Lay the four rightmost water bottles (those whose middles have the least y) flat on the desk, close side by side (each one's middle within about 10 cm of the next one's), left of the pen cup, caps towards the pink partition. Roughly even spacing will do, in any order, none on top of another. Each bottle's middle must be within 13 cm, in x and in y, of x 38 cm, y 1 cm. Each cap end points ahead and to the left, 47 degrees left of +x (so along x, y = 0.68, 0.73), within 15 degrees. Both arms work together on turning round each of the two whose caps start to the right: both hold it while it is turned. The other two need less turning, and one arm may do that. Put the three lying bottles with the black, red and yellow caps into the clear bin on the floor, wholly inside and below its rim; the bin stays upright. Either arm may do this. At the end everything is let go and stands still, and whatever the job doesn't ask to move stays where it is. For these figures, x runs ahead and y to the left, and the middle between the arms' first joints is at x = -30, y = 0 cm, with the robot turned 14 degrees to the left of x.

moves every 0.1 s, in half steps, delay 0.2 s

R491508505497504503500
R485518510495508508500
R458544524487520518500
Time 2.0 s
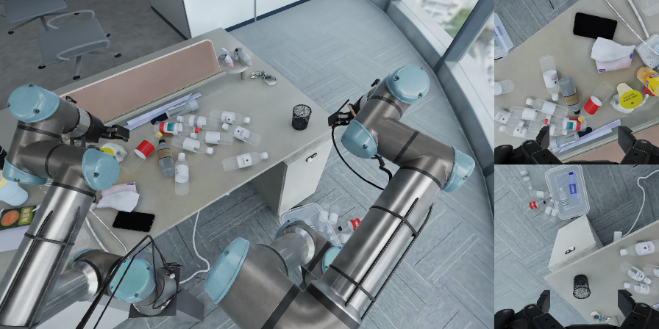C555 R570653396496588547400499493088 L388654385498589545400500495087

R437570537480532527500
R409600553471546537500
R388622566463558544500
R374636573457566546500
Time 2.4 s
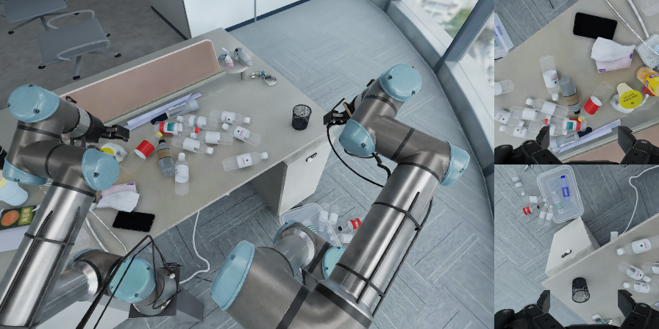C555 R565658399493590542401490503088 L388654385498589545400500495087

R365646578453570545500
R359650579448574545500
R357654579445574542500
R355654580444576538500
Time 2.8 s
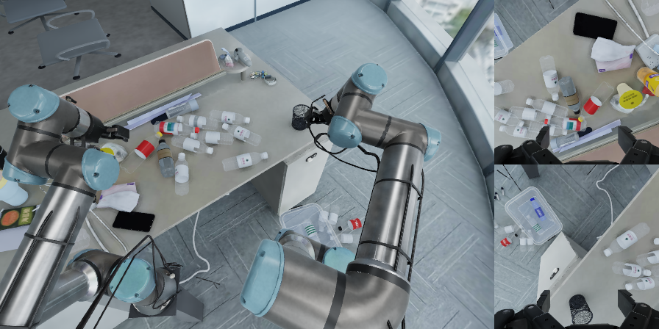C555 R552672407485594531407476528088 L388654385498589545400500495087

R356652582443576536500
R356652582440576533500
R356652582438576529500
R353658581437576526500
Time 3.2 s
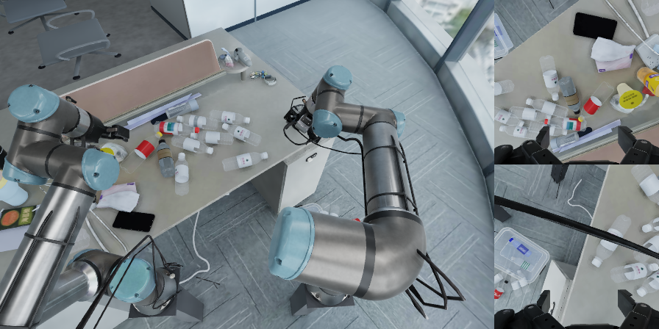C555 R535691417476596515426472561088 L388654385498589545400500495087

R352664579436574522500
R363662566442564517500
R373658554450554515500
R402632535465538509500
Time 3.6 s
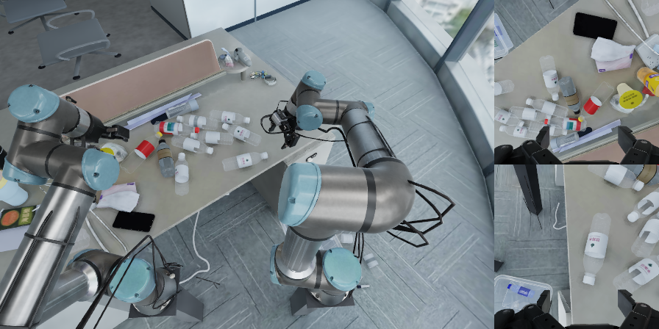C555 R518710427467594499452484587088 L388654385498589545400500495087

R426606519476526505500
R452570509486514503500
R472542504492508501500
R484522502
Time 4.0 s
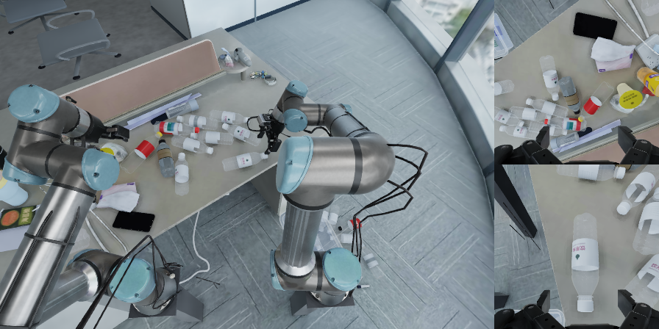C555 R505727432461592489470499596088 L388654385498589545400500495087

R492512501
R496506501
hold
hold
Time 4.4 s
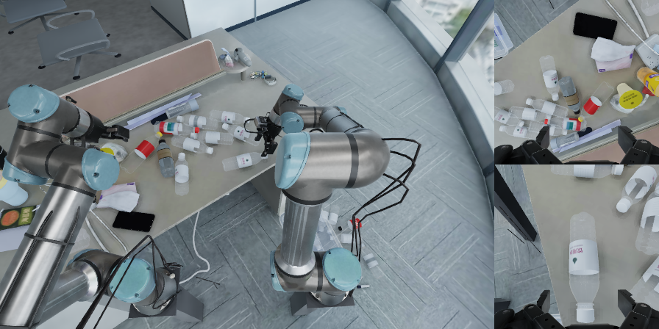C555 R503730432461591488472501596088 L388654385498589545400500495087

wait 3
R493506498
R486516497
R469538492500498500500
R455558489
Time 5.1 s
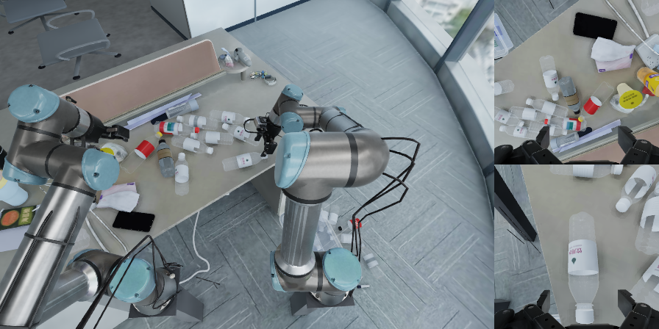C555 R503730432461591488472500596088 L388654385498589545400500495087

R452572486
R452578486
R456580486
R461582487
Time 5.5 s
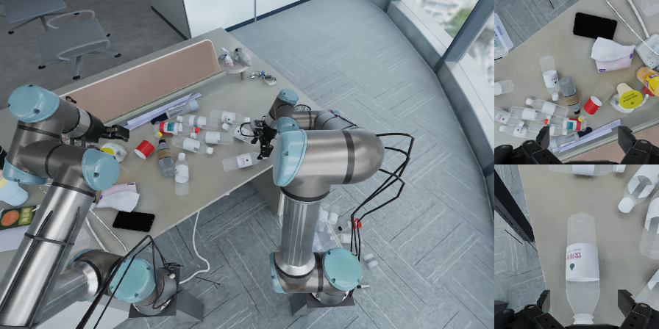C555 R498737432461591488471500596088 L388654385498589545400500495087

R467572487
R474564486
R481548490500498500460
R488534492500498500460
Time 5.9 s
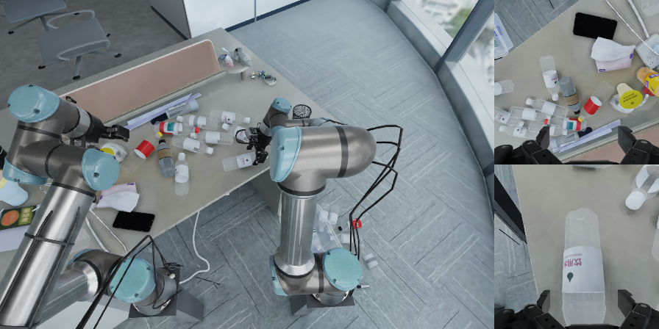C555 R494745431461591488471500596088 L388654385498589545400500495087

R493520494500498500460
R496512495
R499506496500500500460
R499504496500500500460
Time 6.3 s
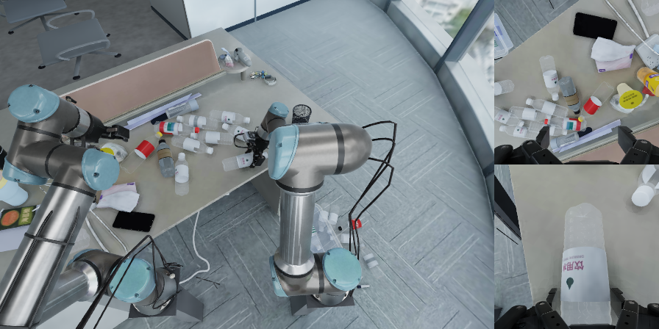C555 R492750430461591488471500596058 L388654385498589545400500495087

R500504496500500500460
R500504496500500500460
R500504496
R500504496
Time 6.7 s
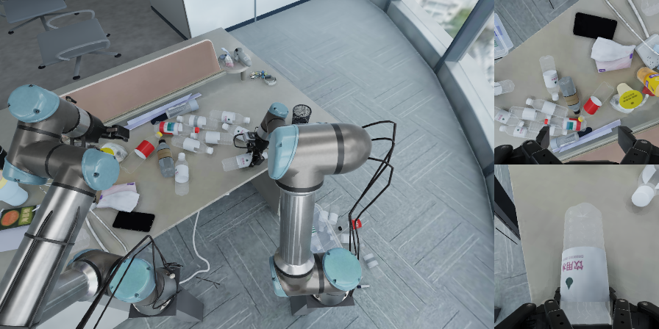C555 R491750430461591489471499596057 L388654385498589545400500495087

R500504496
R500504496
R500504496
R502504495
R502494495 L506504504497496497500
R502484495 L511510507495492491500
R502454495 L529524515485480482500
R500426496 L545536524479470472500
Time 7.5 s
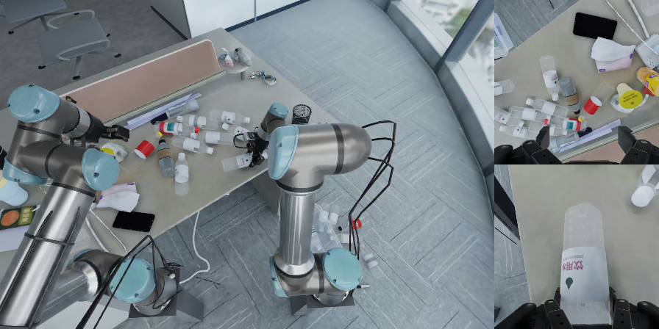C555 R491750430461591489471499596057 L388654385498589545400500495087

R502386499 L562552534467456463500
R502356499 L576564542460444455500
R502350499 L586574547452436452500
R502352499 L592578551448432451500
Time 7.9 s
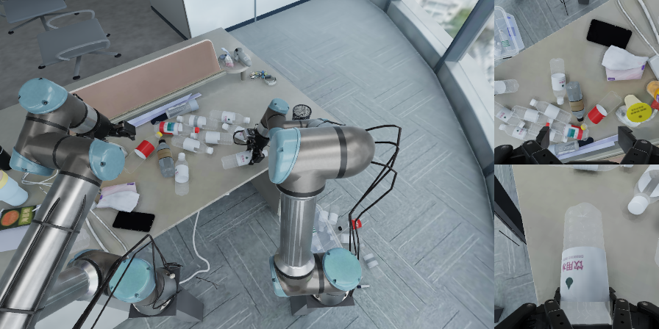C555 R491740430461591488471500596057 L394659388503593536402511481087

R502380499 L594580552443428455500
R502406499 L597580553440428459500
R502438499 L597580553437426462500
R502462499 L597580553435426464500
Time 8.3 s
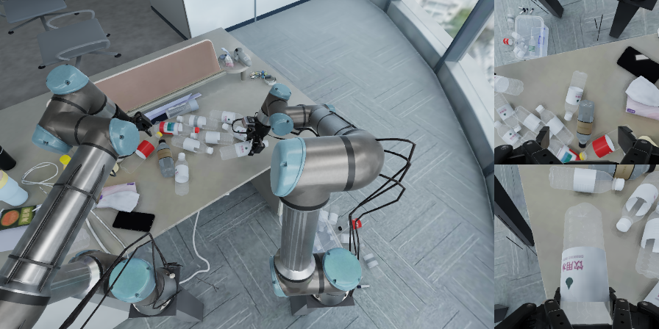C555 R491724430461591488471500596057 L405668395515597517416522451087

R502478499 L597580553433426470500
R502488499 L597580553430428473500
R502494499 L597580553428428478500
L597580553427430481500
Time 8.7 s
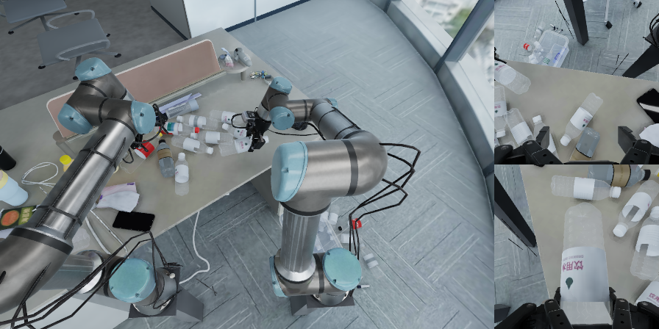C555 R491720430461591488471500596056 L416677400526597499435517426087

L597580553424430486500
L597580553421432489500
R500504500 L597580553418434492500
R500504500 L597578553417436495500
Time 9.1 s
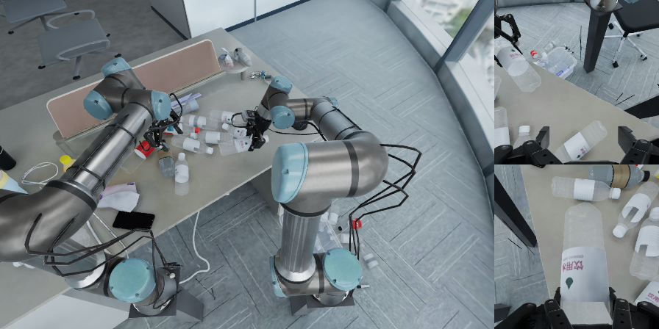C555 R492719430461591488471500596056 L429688407538590478464492407087

R500504500 L597578553415440500500
R500504500 L598578555413442503500
L598578555412446505500
L598580555411448508500
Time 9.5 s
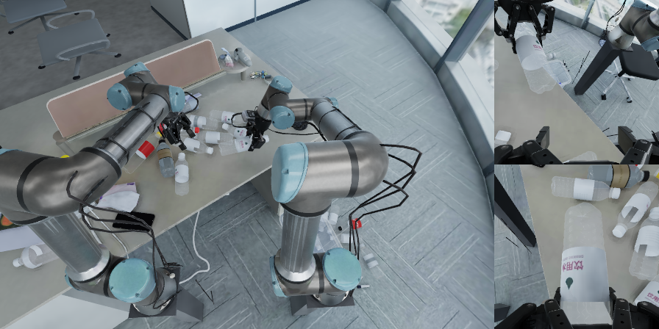C555 R492719430461591489471499596056 L439696413547579462485464408087

L592574553414454511500
L585570549419460511500
L568556539434470512500
L554544531448478509500
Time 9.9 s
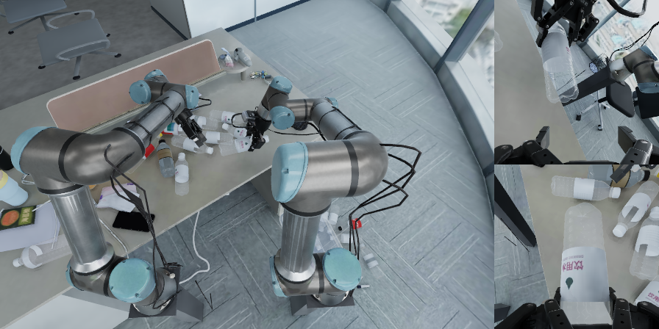C555 R492719430461591488471500596056 L450705419555564446505433426087

L536530521466486506500
L522518513480492503500
L511510507490496502500
L506504504
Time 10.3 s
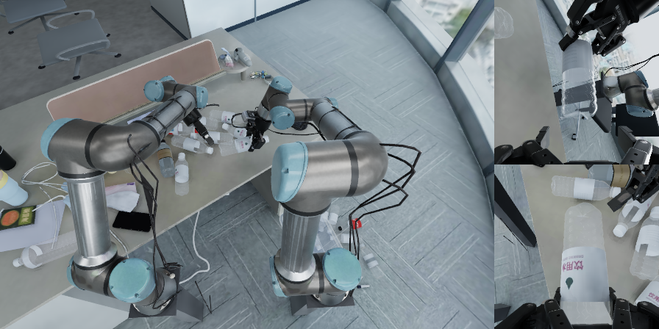C555 R492720430461591488471500596056 L457711423559553439515418444087

L503502501
hold
hold
hold
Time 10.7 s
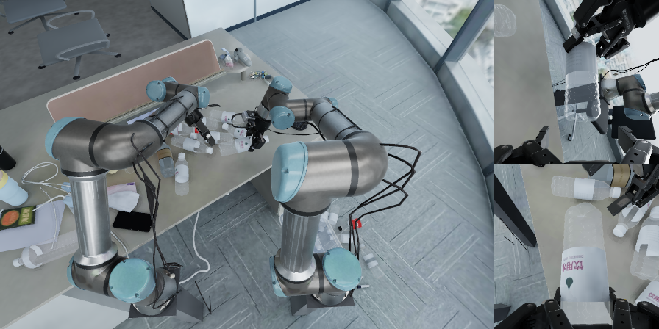C555 R492719430461591488471500596056 L458711423559551438516417447087

L512504498
L522508496
L543516490
L561524486
L575528483
L584530479
L577526482
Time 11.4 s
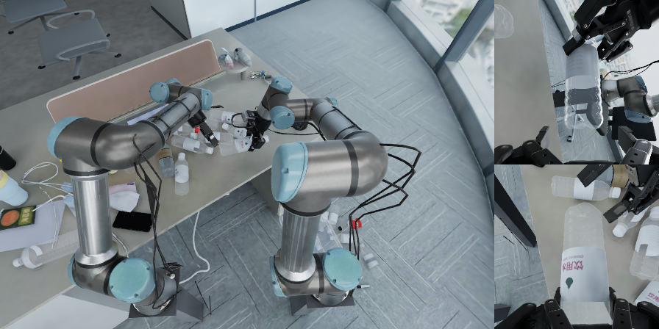C555 R492719430461591488471500596056 L462713423559551438516417447087

L566520484
L546514487500500500460
L531508491500500500460
L517504494500500500460
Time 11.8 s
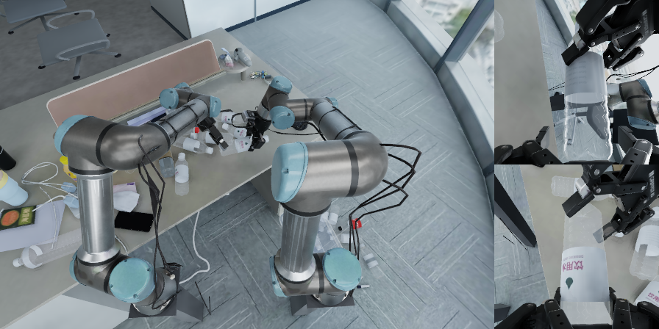C555 R492719430461591488471500596056 L472717420559551438516417447087

L509500496
L504500499500500500460
L502498499500500500460
R500500500498496501490 L504498499500496500460
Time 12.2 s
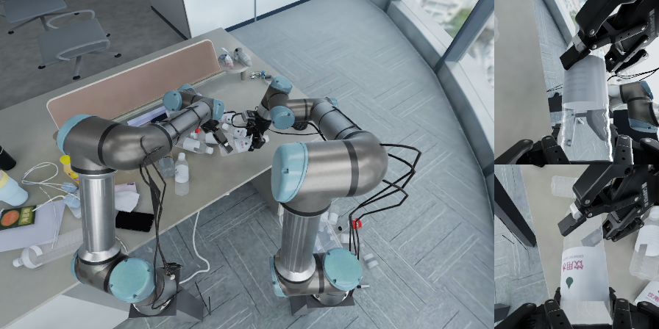C555 R492719430461591488471500596057 L474718420559551438516417447056

R501500504498492501490 L506498498500492500460
R504500509498480501490 L515498499500480500460
R506502517500468500490 L519500499502468499490
R508502527500452500490 L530500501502452499490
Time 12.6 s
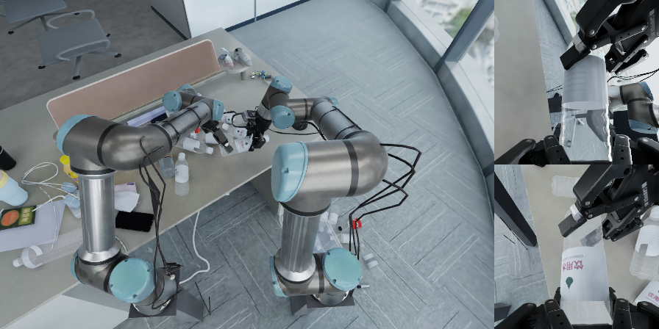C555 R492719430461591488469500595056 L475717420560551438517416448056

R510502533500438500490 L539498502502438499490
R512500538500428500490 L548498503500428500490
R510500539498420501490 L553496504499422498490
R510500539498416501490 L558496506499418498490
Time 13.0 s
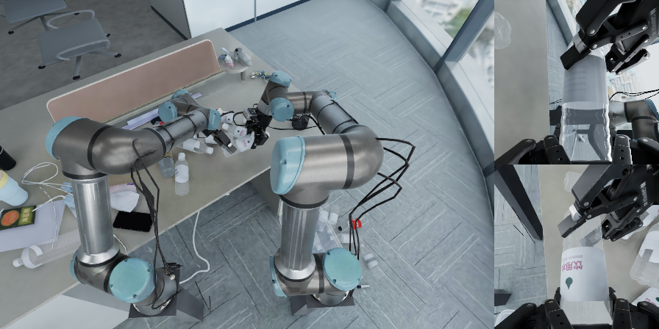C555 R494719434465592481450499587056 L479718420572552453528417452056

R510502537498414501490 L560496507499416498490
R510502537498412501490 L564494512499412498490
R510504539498412501490 L570494516499406498490
R512504538497412499490 L575492523501402497490
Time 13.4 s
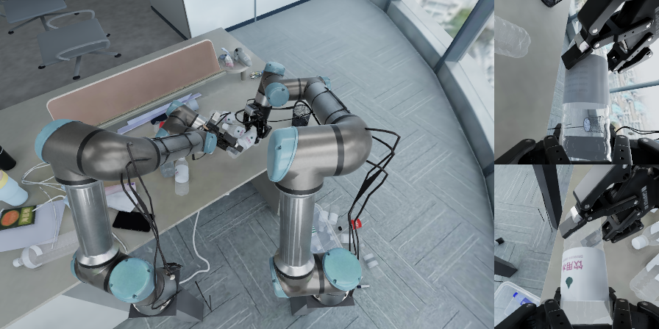C555 R495719439472592471427499568056 L485718421581552473540417461056

R512504538497412499490 L577490529500398496490
R512504538497412499490 L579490534500394496490
R512504538497412499490 L579490541500394494490
R511502536498412501490 L577488546501396491490
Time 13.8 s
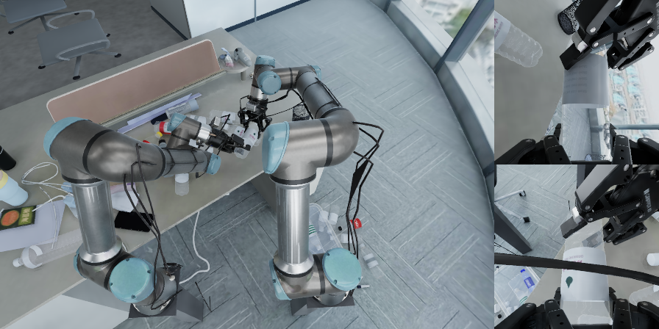C555 R496719443485592463407500537057 L492719423584554501552418475056

R509502535498412501490 L571488548501402491490
R511502534498412501490 L568490551502406493490
R510504533498412501490 L565492555500408496490
R509504531498414501490 L560494559501412497490
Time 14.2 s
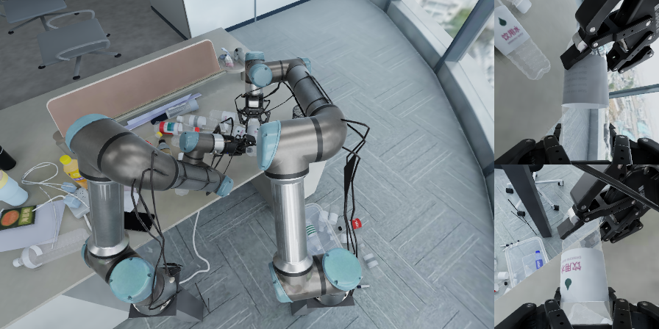C555 R498719448499592460400500502056 L502718428577553536557418498056

R509504529499416498490 L559496559501414497490
R508504527499424498490 L551496556501422497490
R508504522499432498490 L543496552502432499490
R506504517497448499490 L533496541502446499490
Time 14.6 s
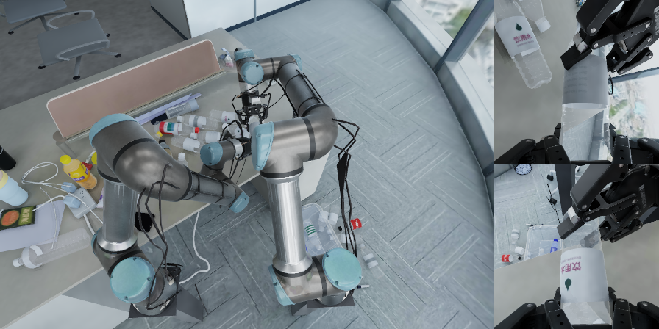C555 R499719452513592462406500467056 L510718435559552561553417519056

R503504514498460501490 L523496532502460499490
R503504507498474501490 L515498522502474499490
R500504504500484500490 L507498514502484499490
R499506503500492500490 L505500509500492500490
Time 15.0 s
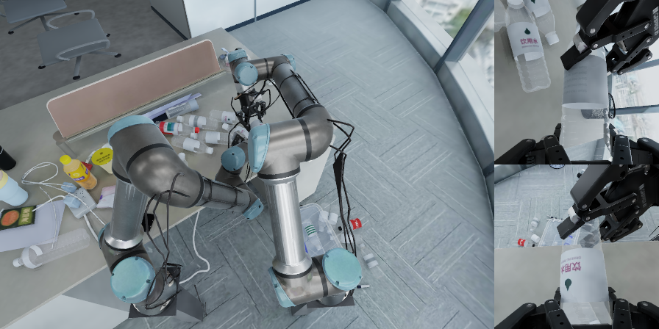C555 R500719454522591466416500446057 L515718440543552574547417531055

R498506501 L501500504
R500506500
R500504500
R500504500
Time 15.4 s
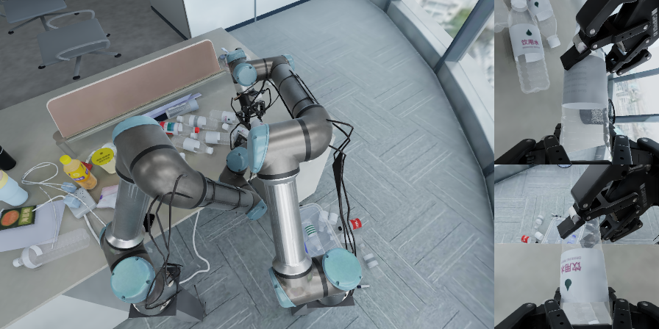C555 R500719455523591467419500442057 L515717441539551576545417533055

hold
hold
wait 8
L500496500502500499532
L499496498502500499532
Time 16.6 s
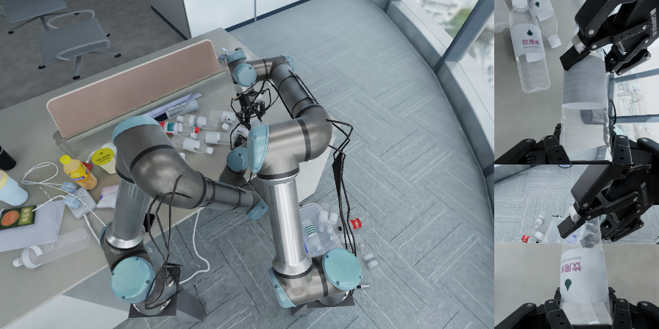C555 R500719455524591467419500441056 L515718441539552576545417533055

L499496498502500499532
L497496497500500500532
R509502507 L492496484500500500528
R518502515 L489496470499500503512
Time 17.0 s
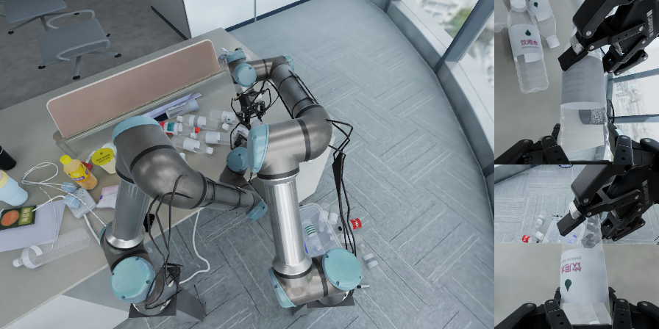C555 R501719455524591467419500441056 L516717441540551577544416532075

R550508541 L475486433
R578512567 L463474401
R613518596 L426458376499506513500
R639522621 L391444364496512523500
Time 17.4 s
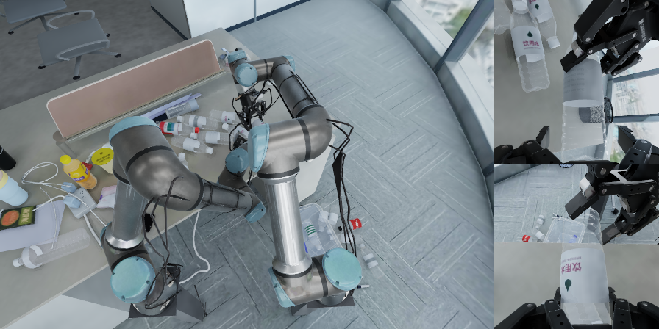C555 R504720458524591467419500441056 L514715436540551577545417532087

R644538623 L350434379494522541500
R641554620 L320428397491532555500
R615576596 L298428416489542566500
R589594573 L283428430487548573500
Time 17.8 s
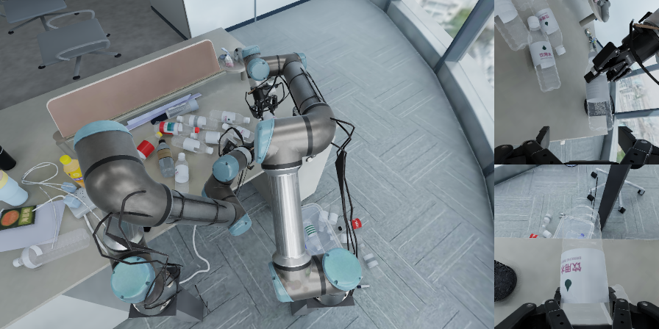C555 R519724472524591467419500441056 L501707421538556574555422530087

R559606548 L283432438486554576500
R537612529 L283436445484560577500
R521600516 L291442450481564575500
R511588507 L300442457480568572500
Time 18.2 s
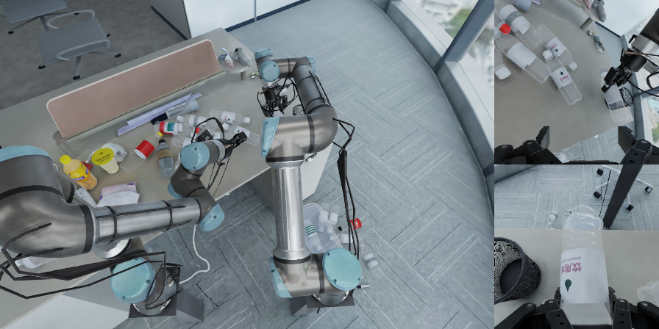C555 R529735480524591467419500441056 L476698414533570563581445519087

R505570502 L311446462477572569500
R504558500 L319450467475574565500
R502540499500500500514 L327454473474578561500
R502528499500500500513 L335458476472580557500
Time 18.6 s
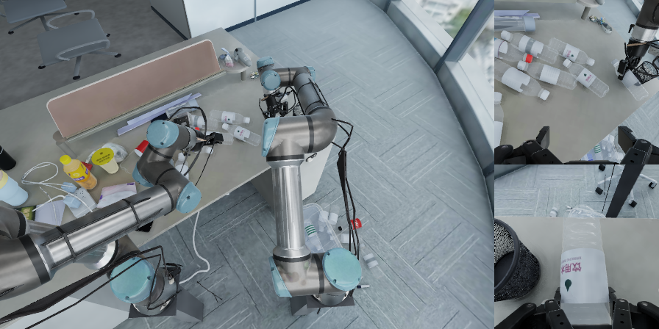C555 R530746481524591467419500441056 L452690409525584549596473497087

R502516499500500500513 L344462482471582554500
R502508499500500500513 L349466486468584551500
R502504499500500500508 L365474489467578544500
L378478492467574538500
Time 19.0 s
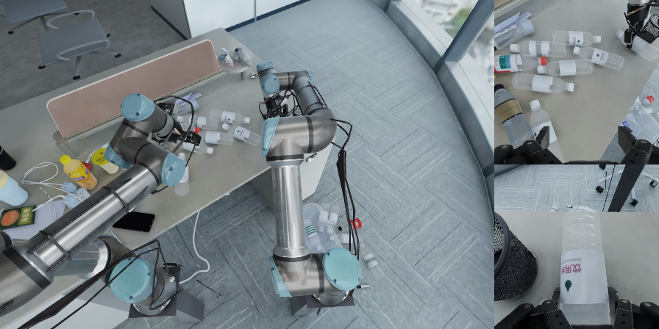C555 R530749481524591467419500441065 L435686407518592534595493470087

L404484493474560527500
L426488496477546519500
L452494497485530512500
L471498498490518508500
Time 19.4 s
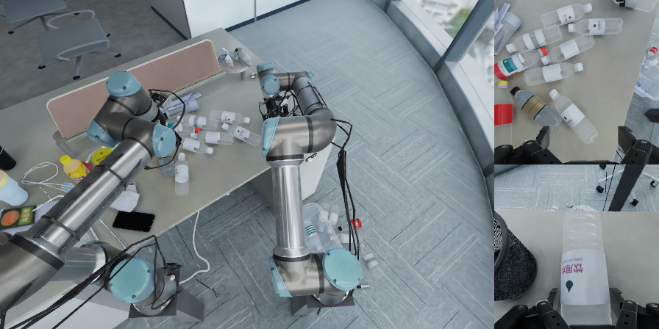C555 R530749481524591467419500441069 L420682407510598518582502443087

L485502499495508504500
L491504499
L496504500
L497504499
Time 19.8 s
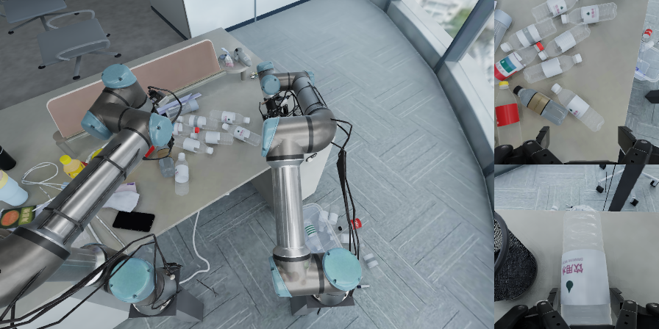C555 R530749481524591467419500441069 L416681407508599513576503435087

L497504499
L497504499
L497504499
L497504499
L497504499
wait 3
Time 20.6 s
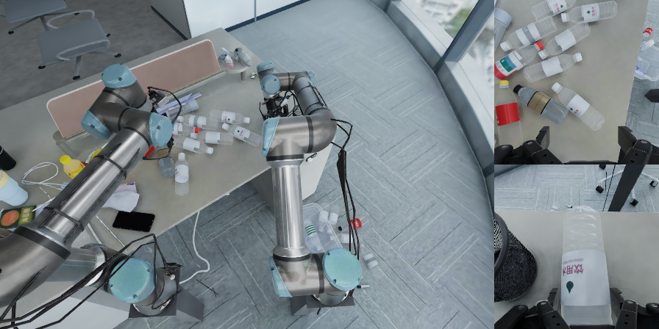C555 R530749481524591467419500441069 L416682406507599512576502435087

hold
R500486500
R500474500
R500436500
R501402502
R472372493505494507519
R443350485509486512519
R391382470517474523519
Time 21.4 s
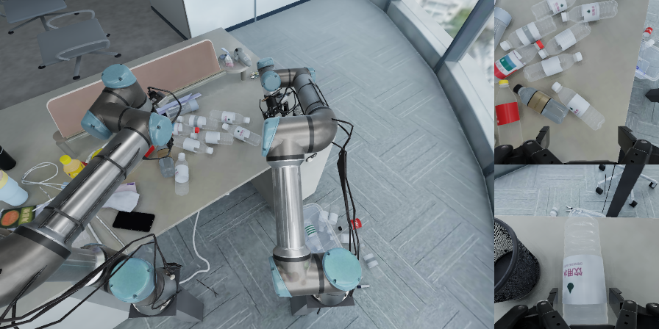C555 R530741481524591467419500441069 L415682406507599512576502435087

R345418458525464531519
R313460446531456537500
R294488441534450541500
R300502440536450538500
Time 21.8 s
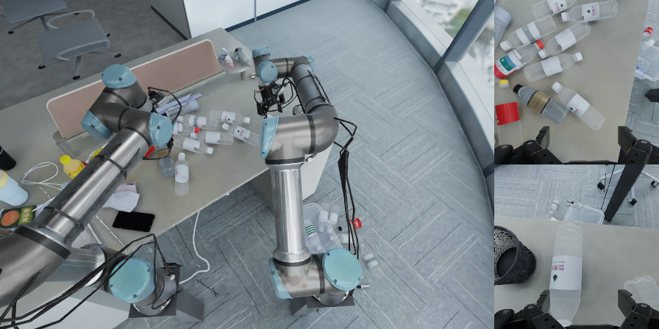C555 R517728478517596477426497433088 L415682406507599512576502435087

R313510444534452534500
R350510454527462526500
R383508463522470519500
R424506475513480512500
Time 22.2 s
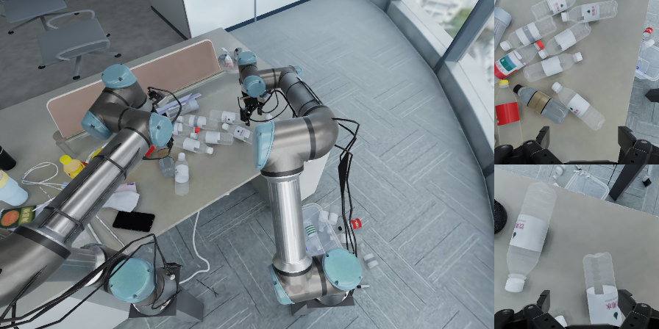C555 R494728471505600493442498419088 L416682406507599512576503435087

R456504485509488507500
R475502490504494505500
R487502494
R494502496
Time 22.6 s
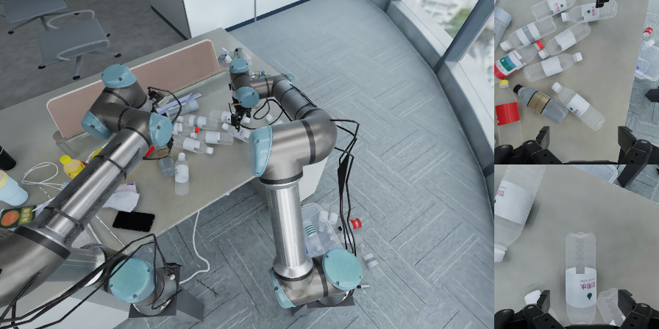C555 R485728468500600499448500415088 L416682406507599512576503435087

R497502497
hold
hold
R498512501
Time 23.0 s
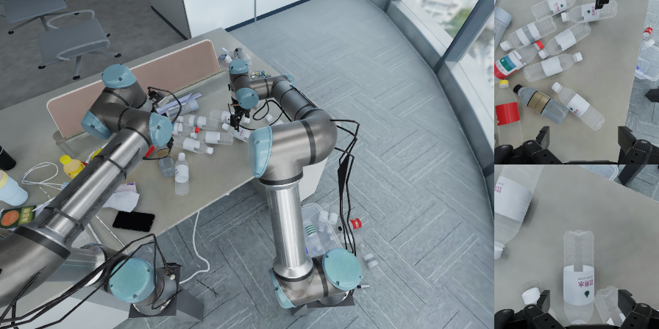C555 R484728468500600500448499414088 L416682406507599512576503435087

R499522503
R499546509
R500570513499498498500
R502584512
R502590510
R502592506
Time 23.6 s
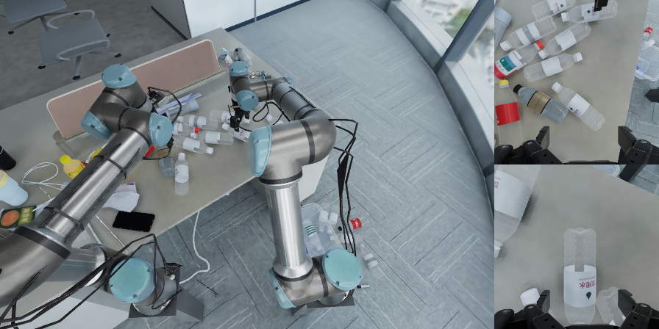C555 R484732469500600500449500414088 L416682406507599512576503435087

R501592502
R502582499
R502572499
R502554499500500500460
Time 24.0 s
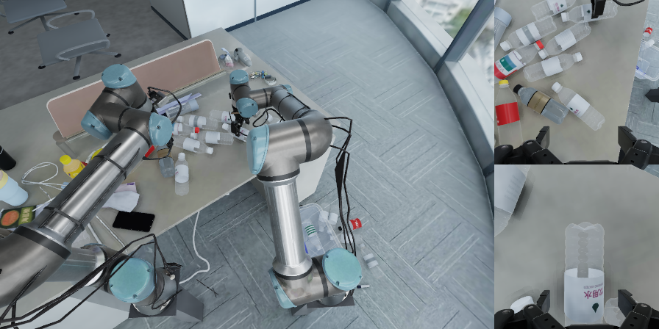C555 R484744470500600500449500414088 L416682406507599512576503435087

R502538499500500500460
R502526499500500500460
R502516499
R502512499500500500460
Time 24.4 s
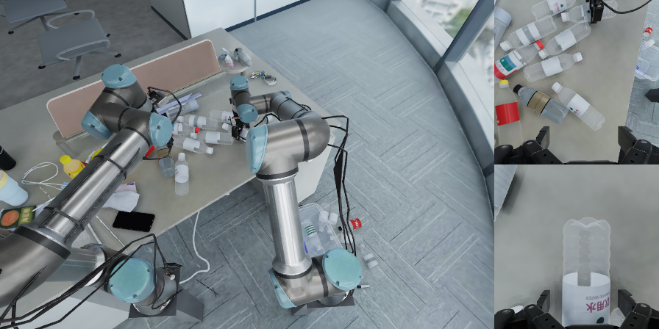C555 R484749470500600500449500414080 L416682406507599512576503435087

R502510499498500501460
R501508497498500501460
R501508497497500499460
R501508497497500499460
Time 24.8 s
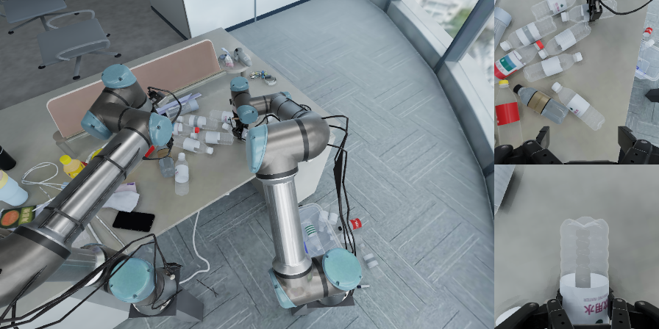C555 R484749470500600500449500414052 L416682406507599512576503435087

R501508497
R501508497
R501508497
R501508497
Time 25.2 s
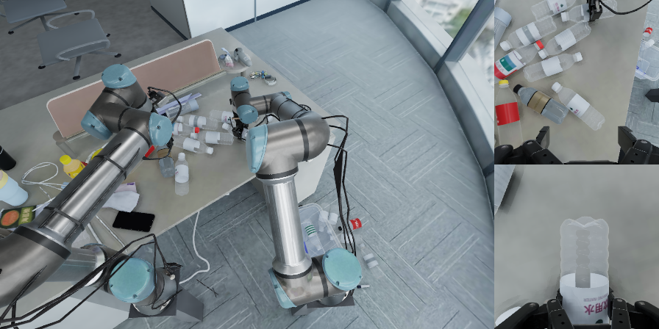C555 R484749470500600500449500414052 L416682406507599512576503435087

R501508497
R501496497
R501484497
R501446497
R502408499
R526366496502510499490
R555342492502518499490
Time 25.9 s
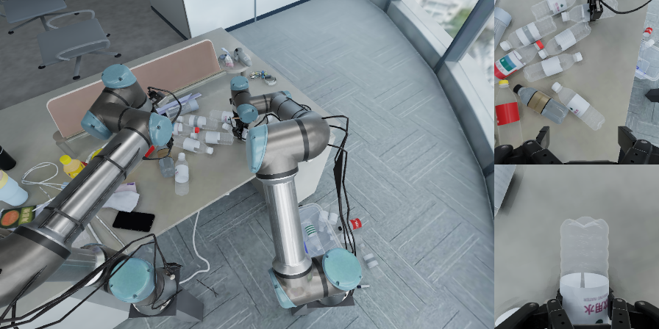C555 R484748470500600499449499414052 L416682406507599512576503435087

R607366483500538500490
R653396475500554500490
R670450470500562500490
R675496466500564500490
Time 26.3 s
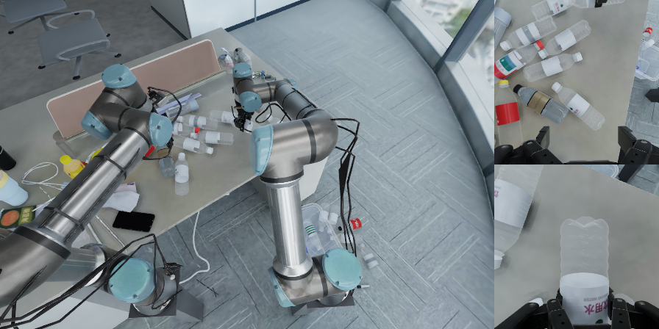C555 R490731469500600500443500418052 L416682406507599512576503435087

R643542472500552500490
R614574479500540500490
R574594485500526500490
R546604491500516500490
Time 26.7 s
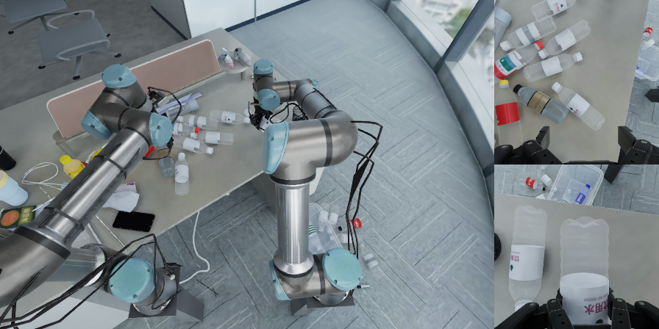C555 R511730465500600500424500436052 L416682406507599512576503435087

R524596495500508500490
R514588497
R507572497
R504560499
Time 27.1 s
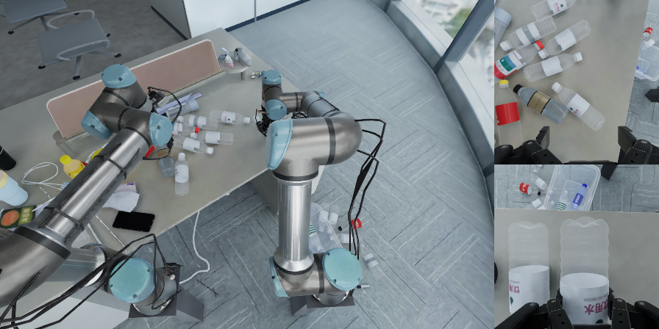C555 R517741464500600500420500440052 L416682406507599512576503435087

R504546499500502500517
R502534499500502500517
R502522499498502501517
R502514499498502501517
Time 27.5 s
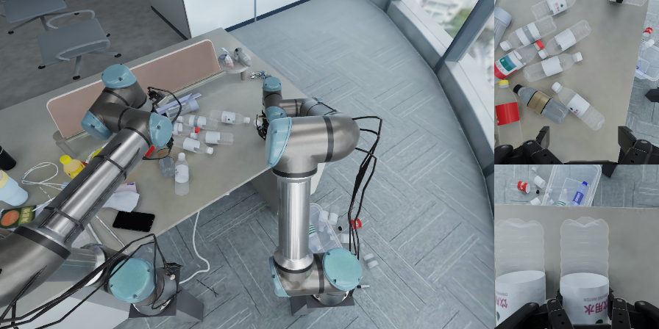C555 R517746464500600500420500441052 L416682406507599512576503435087

R502510499498500501513
R502508499
R502506499
R502504499
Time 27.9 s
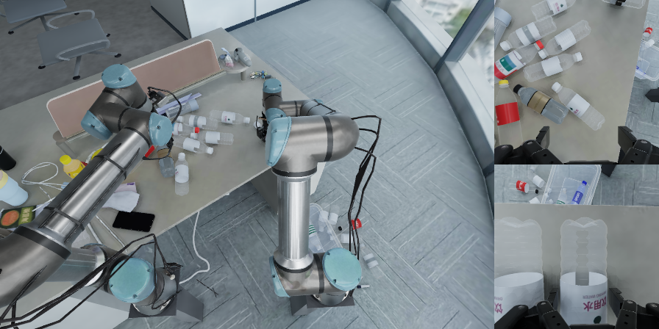C555 R517748464500600500419500441069 L416682406507599512576503435087

R502504499
R502504499
R502504499
hold
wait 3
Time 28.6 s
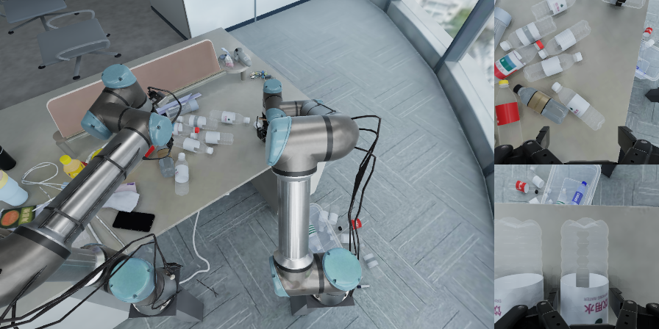C555 R517749464500600500419499441070 L416682406507599512576503435087

hold
R500484500
R500468500
R498424501
R497380503
R468362529505484509519
R438356551507468519519
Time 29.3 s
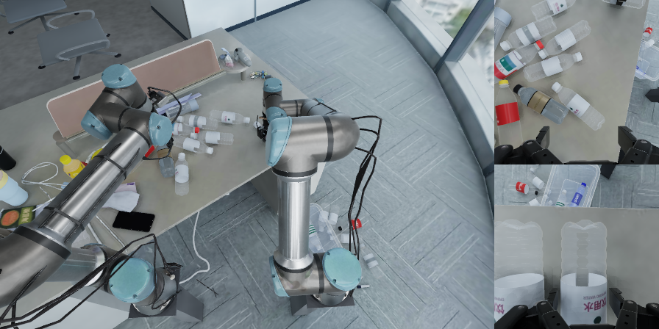C555 R517744464500600499419499441070 L416682406507599512576503435087

R399394583513446529519
R368434605518430538518
R348470619524420542500
R338498627527416543500
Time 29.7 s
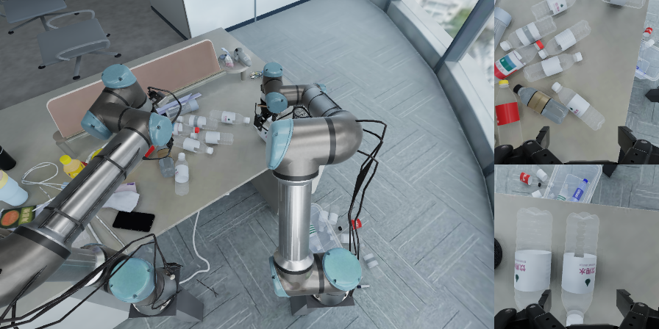C555 R509729471491600502429495430088 L416682406507599512576503435087

R343508623531418542500
R352512617532424539500
R379512594527440533500
R406508574522452524500
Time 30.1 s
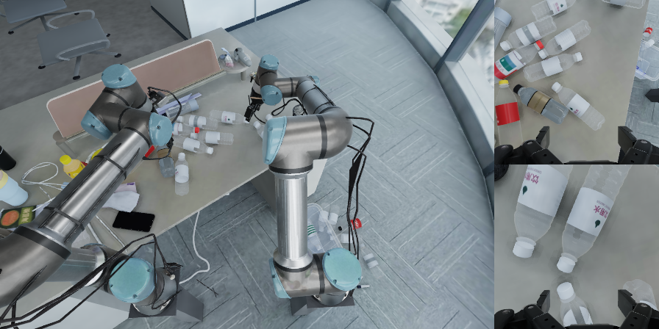C555 R493729484474596506454493411088 L416682406507599512576503435087

R437506547516470515500
R461502527510482509500
R478500515506490504500
R488500507503494503500
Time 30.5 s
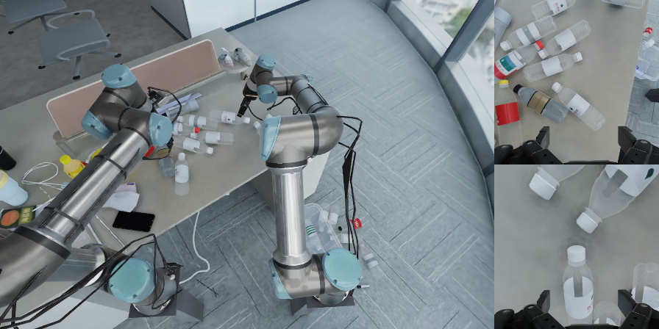C555 R481730494462592508475498403088 L416682406507599512576503435087

R493498503
R494498502
R496498500
hold
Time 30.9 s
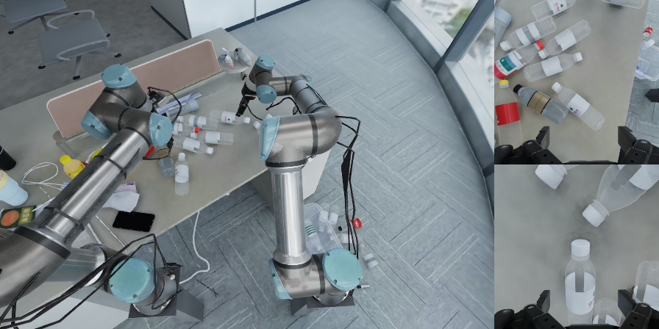C555 R480731495460591509478500403088 L416682406507599512576503435087

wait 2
R493508503
R489518504
R479540508
R473560512
R467570515
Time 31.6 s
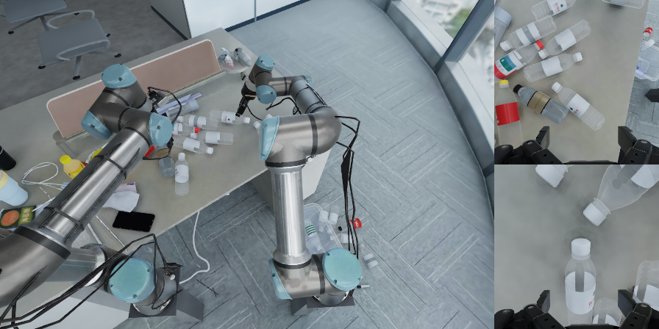C555 R479731495460591509478500402088 L416682406507599512576503435087

R464576513
R466578511
R465578509
R469568507
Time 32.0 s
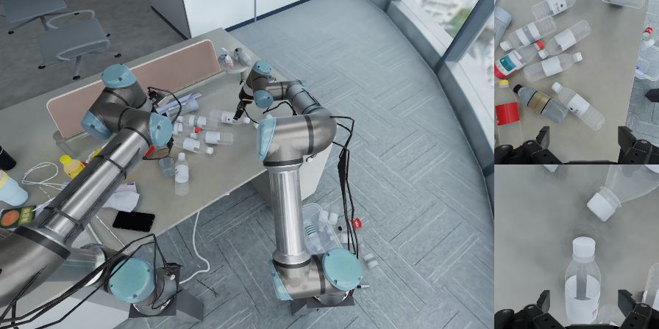C555 R475740497460591509478500402088 L416682406507599512576503435087

R472560506
R481542505500500500460
R486530503500500500460
R493518503500500500460
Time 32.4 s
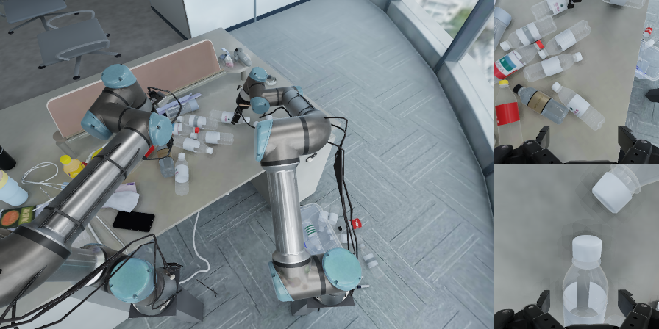C555 R472748497460591509478500402088 L416682406507599512576503435087

R494510502
R496504501500500500460
R498502501500500500460
R498502501500500500460
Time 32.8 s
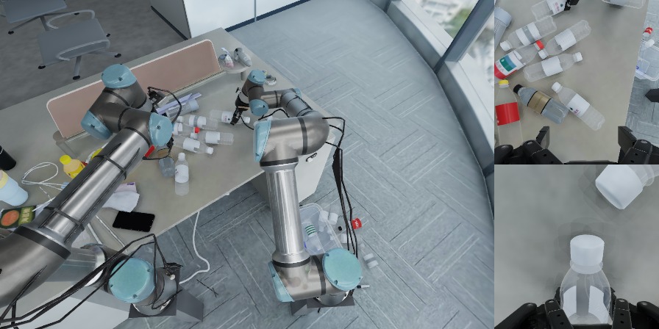C555 R471750498460591509478500402052 L416682406507599512576503435087

R498502501500500500460
R498502501500500500460
hold
R498486501 L500504506496506500500
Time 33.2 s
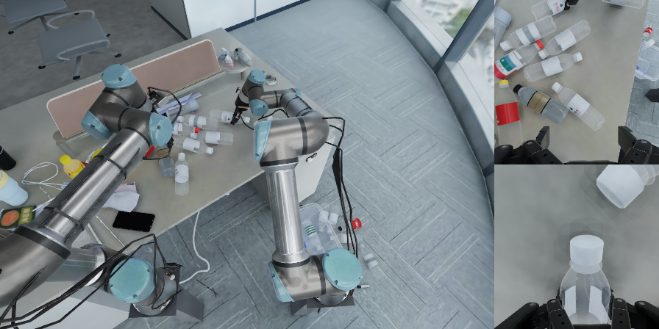C555 R471750498460591509478500402052 L416682406507599512576503435087

R497472499 L500508511491510499500
R497428499 L501518525477522496500
R498384501 L499528537467532493500
R498342473 L499538554454544485500
R498316443 L497548567444554481500
R496342386 L496554576439560474500
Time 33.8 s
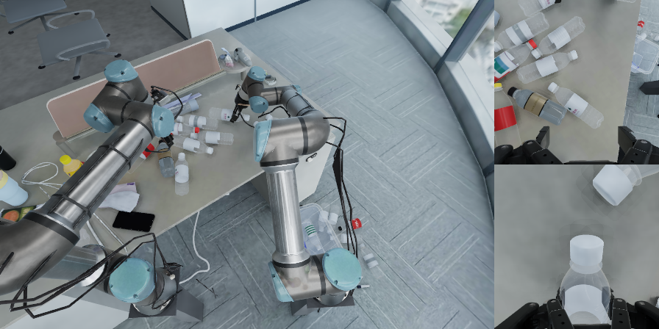C555 R471744498460591508478499402052 L416684409509600504570496429087

R496378335 L495558583435564469500
R494422297 L496560585435564463500
R494452274 L494560588434564456500
R495472258 L501562587436562449500
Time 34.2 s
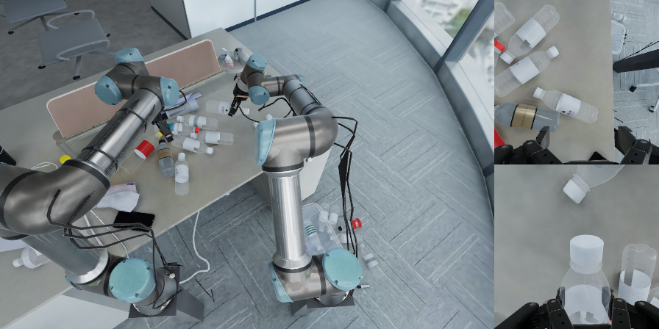C555 R470725487460591508478500402052 L415690418515596476550472418087

R495482252 L505564588437558445500
R495486265 L536572591440554441500
R496490279 L566582595441550439500
R497492322 L600582584451540450500
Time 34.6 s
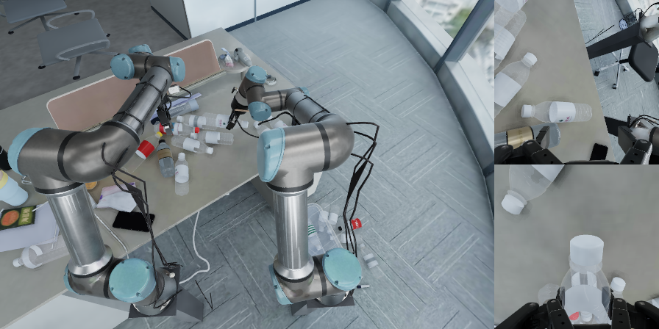C555 R470721455460591508478500402052 L416698430523579444516440422087

R497494362 L625582571463530458500
R499496411 L619566549475518473500
R499496447 L602552532485510484500
R500498470 L569534519493506492500
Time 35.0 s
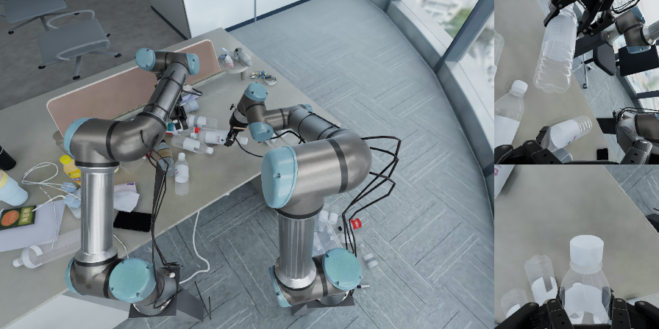C555 R469720435460591509478500402052 L428707440527561426490425435087

R499498485 L542520510496502495500
R500498494 L523510504
L513506501
L506504500
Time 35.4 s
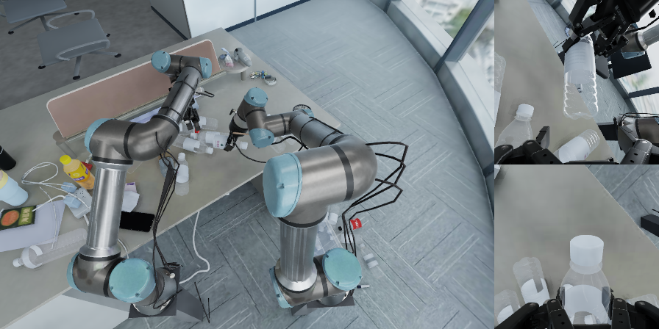C555 R469720431460591509478500402052 L436711442528558423486424437087

R500498504 L504502500
R500498504
R500498504
R500498504
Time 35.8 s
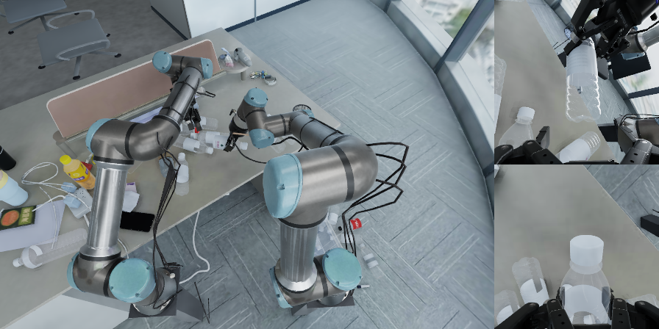C555 R469720431460591509478500402052 L436711442528558423486423437087

hold
hold
hold
hold
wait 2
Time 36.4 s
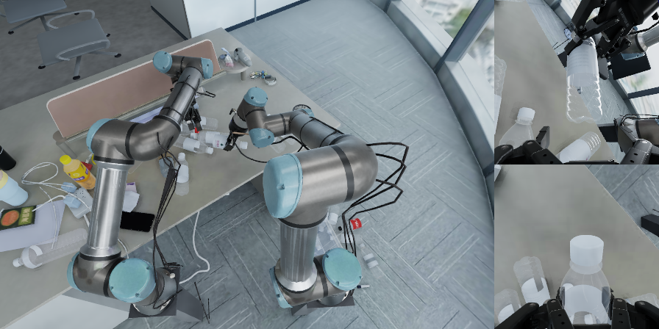C555 R469719431460591509478500402052 L436711442528558423486423437087

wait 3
L508504493
L514508486
L533516473
L547520461
L560526450
L566530443
L559526448
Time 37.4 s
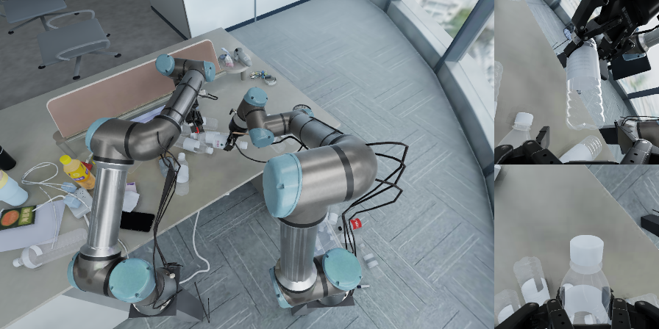C555 R469719431460591509478500402052 L440714440528557423486423438087

L552522455
L537514467500500500460
L524508478500500500460
L514504486500500500460
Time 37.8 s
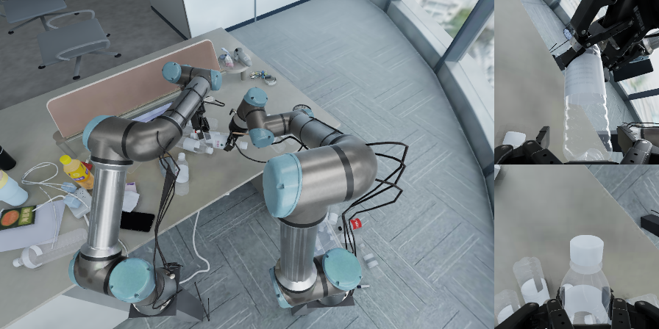C555 R469720431460591509478500402052 L447717434528557423486423438087

L506500493
L503500497501500502460
L502498499501500502460
R501498502500496500490 L503498497501496502460
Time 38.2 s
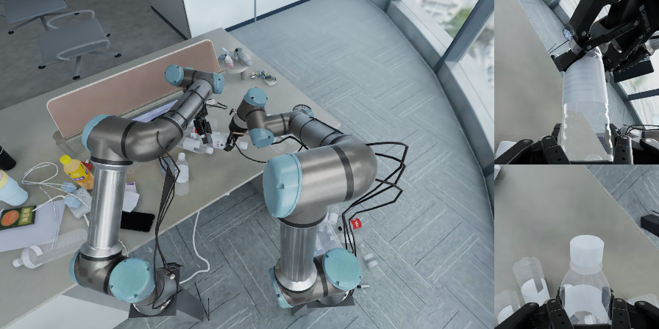C555 R469720431460591509478500402052 L449718432528557423486423438053

R503498503500490500490 L505498496500492500460
R507498508500478500490 L511498494500480500460
R511498513500468500490 L516498492500470500490
R518498519500452500490 L525498486500452500490
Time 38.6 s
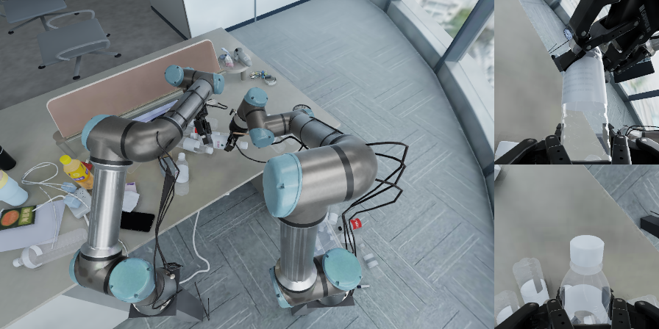C555 R470720431460592508480500402052 L450718431529557423488423438053

R522498524500440500490 L532498484502440499490
R526498529500430500490 L542498480502428499490
R528498530501422502490 L548498480502422499490
R529498532499418503490 L554496480500418500490
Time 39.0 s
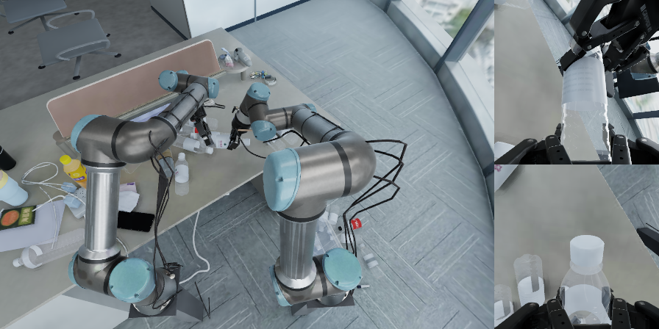C555 R472720433460592501497500400052 L452718430541558429498423436053

R529498532499416503490 L559496480499416498490
R526498531499414503490 L563494481499414498490
R526498531499414503490 L566494484499414498490
R526500529499414503490 L569492485499414498490
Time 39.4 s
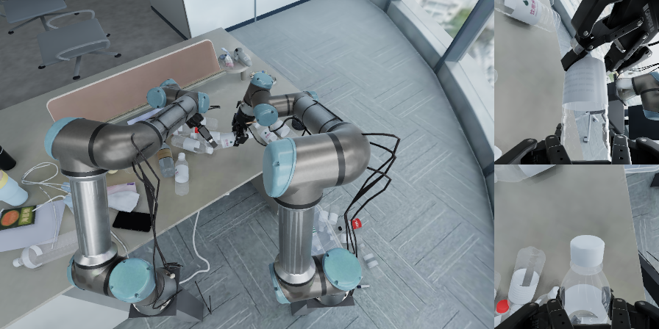C555 R476720437462592488530500404052 L458719428562558447520423439053

R525500527499414503490 L572492486501416497490
R522500526498414501490 L575492489501416497490
R522500524498412501490 L576490491501414497490
R521500522498412501490 L579490494501412497490
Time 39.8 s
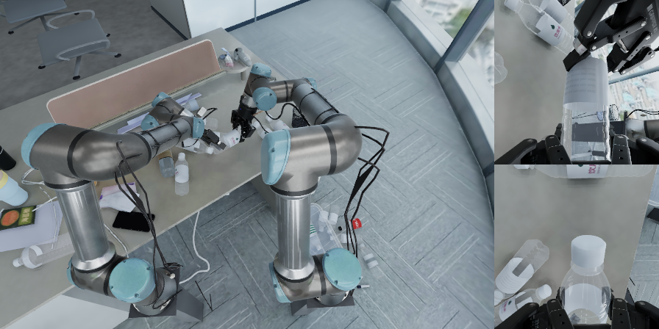C555 R480720441468592476561500421052 L466719426576559472540424449053

R521502522498412501490 L580490498501410497490
R521502522498412501490 L584490503501406497490
R522502519498414501490 L586490508500404496490
R520502520498414501490 L587488515500404496490
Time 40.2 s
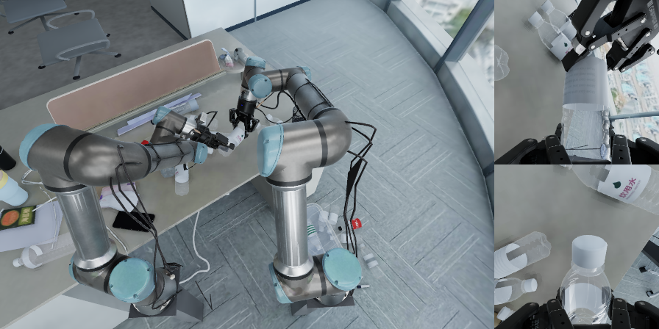C555 R483719445479592466585500448052 L475719426580559497555424464053

R520500520498414501490 L584488520500406494490
R518500519498414501490 L582488525502408493490
R517500517498414501490 L581488527502410495490
R518502515498412501490 L578488531502412495490
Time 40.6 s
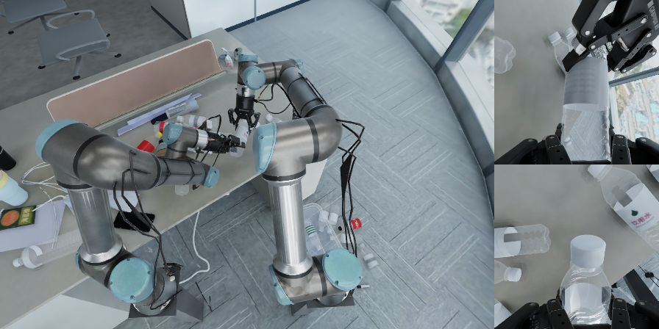C555 R486719448492592461598500481052 L486719428575560528565425487053

R518502513498412501490 L577488535503412497490
R518502513497414499490 L573490537503414497490
R519502510497416499490 L570490540503416497490
R516504509499424498490 L562490539503424497490
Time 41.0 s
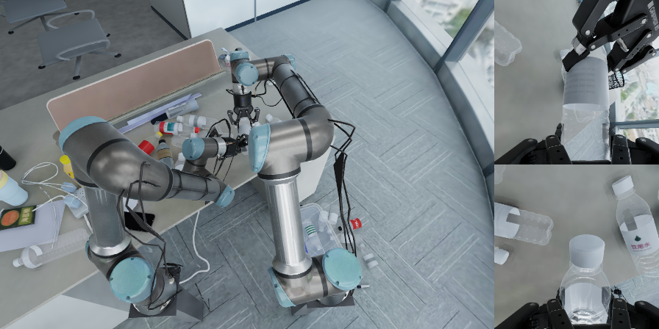C555 R489719450508592461598500521052 L497719432558559556564424514053

R515504507497432499490 L555490537503432497490
R510504505498448501490 L541492530502448499490
R508504504498460501490 L530492523502460499490
R504506500498476501490 L519494516502474499490
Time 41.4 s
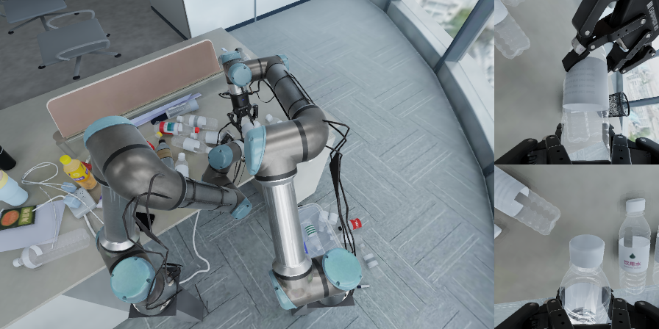C555 R491719452520592465587500550052 L504719436538559572556424532053

R502504499500486500490 L512494510502486499490
R500502500500492500490 L507494506502492499490
L503494503
L501494504
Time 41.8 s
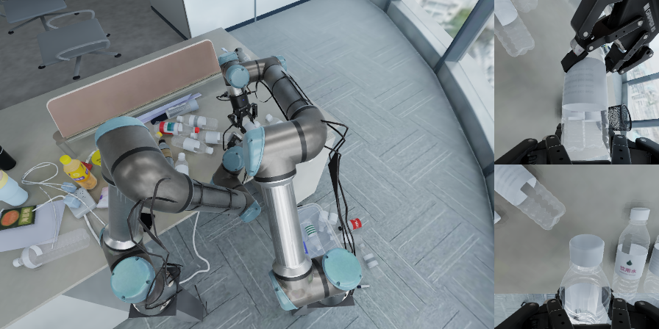C555 R492719452524591467581500558052 L506719438530558575553424538052

L501494502
L501494502
L501494502
L500494500501500497535
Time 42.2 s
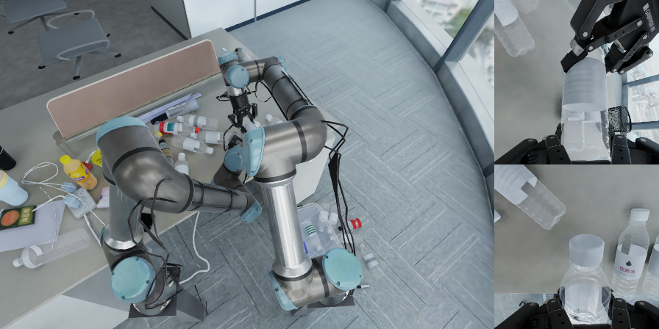C555 R492719452524591467581500559052 L506719438530558576553424538053

L500494500501500497535
L499492498501500497535
L499492498501500497535
L496490482500500500530
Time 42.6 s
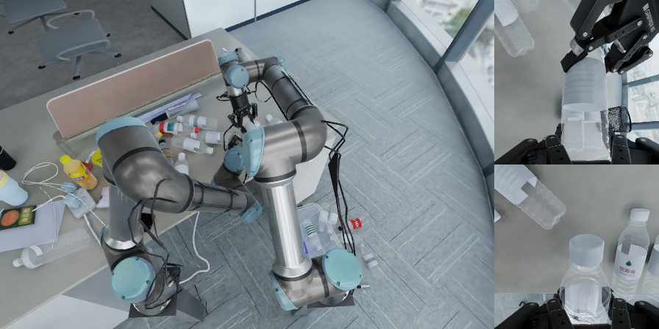C555 R492719452524591467581500559052 L507718438530558576552424538057

L491486469500500500515
R506510504 L478474431
R513520512 L468462397
R524548523 L428444375500504506500
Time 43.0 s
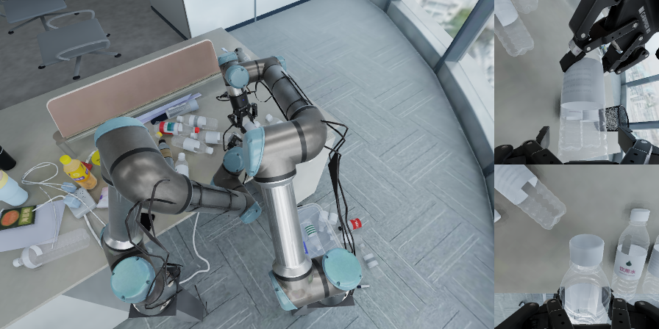C555 R492719452524591467581500559052 L506717436530558576552423537087

R533574532 L391430364500510511500
R533598532 L348422380498516518500
R529614527 L316418398498522522500
R522620519 L297418414499526526500
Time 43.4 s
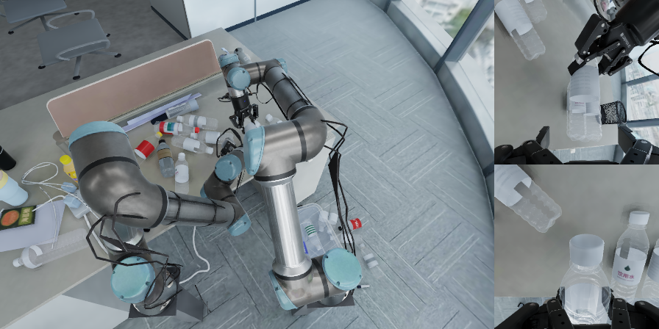C555 R494725454524591467581500559052 L497709421531558575555425536087

R515620511 L281418424498528529500
R511606507 L276420428500530528500
R508590504 L273422431500532528500
R505572502 L273424431500532528500
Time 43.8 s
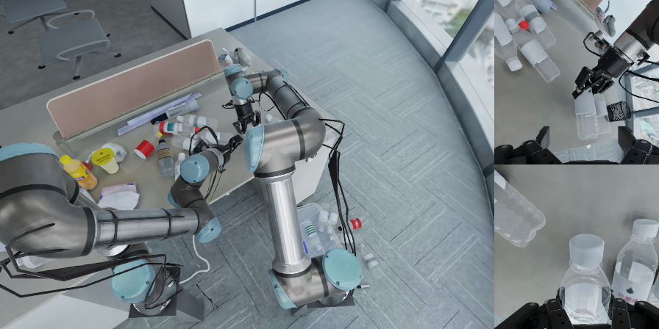C555 R496739457524591467581500559052 L473699411532562571566432530087

R504558500 L272426432500532528500
R504542500500500500517 L272426432500532528500
R504530500500500500517 L271428430499532526500
R504520500499500498517 L273426431501532525500
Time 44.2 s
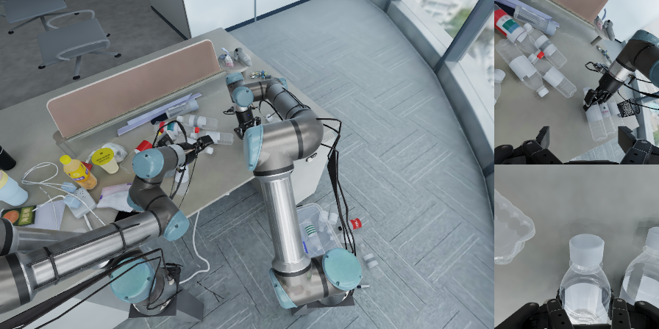C555 R497747457524592467581500559052 L446689404534567567577440521087

R504512500499500498517 L273424431500532523500
R504508500499500498513 L273424431502532523500
R503504501 L273424431501532521500
L272424432503534520500
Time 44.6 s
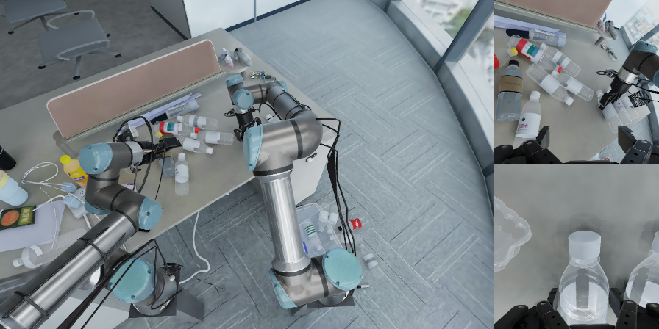C555 R497749457524591467580500559069 L418681396535571562586449510087

L272424432503534520500
L272426432503534518500
L270426433503534518500
L284432438504530516500
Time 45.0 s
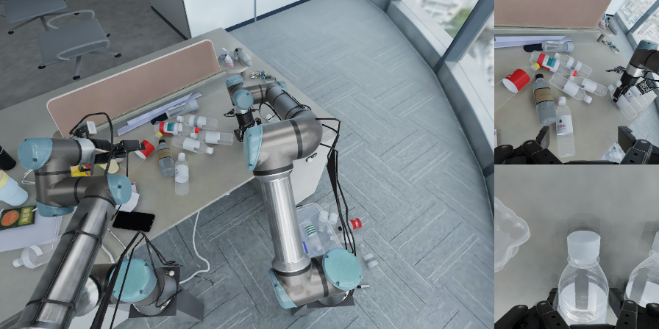C555 R497749457524591467580500559070 L394674390536574557590457499087

L297436442504528516500
L339450452502522512500
L375462462504518509500
L417476473502512506500
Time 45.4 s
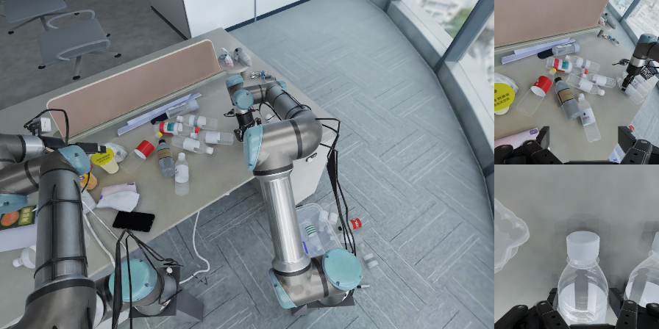C555 R497749457524591467581500559070 L368665383538576553592464486087

L451486484501508502500
L473492491
L488496496
L495498498
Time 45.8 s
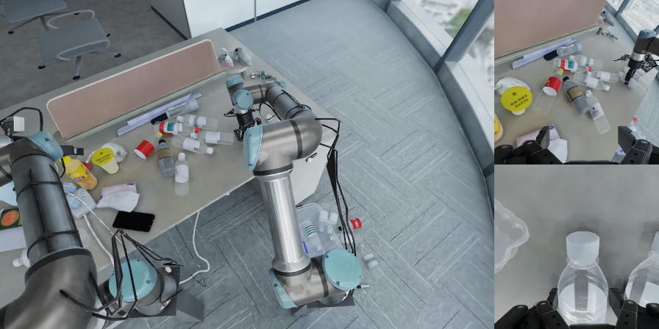C555 R497749457525591467581500559070 L356662379539577551592467480087

hold
hold
hold
R500488500
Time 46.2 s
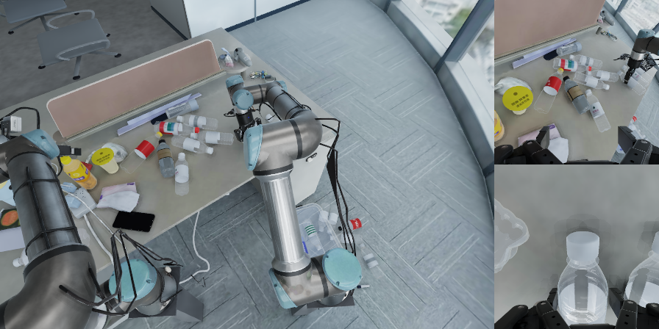C555 R497749457525591467581500559070 L355661379539577551592466480087

R500474500
R500436500
R501398502
R480364503503490507519
R460340507506480515519
R424372509510460526519
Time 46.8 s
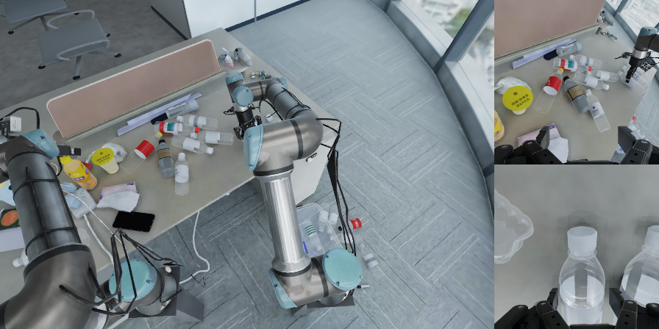C555 R497744457525591467581500559070 L355661379539577551592466480087

R393412510513444536518
R371452514517432540500
R356480515520424542500
R352496515524418540500
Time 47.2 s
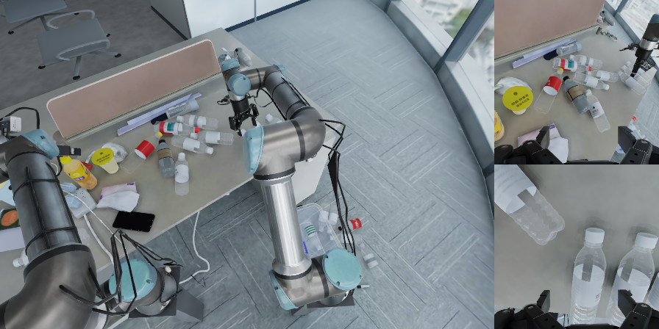C555 R488728458519595474569506572088 L355661379539577551592466480087

R347504514526416540500
R358506515527420533500
R368506513526426529500
R397504509521442522500
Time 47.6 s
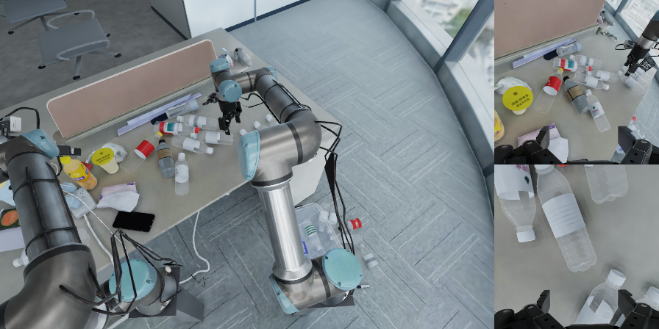C555 R473728460510599487544508589088 L355661379539577551592466480087

R419502507517454517500
R448500503512470510500
R468498501507482506500
R483496500505490502500
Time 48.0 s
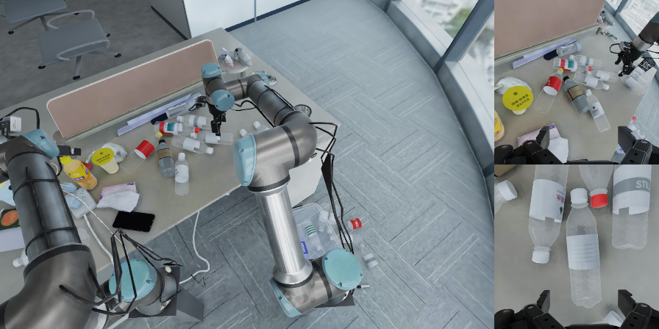C555 R458729462501600498517502599088 L355661379539577551592466480087

R491496499
R496496500
R497496499
R497496499
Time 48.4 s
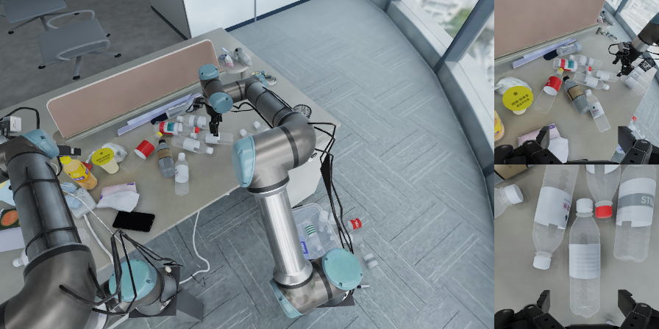C555 R457729462500600500513500599088 L355661379539577551592466480087

R497496499
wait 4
R501510502
R499522503
R500546506
R498570507
R500586506
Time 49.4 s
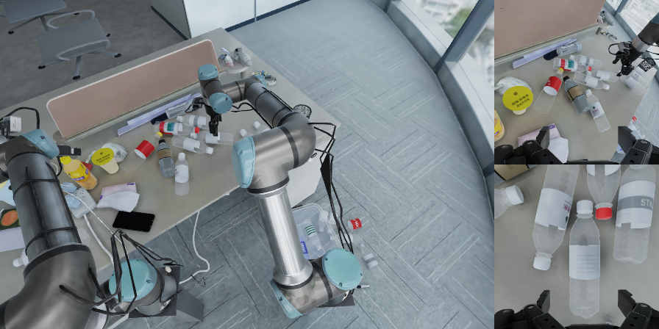C555 R456729462500600501513499599088 L355661379539577551592466480087

R500592504
R501594504
R503592501
R503582501
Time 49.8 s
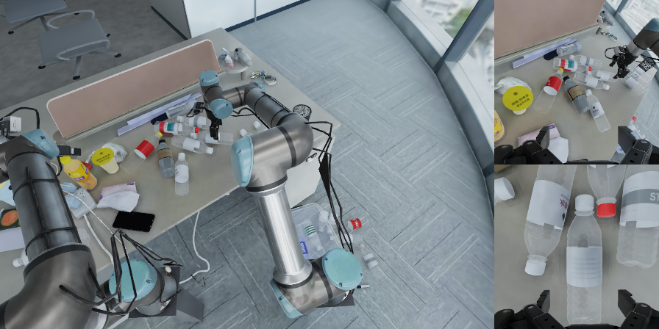C555 R456739463500600501513499599088 L355661379539577551592466480087

R502572499
R502554499498500501460
R502540499498500501460
R502528499498500501460
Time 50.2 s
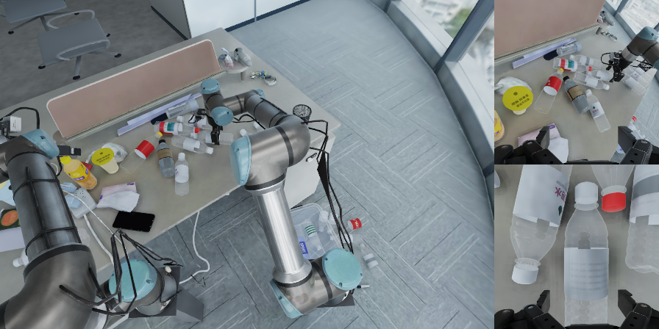C555 R456746463500600501513499599088 L355661379539577551592466480087

R504518499
R504514500498502501460
R504510500498502501460
R504510500498502501460
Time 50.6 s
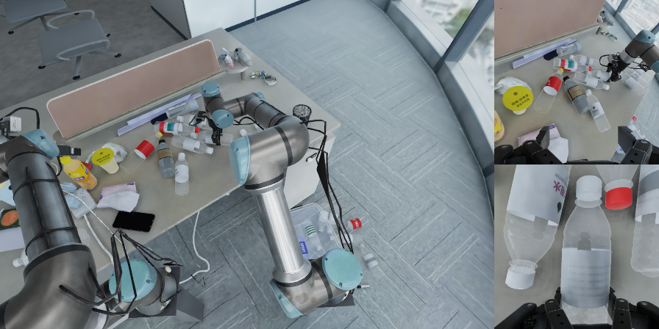C555 R455749463500600501512500599052 L355661379539577551592466480087

R504510500500502500460
R504510499499500498460
R504510499
R504508499
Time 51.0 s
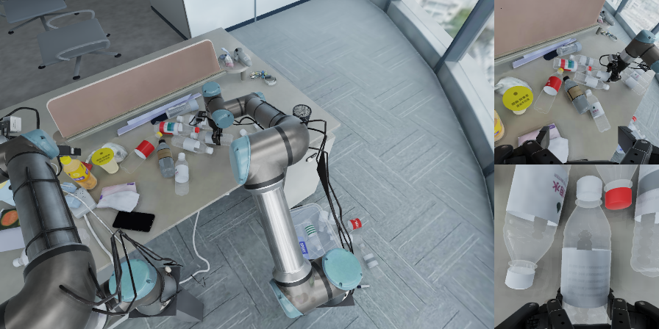C555 R455749463500600500513500599052 L355661379539577551592466480087

R504508499
R504510499
R504510499
R504496499
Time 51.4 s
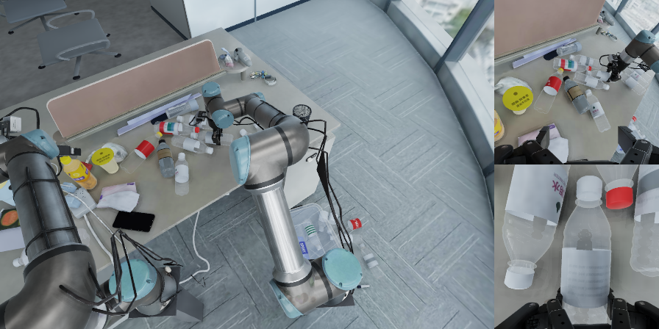C555 R456749463500600501513499599052 L355661379539577551592466480087

R504482499
R504440499
R504398499
R523358483500516500490
R544336464501532502490
R578368434500556500490
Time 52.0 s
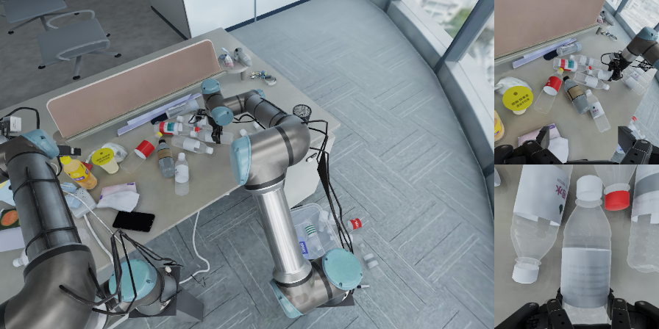C555 R456742462500600500513500599052 L355661379539577551592466480087

R605406409500574500490
R624448392500588500490
R635474381500596500490
R637498380500596500490
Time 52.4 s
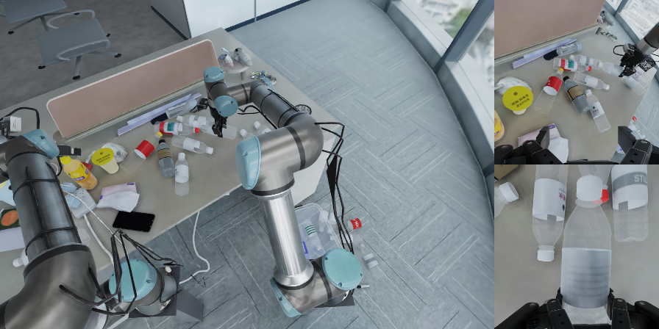C555 R465726454500600500535500594052 L355661379539577551592466480087

R635514381500596500490
R613548402500578500490
R589576424500562500490
R560598450500542500490
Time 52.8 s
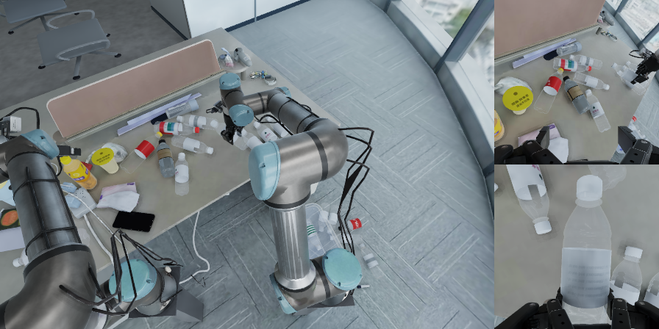C555 R481726440500600500569500573052 L355661379539577551592466480087

R537612469500526500490
R522604483500514500490
R512594491500508500490
R507578495
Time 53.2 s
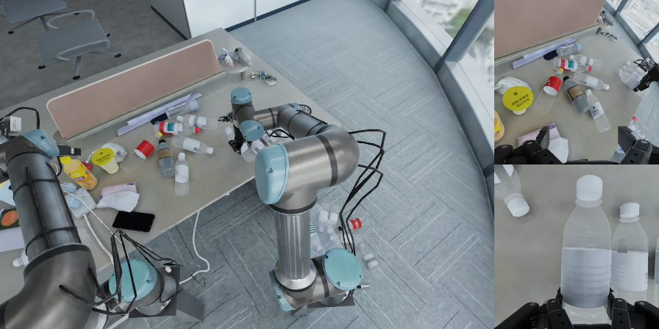C555 R488737434500600500580499560052 L355661379539577551592466480087

R506564498
R504548499498502501517
R504534499498500501517
R504524499498500501517
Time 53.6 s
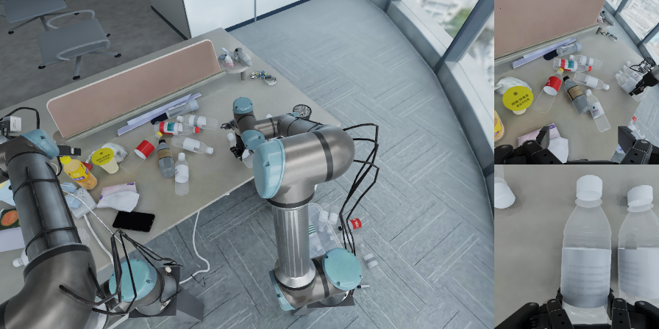C555 R488746434500600501581499559052 L355661379539577551592466480087

R502516499498500501517
R502510499500500500513
R502508499
R502506499
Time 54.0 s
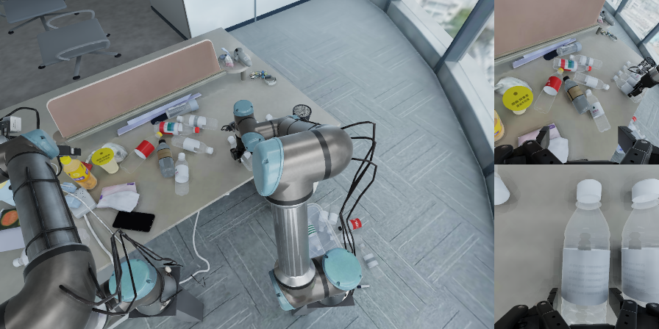C555 R488748434500600500581500559069 L355661379539577551592466480087

R502506499
R502506499
R502504499
R502504499
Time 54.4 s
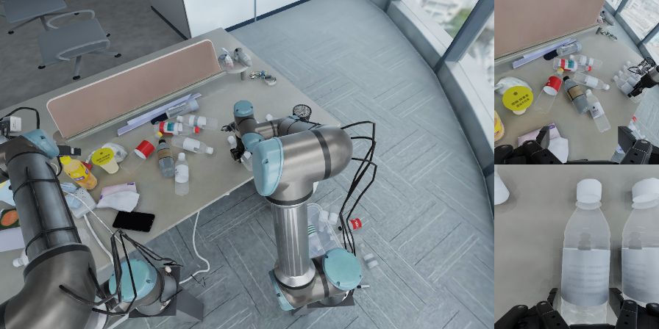C555 R488748434500600501581500559070 L355661379539577551592466480087

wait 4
R500486500
R500472500
R500430500
R497388503
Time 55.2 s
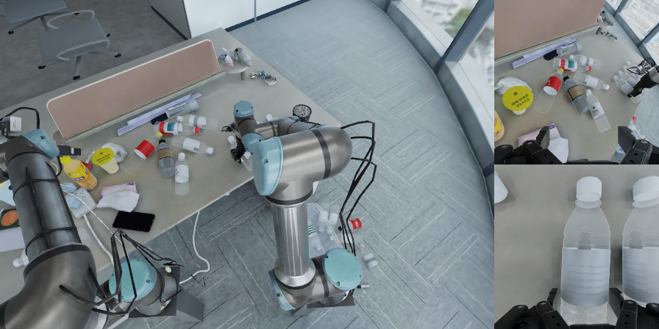C555 R489749433500600500581500559070 L355661379539577551592466480087

R459362505500504500519
R420348504500508500519
R365380504500512500519
R322416503500514500518
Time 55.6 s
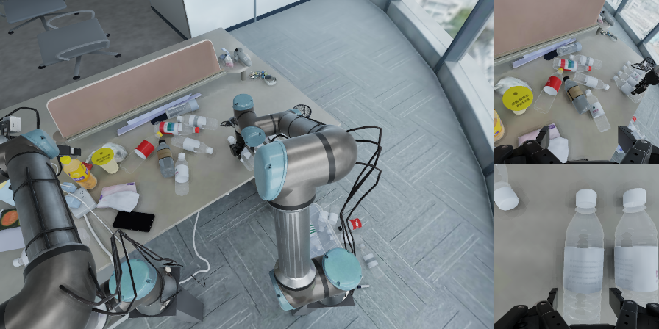C555 R488738434500600500581500559070 L355661379539577551592466480087

R289452502501518502500
R272480500500518500500
R261494500501520502500
R256500499500520500500
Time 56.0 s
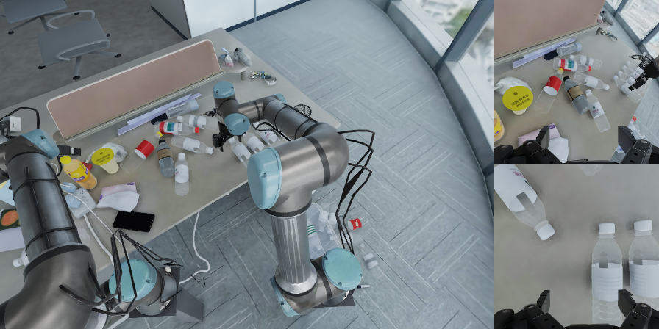C555 R469727434500600500584500554088 L355661379539577551592466480087

R256504499500520500500
R256504499500520500500
R256506498500520500500
R256506498500520500500
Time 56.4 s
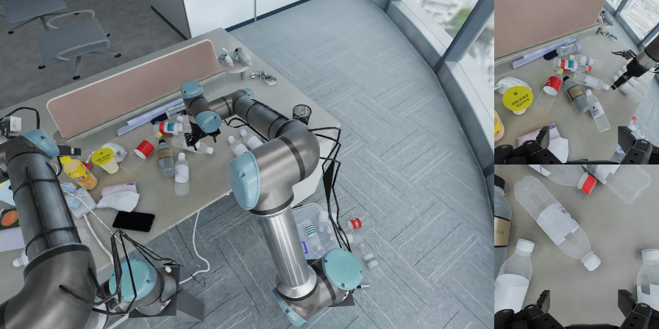C555 R441727435500600500589500546088 L355661379539577551592466480087

R271506498500520500500
R287504496500518500500
R330504496500514500500
R370502495501510502500
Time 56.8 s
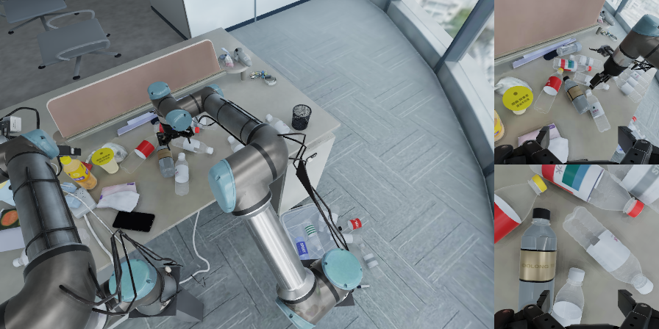C555 R412727436500600500592500538088 L355661379539577551592466480087

R414502494501506502500
R449500496
R471500496
R483498496
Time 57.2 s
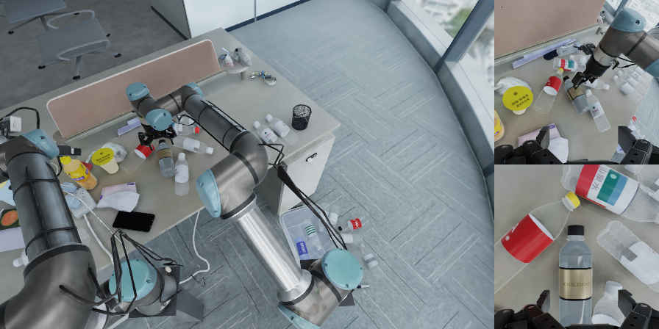C555 R395728436500600500594500534088 L355661379539577551592466480087

R490498497
R494498496
R495498498
R497498497
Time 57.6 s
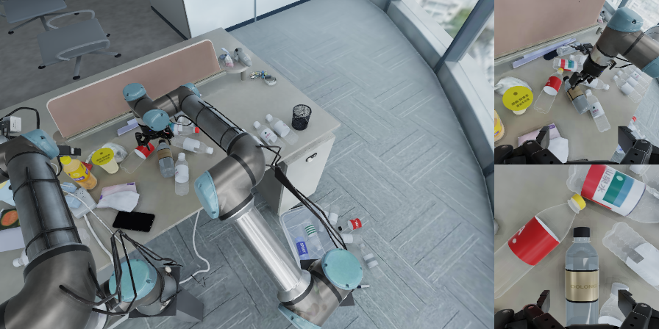C555 R393728436500600500594500533088 L355661379539577551592466480087

R497498497
R497498497
R497498497
R497498497
R497498497
R497498497
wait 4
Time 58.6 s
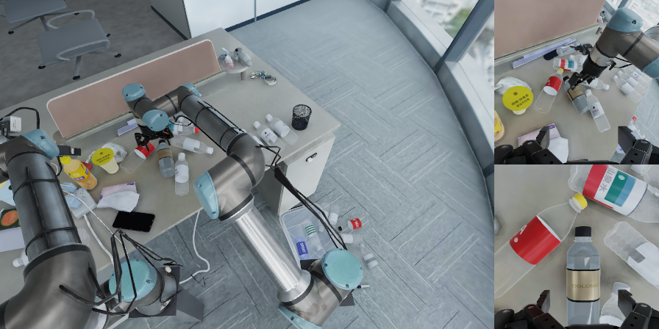C555 R392728435500600500594500533088 L355661379539577551592466480087

hold
R501508504
R501520504
R501544508
R503570507499498498500
R503584507
R505592507
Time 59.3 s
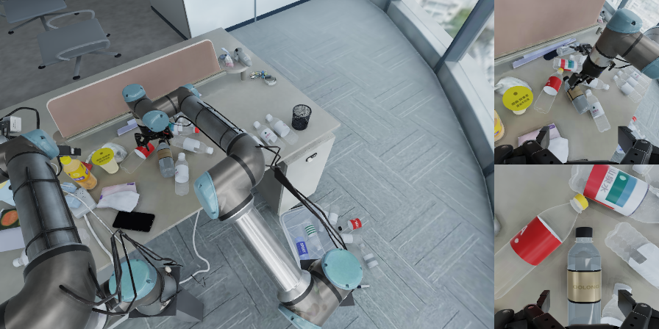C555 R392729435499600500594501533088 L355661379539577551592466480087

R505594507
R504594505
R505584502
R505574502
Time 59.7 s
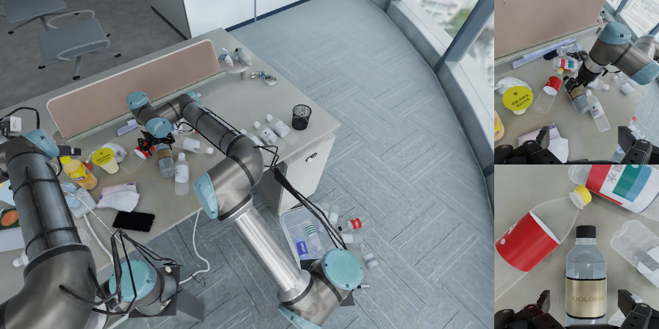C555 R392739436500600500594500534088 L355661379539577551592466480087

R505554502500500500460
R505540502500500500460
R505526502500500500460
R504518500
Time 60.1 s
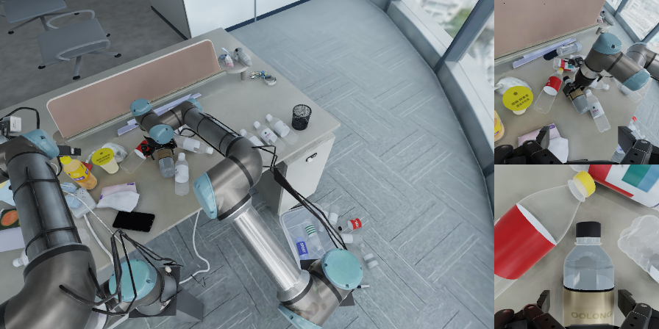C555 R392748436500600500594500534088 L355661379539577551592466480087

R504512500499500498460
R504510500499500498460
R504510500499500498460
R504510500499500498460
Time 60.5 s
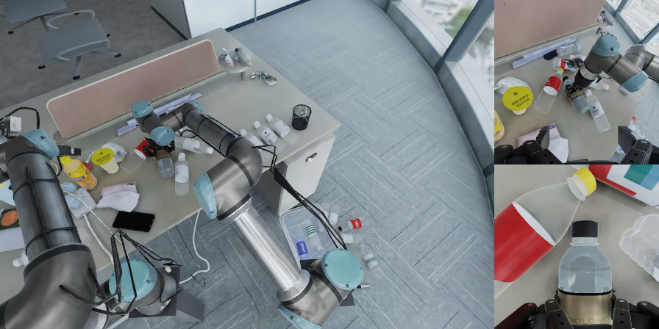C555 R392749436499600500594500534056 L355661379539577551592466480087

R504510500
R504510500
R504510500
R504510499
R504510499
R504510499
R506496498
R507480497
R511438494
R514394493
R534346489
R558316483
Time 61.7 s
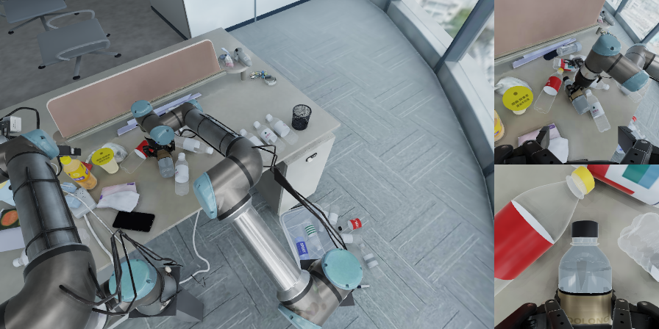C555 R393747436500600500594500534056 L355661379539577551592466480087

R608332475
R653356464501500502490
R691404456503498503490
R717442453
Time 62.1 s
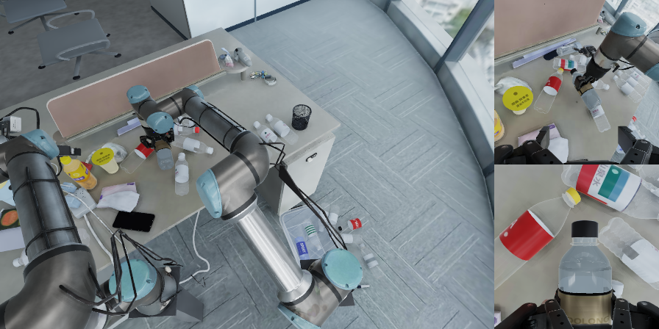C555 R399727434500600500594500534056 L355661379539577551592466480087

R732472447
R740490446503498503490
R744498445
R744502445504498505490
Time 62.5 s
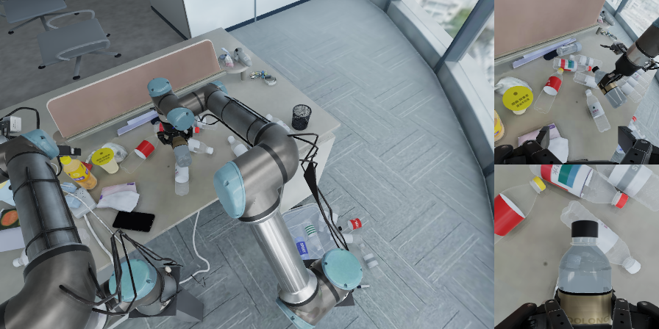C555 R426717428499600502594501535056 L355661379539577551592466480087

R744504445
R744506445504498505490
R744506445
R744508445504498505490
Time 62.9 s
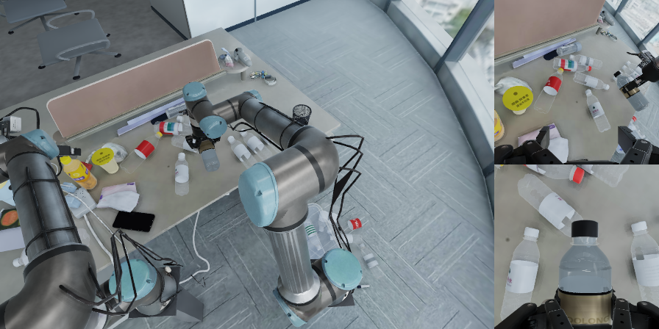C555 R455717422497600503593502536056 L355661379539577551592466480087

R743510443
R742512444
R741520442503498503490
R739526442
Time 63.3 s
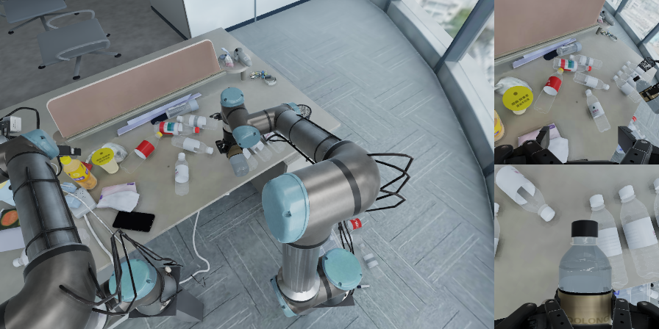C555 R485718416495600504593503537056 L355661379539577551592466480087

R737538443503498503490
R736548441504498505490
R733562443
R728574442
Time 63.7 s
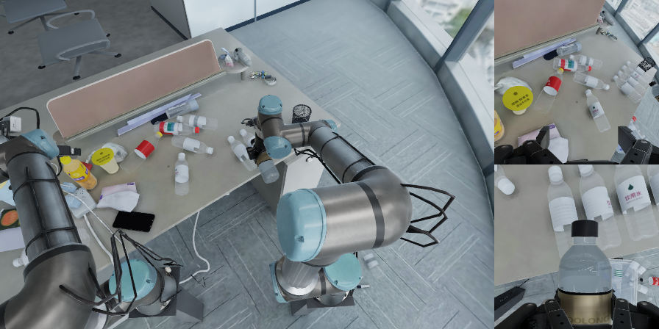C555 R510720411494600505593504537056 L355661379539577551592466480087

R721590441503500503490
R715604441
R705622442503500503490
R697636443
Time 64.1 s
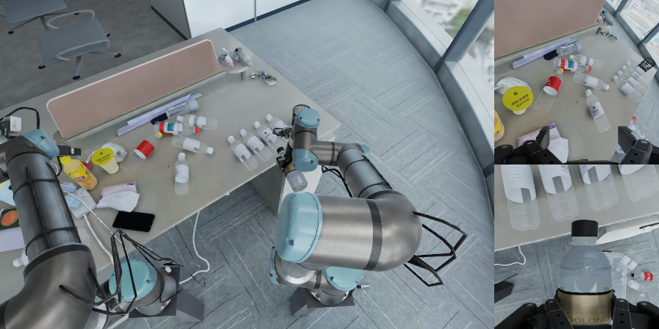C555 R538728404492599507592505538056 L355661379539577551592466480087

R682654445503498503490
R669670445
R651684448
R637696449501498504490
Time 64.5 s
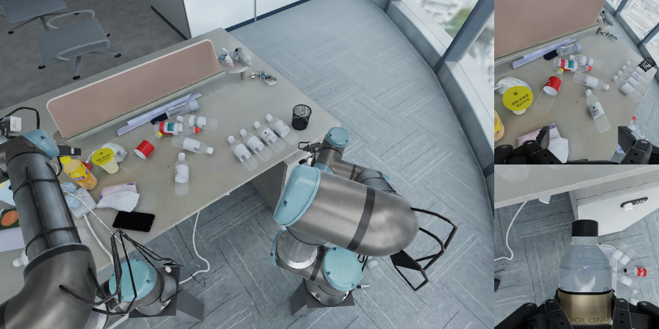C555 R564747398491599508592505538056 L355661379539577551592466480087

R617708452
R603718455
R585726458
R571732461
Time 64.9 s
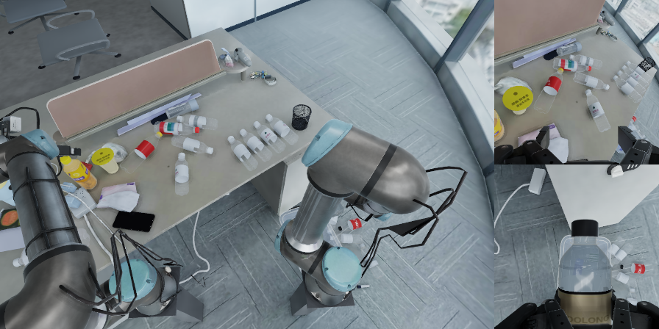C555 R579767393490599509592505539056 L355661379539577551592466480087

R554738463
R541742466
R529744470
R519746471
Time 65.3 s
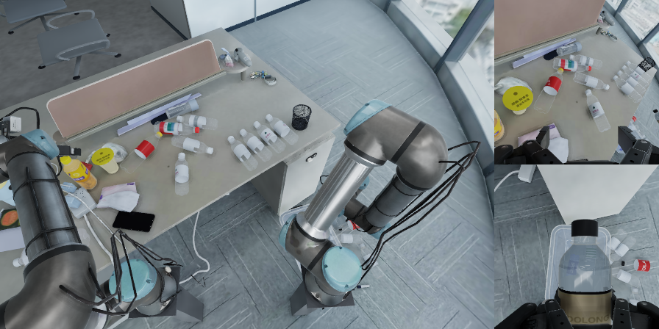C555 R590798389490599509592506539056 L355661379539577551592466480087

R509748473
R501748474
R495750476
R493750475
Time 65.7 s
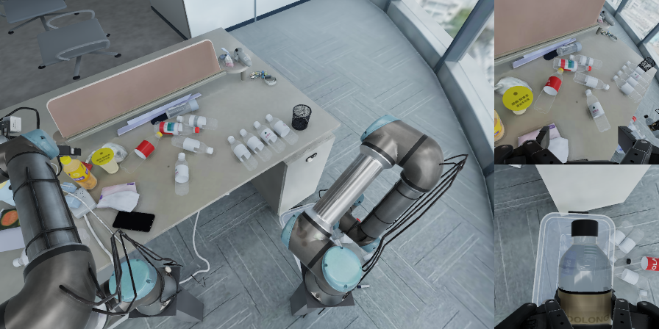C555 R592827387490599509592506539056 L355661379539577551592466480087

R492734478
R492718478
R493674481
R494634485
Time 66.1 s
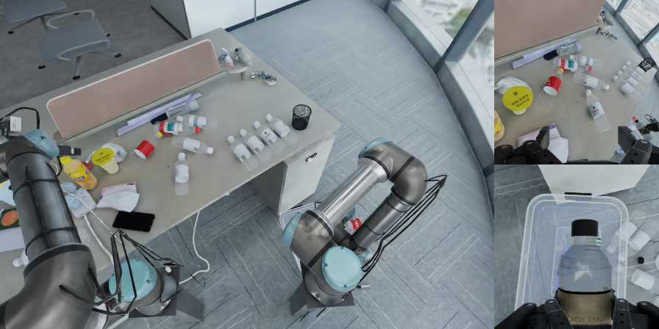C555 R592853385490599509592506539056 L355661379539577551592466480087

R496588489
R497552493
R498528494
R499514496
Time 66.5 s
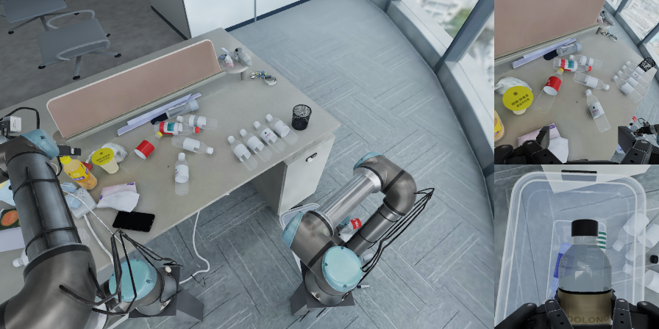C555 R592871383490599509592506539056 L355661379539577551592466480087

R499506496
R499504496
R499502496
hold
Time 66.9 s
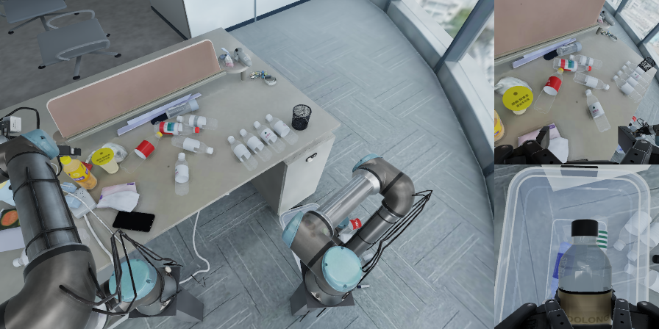C555 R591873383490599509592506539056 L355661379539577551592466480087

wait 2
R497514497501500502490
R493526498
R485566501
R480602503
R482650503
R484686502
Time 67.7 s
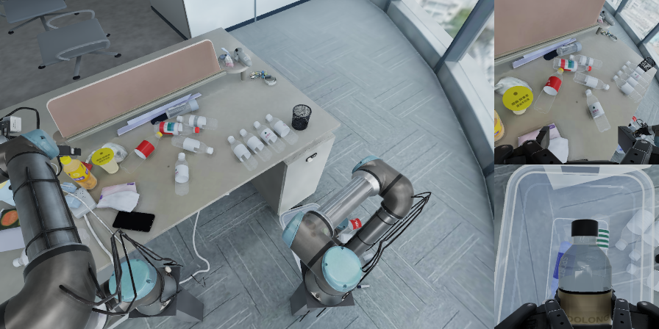C555 R591878383489599509592506539056 L355661379539577551592466480087

R490708502
R492718501
R494696500
R496670500
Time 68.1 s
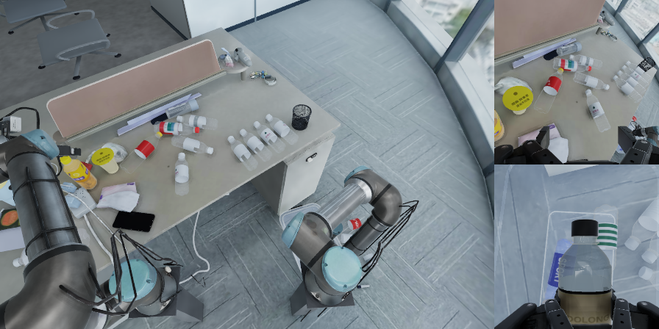C555 R589897383489599509592507539056 L355661379539577551592466480087

R496632500
R496602500
R496578500
R498562501
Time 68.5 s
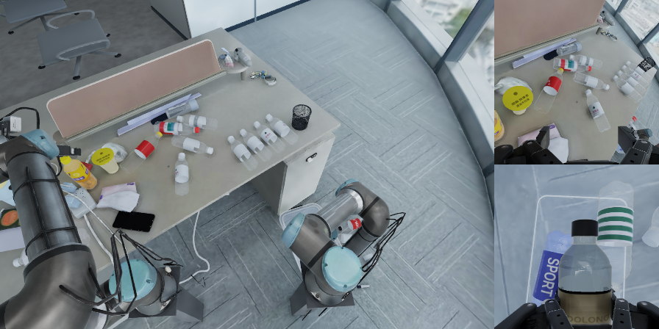C555 R589918383489599509592507539056 L355661379539577551592466480087

R498542501500498500514
R498528501500498500513
R498516501500498500513
R498510501500498500513
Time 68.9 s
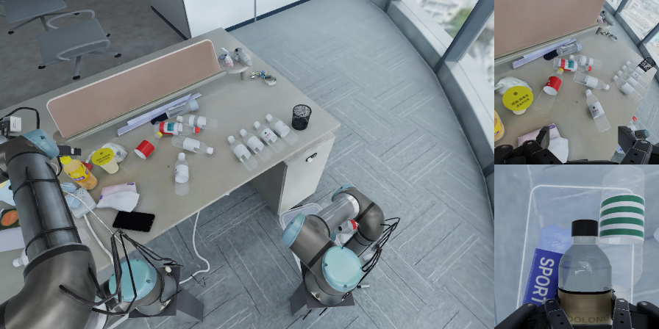C555 R589927383489599509592507539056 L355661379539577551592466480087

R498506501500498500509
hold
hold
hold
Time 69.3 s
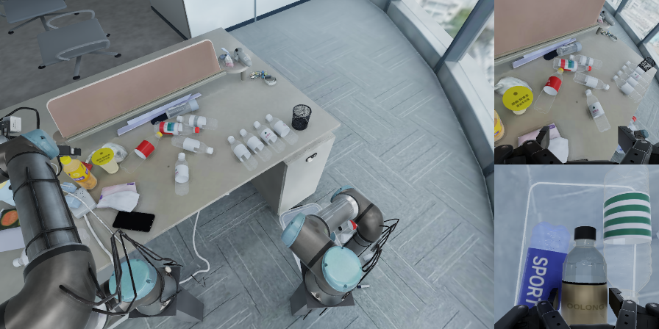C555 R589928383489599509591506540069 L355661379539577551592466480087

hold
R499486498
R501470497
R504426494
R511386496
R513340495
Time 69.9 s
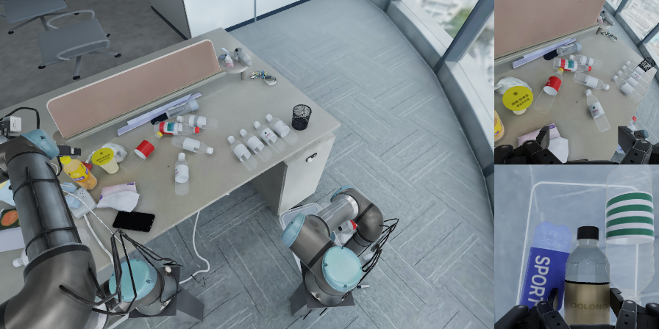C555 R588927382489599509591507540069 L355661379539577551592466480087

R512304498
R508278499
R507262502
R504254505500500500505
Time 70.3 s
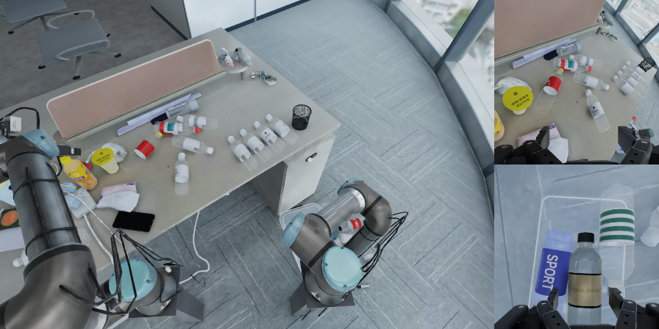C555 R589910382489599509591507541069 L355661379539577551592466480087

R505252509500500500505
R505250513501498502505
R504252518501496502505
R504252522
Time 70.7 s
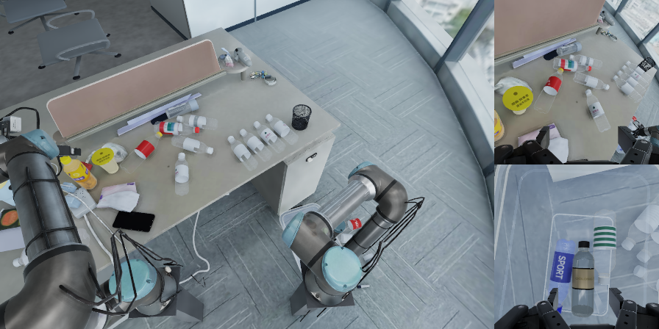C555 R590878382488599509591507541074 L355661379539577551592466480087

R503252525501494502500
R502252527501494504500
R502252527501494504500
R500252528501492504500
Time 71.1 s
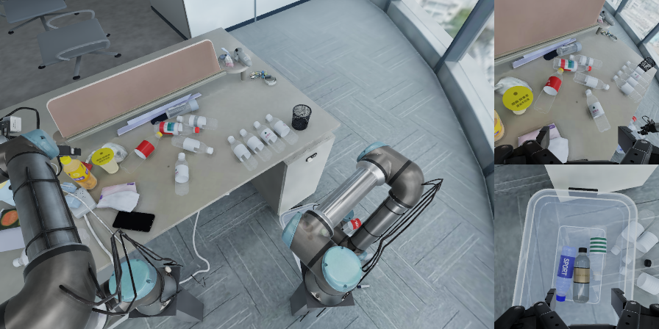C555 R591852385488599509590508542074 L355661379539577551592466480087

R496254529501492504500
R490254529501492504500
R482256532501490504500
R473256536501490504500
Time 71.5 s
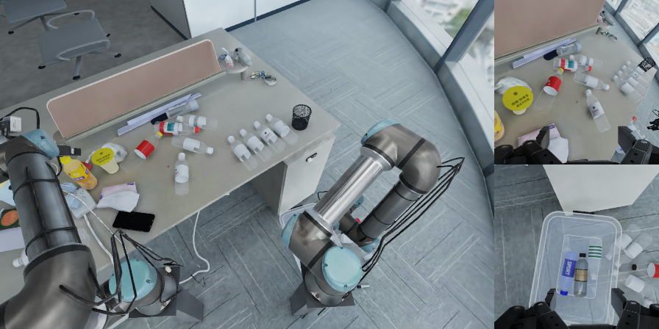C555 R592823389486599509589509545074 L355661379539577551592466480087

R463258539504488505500
R450262544504486505500
R438264547504486505500
R422272553503484507500
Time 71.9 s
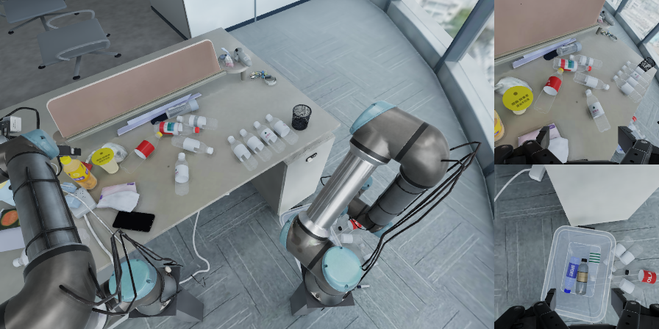C555 R589790394483598509586510550074 L355661379539577551592466480087

R411276559503482507500
R392286566504480509500
R378294569506478511500
R359308574506474511500
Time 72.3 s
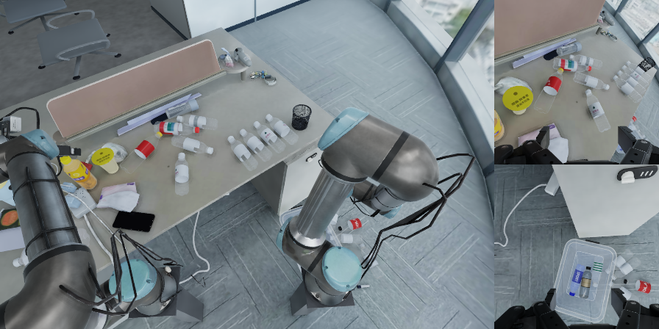C555 R580763401480598509582512556074 L355661379539577551592466480087

R346320579507474512500
R330340583507472512500
R316354586509470512500
R305374588509470514500
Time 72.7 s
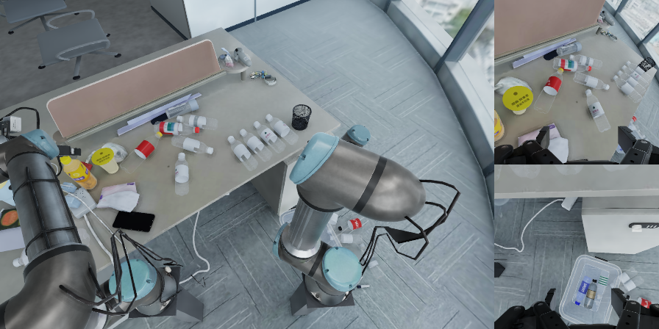C555 R563741411474596508575514565074 L355661379539577551592466480087

R296390589509468514500
R288410590510468515500
R282426590510468515500
R275444591512468515500
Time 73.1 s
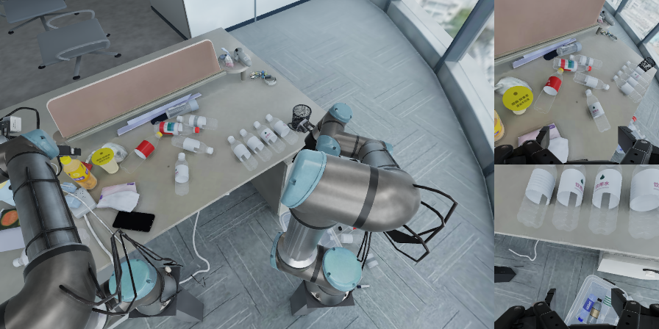C555 R543728420469595508566515573074 L355661379539577551592466480087

R271456590512470515500
R269470591512470515500
R268480589512470515500
R268492589514470514500
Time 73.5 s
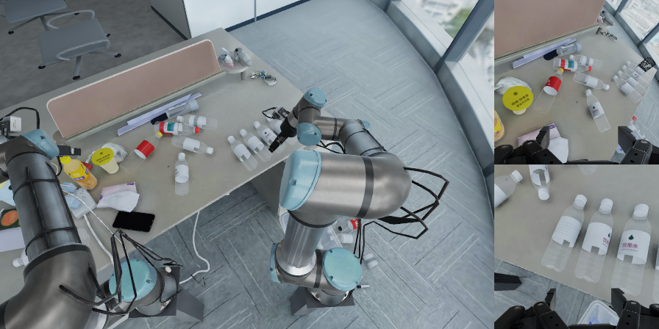C555 R513720433461592508554515583074 L355661379539577551592466480087

R266498588514470514500
R266504588515470516500
R266506588515470516500
R266508588515470516500
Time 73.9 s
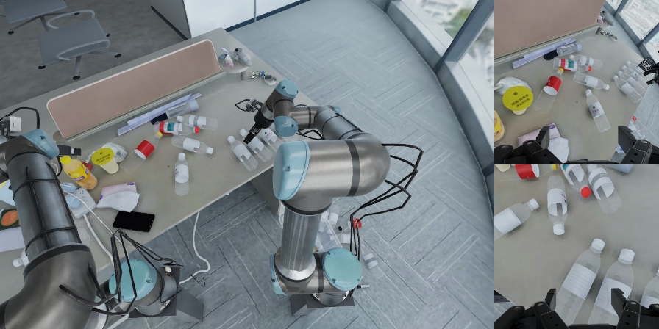C555 R489719442456589508543514589074 L355661379539577551592466480087

R266508588516472515500
R268510587516472515500
R267510585516472515500
R268514587516472515500
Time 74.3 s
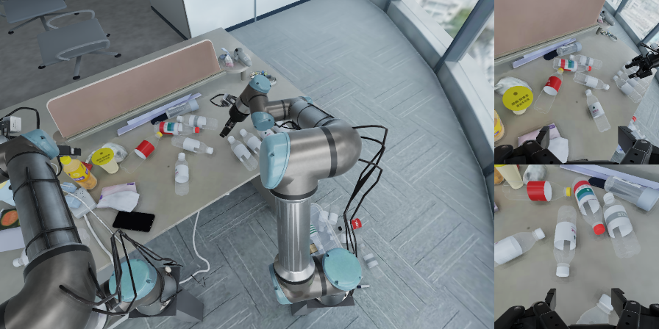C555 R461720453449586507531510595074 L355661379539577551592466480087

R268516587516474515500
R270528588516476513500
R273538589515480511500
R292550584512484508500
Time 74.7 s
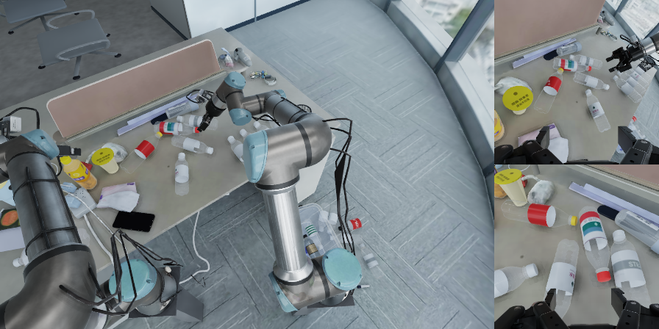C555 R434722464443582507519505598074 L355661379539577551592466480087

R309560578508488505500
R352556562504492505500
R388550548
R428536531
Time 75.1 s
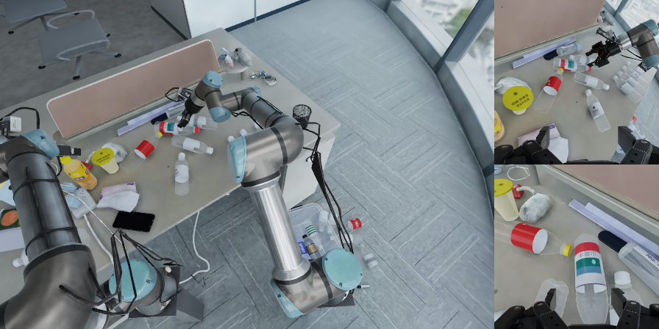C555 R406728476439579507511500599074 L355661379539577551592466480087

R458522518
R478512508
R491506504
R496502501
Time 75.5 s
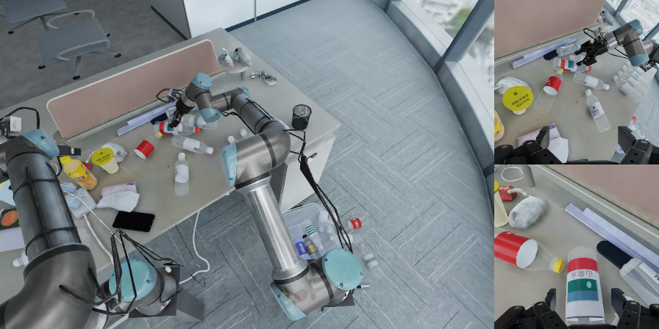C555 R397732479439579506510500599074 L355661379539577551592466480087

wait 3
R492508501
R485516501
R471536502
R459552505500498500500
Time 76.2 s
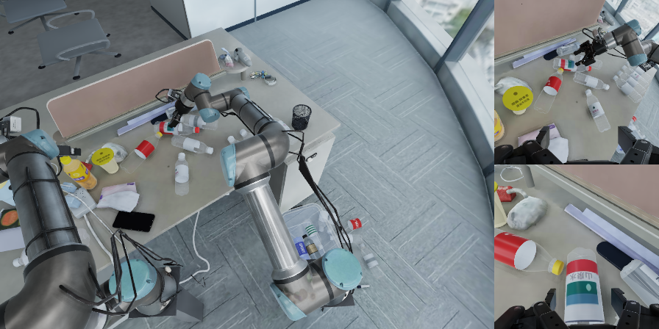C555 R397733480439579506510500599074 L355661379539577551592466480087

R451562506
R449566506
R446568505
R448568504
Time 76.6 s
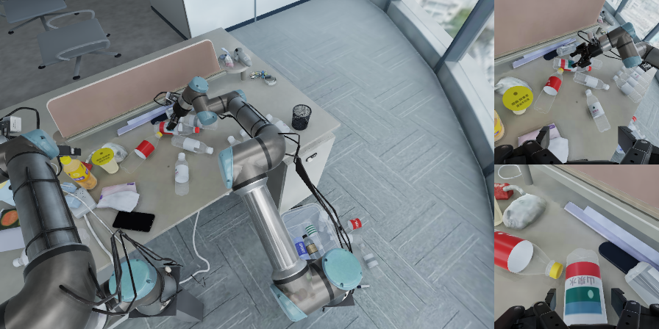C555 R392739480439579506509500600074 L355661379539577551592466480087

R455560504
R461552504
R473536502
R484524502
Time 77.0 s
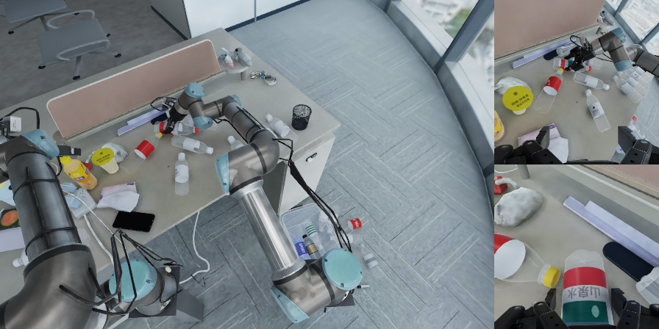C555 R386746481439579505509500600074 L355661379539577551592466480087

R490514502500500500460
R494508500500500500460
R496506501500500500460
R498504501
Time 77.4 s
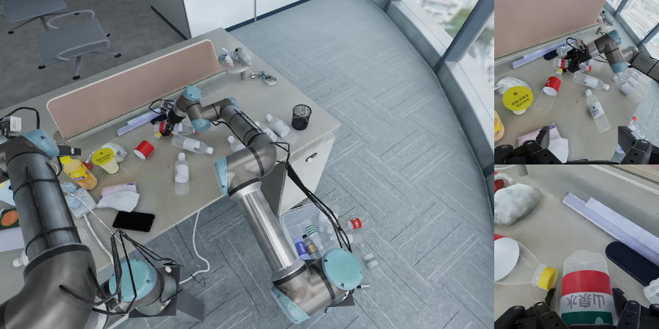C555 R384749481439579505509500600074 L355661379539577551592466480087

R498502501500500500460
R500502500500500500460
R500502500500500500460
R500502500500500500460
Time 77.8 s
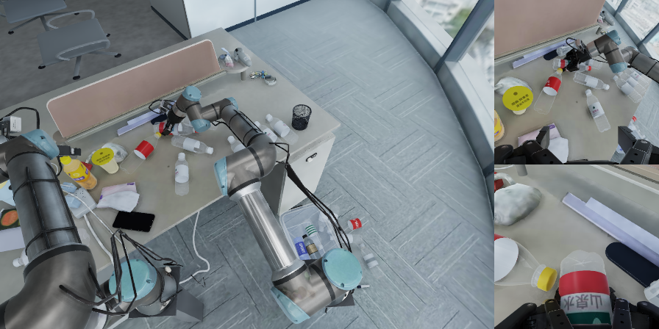C555 R383749481438579506509500600056 L355661379539577551592466480087

R501488497
R503474497
R504432494
R508388493
R530344482499504498490
R552316474497508499490
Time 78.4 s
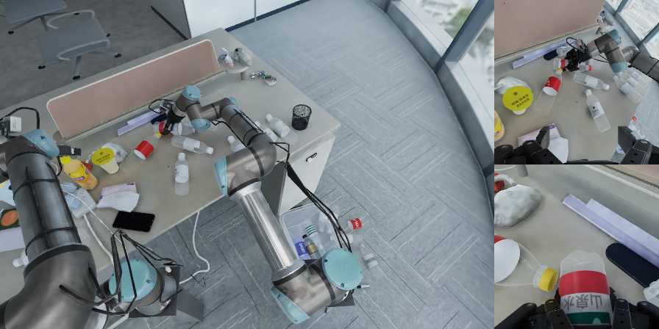C555 R384745480439579505509500600056 L355661379539577551592466480087

R599328456493518498490
R641350443489526498490
R678396429487534499490
R703434420485540499490
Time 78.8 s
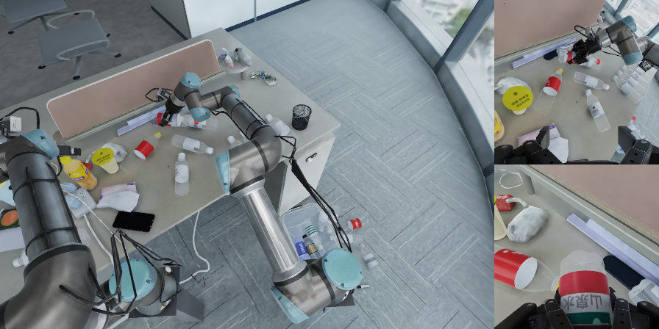C555 R391725477439579506513502599056 L355661379539577551592466480087

R720464413483544500490
R727484411483546500490
R731492409483546500490
R730498407483548500490
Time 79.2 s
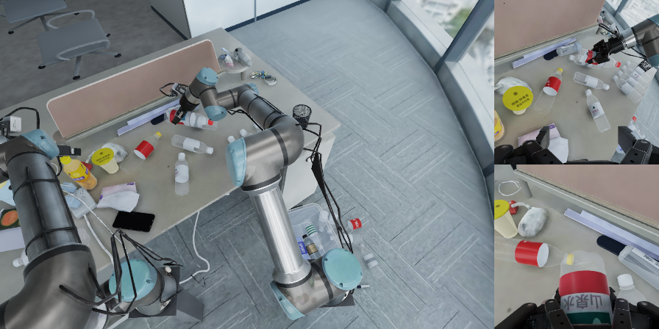C555 R415718468441580511529509595056 L355661379539577551592466480087

R730500407484548502490
R730500407484548502490
R730500407484548504490
R730500407482548504490
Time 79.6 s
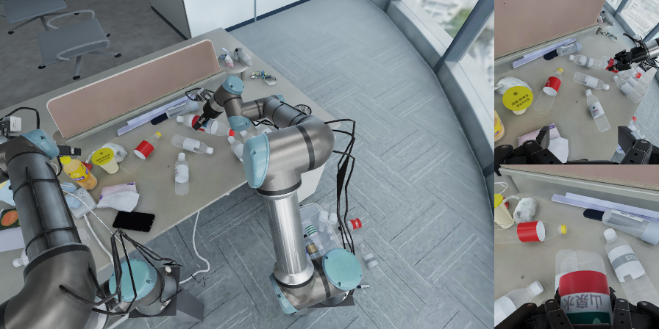C555 R442718457444581516547516587056 L355661379539577551592466480087

R730500407483548506490
R730502407483548506490
R728502408485548506490
R728502408485548506490
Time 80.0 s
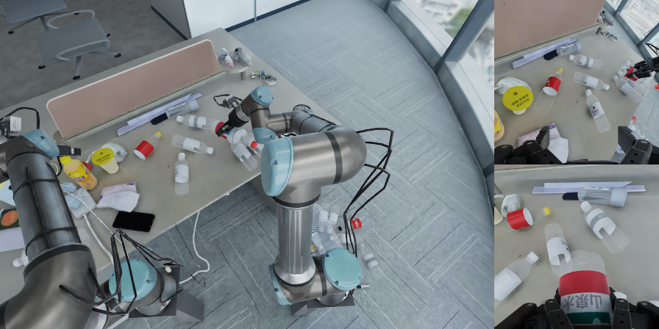C555 R470718446446581521563523574056 L355661379539577551592466480087

R728504408486546507490
R728506408486546507490
R726514407486546509490
R724522408486548509490
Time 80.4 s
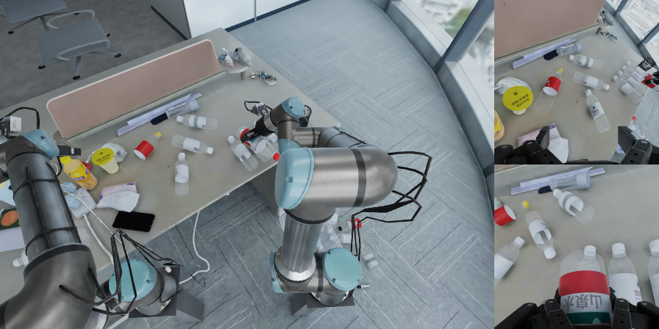C555 R497718436448581526575529559056 L355661379539577551592466480087

R720540409487548511490
R718554410487546511490
R708580411487546511490
R701598414487544511490
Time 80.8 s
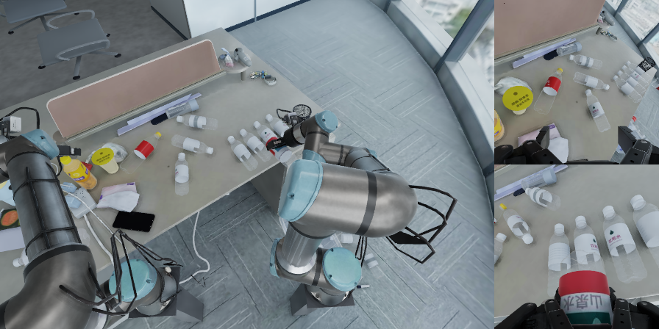C555 R521721426451581531583534544056 L355661379539577551592466480087

R684626420489540511490
R669648426491538510490
R643674436493532509490
R622694444493528509490
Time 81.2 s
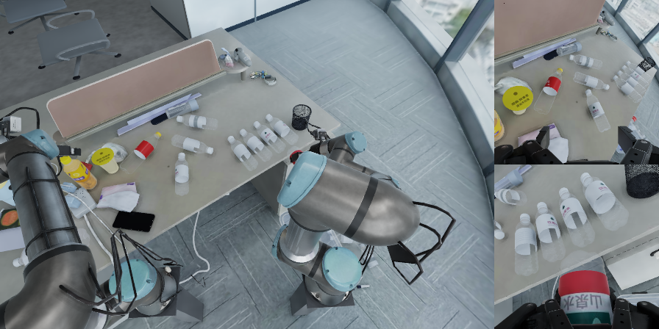C555 R546732417453581535588540526056 L355661379539577551592466480087

R594712454495524508490
R573722462496520506490
R549732471498514505490
R530736478497512503490
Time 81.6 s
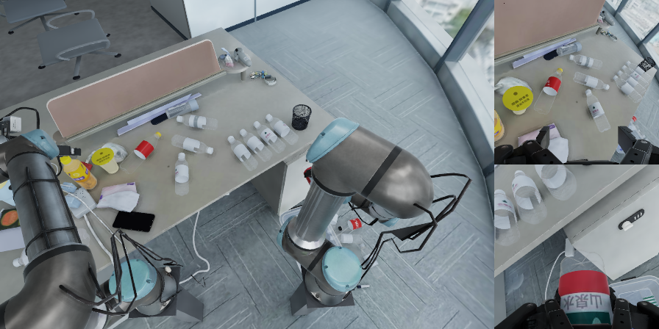C555 R562754410455580539589544514056 L355661379539577551592466480087

R509740484499508503490
R496742489
R489742493
R483744496
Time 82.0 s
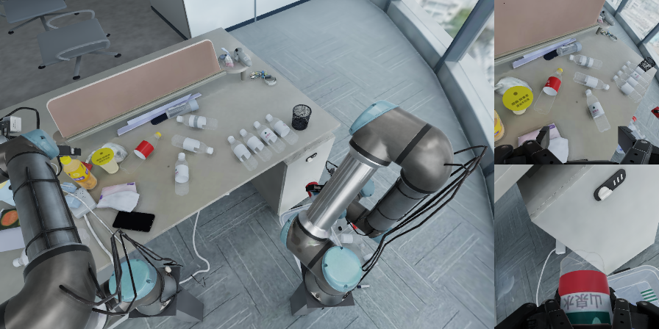C555 R567786408455580540589546508056 L355661379539577551592466480087

R480744497
R476744498
R476744498
R477744500
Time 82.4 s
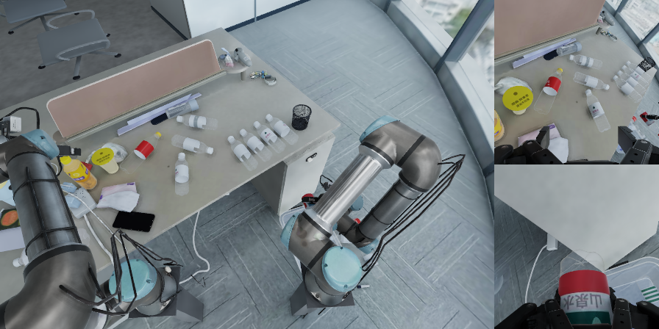C555 R565815408455580540589546508056 L355661379539577551592466480087

R477744500
R477744500
R478728500
R478714500
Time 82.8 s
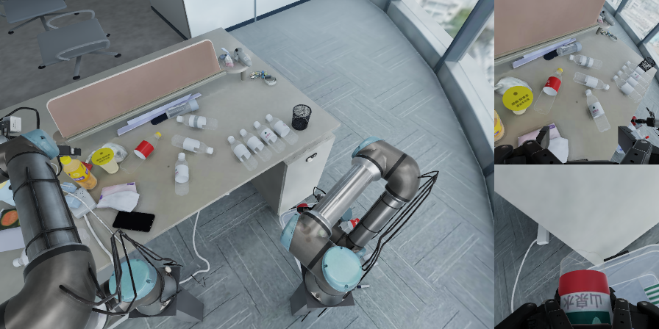C555 R563841408455580540589546508056 L355661379539577551592466480087

R483670500
R487630500
R491584499
R496550500
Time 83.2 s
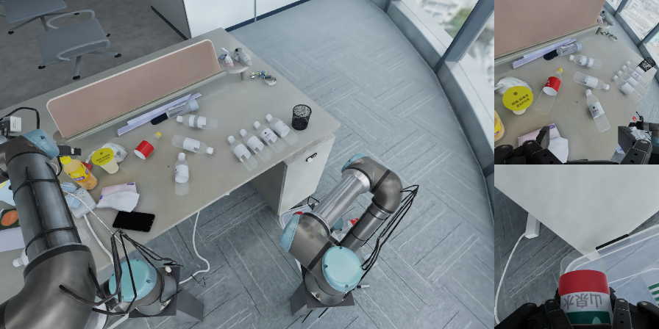C555 R561869408455580541589546508056 L355661379539577551592466480087

R497526499
R498512501
R498504501
hold
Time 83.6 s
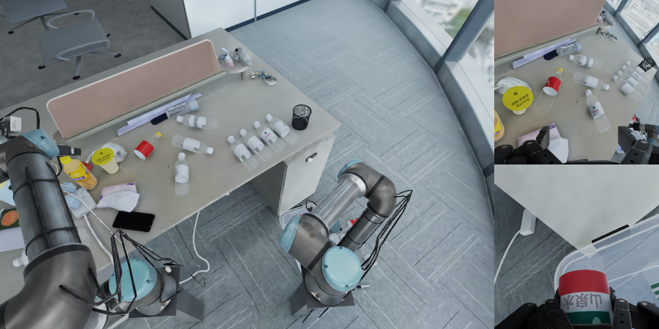C555 R560875408455580541589546508056 L355661379539577551592466480087

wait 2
R500512500
R500522500
R500556500
R500588500
R500630500
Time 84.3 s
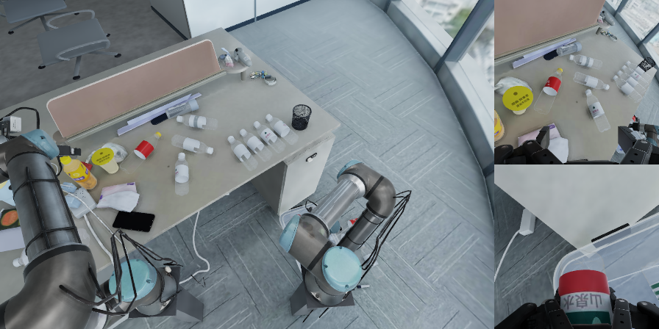C555 R560876408455580541589546508056 L355661379539577551592466480087

R500662500
R500678500
R499682498
R499660498
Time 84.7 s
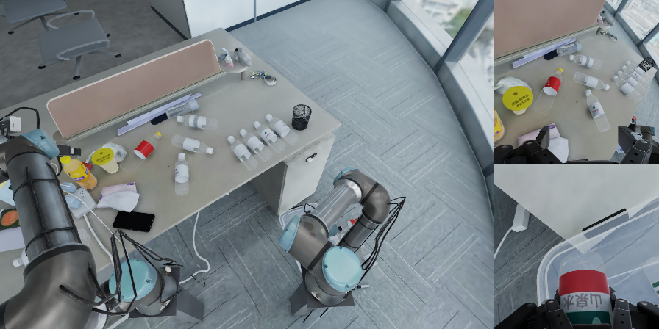C555 R560893408455580541589546508056 L355661379539577551592466480087

R499634498
R499604498
R499582498
R500564500
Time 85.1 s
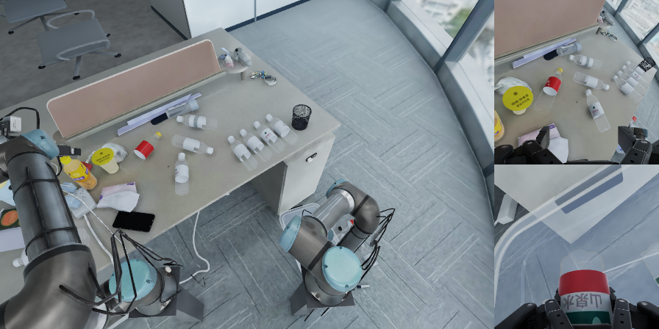C555 R560911408455580541589546508056 L355661379539577551592466480087

R500552500
R502536499500500500514
R500526500500500500513
R500516500500500500513
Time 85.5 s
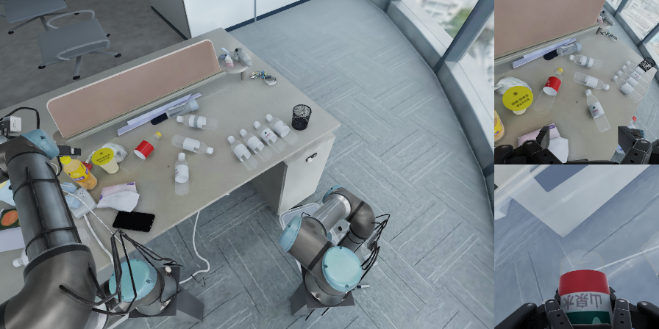C555 R560918408455580541589546508056 L355661379539577551592466480087

R500508500500500500513
R500504500500500500509
hold
hold
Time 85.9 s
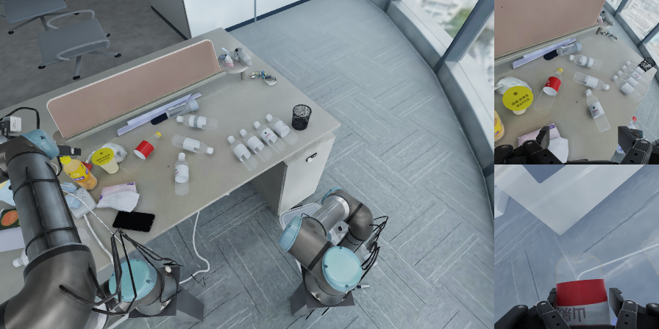C555 R560921408455580541589546508069 L355661379539577551592466480087

hold
hold
hold
hold
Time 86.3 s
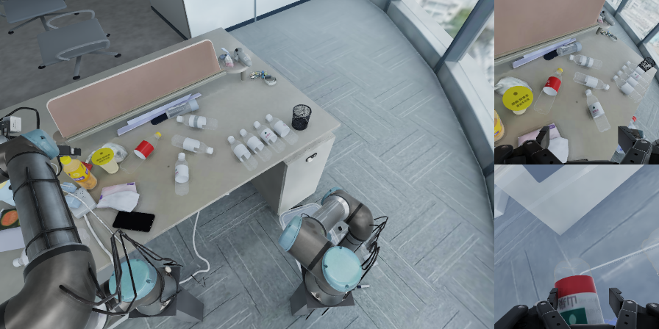C555 R560921408455580541589546508069 L355661379539577551592466480087

hold
hold
hold
hold
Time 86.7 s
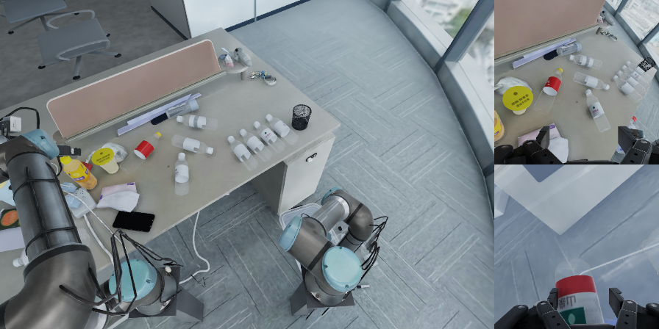C555 R560921408455580541589546508069 L355661379539577551592466480087

hold
R508488493
R515478488
R526440478
R541404472
R535354474
R529316481
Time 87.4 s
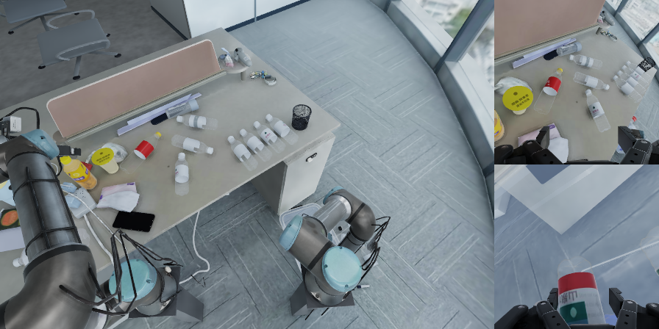C555 R561917406455580540588546508069 L355661379539577551592466480087

R521286488
R515270494
R513262500499500498519
R514258503499500498519
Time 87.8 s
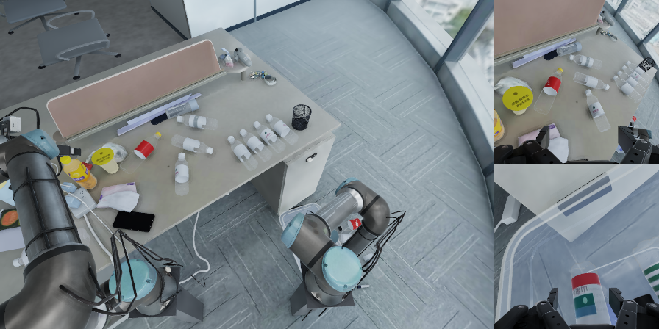C555 R564895404455580540588546508069 L355661379539577551592466480087

R515256505497500499519
R517256506497502499519
R520256507
R521256509
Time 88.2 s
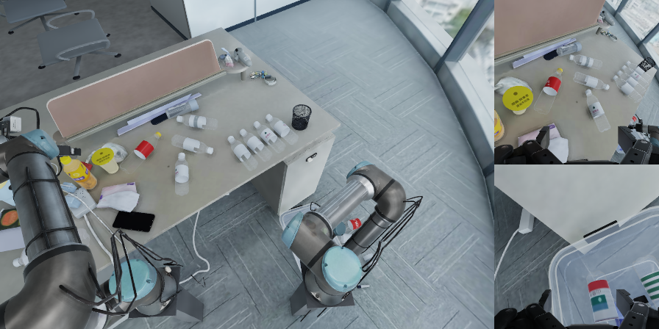C555 R566870404455580540589546507086 L355661379539577551592466480087

R521256509497502499500
R521256509
R516256509496502500500
R512256508
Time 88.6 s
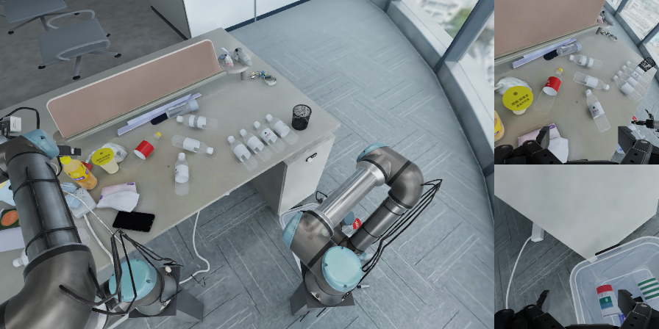C555 R569837406456581539589546506088 L355661379539577551592466480087

R504258509496504500500
R495258508496504500500
R483260511496504500500
R472260511494506500500
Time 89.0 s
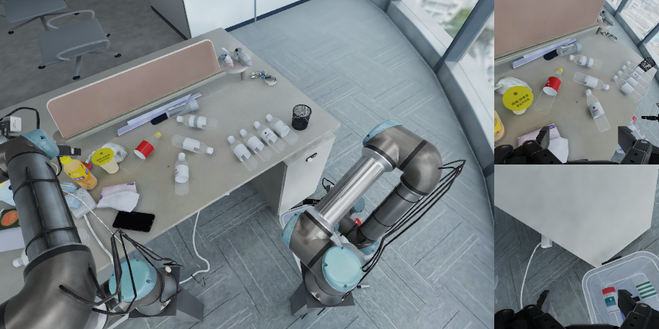C555 R570812407456581539589546505088 L355661379539577551592466480087

R457262512493506498500
R445266512493506498500
R425272515491506499500
R409278515491506499500
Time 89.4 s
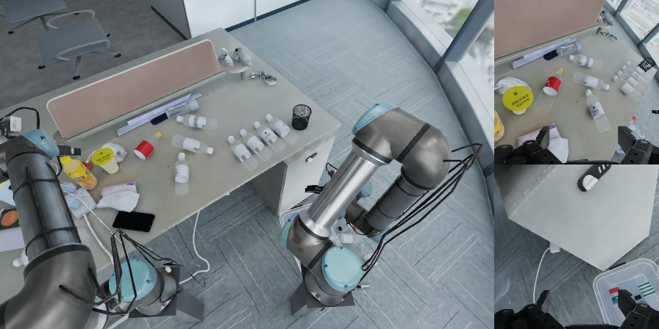C555 R568783409457582538589546502088 L355661379539577551592466480087

R387288519489508500500
R373296520489508500500
R352310521489510498500
R336324523489510498500
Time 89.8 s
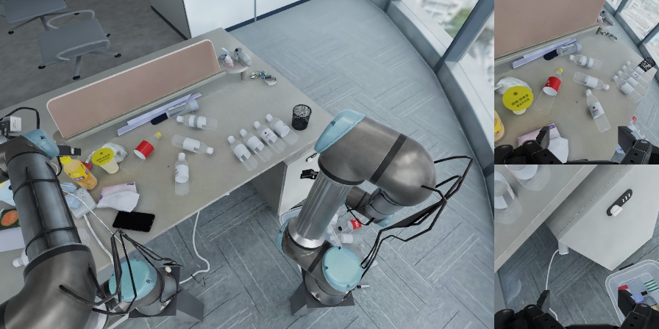C555 R556753412458584535589546497088 L355661379539577551592466480087

R319342523489512498500
R306358524489512498500
R293378524487512499500
R283394526487512499500
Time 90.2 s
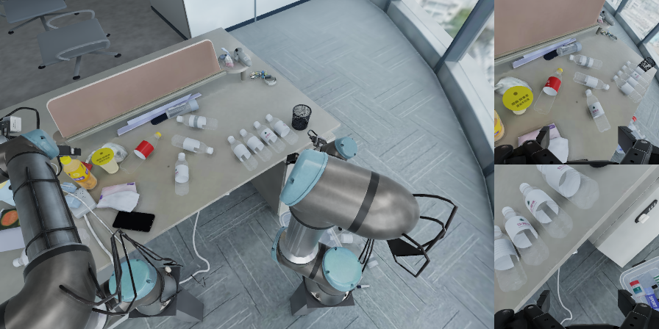C555 R539735415460586533589545491088 L355661379539577551592466480087

R275414527487512499500
R269428527486512497500
R264446526486512497500
R262458525486512497500
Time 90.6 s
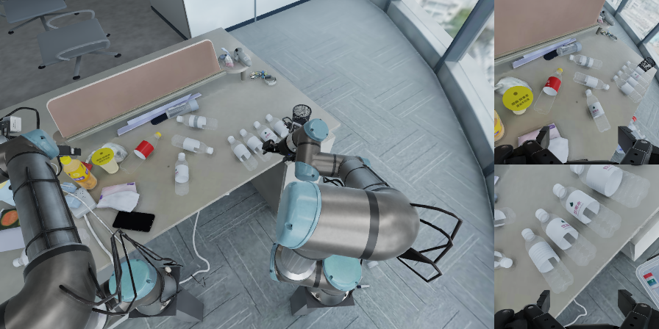C555 R514722418462588530589543485088 L355661379539577551592466480087

R259472524486512497500
R259482524489512498500
R257492523489512498500
R257498523489512498500
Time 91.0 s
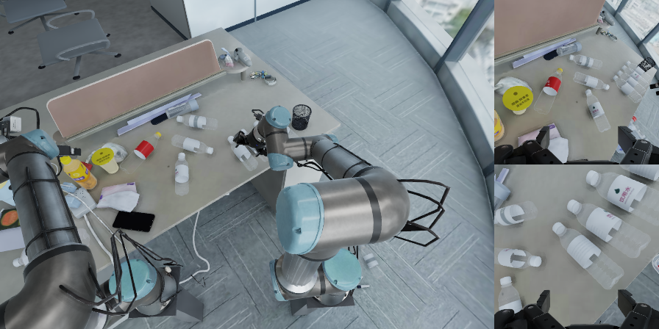C555 R486717421465590526588541478088 L355661379539577551592466480087

R257500523488514496500
R257502523488514496500
R257504523488514496500
R258504522488512496500
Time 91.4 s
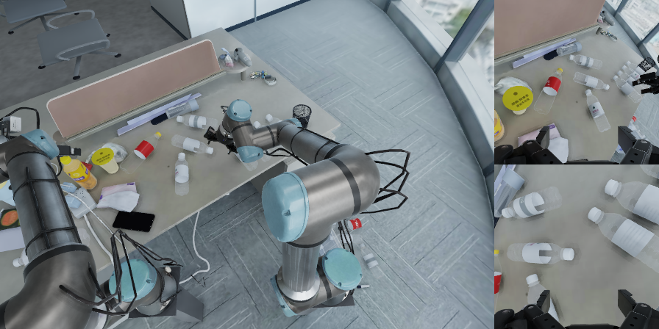C555 R457716425467592523587539471088 L355661379539577551592466480087

R258506522488512496500
R258506522488512496500
R258510522488512496500
R258514522489512498500
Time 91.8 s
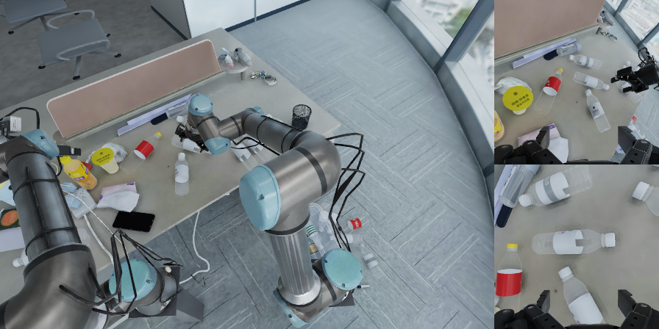C555 R428716428470593520586536464088 L355661379539577551592466480087

R261526523489510498500
R263536523490510497500
R282548522493508498500
R301558521495506498500
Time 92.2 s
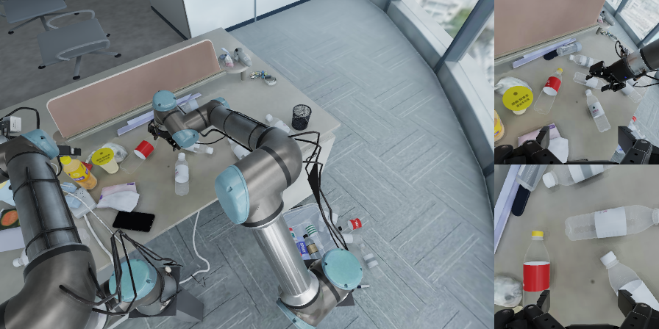C555 R395719432472595516585532458088 L355661379539577551592466480087

R346554517
R383548512
R426534507
R456522504
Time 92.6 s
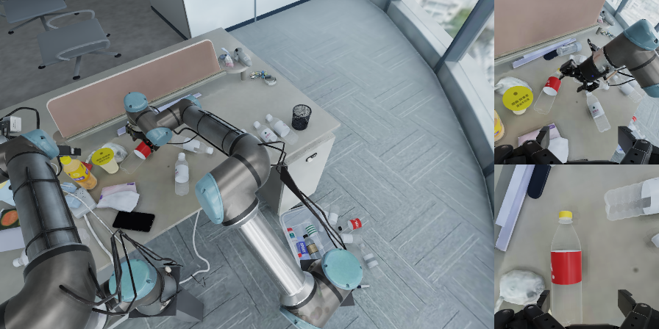C555 R373725434473595515584531455088 L355661379539577551592466480087

R477512502
R490506502
R496502501
hold
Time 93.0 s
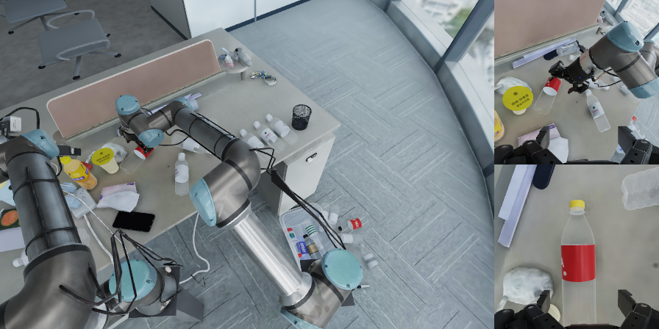C555 R368727435473595515584530455088 L355661379539577551592466480087

hold
hold
hold
hold
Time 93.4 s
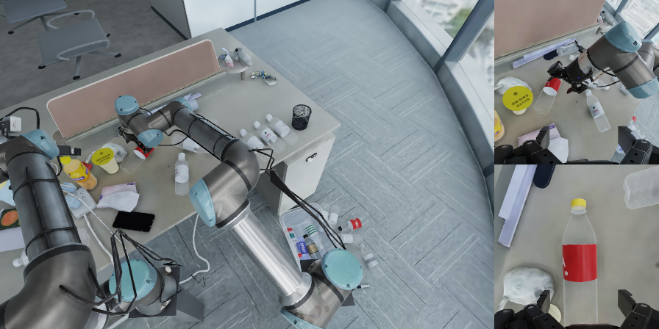C555 R367728435473595514584530455088 L355661379539577551592466480087

hold
hold
R501494502
R501496502
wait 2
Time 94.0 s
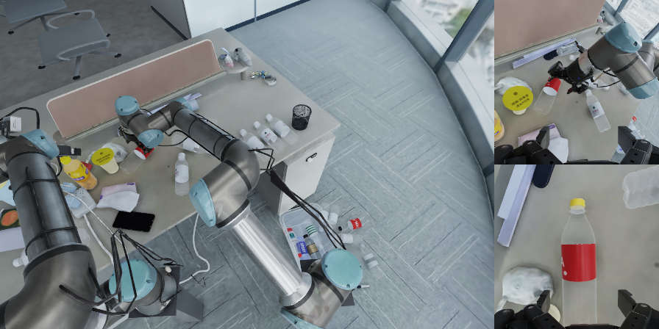C555 R368728435473595514584530455088 L355661379539577551592466480087

hold
R495510504
R491518505
R482542509500498500500
R475566514500496500500
R471580513
R469586514
R470588511
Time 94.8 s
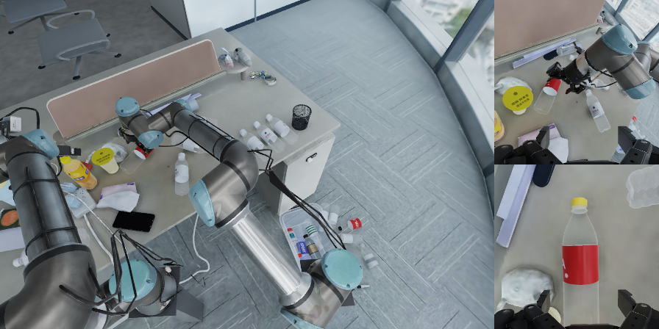C555 R366732436473595515584531456088 L355661379539577551592466480087

R471586509
R475578507
R479568506
R484550504
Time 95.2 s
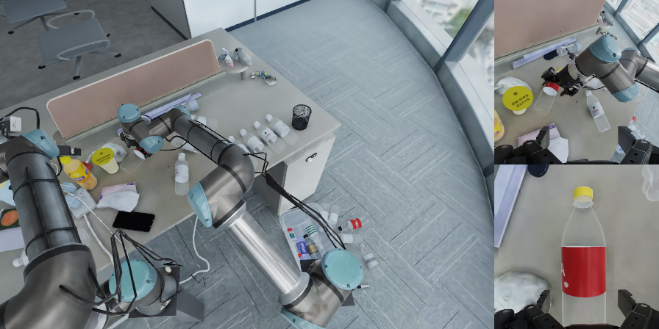C555 R363742438473595514585531456088 L355661379539577551592466480087

R487534500
R491522499500498500460
R493516498500498500460
R495512498500498500460
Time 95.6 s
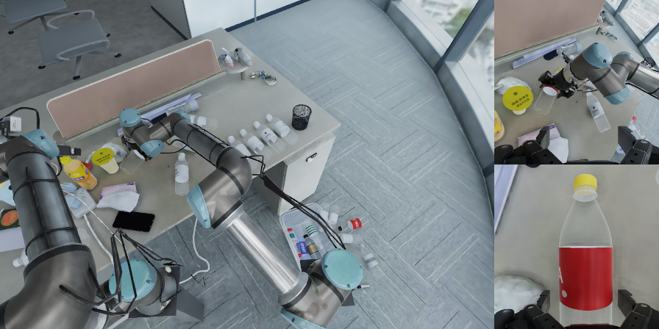C555 R361747439473595514585531456088 L355661379539577551592466480087

R497510497
R497508497498500501460
R497508497498500501460
R499508496498500501460
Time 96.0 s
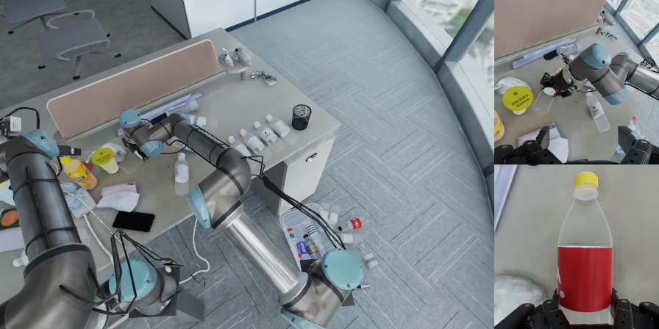C555 R361747439473595515585531457060 L355661379539577551592466480087

R499508496499500498460
R499508496
R499508498
R499508498
R499508496
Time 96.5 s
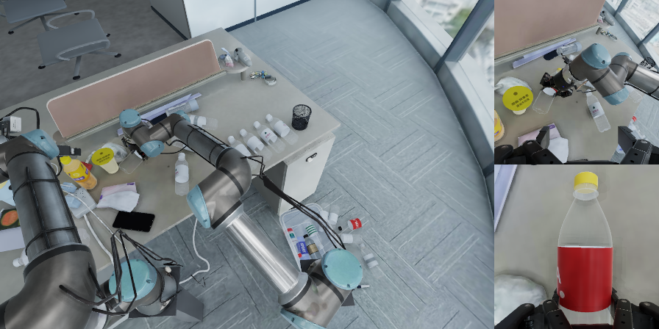C555 R361747439473595514585531457060 L355661379539577551592466480087

R499508496
R499508496
R499508496
R499508496
R499508496
R500494496
R500478496
R505434492
R510390492
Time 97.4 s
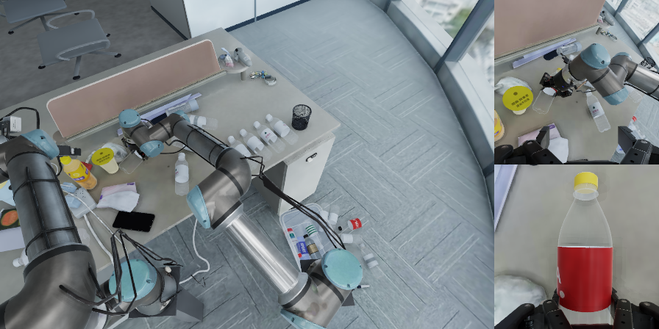C555 R361747439473595514585530457060 L355661379539577551592466480087

R538344488500496500490
R564312482502494499490
R617330475500488496490
R662360469502482493490
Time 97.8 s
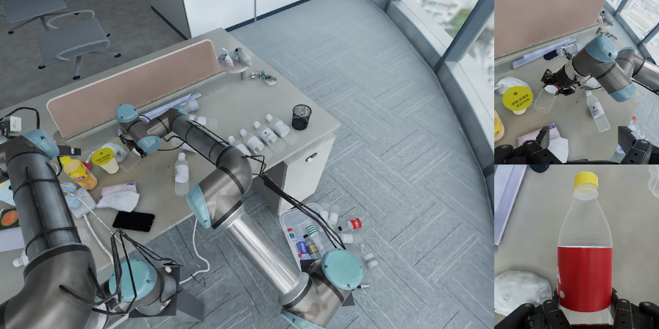C555 R363735437474596514586530458060 L355661379539577551592466480087

R698404464501478491490
R722440460502474489490
R736466458502472489490
R742482456502470489490
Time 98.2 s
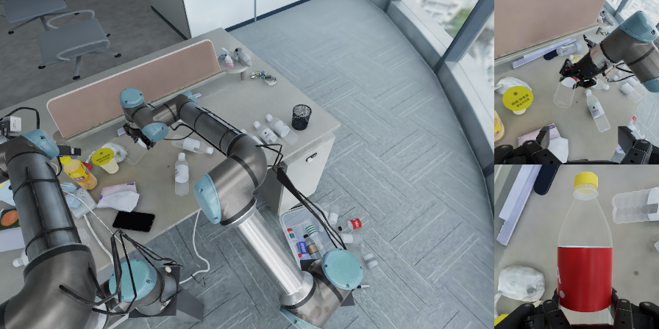C555 R379721434476596512589527463060 L355661379539577551592466480087

R746492455502470489490
R746496455502470489490
R746498455502470489490
R746498455500470487490
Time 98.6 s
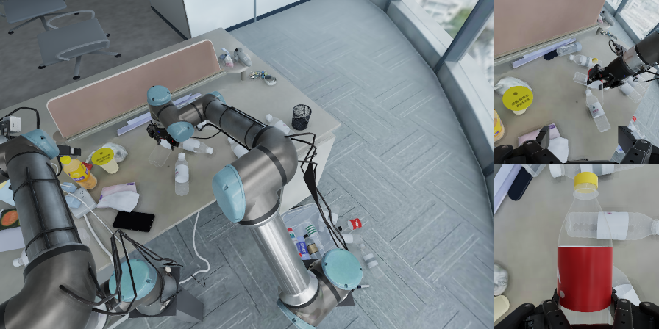C555 R411718429480597510595522476060 L355661379539577551592466480087

R746498455500470487490
R746498455500470487490
R746498455500470487490
R746498457500470489490
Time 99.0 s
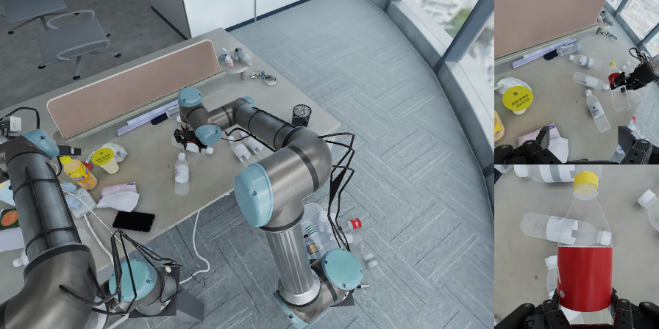C555 R437718424484598508598517486060 L355661379539577551592466480087

R746498457500468489490
R746500455498468490490
R746500455498468490490
R745500453498470488490
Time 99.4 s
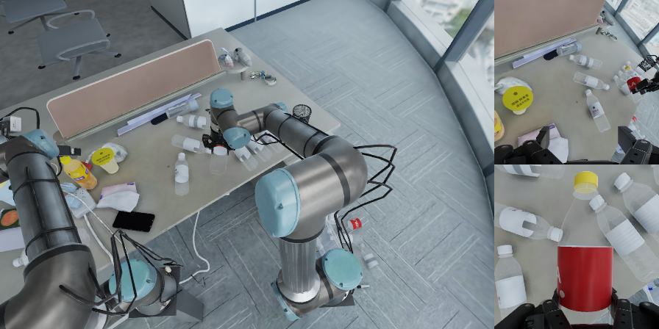C555 R466718419488599505599512499060 L355661379539577551592466480087

R745500453498470488490
R745500453498470488490
R745502453496470489490
R743504454496468491490
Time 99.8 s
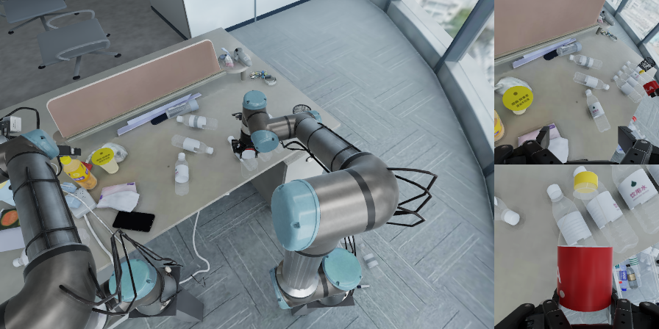C555 R496718414492600503599508512060 L355661379539577551592466480087

R743512454496468491490
R743520452496468491490
R739536453496470491490
R736550452495470491490
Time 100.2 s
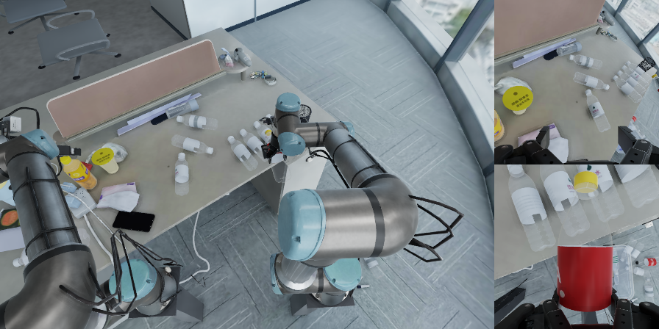C555 R525719409496600501597504525060 L355661379539577551592466480087

R727572451495472491490
R721592451495472491490
R706618453495474491490
R694640453495476491490
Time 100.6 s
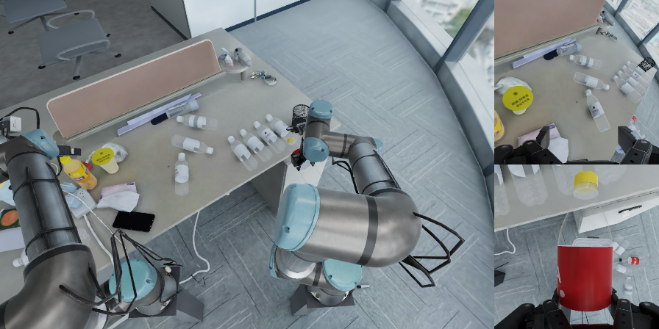C555 R557726403500600498593500538060 L355661379539577551592466480087

R669666454495478493490
R650684456495480493490
R621702459496484495490
R601716462497486497490
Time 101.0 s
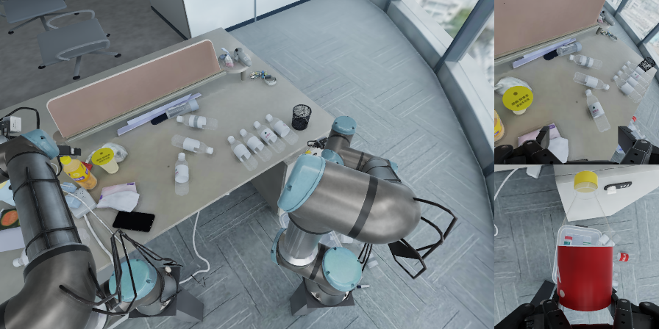C555 R579744398504600496588498547060 L355661379539577551592466480087

R575726466499490496490
R556734468499492498490
R534738472
R521740475
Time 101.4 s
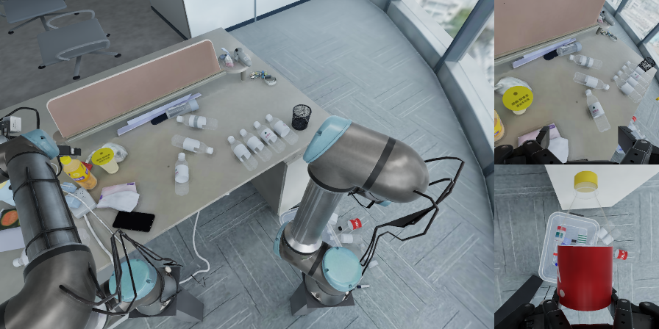C555 R591770395506600495586498552060 L355661379539577551592466480087

R511742477
R502744478
R501744480
R497746480
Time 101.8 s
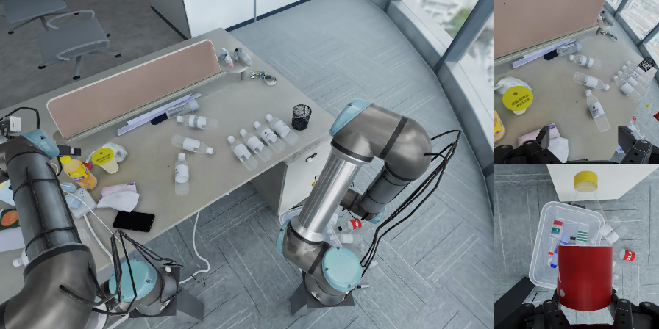C555 R593799392506600495585498553060 L355661379539577551592466480087

R497746480
R497746480
R497746480
R497746480
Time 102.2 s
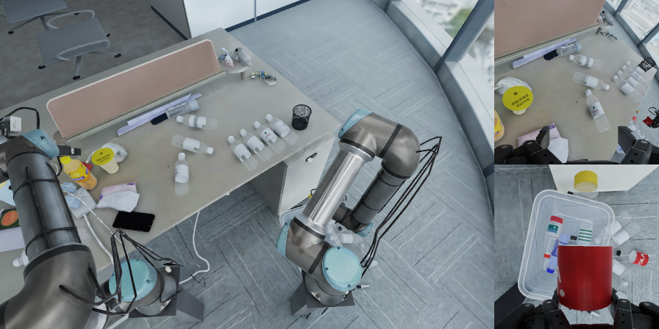C555 R593825390506600495585498553060 L355661379539577551592466480087

R496730482
R496716484
R498672488
R498632490
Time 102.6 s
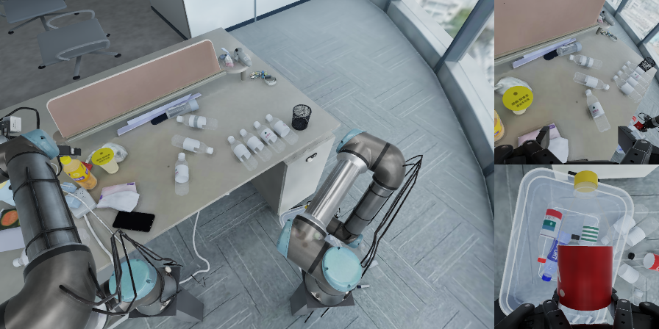C555 R593858388506600495585498553060 L355661379539577551592466480087

R500586494
R501550497
R502526499
R504512500
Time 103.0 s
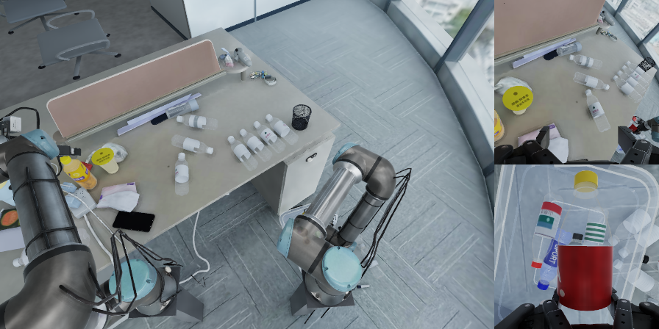C555 R592873387506600495585498553060 L355661379539577551592466480087

R504504500
R504500500
R503500501
hold
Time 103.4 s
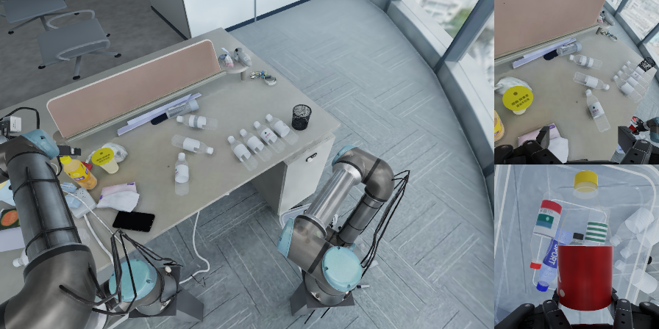C555 R592874386506600495585498553060 L355661379539577551592466480087

hold
R503498503
R503498503
R503498503
R503498503
R503498503
R503498503
R503498503
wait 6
R499516498
R499530496
R499574496
R495612493
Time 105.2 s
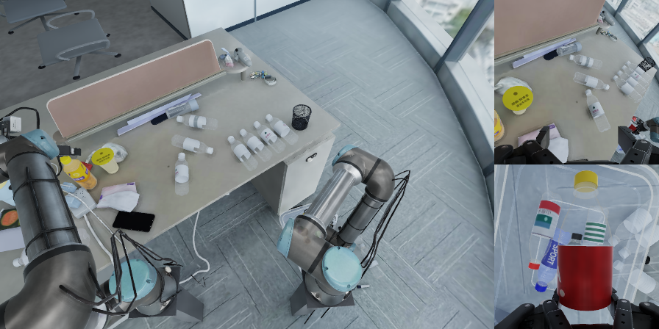C555 R593875387506600496585497553060 L355661379539577551592466480087

R495656493
R495688493
R495684493
R495672493
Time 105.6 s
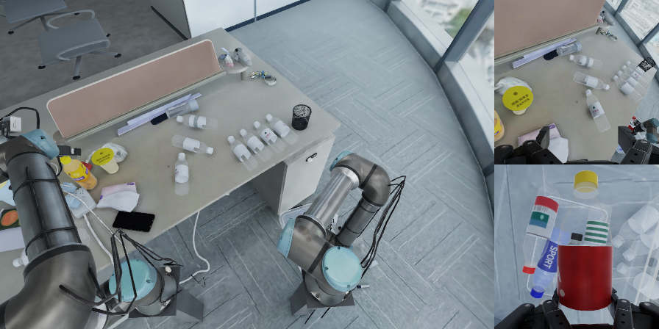C555 R593886387506600496585497553060 L355661379539577551592466480087

R495638493
R495608493
R496582495
R496566495
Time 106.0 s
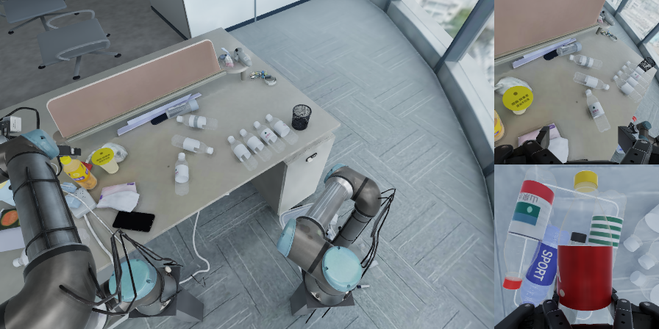C555 R593906387506600496585497553060 L355661379539577551592466480087

R496548495498500501518
R496534495498500501518
R496520495498500501518
R496512495500500500518
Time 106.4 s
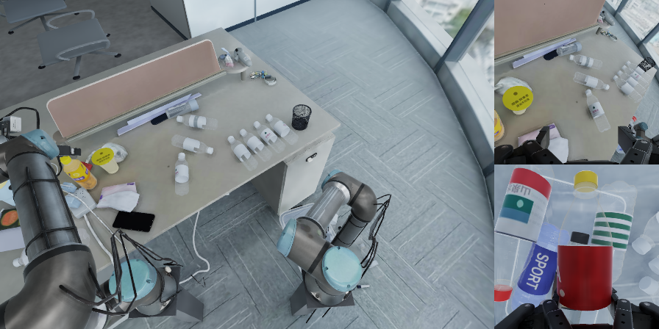C555 R593915387506600495585497553060 L355661379539577551592466480087

R496506495500500500513
R494504496
R496504495
R496504495
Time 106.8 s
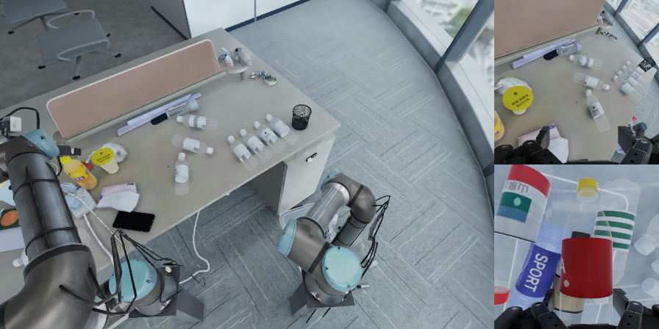C555 R593916387506600495585497553077 L355661379539577551592466480087

R496504495
R496502495
R496502495
R496502495
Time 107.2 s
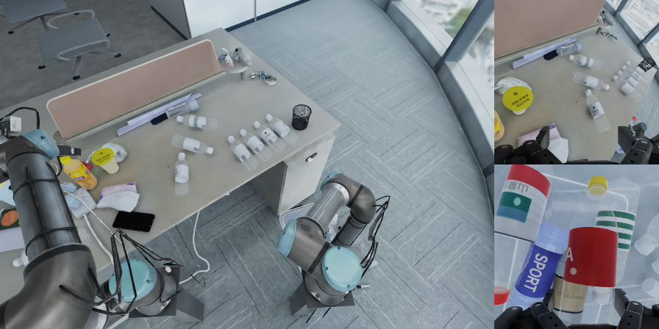C555 R593916387506600496585497553077 L355661379539577551592466480087

R497502497
R497502497
R497502497
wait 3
R498488501
R498476501
R497442503
R496408508
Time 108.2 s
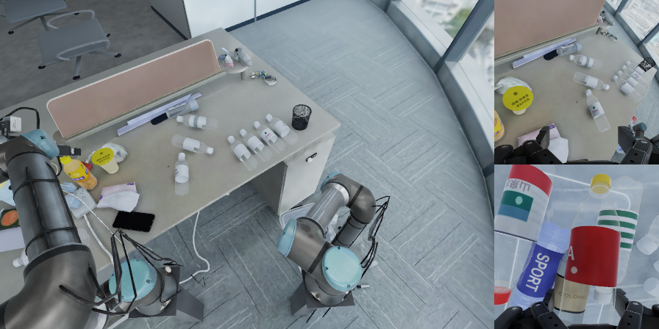C555 R593917386506600495585497553077 L355661379539577551592466480087

R496366508
R498332507
R498308507
R496292506501500502500
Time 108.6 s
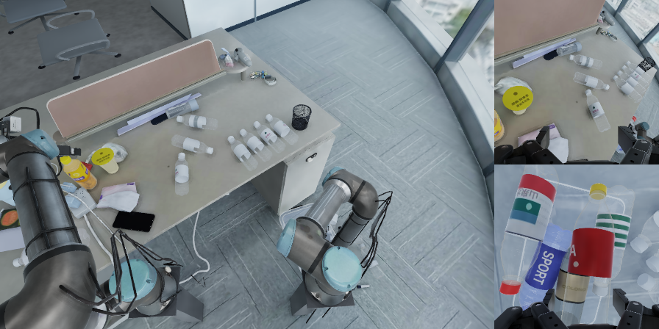C555 R592905386506600495585497553077 L355661379539577551592466480087

R495284508503500503510
R493280509504500505510
R491296510505500507510
R491314510507500506510
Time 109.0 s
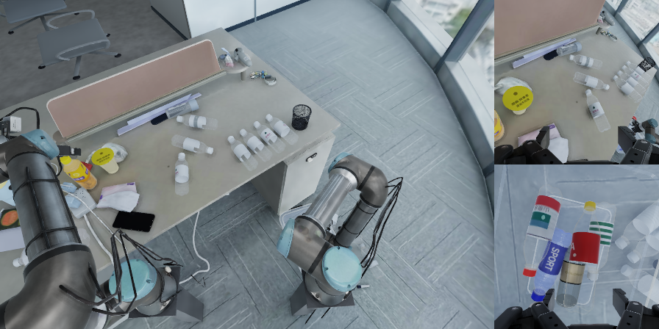C555 R591880387505600496585498553077 L355661379539577551592466480087

R493354509504500505500
R494388507504500505500
R496428506
R497456503
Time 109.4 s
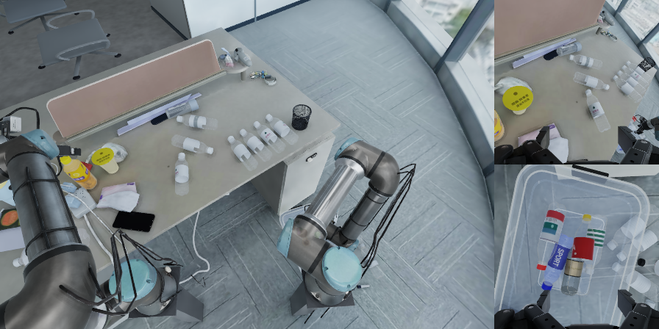C555 R590862388503600497585499553088 L355661379539577551592466480087

R499476503
R501486502
R503492501
R503496501
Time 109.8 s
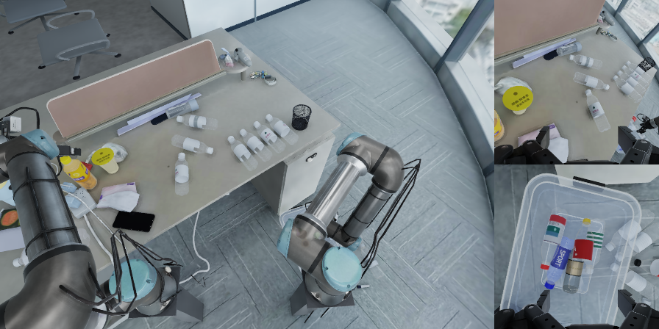C555 R590855389502600498585500553088 L355661379539577551592466480087

hold
hold
hold
hold
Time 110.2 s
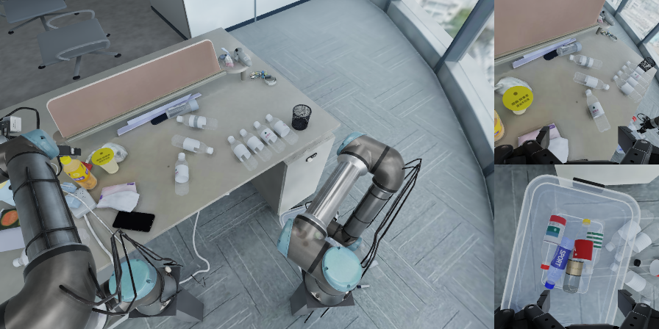C555 R590854389502600498585500553088 L355661379539577551592466480087

hold
hold
hold
hold
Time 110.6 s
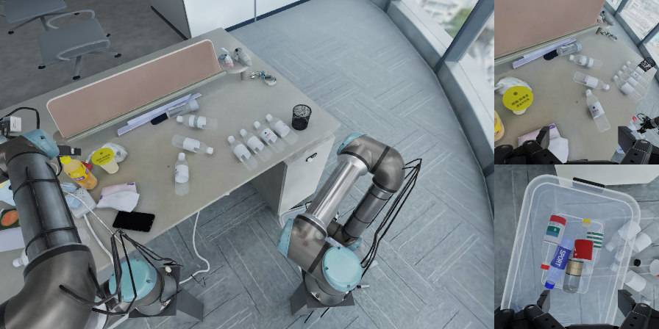C555 R590854389502600498585500553088 L355661379539577551592466480087

hold
hold
hold
hold
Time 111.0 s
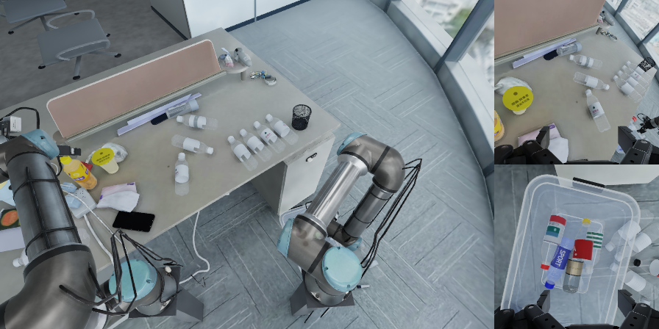C555 R590854389502600498585500553088 L355661379539577551592466480087

hold
hold
hold
hold
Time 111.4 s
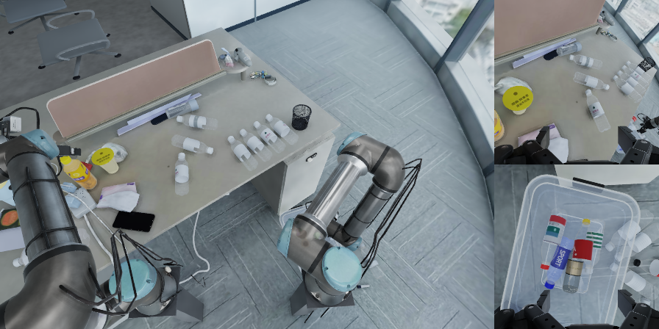C555 R590854389502600498585500553088 L355661379539577551592466480087

done
